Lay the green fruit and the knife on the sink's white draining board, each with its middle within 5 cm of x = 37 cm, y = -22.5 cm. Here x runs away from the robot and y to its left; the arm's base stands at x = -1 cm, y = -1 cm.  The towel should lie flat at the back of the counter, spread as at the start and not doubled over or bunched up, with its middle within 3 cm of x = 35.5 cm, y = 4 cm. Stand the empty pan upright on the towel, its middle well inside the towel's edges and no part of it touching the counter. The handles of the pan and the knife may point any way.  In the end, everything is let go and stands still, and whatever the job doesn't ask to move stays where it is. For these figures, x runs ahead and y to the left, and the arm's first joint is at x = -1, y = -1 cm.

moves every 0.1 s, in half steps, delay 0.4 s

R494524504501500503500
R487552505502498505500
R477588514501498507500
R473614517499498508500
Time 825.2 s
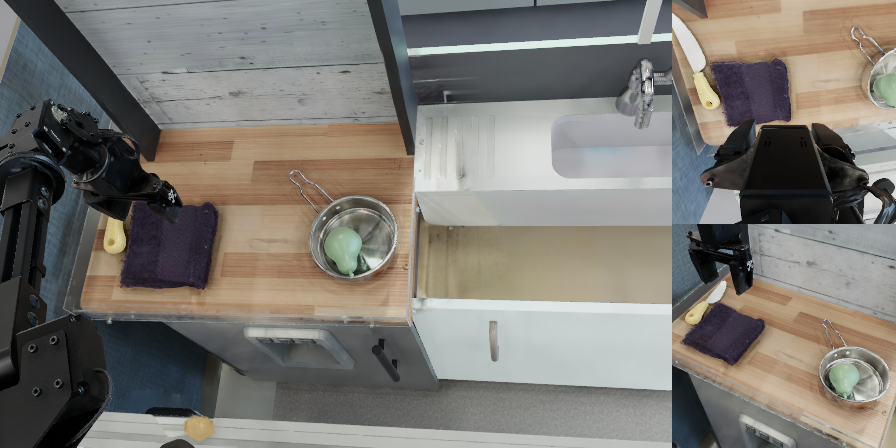C564 R419651323509600496403510520056

R475594518497498507500
R480564515498498506500
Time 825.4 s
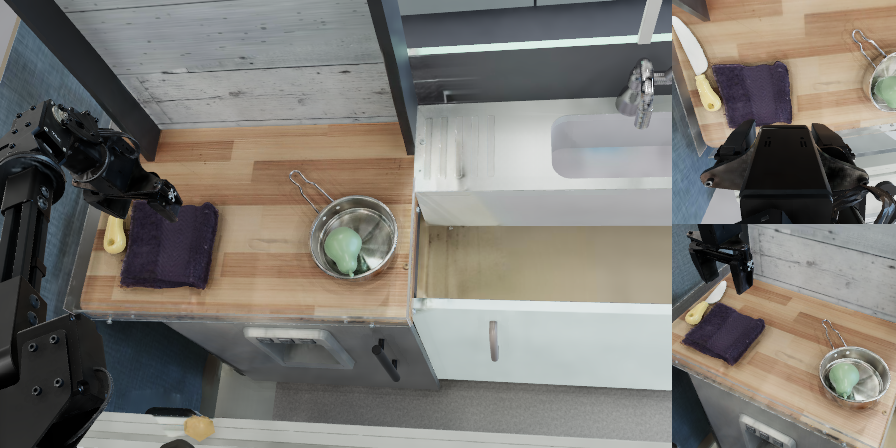C564 R418653324508600498402508520056

R487532510
R493514501
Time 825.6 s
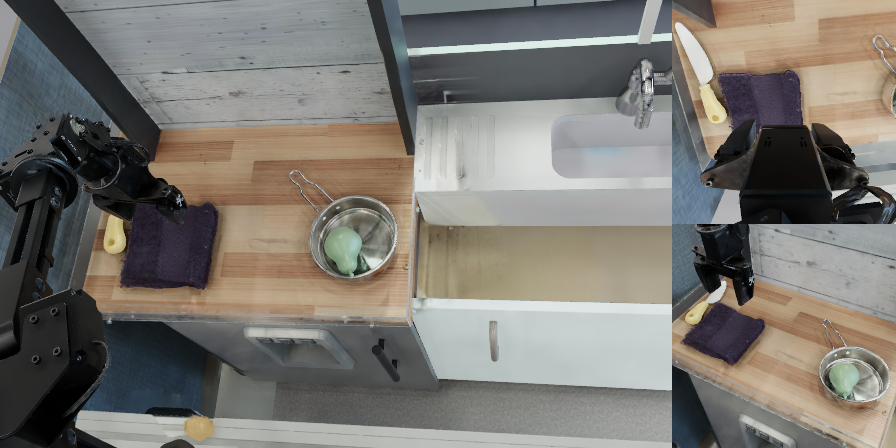C564 R416662327504600501402504521056

R496504500
R496504500
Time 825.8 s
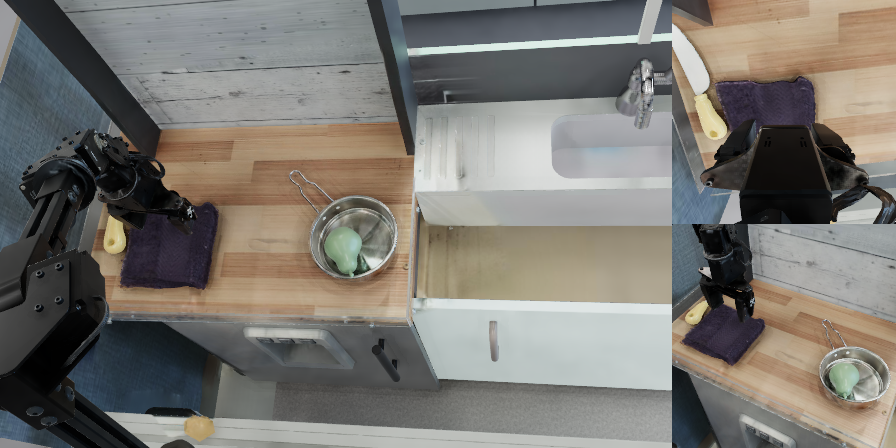C564 R414671329501600499402501522056

R496504500
R496504500
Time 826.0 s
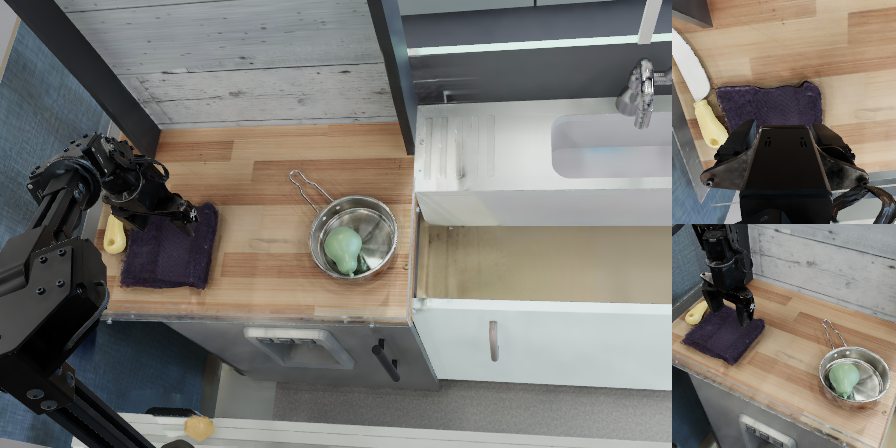C564 R413673329501600499402501522056

R496504498
R498502499
hold
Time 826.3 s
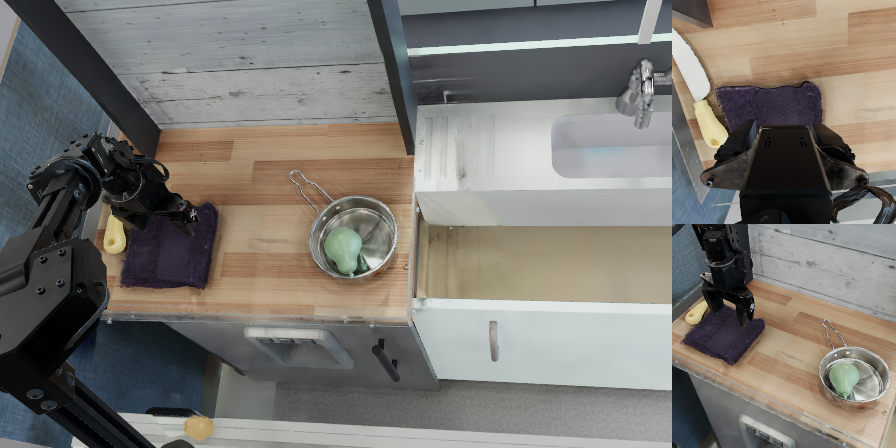C564 R413673329501600499402501522056

hold
hold
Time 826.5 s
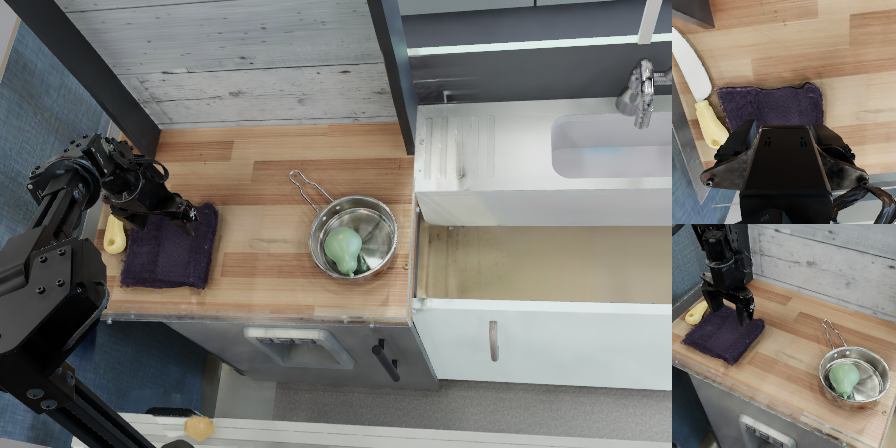C564 R413673329501600499402501521056

R502520494
R504542486
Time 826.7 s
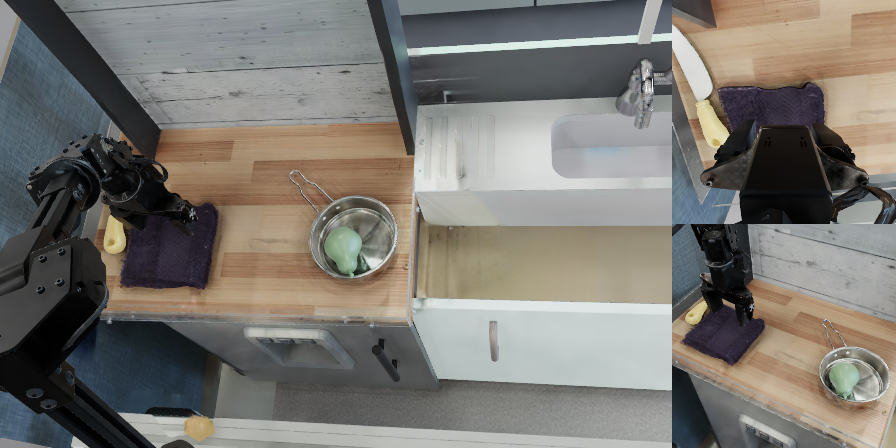C564 R413673329501600499402501521056

R505546485
R505540489
R514518508
R527502523
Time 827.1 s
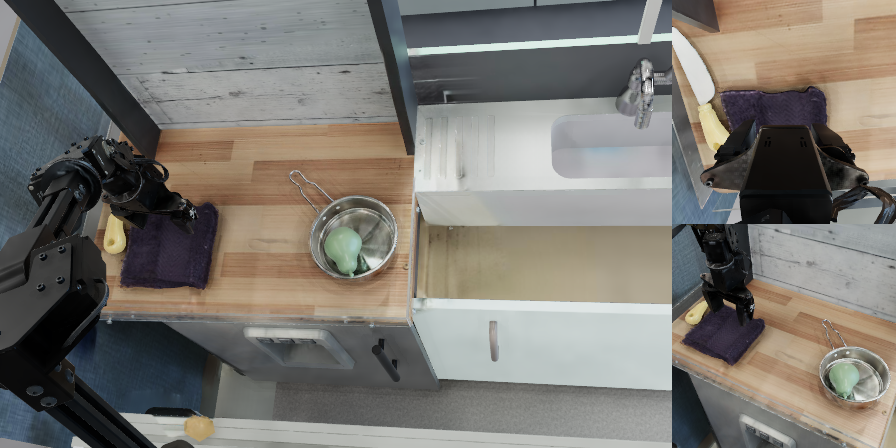C564 R413676330500600502402500520056

R545502532
R564504543496504498500
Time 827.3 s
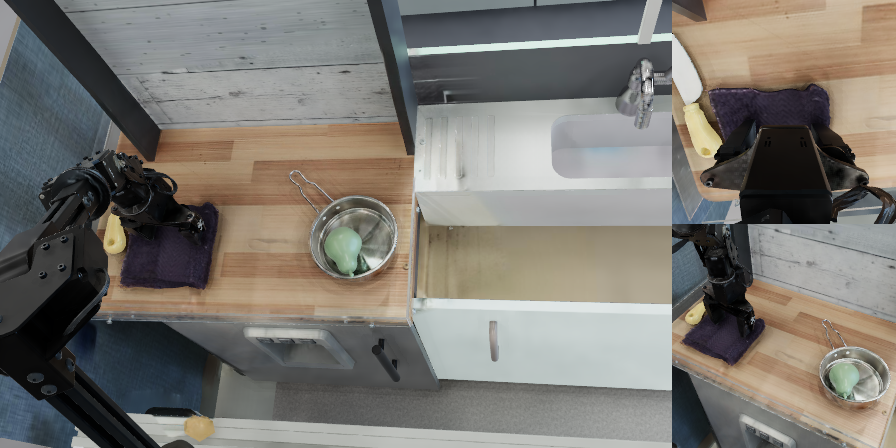C564 R413679329500600501402500520056

R572506544494506499500
R572504546494506499500
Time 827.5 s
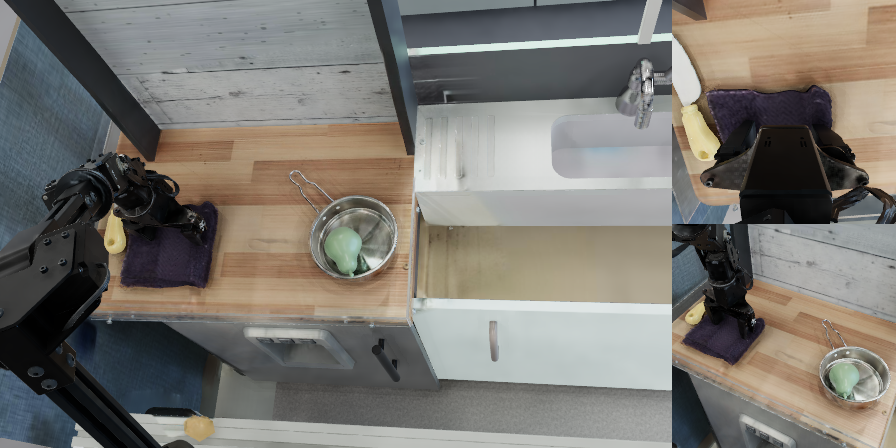C564 R413680330500600502402500518056

R572504546496506498500
R570504545496504498500
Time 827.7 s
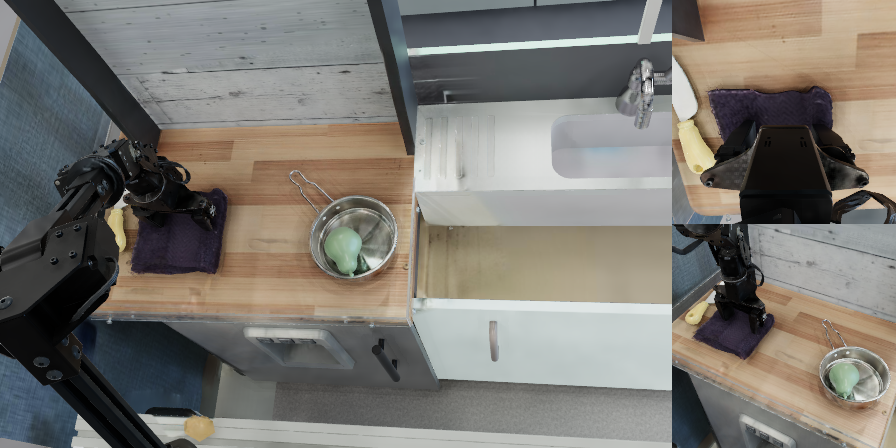C564 R417680335500600503401499517056

R556506531496504500500
R544506519496504500500
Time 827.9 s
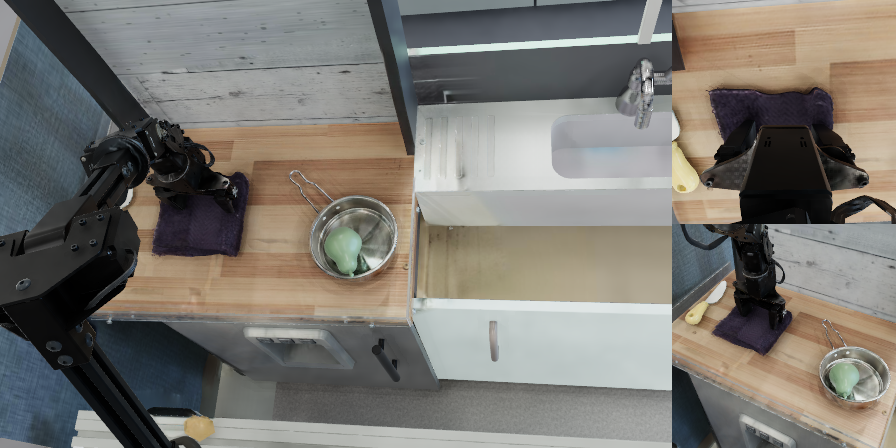C564 R423680340500600502402499517056

R524504506494504499500
R512504498496504500500
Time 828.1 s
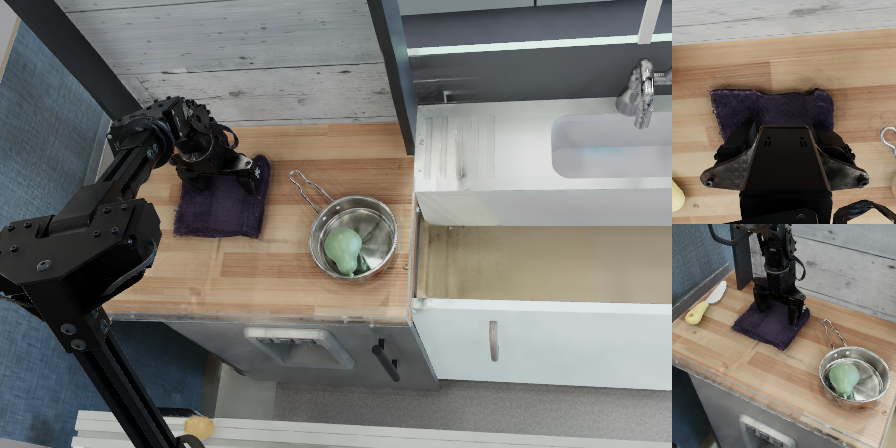C564 R429680345500600502402500518056

R507504494
R508504492
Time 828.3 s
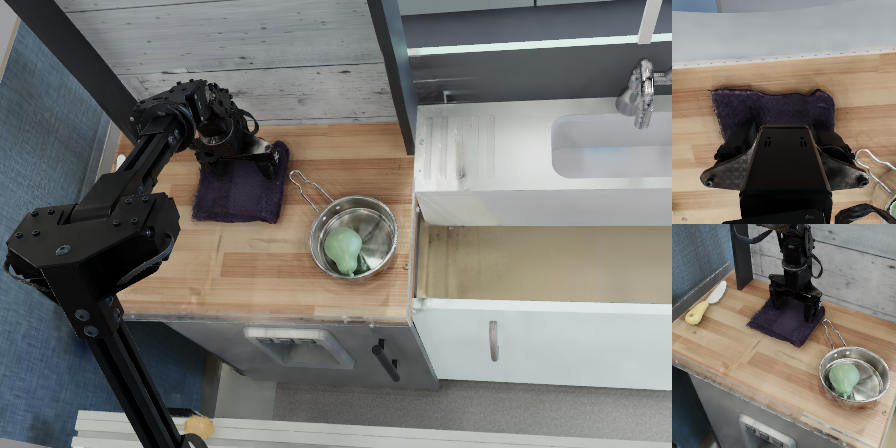C564 R435680349500600502402500518056

R507504494
R507504494
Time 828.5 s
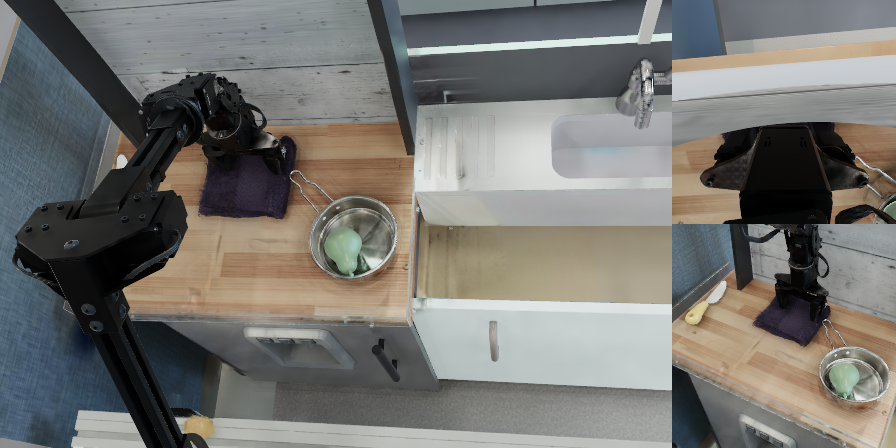C564 R436680350500600502402500519056

R507502494
R504502495
R503502497
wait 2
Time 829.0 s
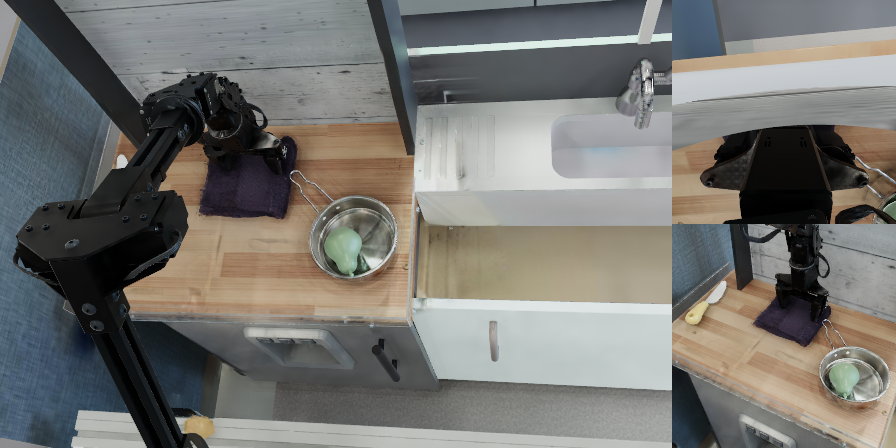C564 R436680350500600502402500519056

hold
hold
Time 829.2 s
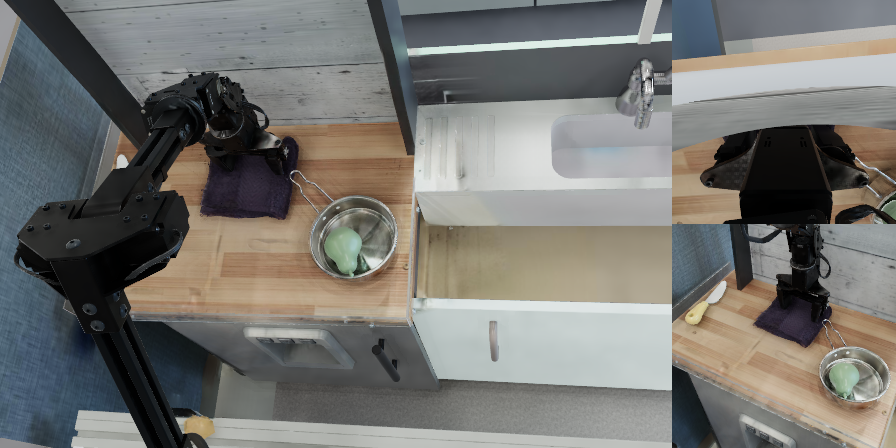C564 R436680349500600502402500519056

R499474502
R499448502
R470422498503494499480
R441404496507490499480
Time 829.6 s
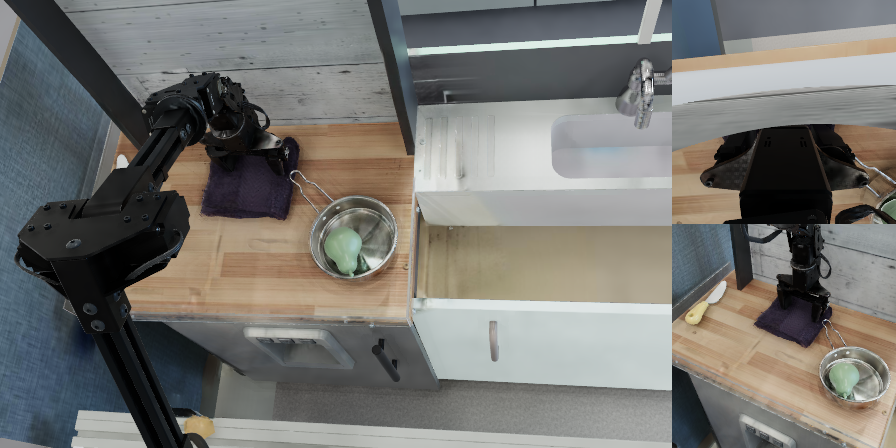C564 R436680349500600501402500520056

R400428479509484500489
R371460461508480501500
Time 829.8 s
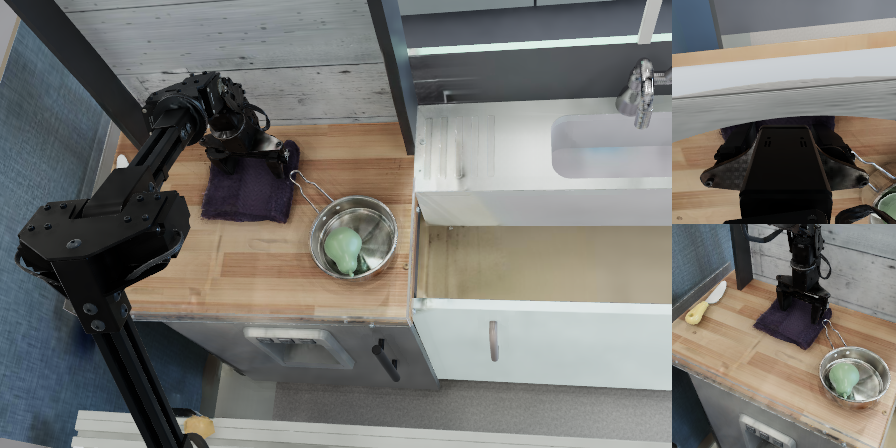C564 R437679348500600497402501520056

R360484457504478500500
R358496465504478500500
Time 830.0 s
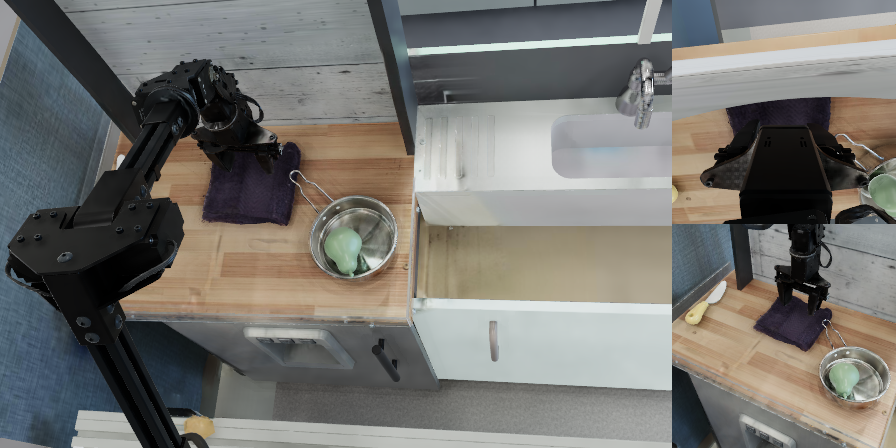C564 R435672347500600496402501519042

R369506471504480500500
R383516473504482500500
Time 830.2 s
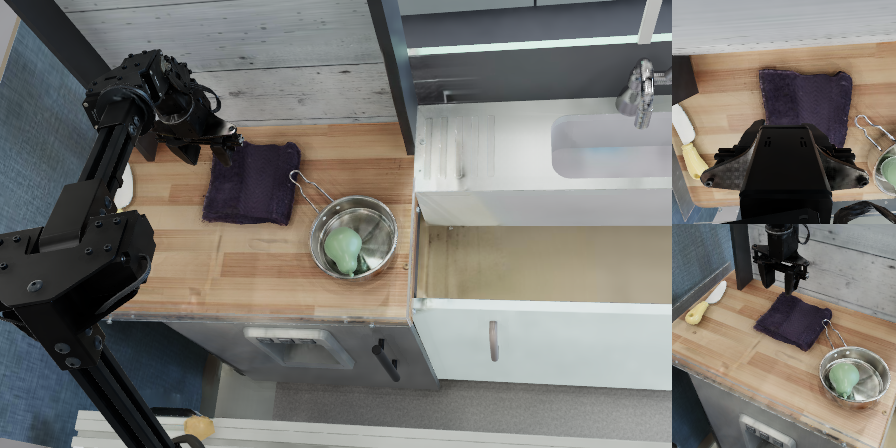C564 R424666345499600498401500515036

R430534481504488500500
R471544485504494500500
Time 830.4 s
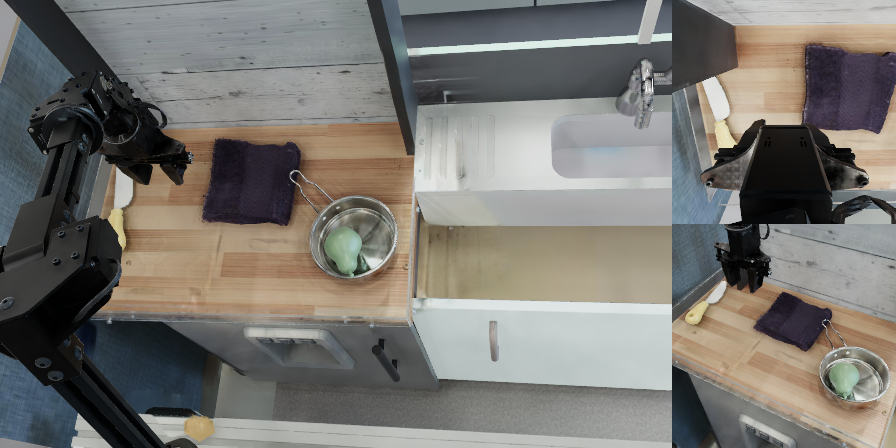C564 R411665340499600498400500510036

R490526493
R496508498
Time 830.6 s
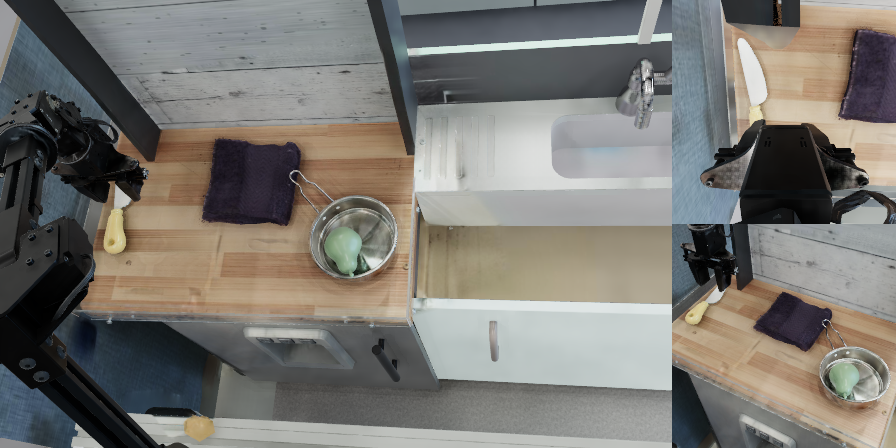C564 R397667336500600497400500503036

R494496504
R497496503
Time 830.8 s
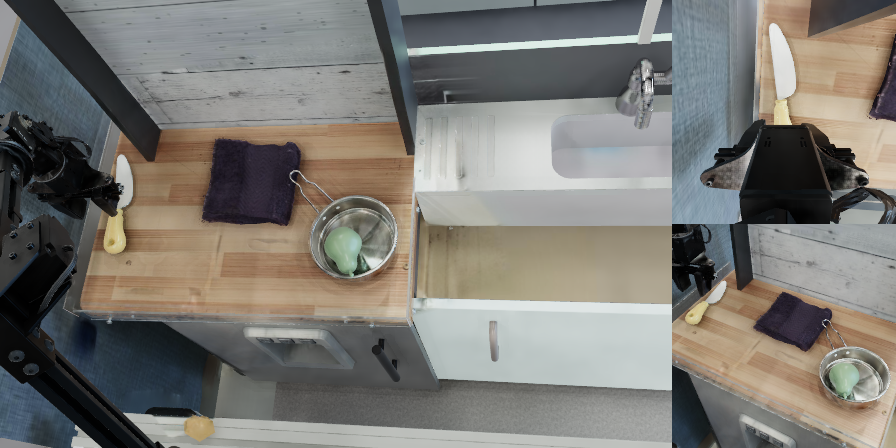C564 R393670334500600498400500501036

R496496505
R496496505
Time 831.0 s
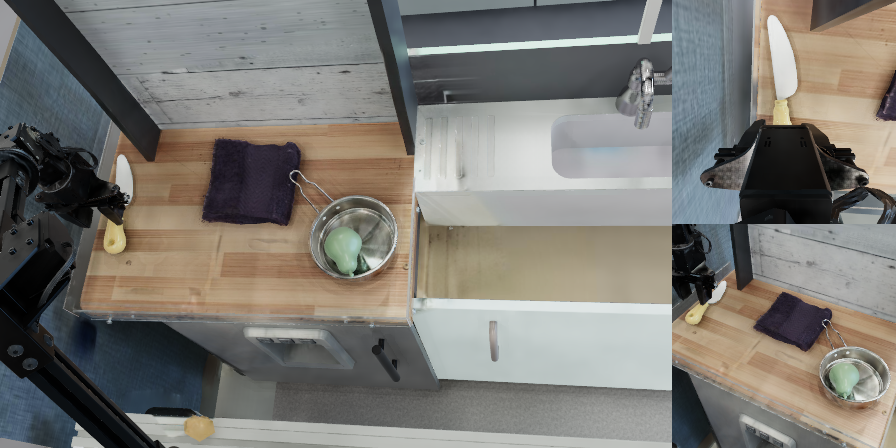C564 R393673334501600497400501501036

R497496503
R497496501
hold
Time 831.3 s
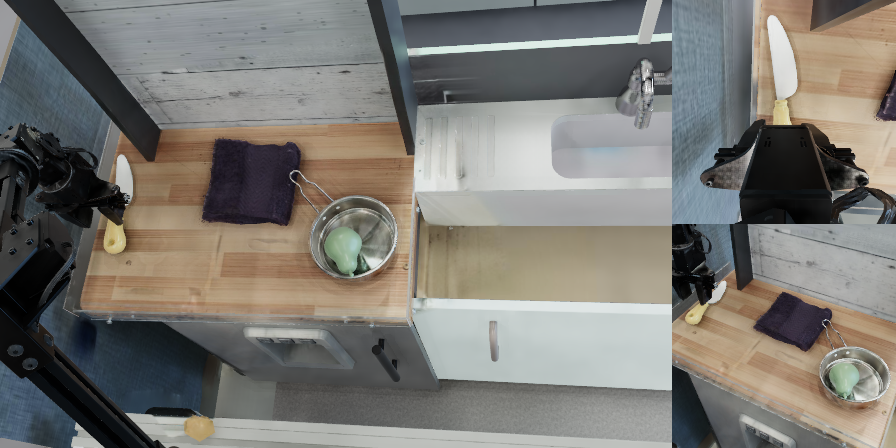C564 R393673334501600497400501501036

hold
hold
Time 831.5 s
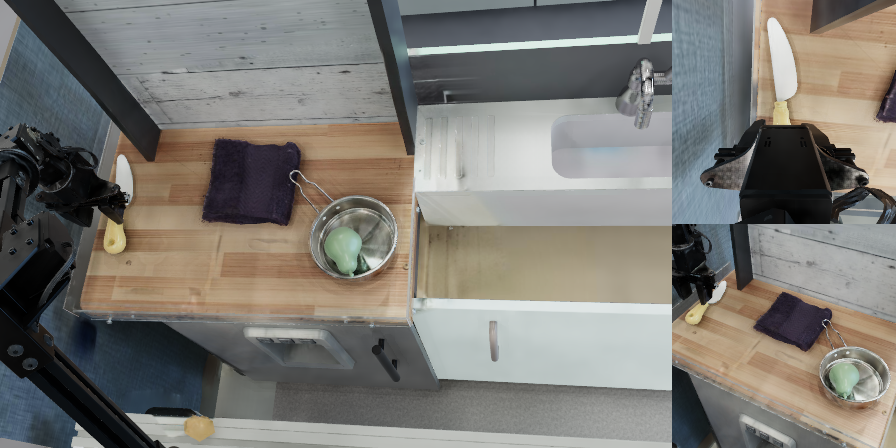C564 R393673334501600498400501501036

hold
R499510497499496502500
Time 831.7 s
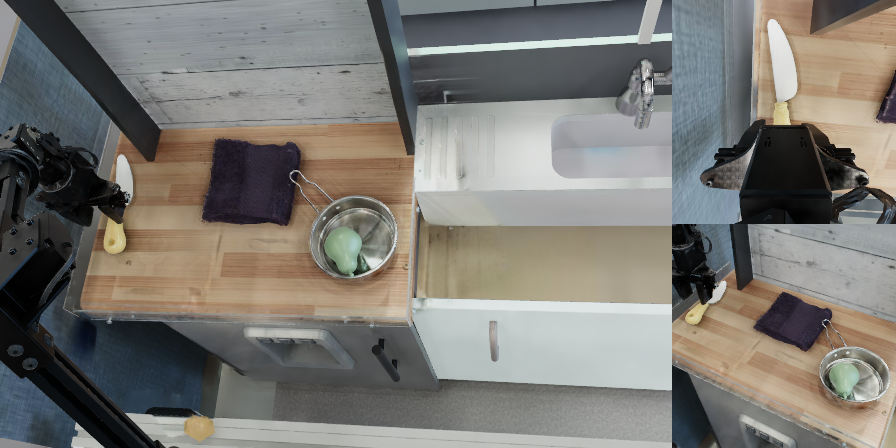C564 R393673334500600498400500501036

R500520496499494502500
R502532494
R502538496
R503538497
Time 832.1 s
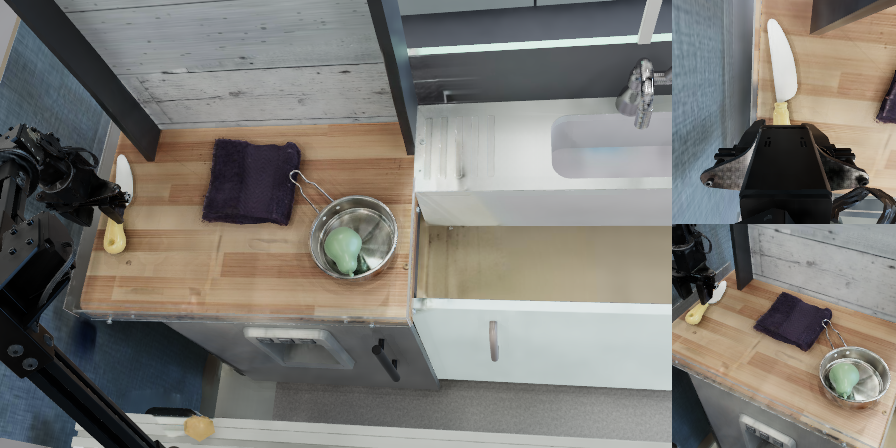C564 R393673334500600499400500501036

R503530497
R502518496498498499472
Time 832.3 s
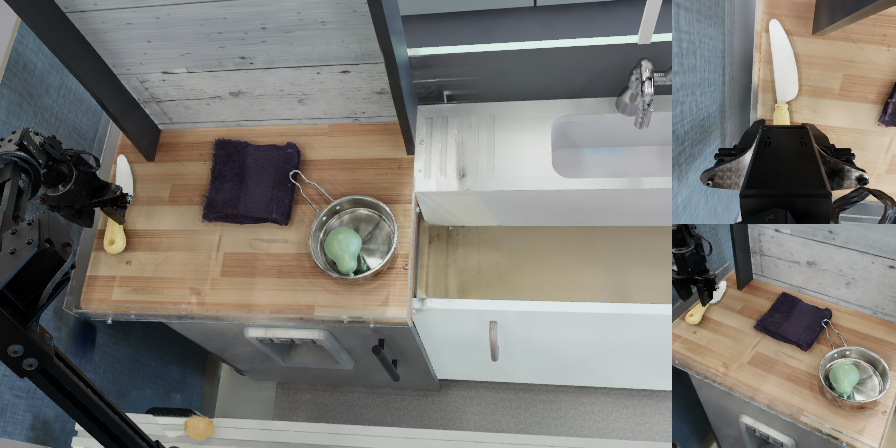C564 R393675334499600501400499499036

R502510496498498499472
R503504499498500499486
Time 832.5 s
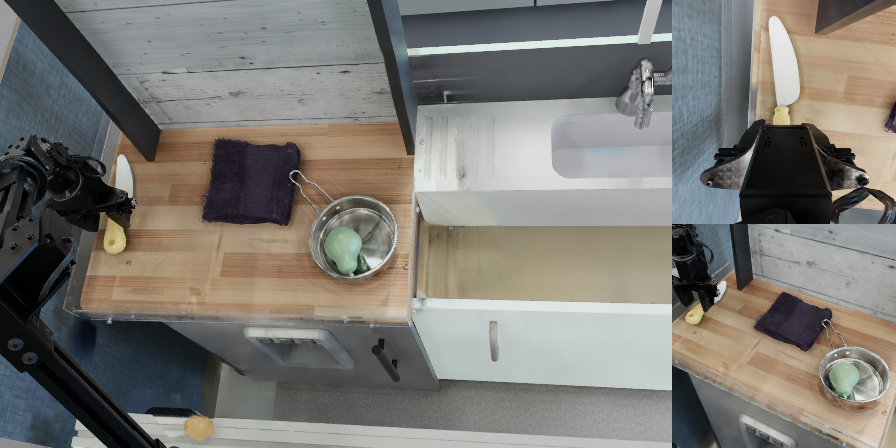C564 R393678334500600500400500499036

R502504501498500499486
R501504498498500499486
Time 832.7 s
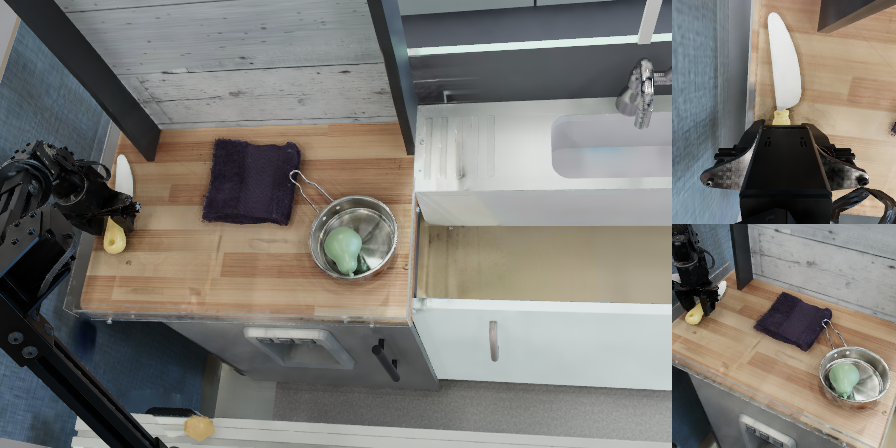C564 R393680334500600500400500499030

R499476502
R498448506
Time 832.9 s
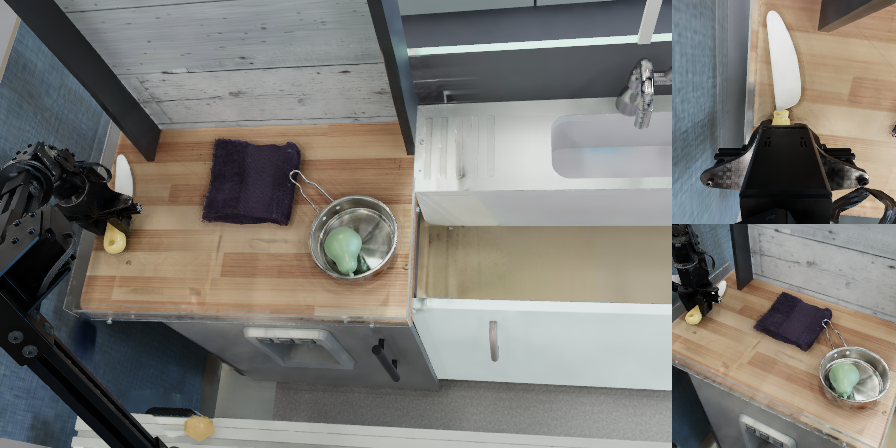C564 R393681334500600500400500499023

R498440504
R497436507
R497460503
R497482501
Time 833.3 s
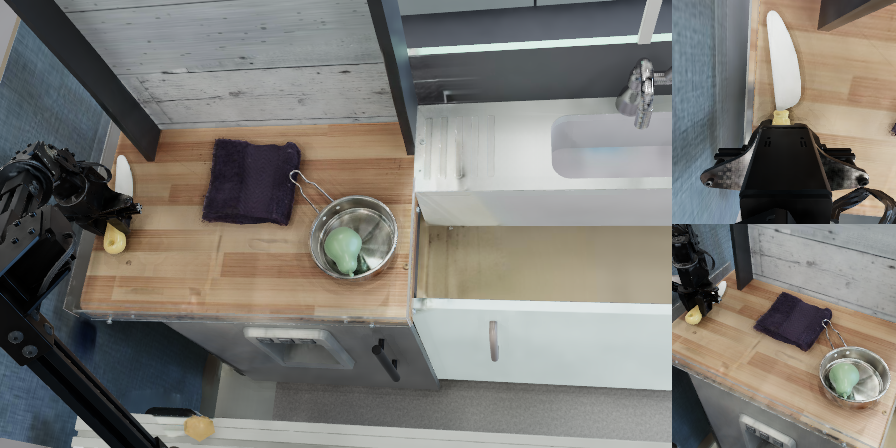C564 R393679334501600498400501499023

R500492500
R498492499
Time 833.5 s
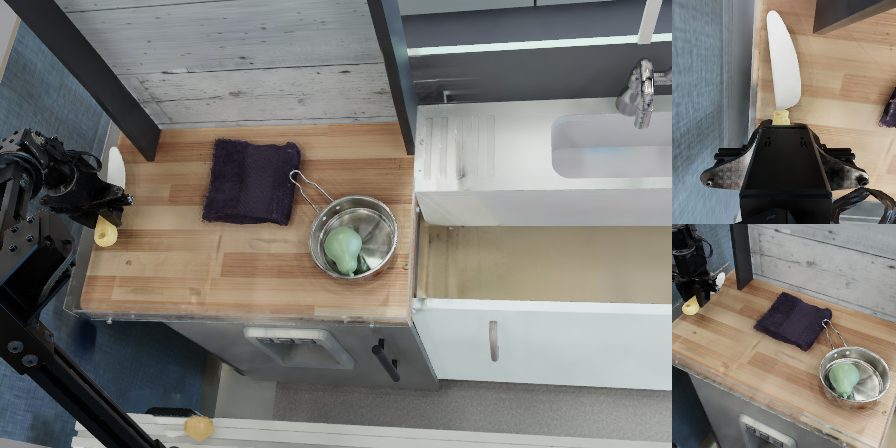C564 R393674334501600498400501499023

R498492499
R501494498
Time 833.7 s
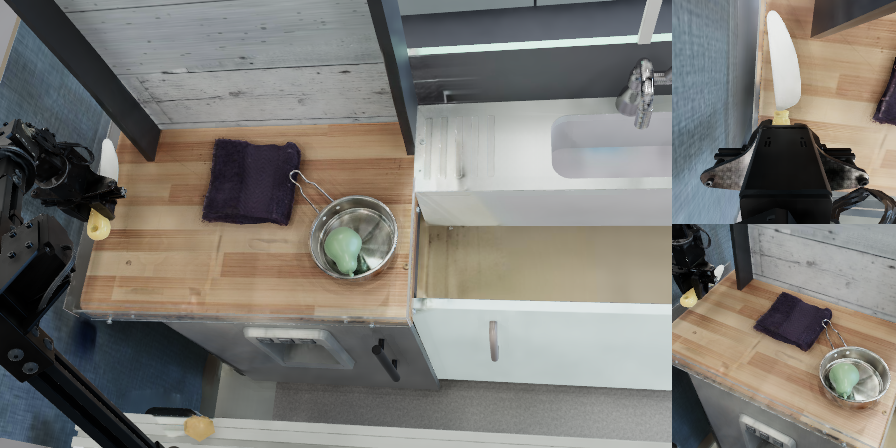C564 R393671334500600499400500499023

R500496500
R497494501
hold
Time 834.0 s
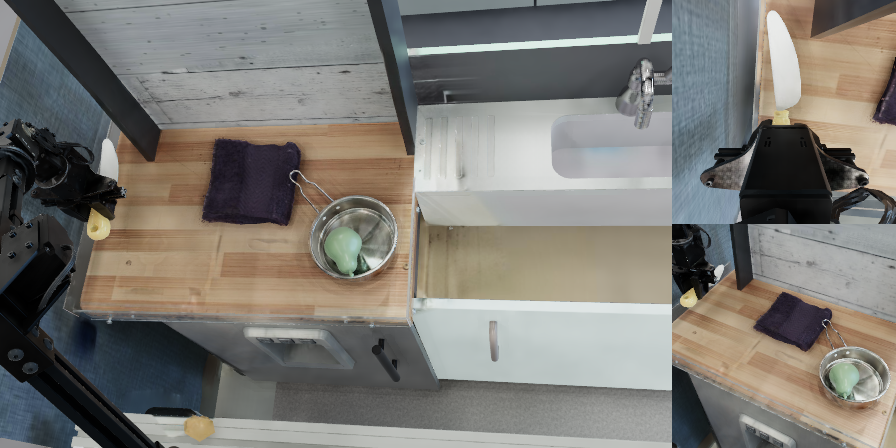C564 R393671334500600499400500499023

hold
hold
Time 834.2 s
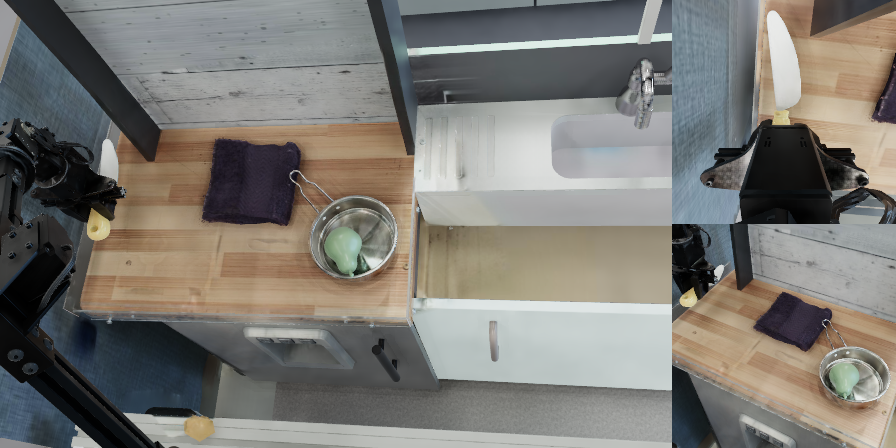C564 R393671334500600499400500499023

hold
R509494484500488500490
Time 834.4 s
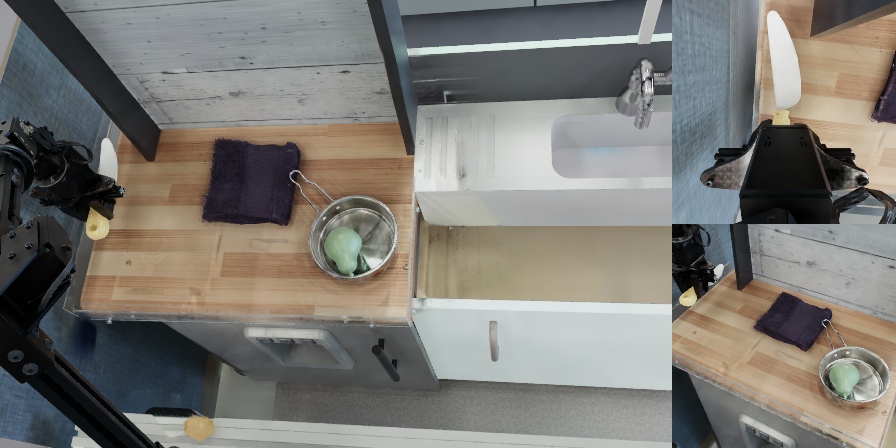C564 R393670334500600499400500499023

R517486470502474501490
R558478462502464501490
R595476461500456500490
R621482478501456503490
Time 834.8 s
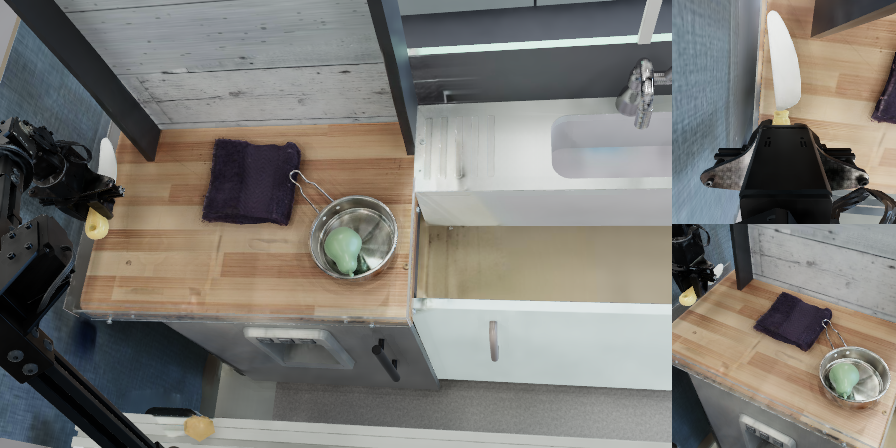C564 R393670334500600499400500497023

R634490493503456503490
R639498497504458502490
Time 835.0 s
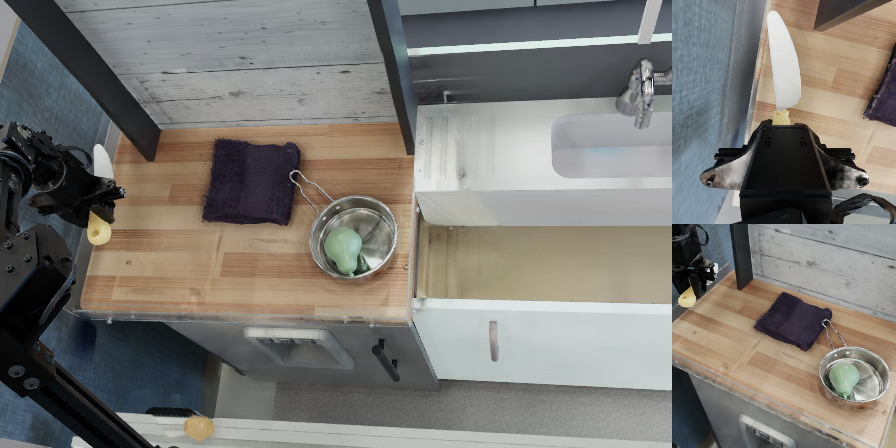C564 R396668330501600498402501482023

R637502496501460503490
R637502496501466503490
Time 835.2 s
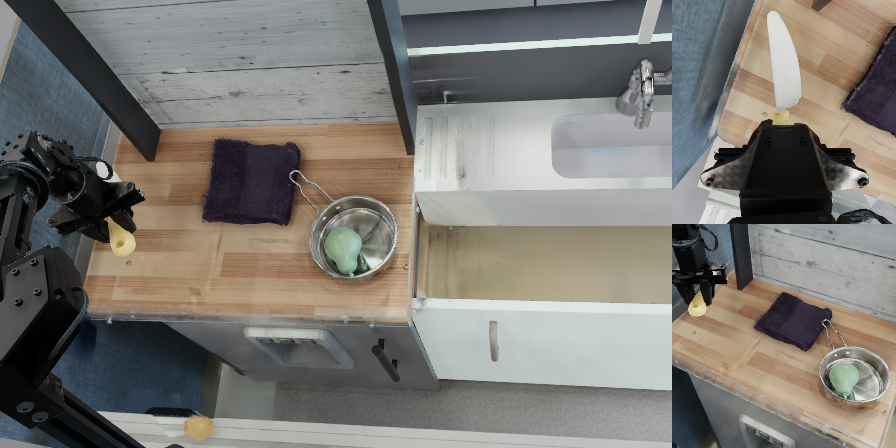C564 R406666326502600498408501462023

R638502494502474501490
R638504492502488501490
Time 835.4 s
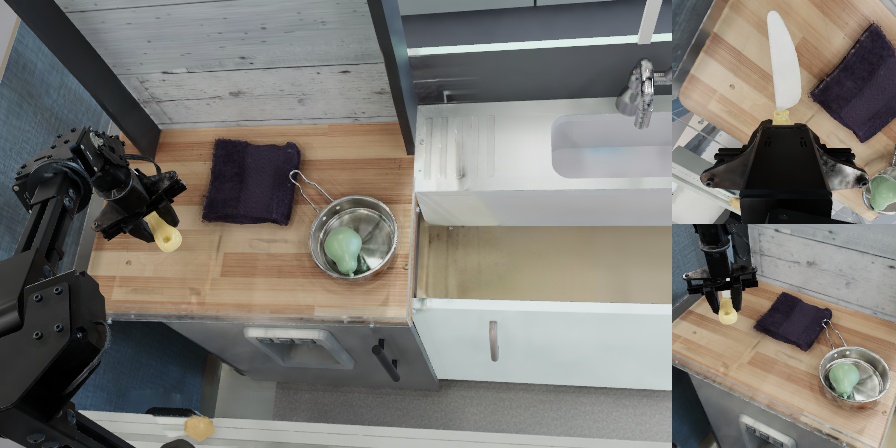C564 R423665325502600499420501439023

R638504492502498501490
R639506491
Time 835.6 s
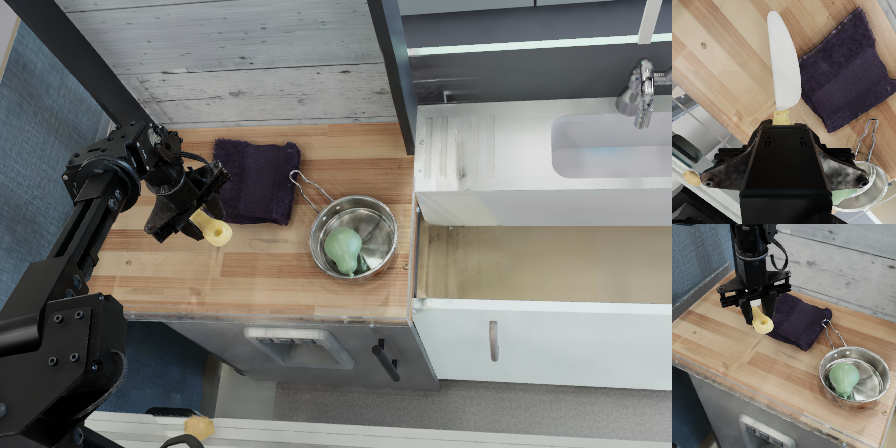C564 R433665324502600499430500429023

R640504493500508500490
R640506489497510501490
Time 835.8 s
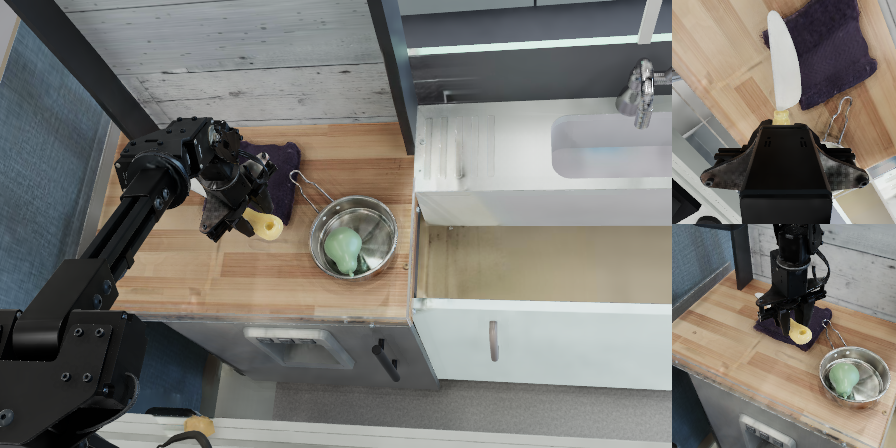C564 R446665324502600499438500421023

R639506491499510502490
R637508492499508502490
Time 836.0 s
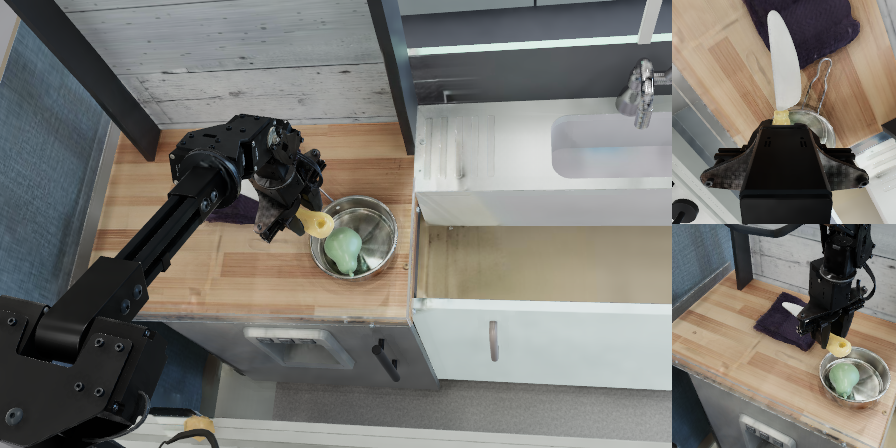C564 R460664323502600501441502419023

R638508494499508502490
R624510515497506501490
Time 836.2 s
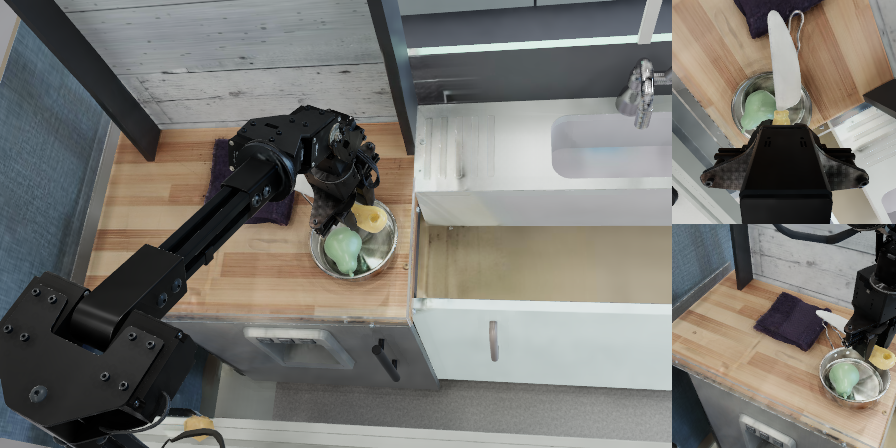C564 R477664323503600501441503420023

R614510534497506501490
R567518566
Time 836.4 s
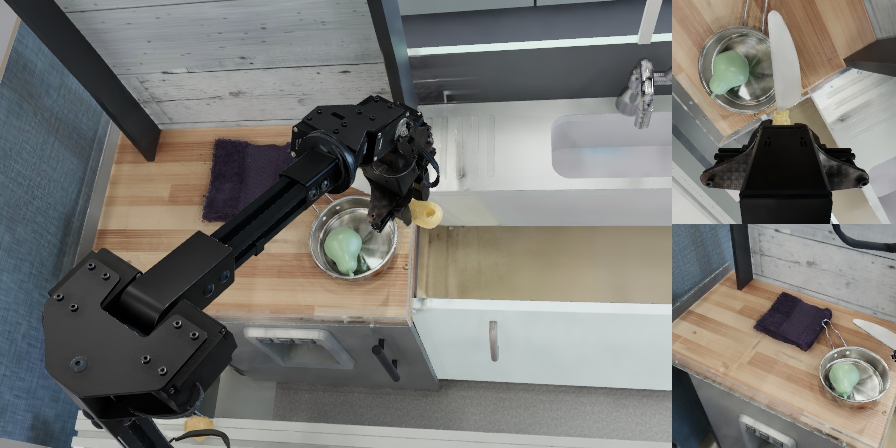C564 R487664323503600501440503420023

R528526591
R513548571
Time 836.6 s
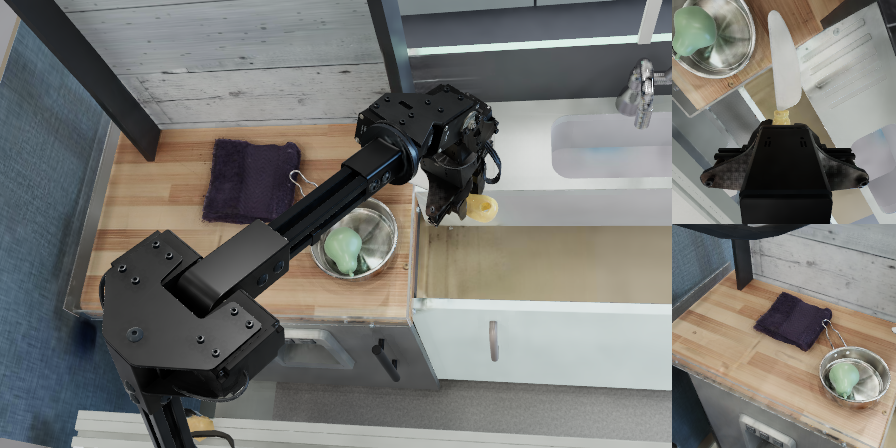C564 R500663324502600501439503421023

R501570553
R500566520
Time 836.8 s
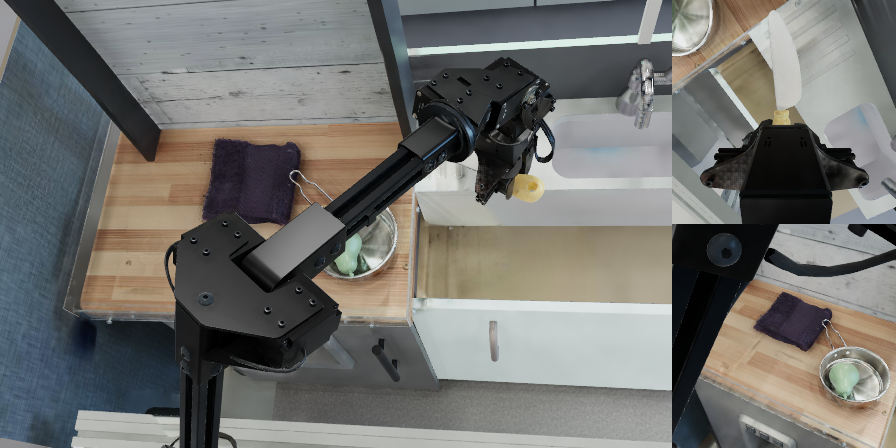C564 R510663329502600502438503422023

R500556500
R500532496501502498525
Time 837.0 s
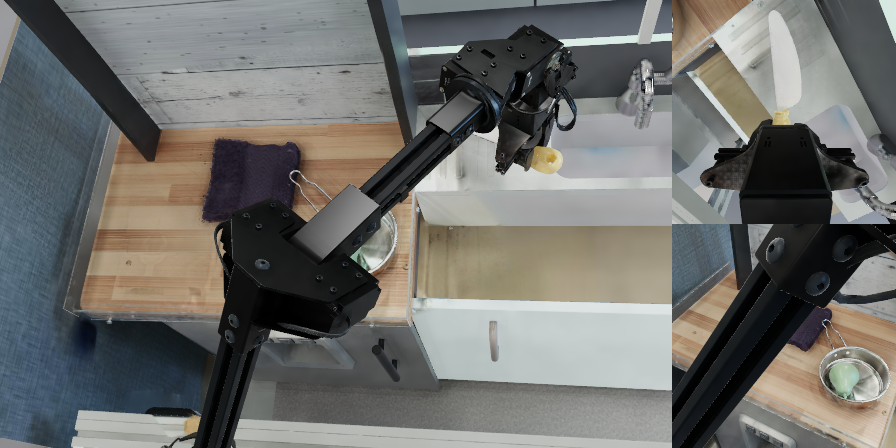C564 R514665337502600502437503422023

R502514496501502498525
R501508498500502500517
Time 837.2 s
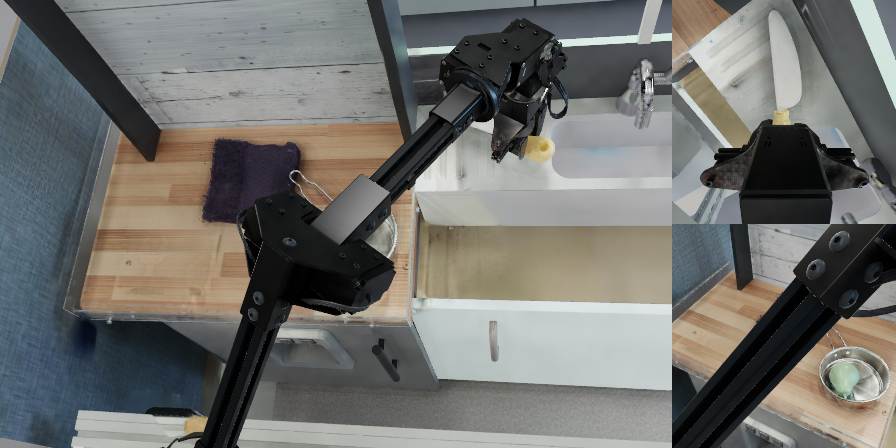C564 R513671341500600501438501421023

R503506499
R503504499
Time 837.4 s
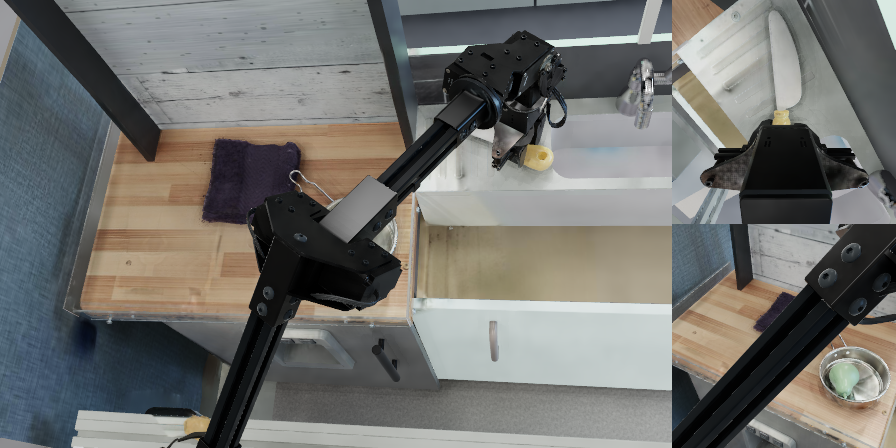C564 R513676341500600500438500421029

R503506499
R503504499
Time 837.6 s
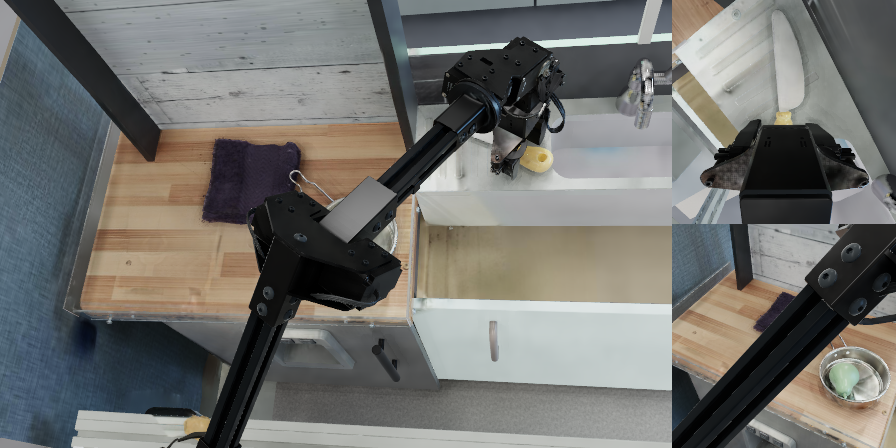C564 R513676341500600500438500421045

hold
hold
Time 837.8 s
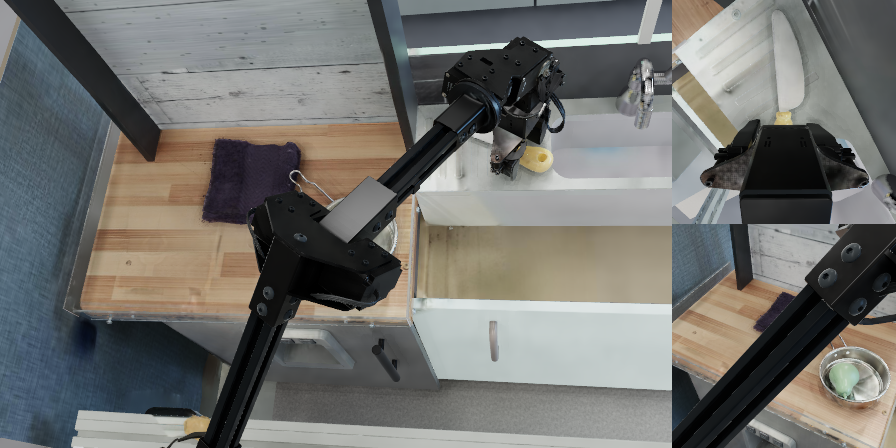C564 R513676341500600500438500421046

hold
hold
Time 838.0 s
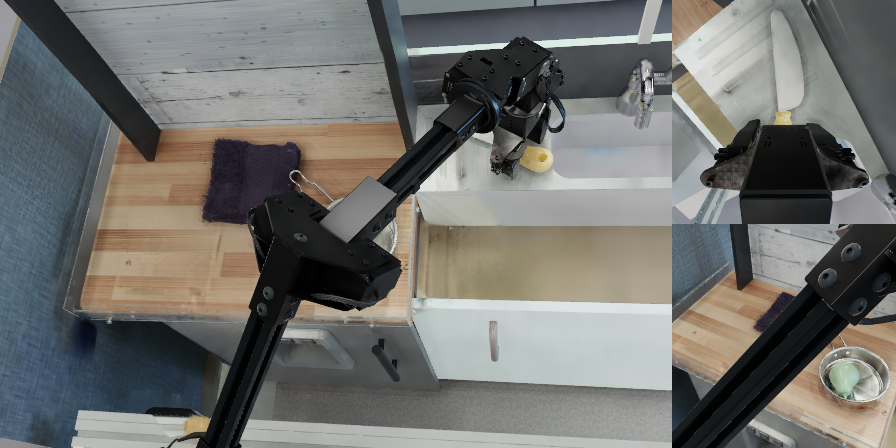C564 R513676341500600500438500421046

hold
hold
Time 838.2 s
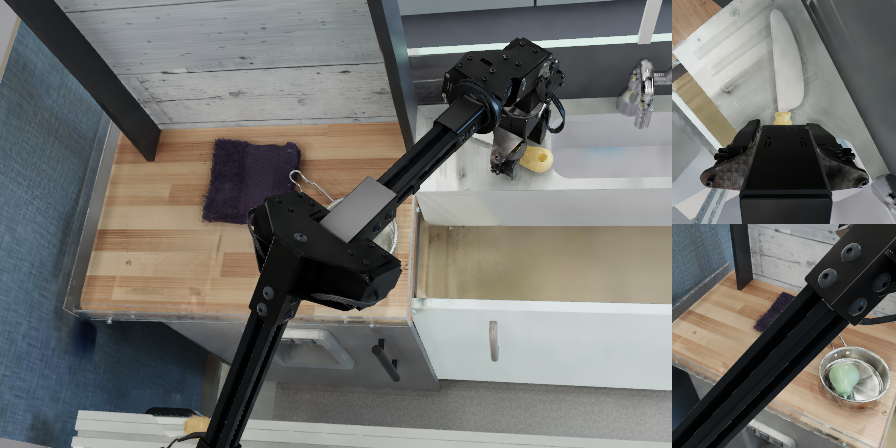C564 R513676341500600500438501422046

R501472503
R500446504
R487426494500510500500
R475416487501518498500
R437432470501530498500
R400456459497542501500
R382472455500546500500
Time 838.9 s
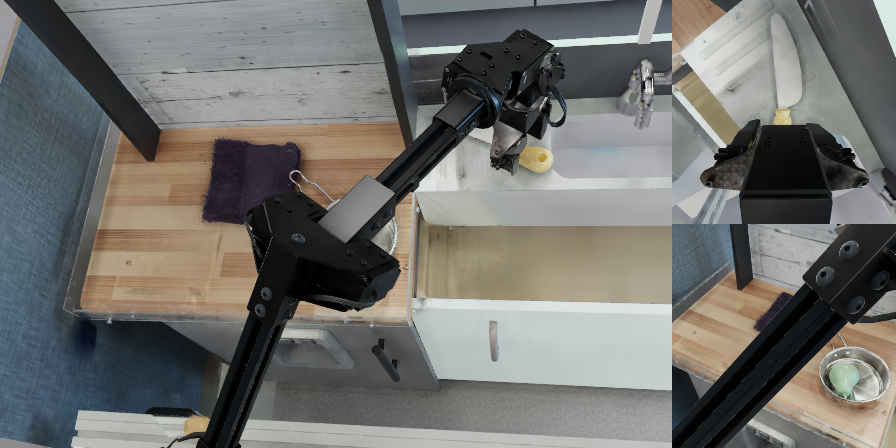C564 R513672341500600501436501423046

R380480455503548497500
R376490449501548498500
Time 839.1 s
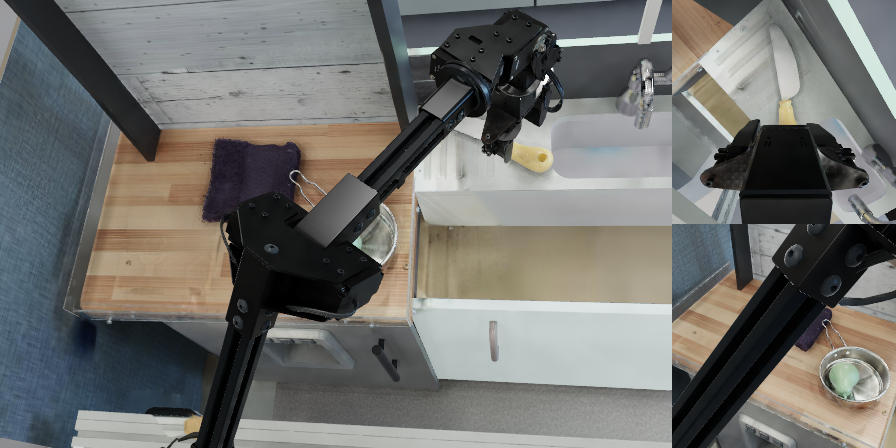C564 R509664339501600501428501430046

R377492451500546500500
R392508458502538501500
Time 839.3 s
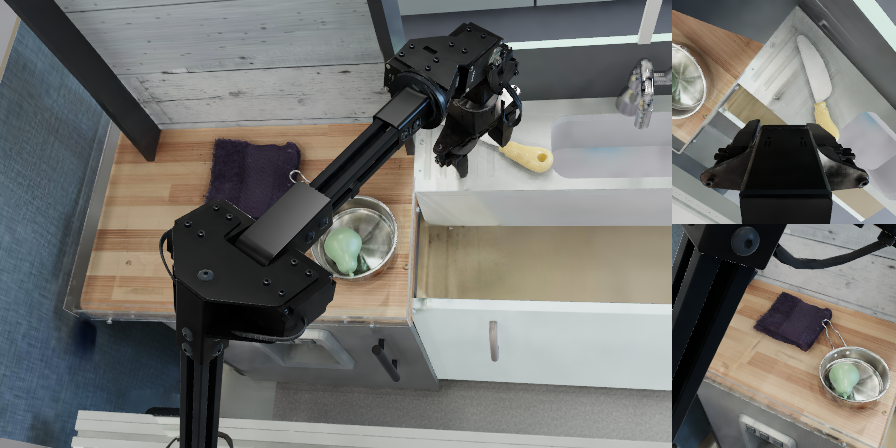C564 R496661333500600499414500449046

R408524465503530499500
R444538478500514500500
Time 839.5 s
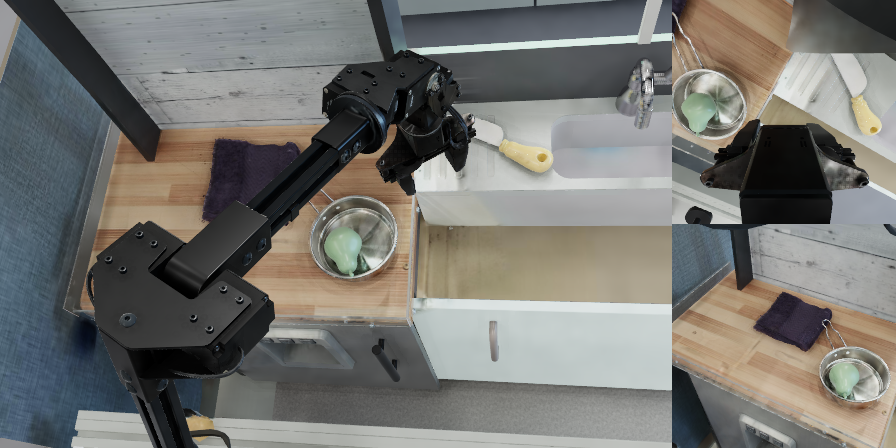C564 R486661329501600499407500463046

R475546492500500500500
R494528499
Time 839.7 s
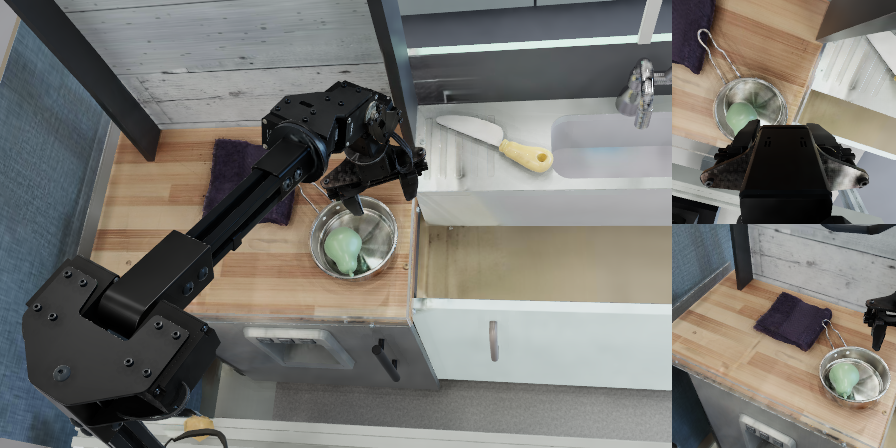C564 R474661324501600498402500481046

R494512498
R496502500
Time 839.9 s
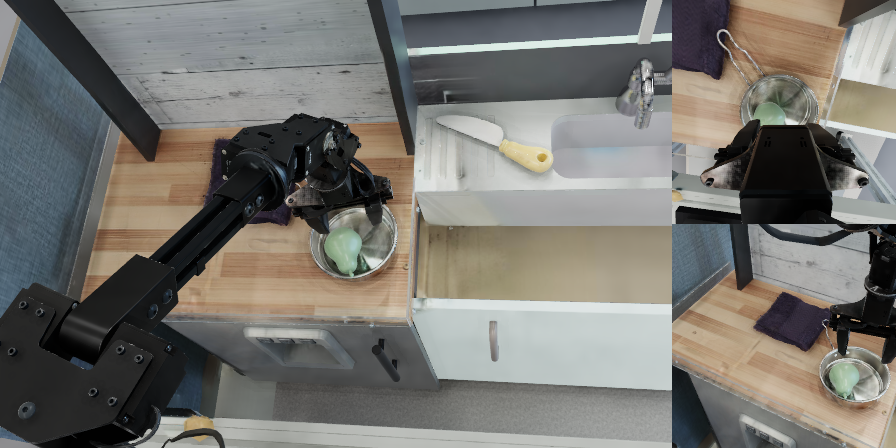C564 R467665321501600499400501490046

R497500501
hold
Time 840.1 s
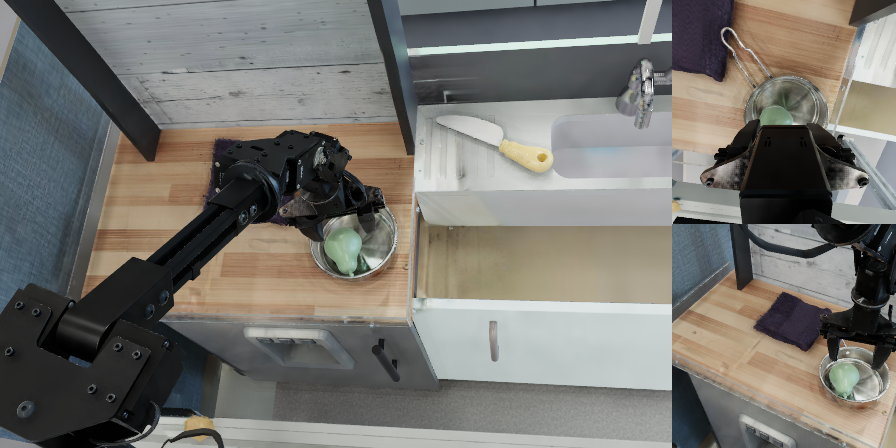C564 R465669320502600500400502491046

R497500501
R496514500499496502500
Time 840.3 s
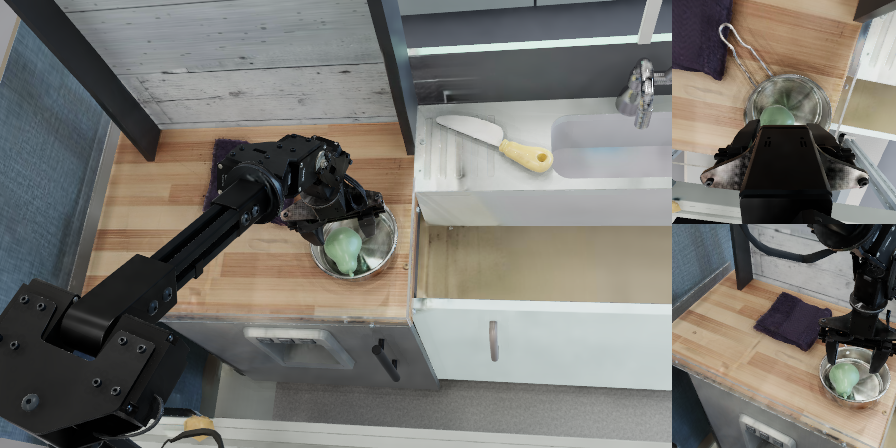C564 R465669320502600500400502491046

R493526501500492500500
R494538499498492499500
R497542497497494501500
R499536497
R499530497
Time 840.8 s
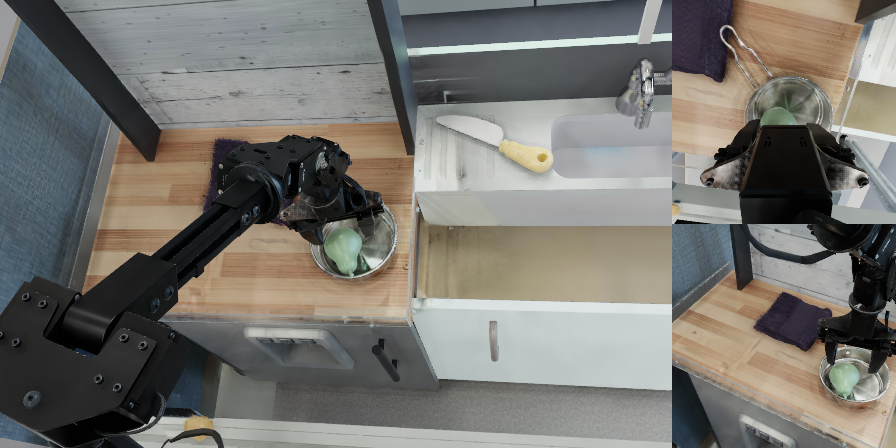C564 R465670321501600500400501491046

R501516498500500500481
R500506496500498500481
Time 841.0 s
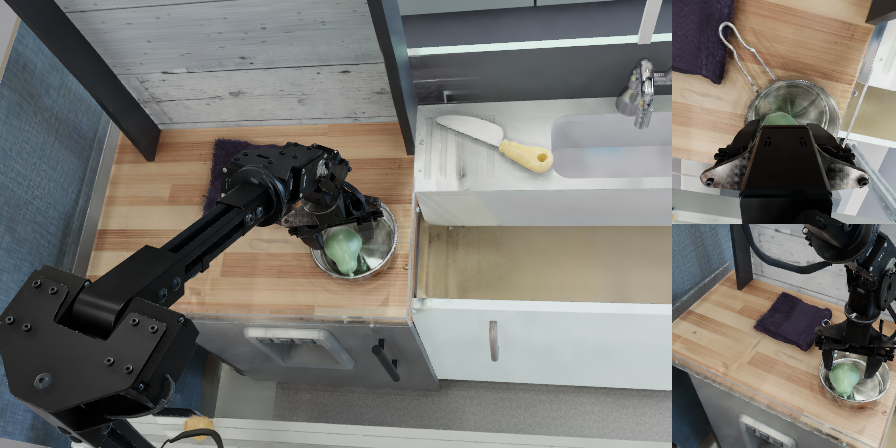C564 R464675321501600500401501488046

R500500500500498500488
R500500500500500500489
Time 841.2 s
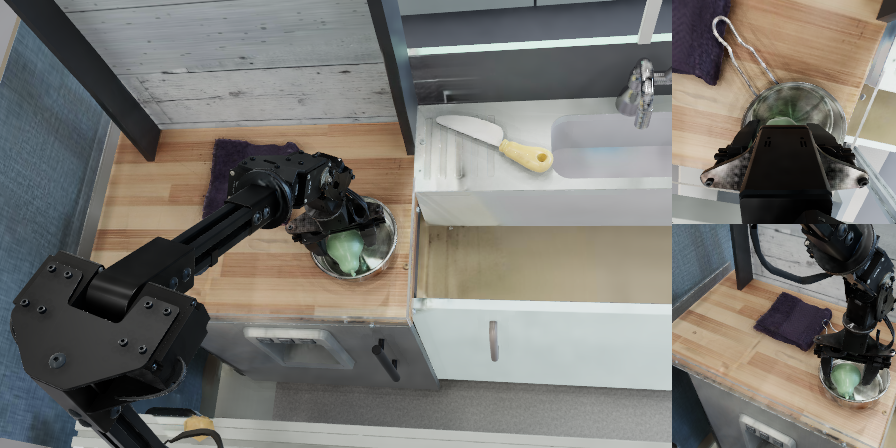C564 R464677321501600500401501488046

R500500500500500500490
R501500498500498500490
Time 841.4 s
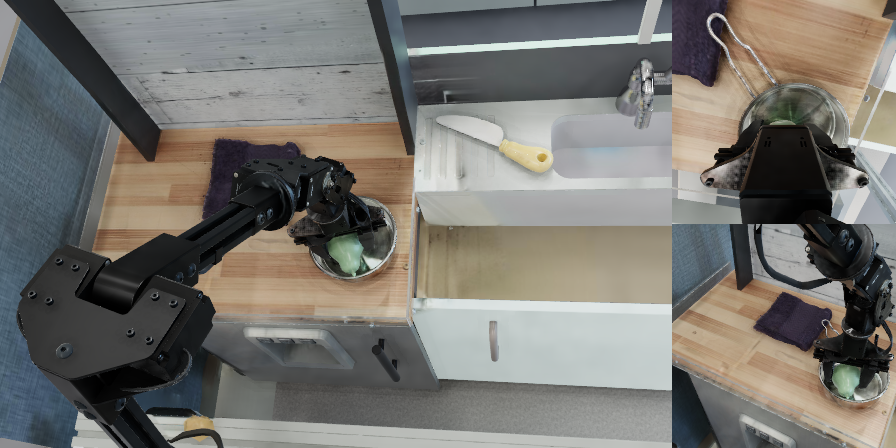C564 R464679321501600499401501488039

R509472504
R518442510
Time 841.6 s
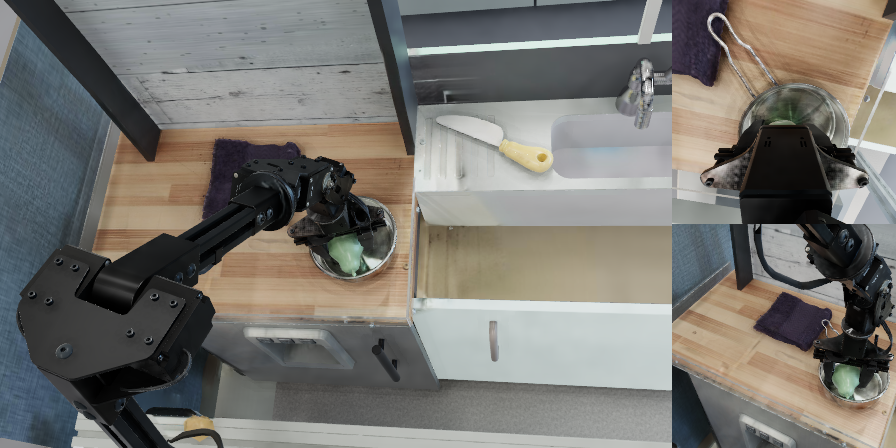C564 R464679321501600500401501487038

R519432511
R519432511
R514460504
R509484504
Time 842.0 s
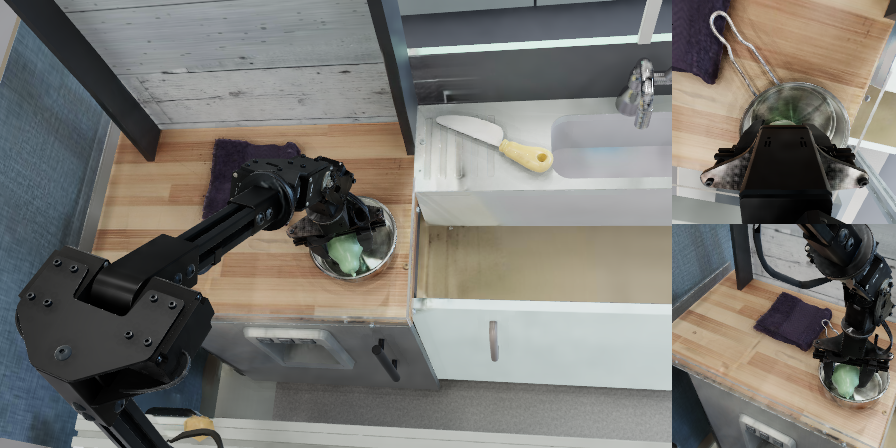C564 R464677321501600498401500486038

R504494500
R504492500
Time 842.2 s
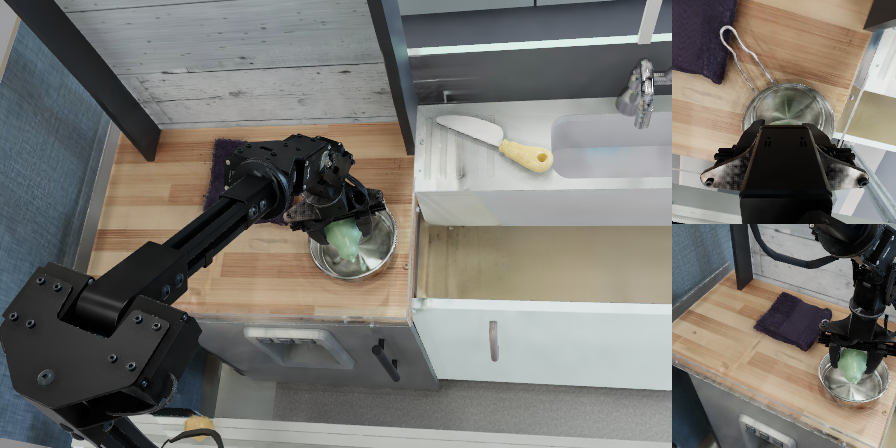C564 R465670322500600499401500486038

R505494498
R504494500
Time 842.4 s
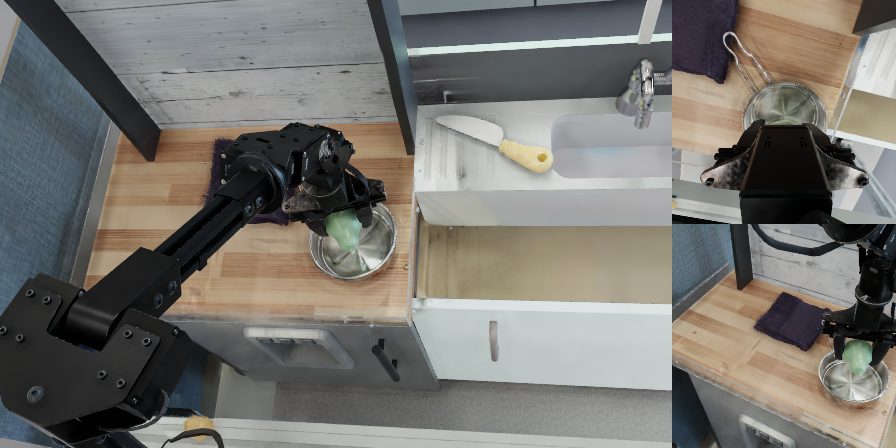C564 R466668322501600500401501486038

R504496500
hold
hold
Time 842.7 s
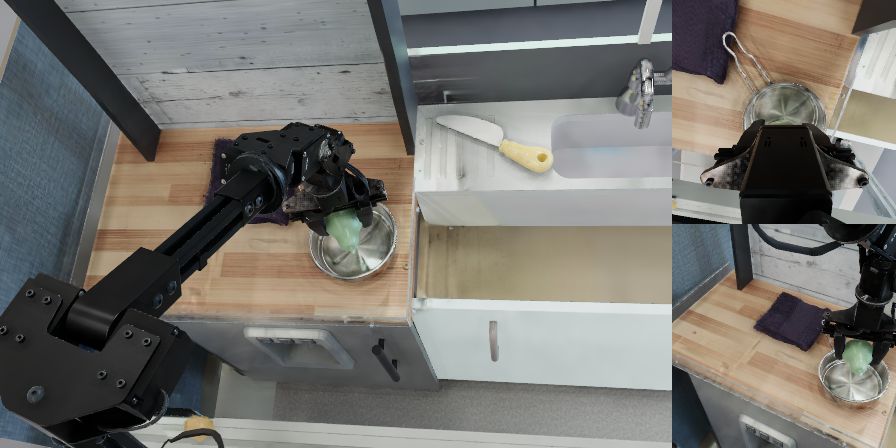C564 R466667323501600500401501486038

hold
hold
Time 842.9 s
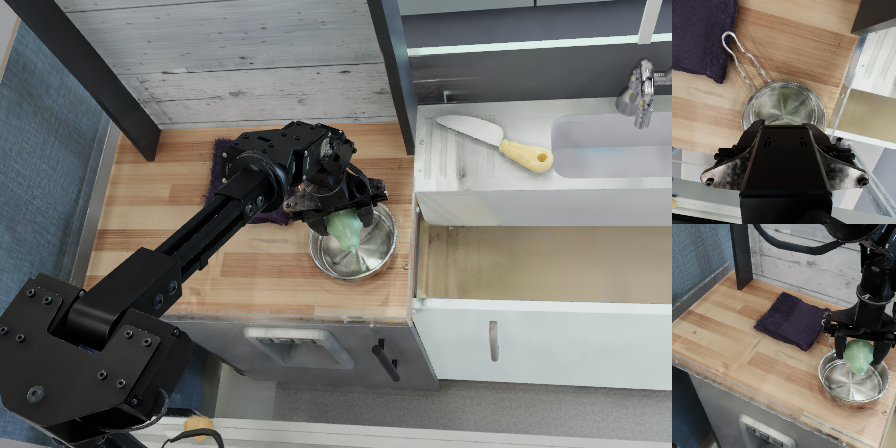C564 R466667323500600500401500487038

R509488504500496500490
R518478508500494500490
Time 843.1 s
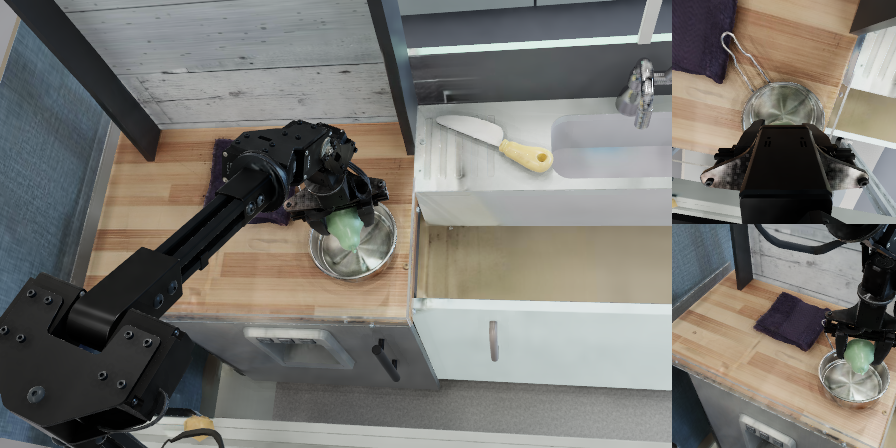C564 R466667323500600500401500487038

R552484520500492500490
R581494530500488500490
R600506537498490499490
R605512539497488501490
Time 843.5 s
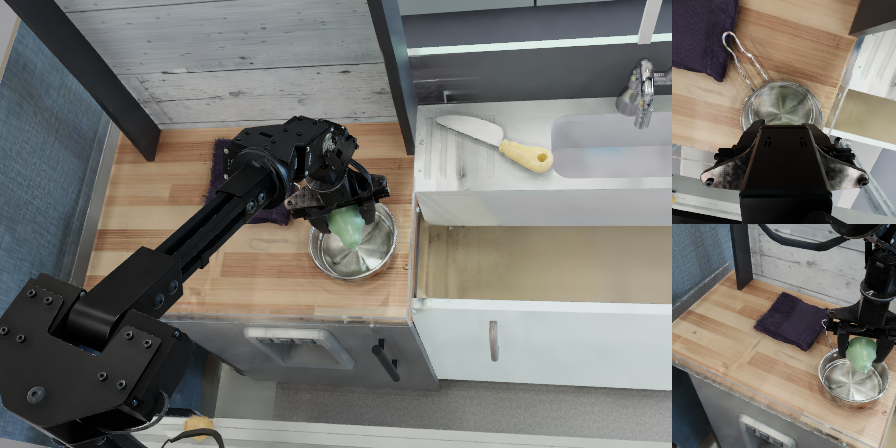C564 R467665323500600500401500484038

R599510549497486501490
R589512556497488501490
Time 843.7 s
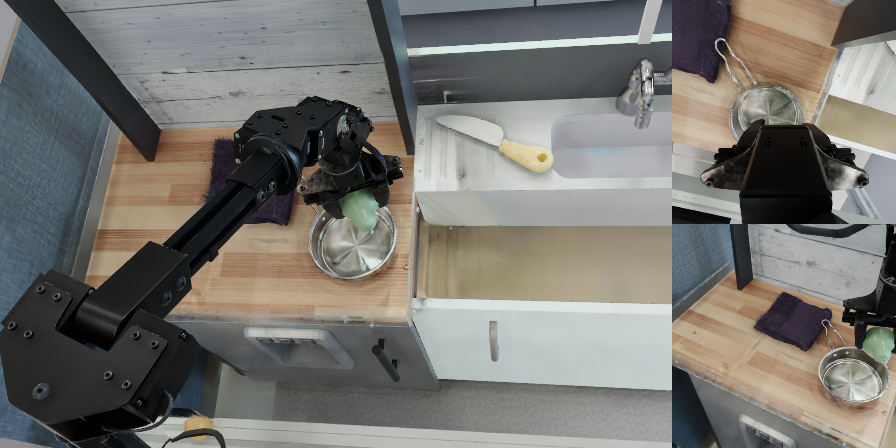C564 R473662326501600502402501479038

R551522563497490501490
R517532566497490501490
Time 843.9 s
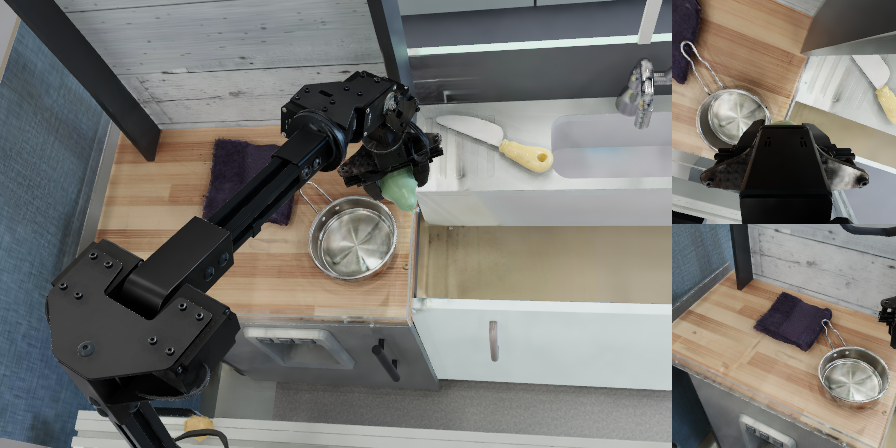C564 R483662330501600502404502474038

R501552544497490501490
R494572524497492501490
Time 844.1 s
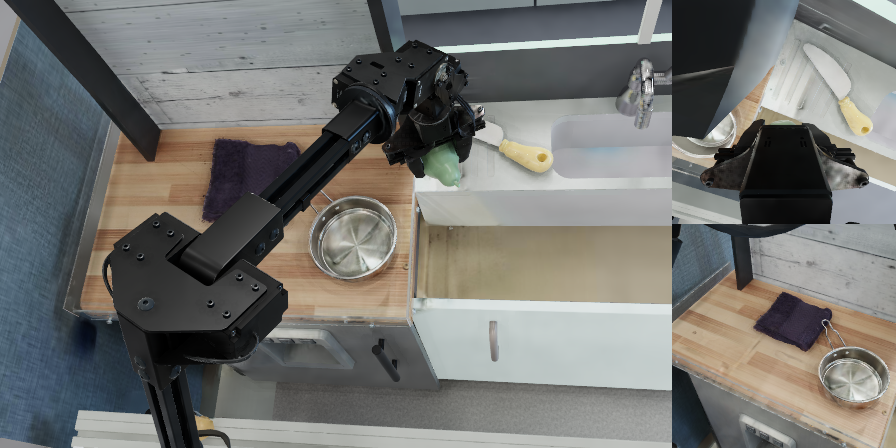C564 R496661338501600502406502467038

R493562510
R496544505
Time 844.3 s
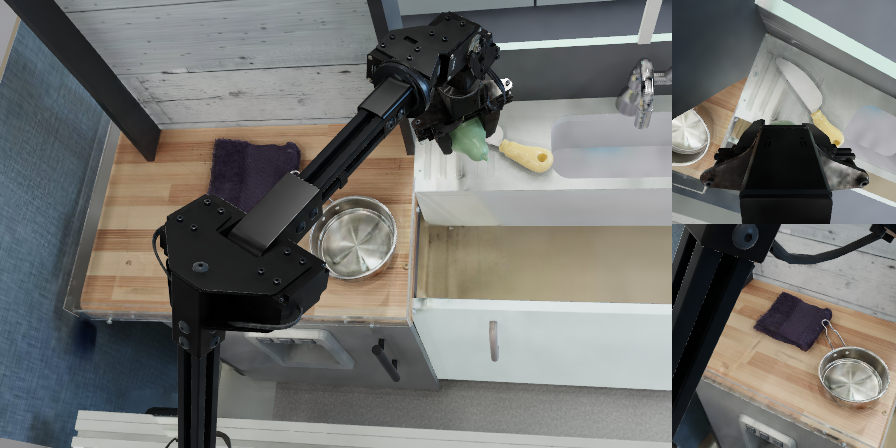C564 R500663343501600502406502466038

R497524503500500500519
R495512502501498498519
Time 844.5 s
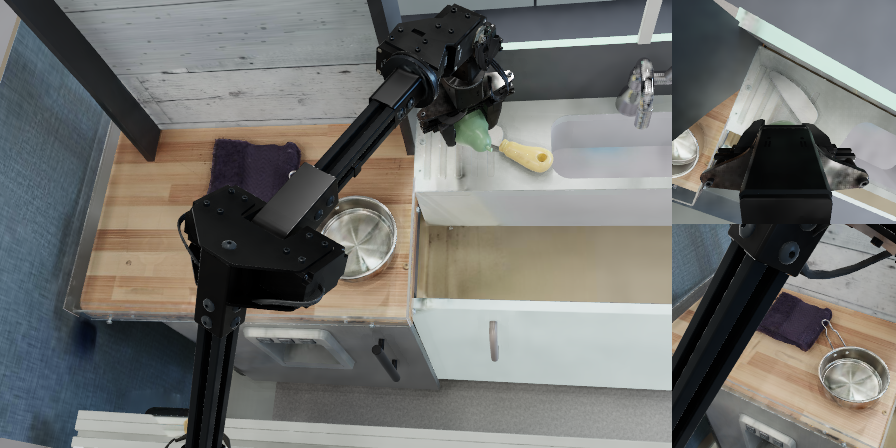C564 R499669345500600500407500463038

R495512502500498500512
R495510502
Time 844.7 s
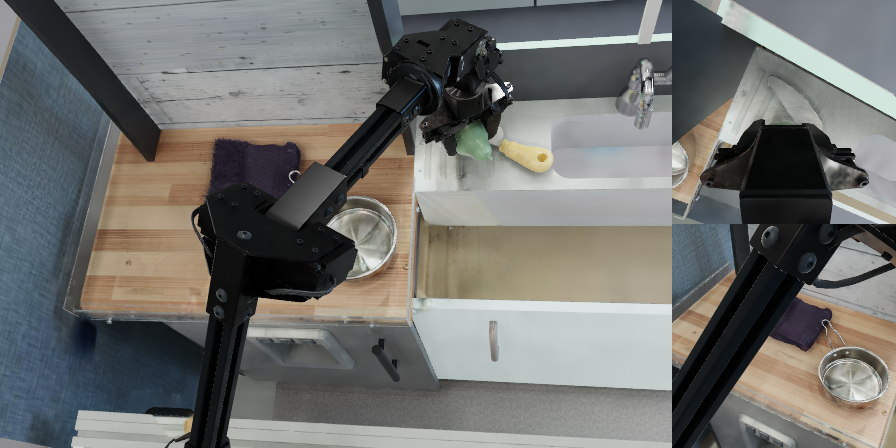C564 R499672346500600500407500463038

R494508504
R495510502
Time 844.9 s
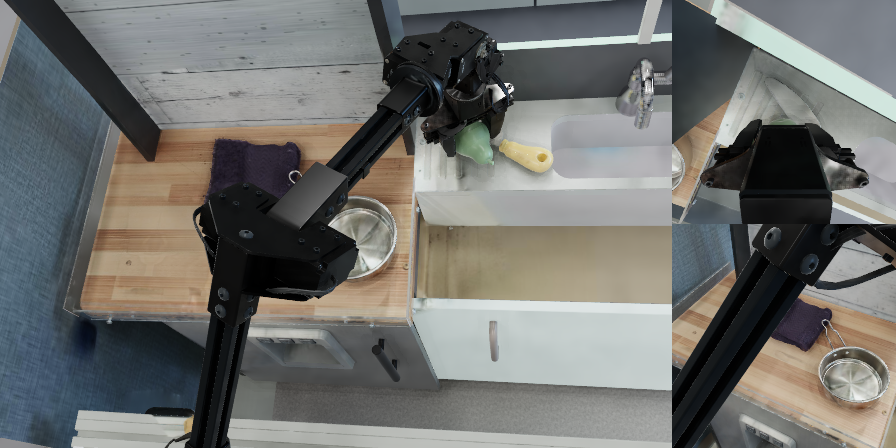C564 R499673346500600500407500463054

R497508503
R497506501
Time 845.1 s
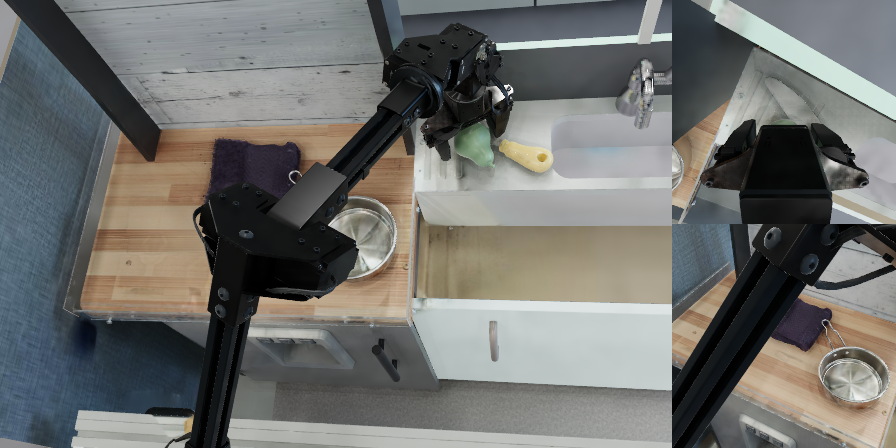C564 R499673346500600500407500463055

hold
hold
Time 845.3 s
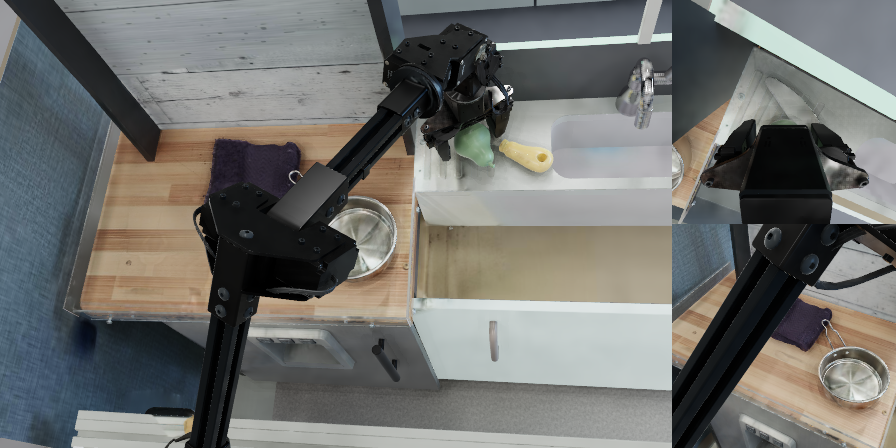C564 R499674346500600500407500463055

hold
R500474500
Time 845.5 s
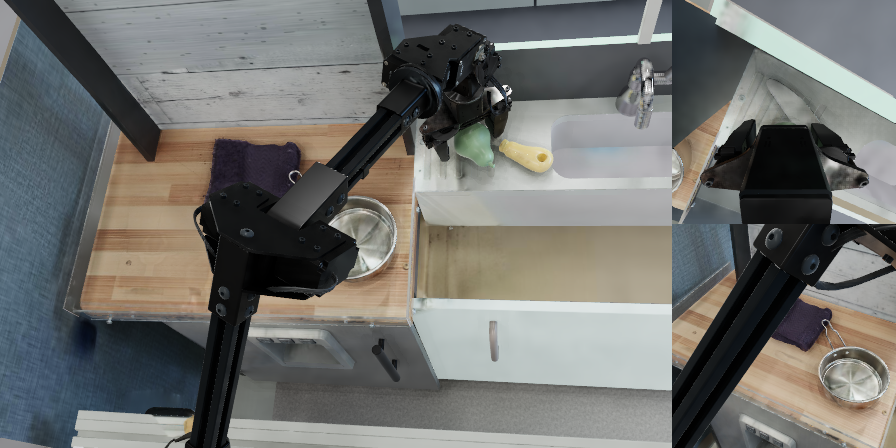C564 R499674346500600500407500463055

R501446503
R498434484500500500472
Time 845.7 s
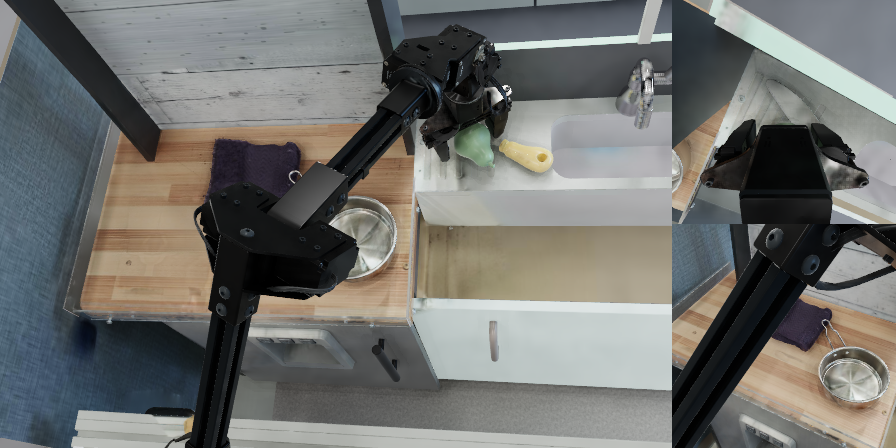C564 R499674346500600500407500463055

R499422467501502498472
R489438425501504498485
R479462393
R468476377501506498500
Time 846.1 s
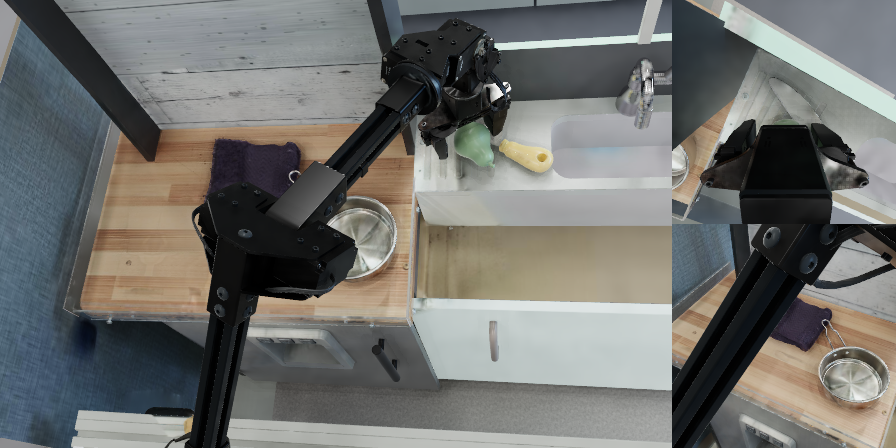C564 R499670346500600500407500463049

R459482378501508498500
R425488411
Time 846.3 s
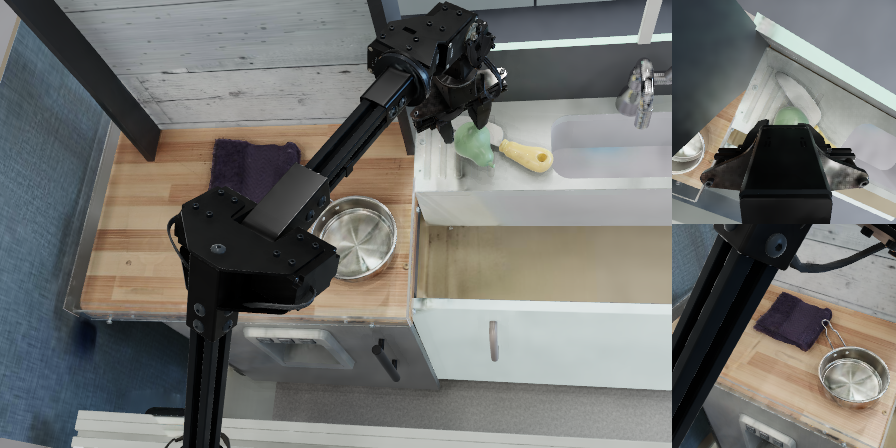C564 R495662340500600499408500461028

R398490445503506499500
R378494484503506499500
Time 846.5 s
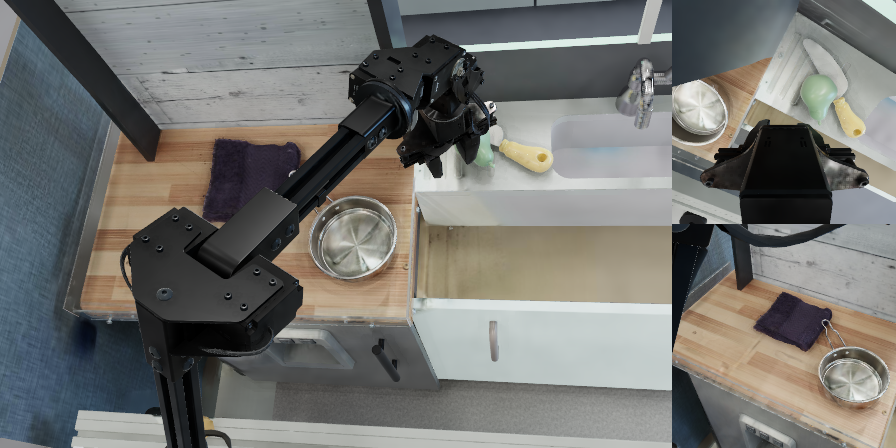C564 R494661330500600499408500462028

R370496513
R386522521502498501500
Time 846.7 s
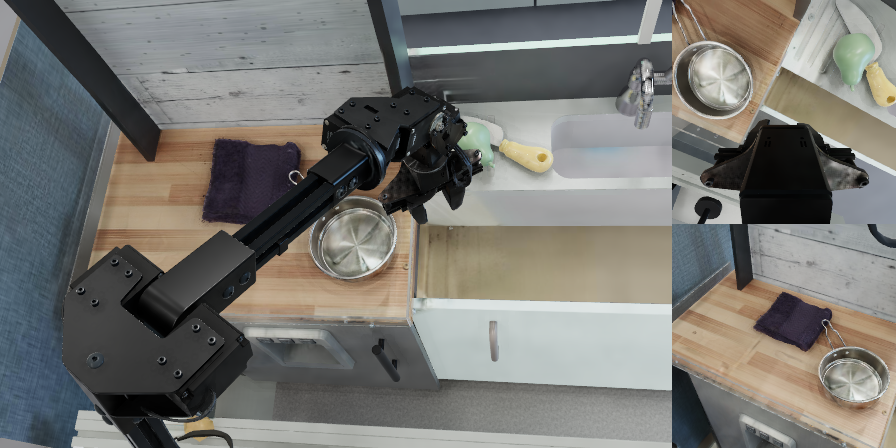C564 R488661319501600498407500463028

R406546516
R445552507
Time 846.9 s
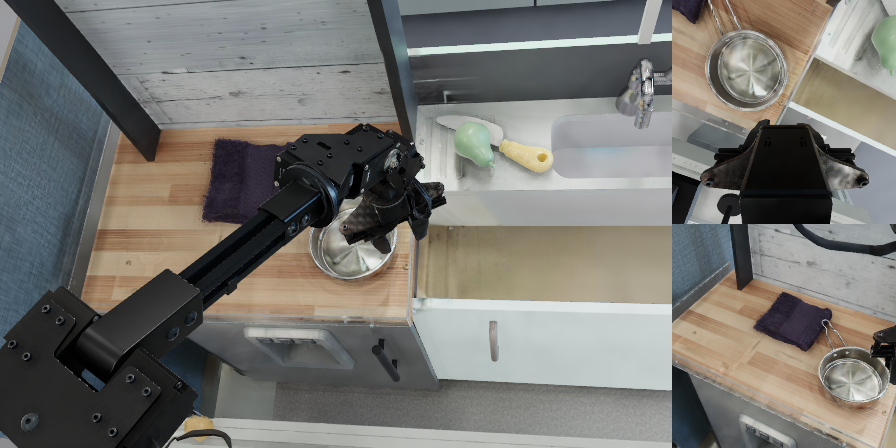C564 R478661314501600498406500467028

R478548501
R494528498
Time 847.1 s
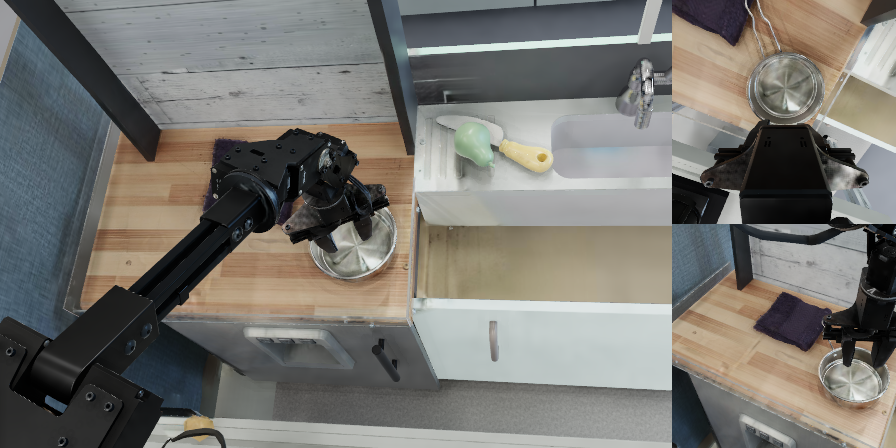C564 R465661316501600499405501468028

R500510496
hold
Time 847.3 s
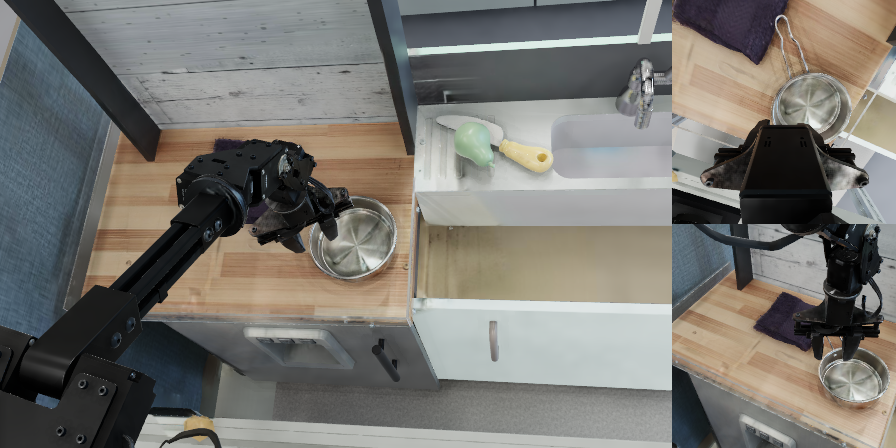C564 R456667318502600500406502466028

hold
R500512500
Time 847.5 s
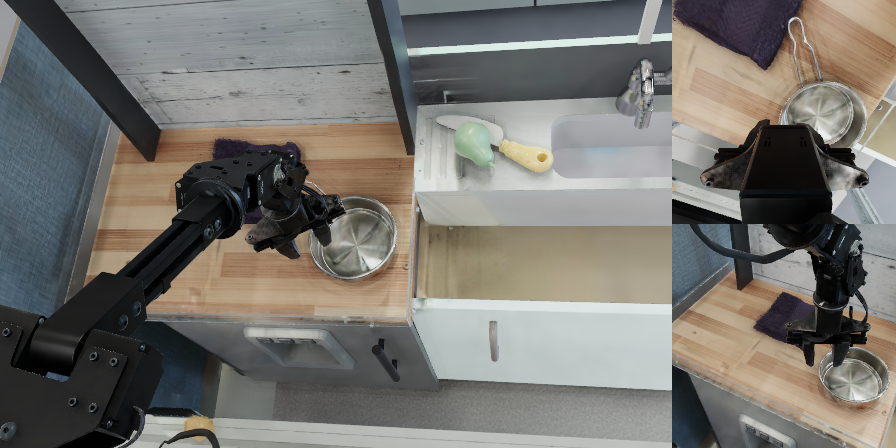C564 R456670318501600499406501466028

R500522500
R501532498
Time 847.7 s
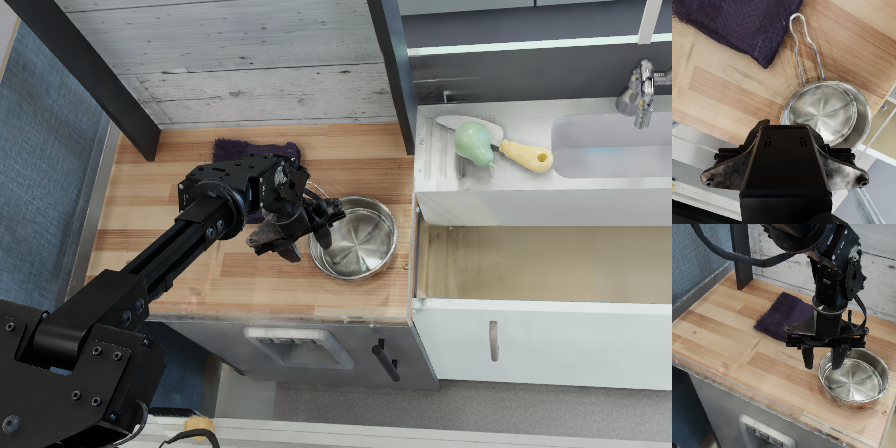C564 R456670318501600499406501466028

R501536498
R500532496
R500526496
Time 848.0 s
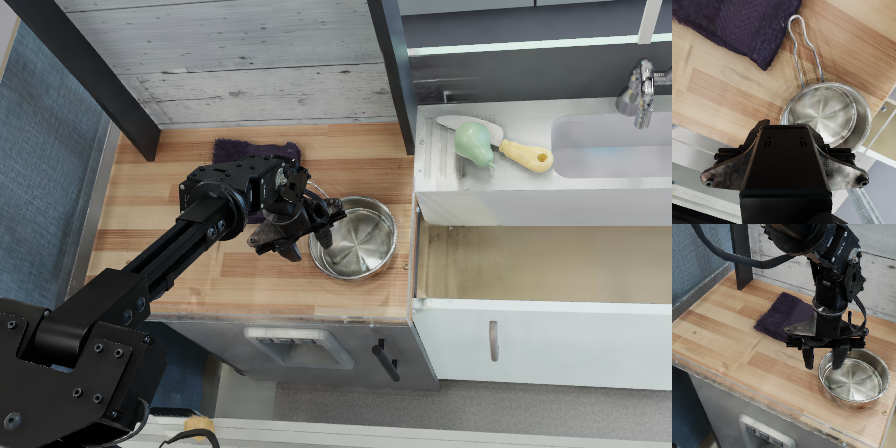C564 R456672318501600500406501466028

R499514497500502500472
R499506497500502500472
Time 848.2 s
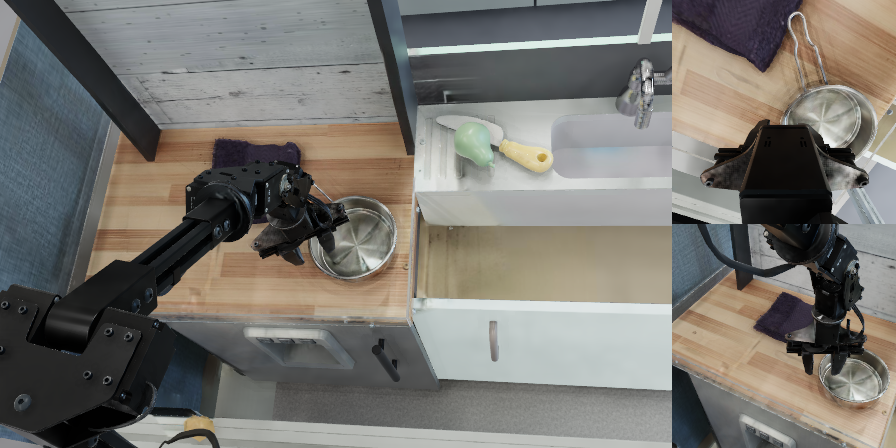C564 R456675318501600500406502466028

R501500498500500500487
R501502498497500501495
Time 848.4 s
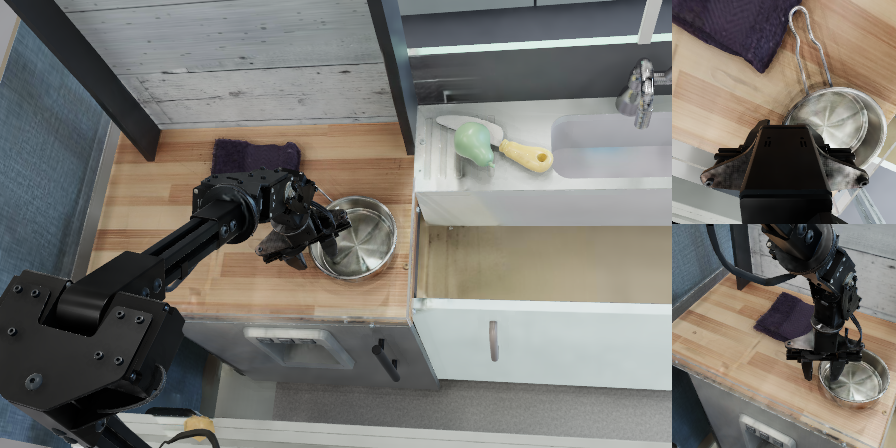C564 R456679318501600500406501467028

R501502498497500501495
R501502498499500502495
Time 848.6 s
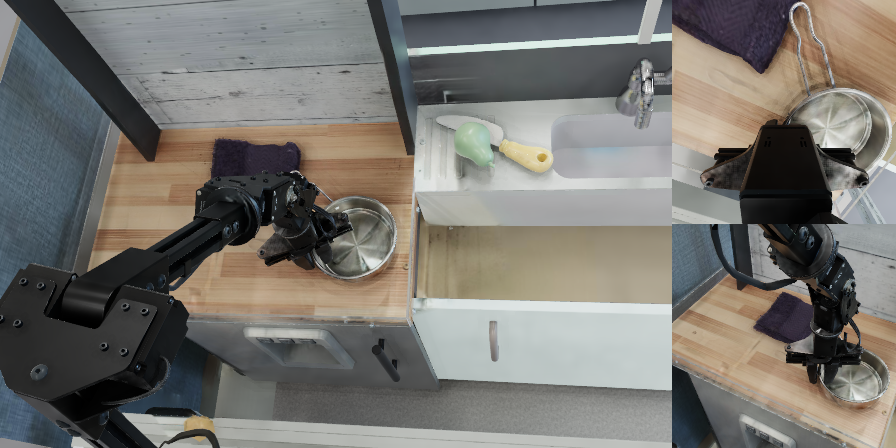C564 R456679318501600500406501467010

R500480500
R500456504
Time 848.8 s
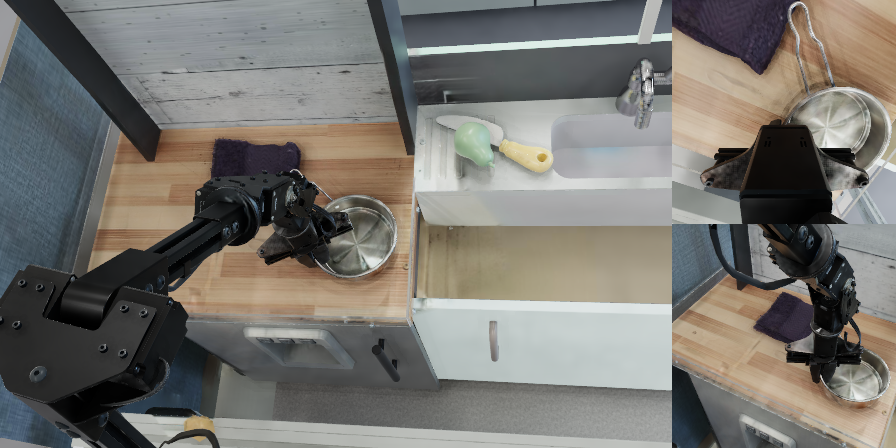C564 R456679318502600501405502468006

R501448503
R503446508
R501462507
R503482508
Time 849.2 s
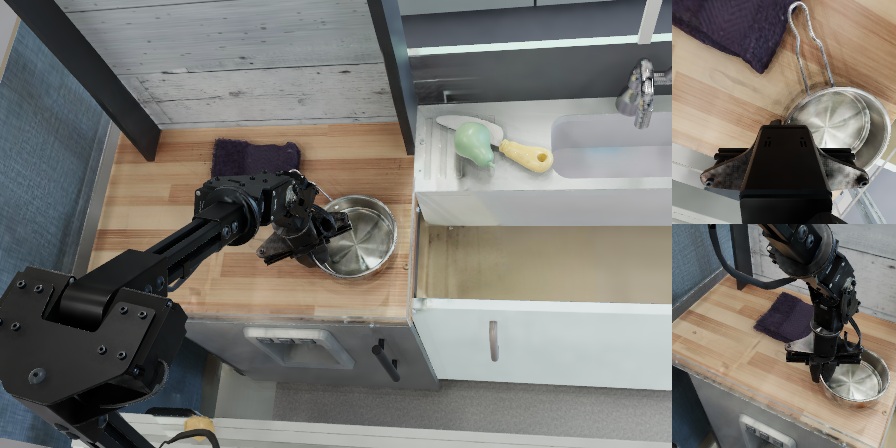C564 R455678317501600499406500467006

R502490505
R503490503
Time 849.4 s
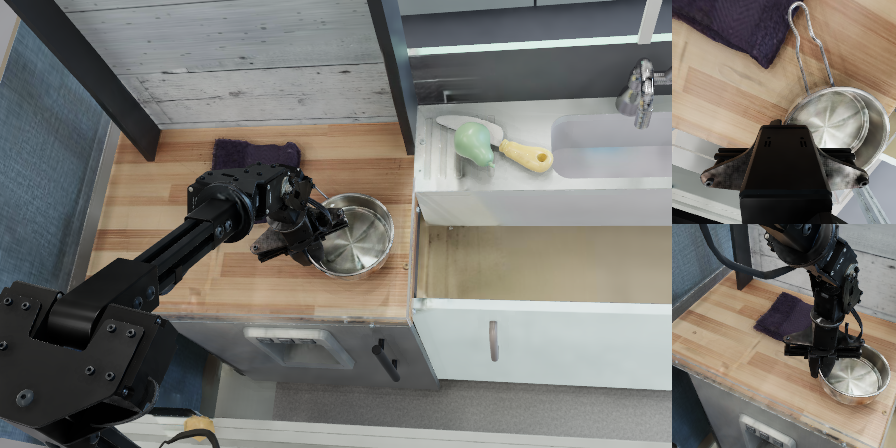C564 R455673317500600498406499467006

R503490503
R503490503
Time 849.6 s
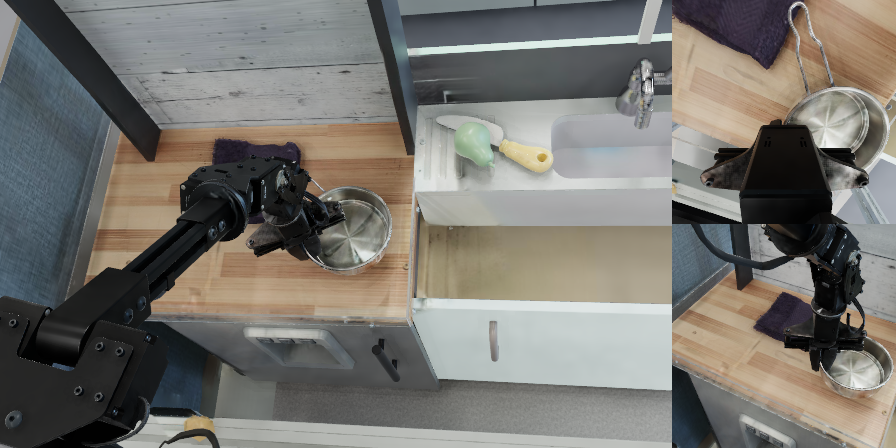C564 R455671318500600499406500467006

R500492504
R501496503
hold
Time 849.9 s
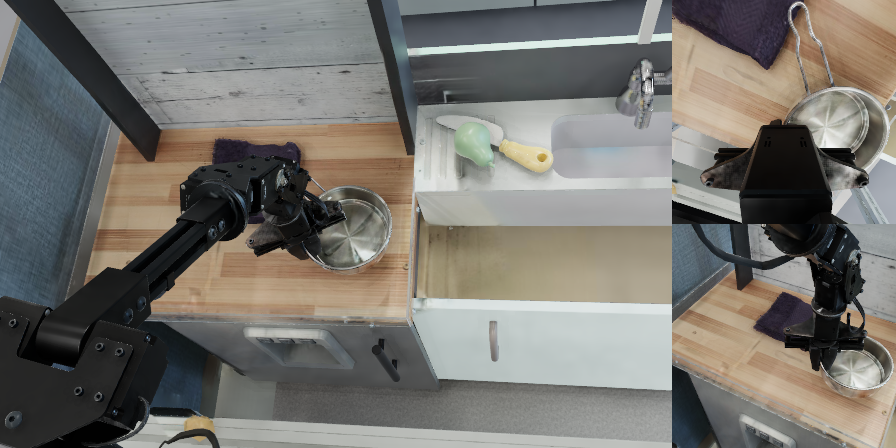C564 R455671318500600499406500467006

hold
R486502507500490500495
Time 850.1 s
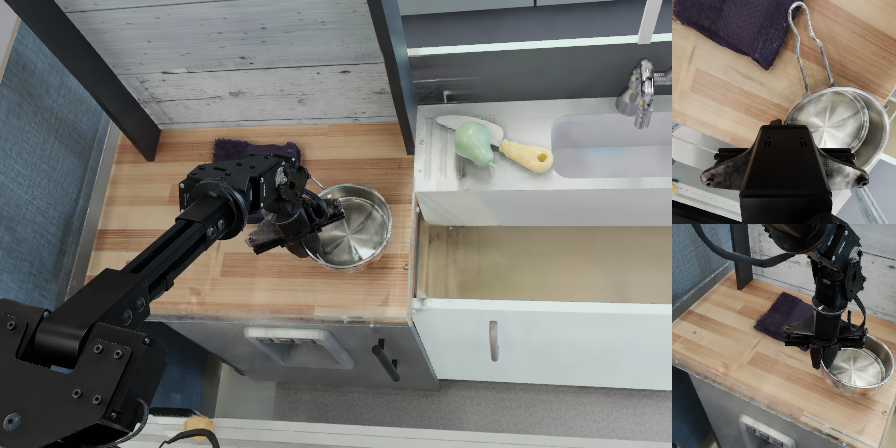C564 R455671318500600499406500467006

R471504516500478500495
R440502537500466500495
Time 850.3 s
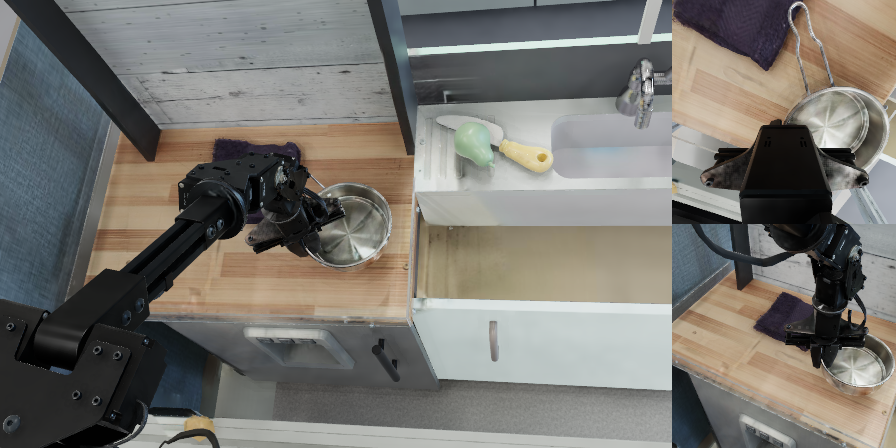C564 R455670318500600500406500467006

R416500553498458499495
R400504559498456499495
R396510560498456499495
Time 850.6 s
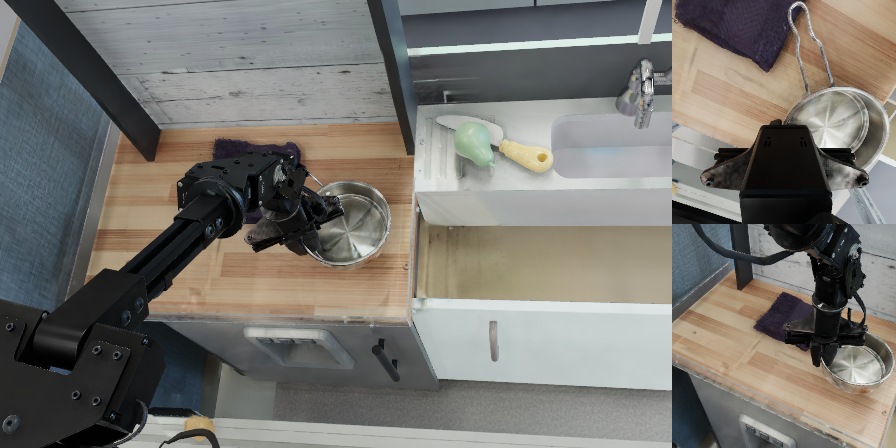C564 R454670320501600501407501462006

R419526546498466499495
R443540532498476499495
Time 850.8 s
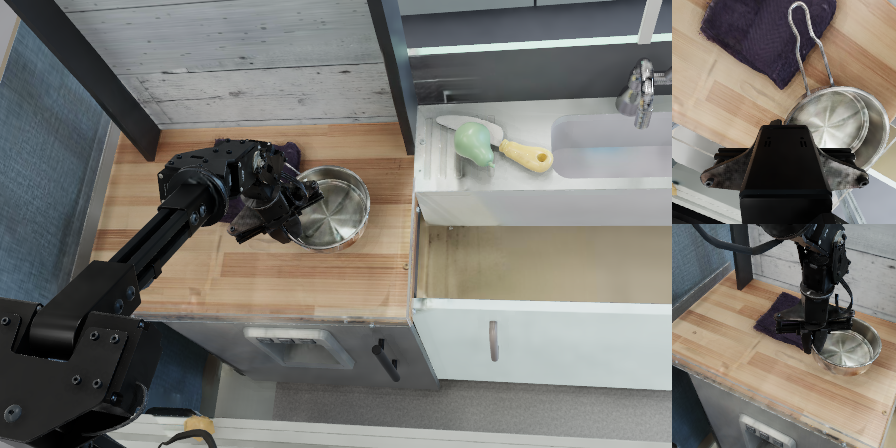C564 R448669324500600501411501454006

R473544512498488499495
R492540499
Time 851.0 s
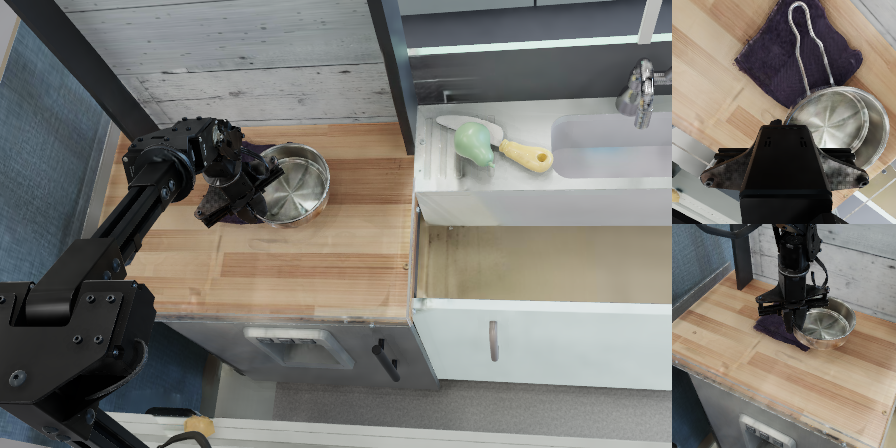C564 R438669330500600502419501441006

R498524499501498498525
R499514497500498500525
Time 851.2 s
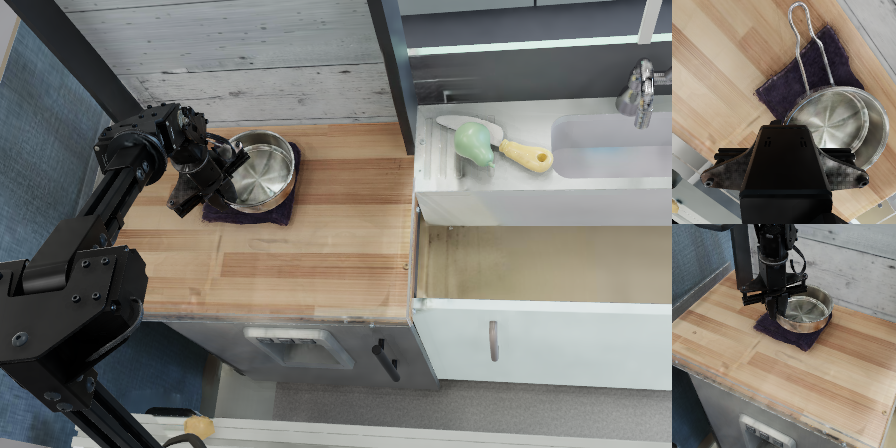C564 R431671334500600501425500433006

R499510497500498500517
R499508497
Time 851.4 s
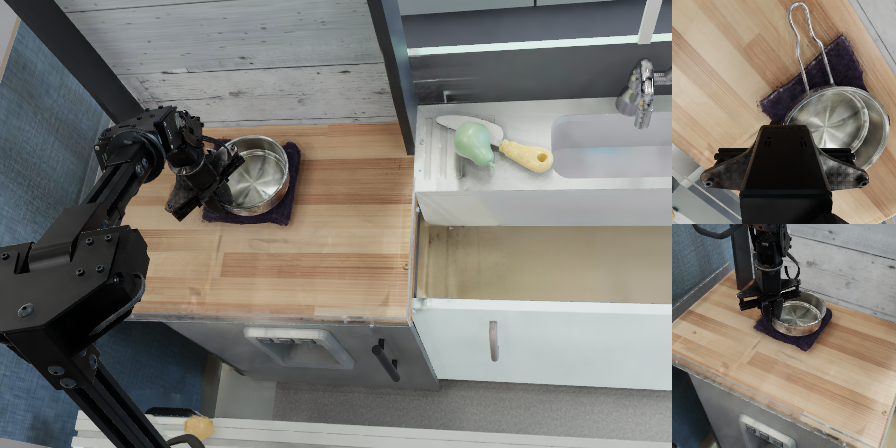C564 R429675335500600499427499431006

R499508497
R499510497
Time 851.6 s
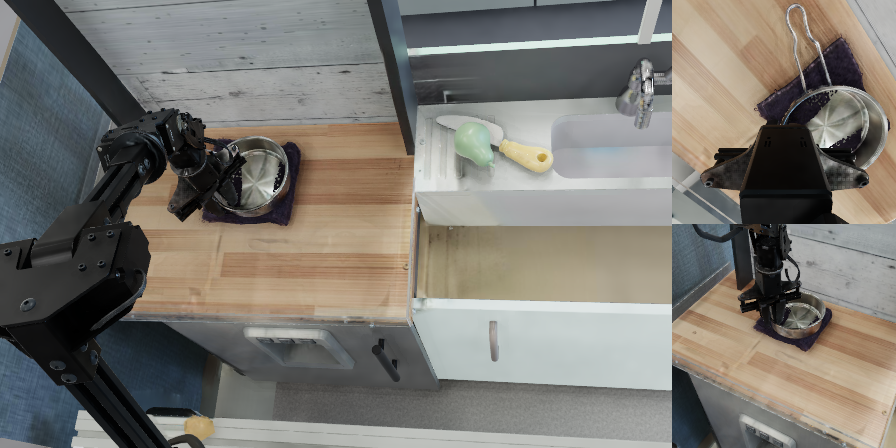C564 R429676335500600500427500431020

R499506497
R499504497
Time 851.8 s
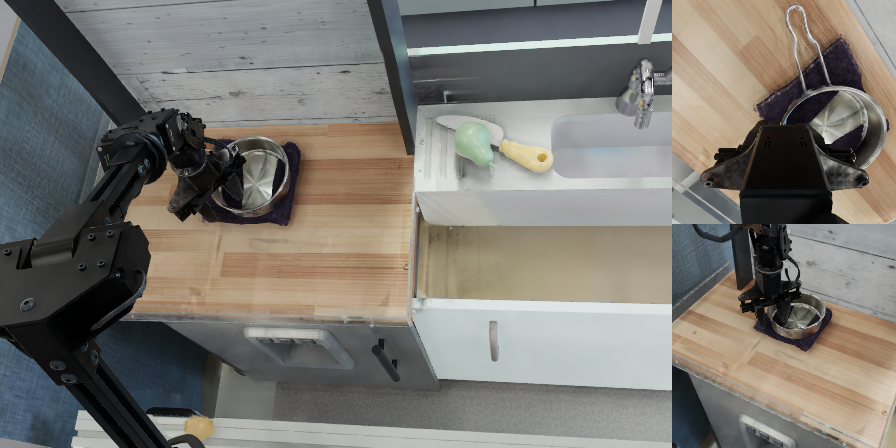C564 R429676336500600500428500431029

hold
hold
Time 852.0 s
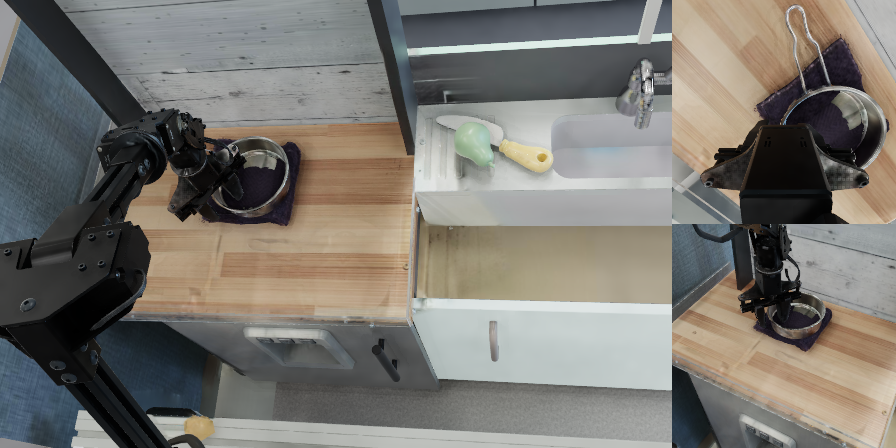C564 R429676336500600501428501431029

hold
R499476502
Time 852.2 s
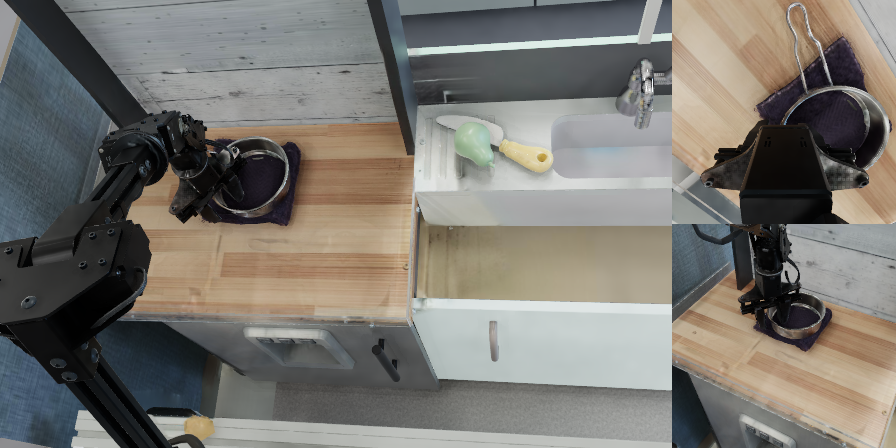C564 R429677335500600500428500431029

R498450504
R498418499500498500527
R499394497503500499527
R487402464504500500514
R476420431
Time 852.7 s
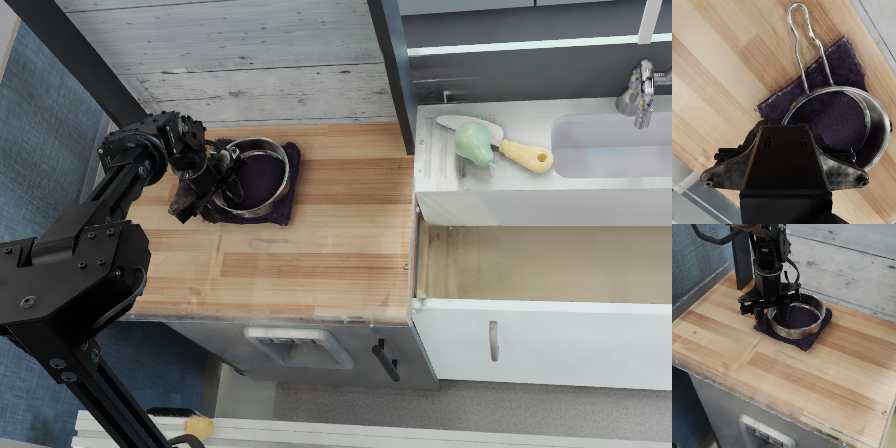C564 R429676335500600499428500431029

R476446431
R483466449
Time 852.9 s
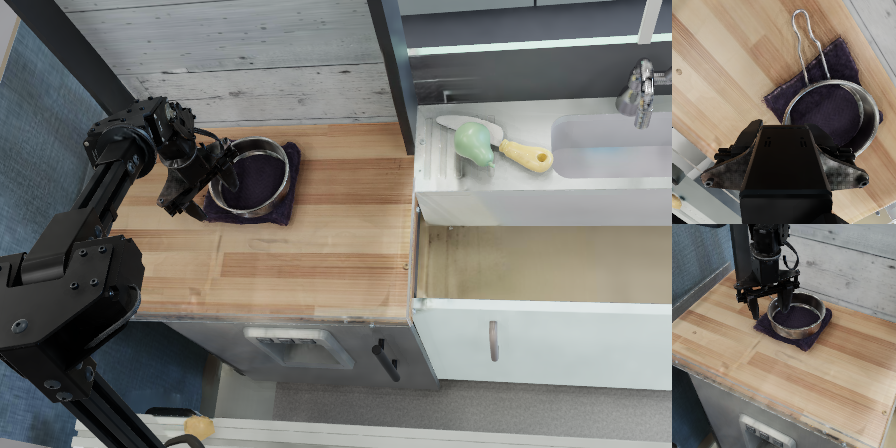C564 R429667334500600498428499430048

R492482473
R498492488
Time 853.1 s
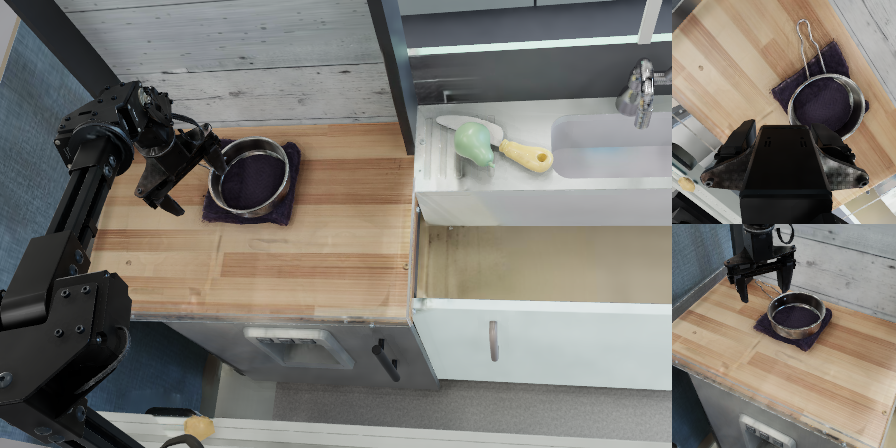C564 R426656328500600501429501430055

R502496494
R502496494
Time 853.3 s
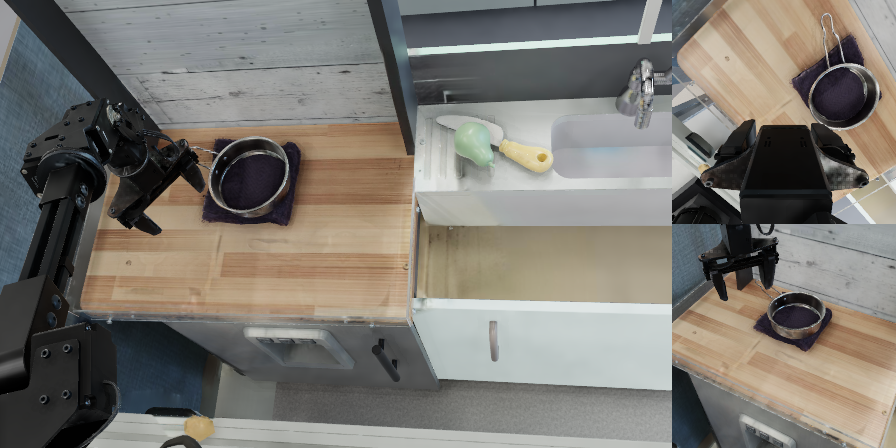C564 R424654324500600502429501430055

R502498494
R502496494
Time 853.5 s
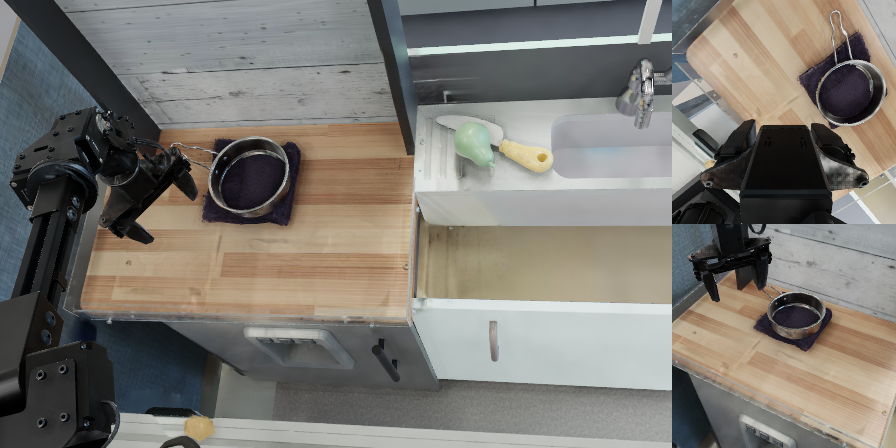C564 R423653322500600502429501429055

R501498498
hold
hold
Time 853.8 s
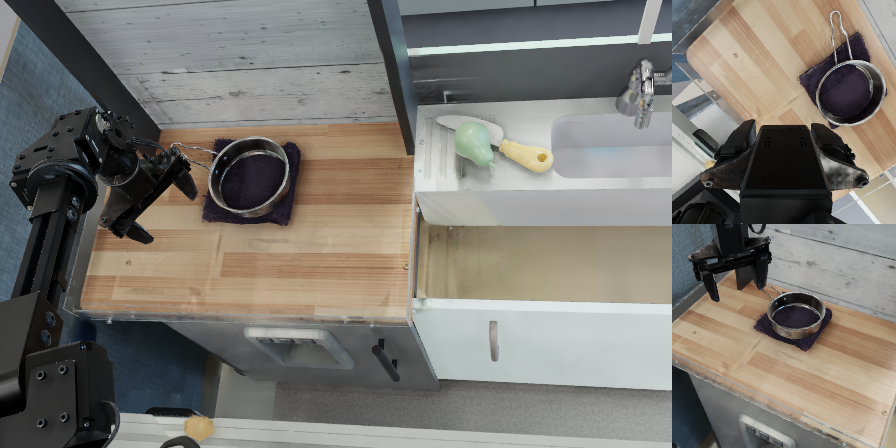C564 R423653322500600502429501429055

hold
hold
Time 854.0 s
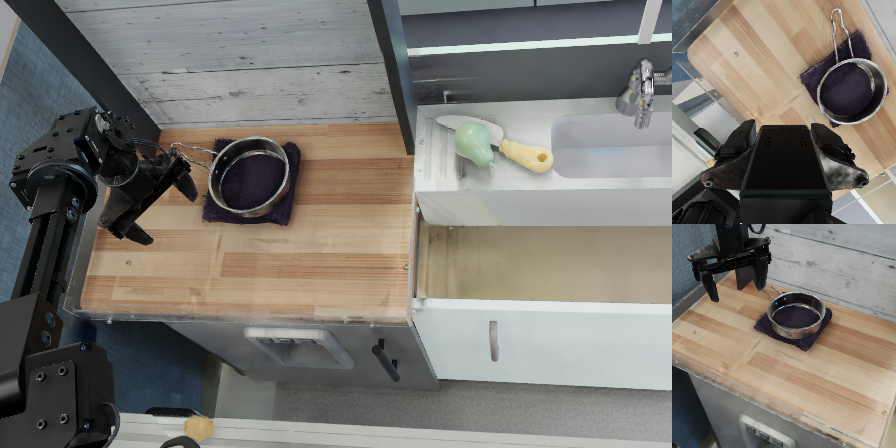C564 R423652322500600501429501430055

hold
hold
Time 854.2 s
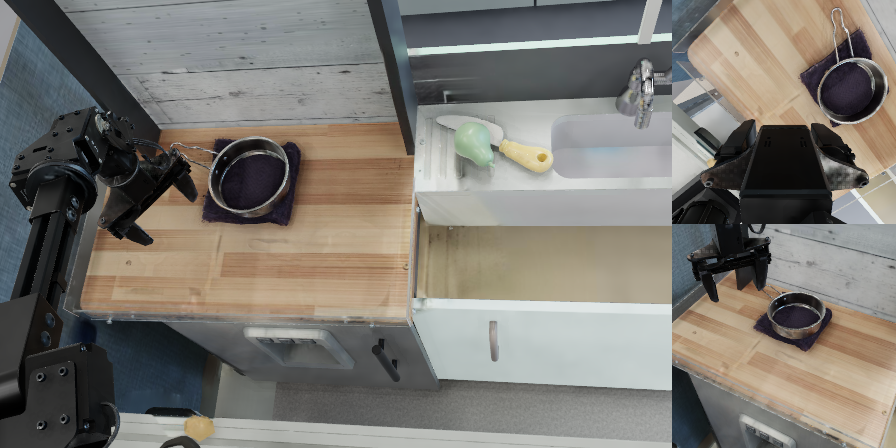C564 R424652322500600501429501430055

hold
hold
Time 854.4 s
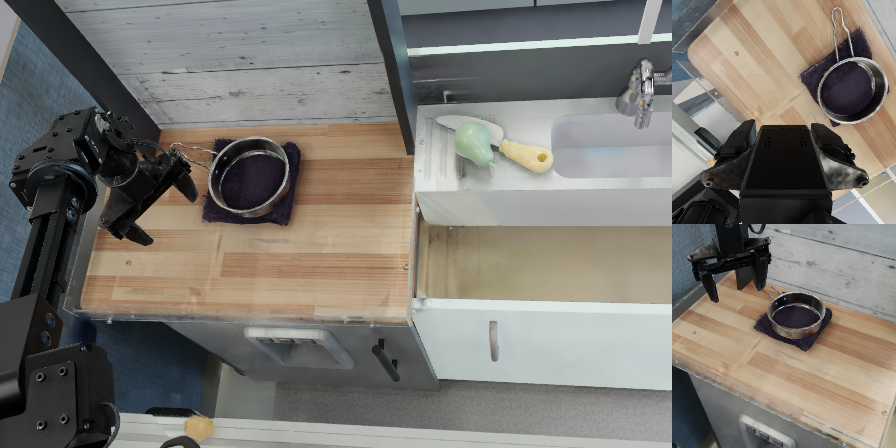C564 R424652322500600501429501430055

hold
hold
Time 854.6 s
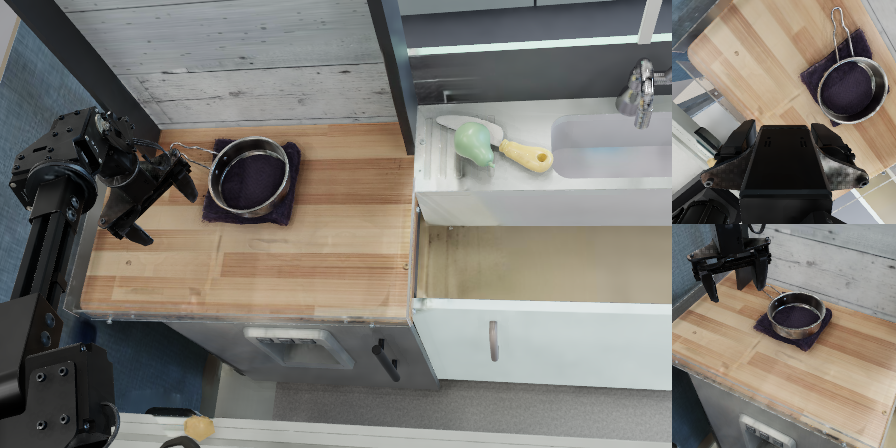C564 R424652322500600501429501430055

hold
hold
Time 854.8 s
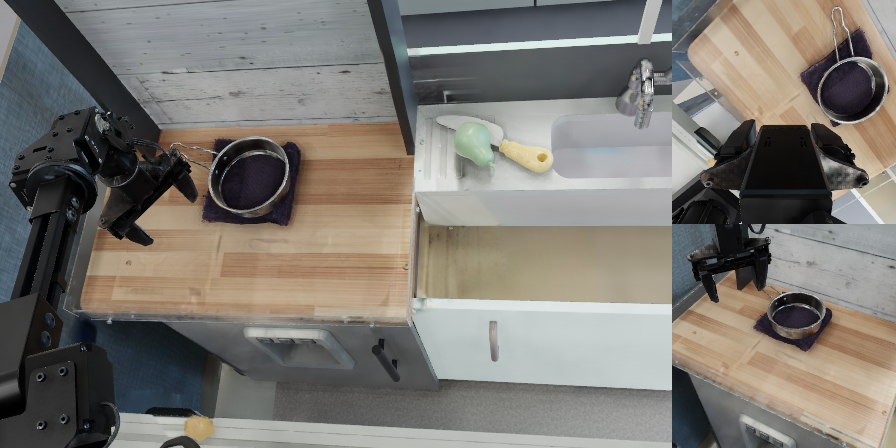C564 R424652322500600501429501430055

hold
hold
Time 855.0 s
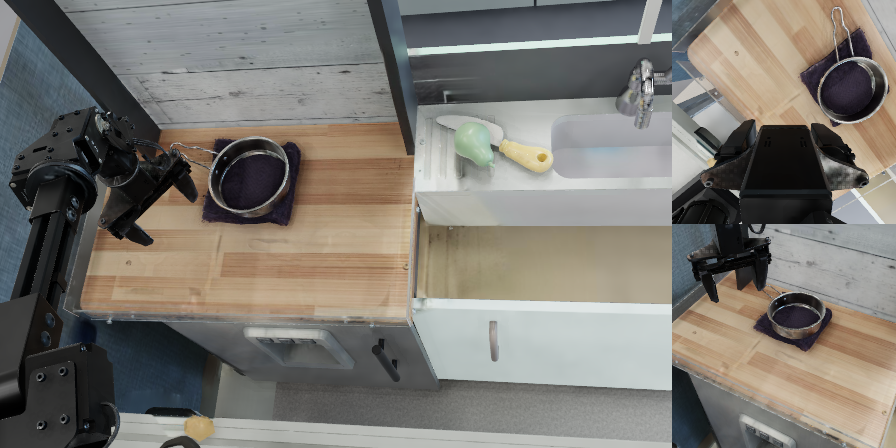C564 R424652322500600501429501430055

done
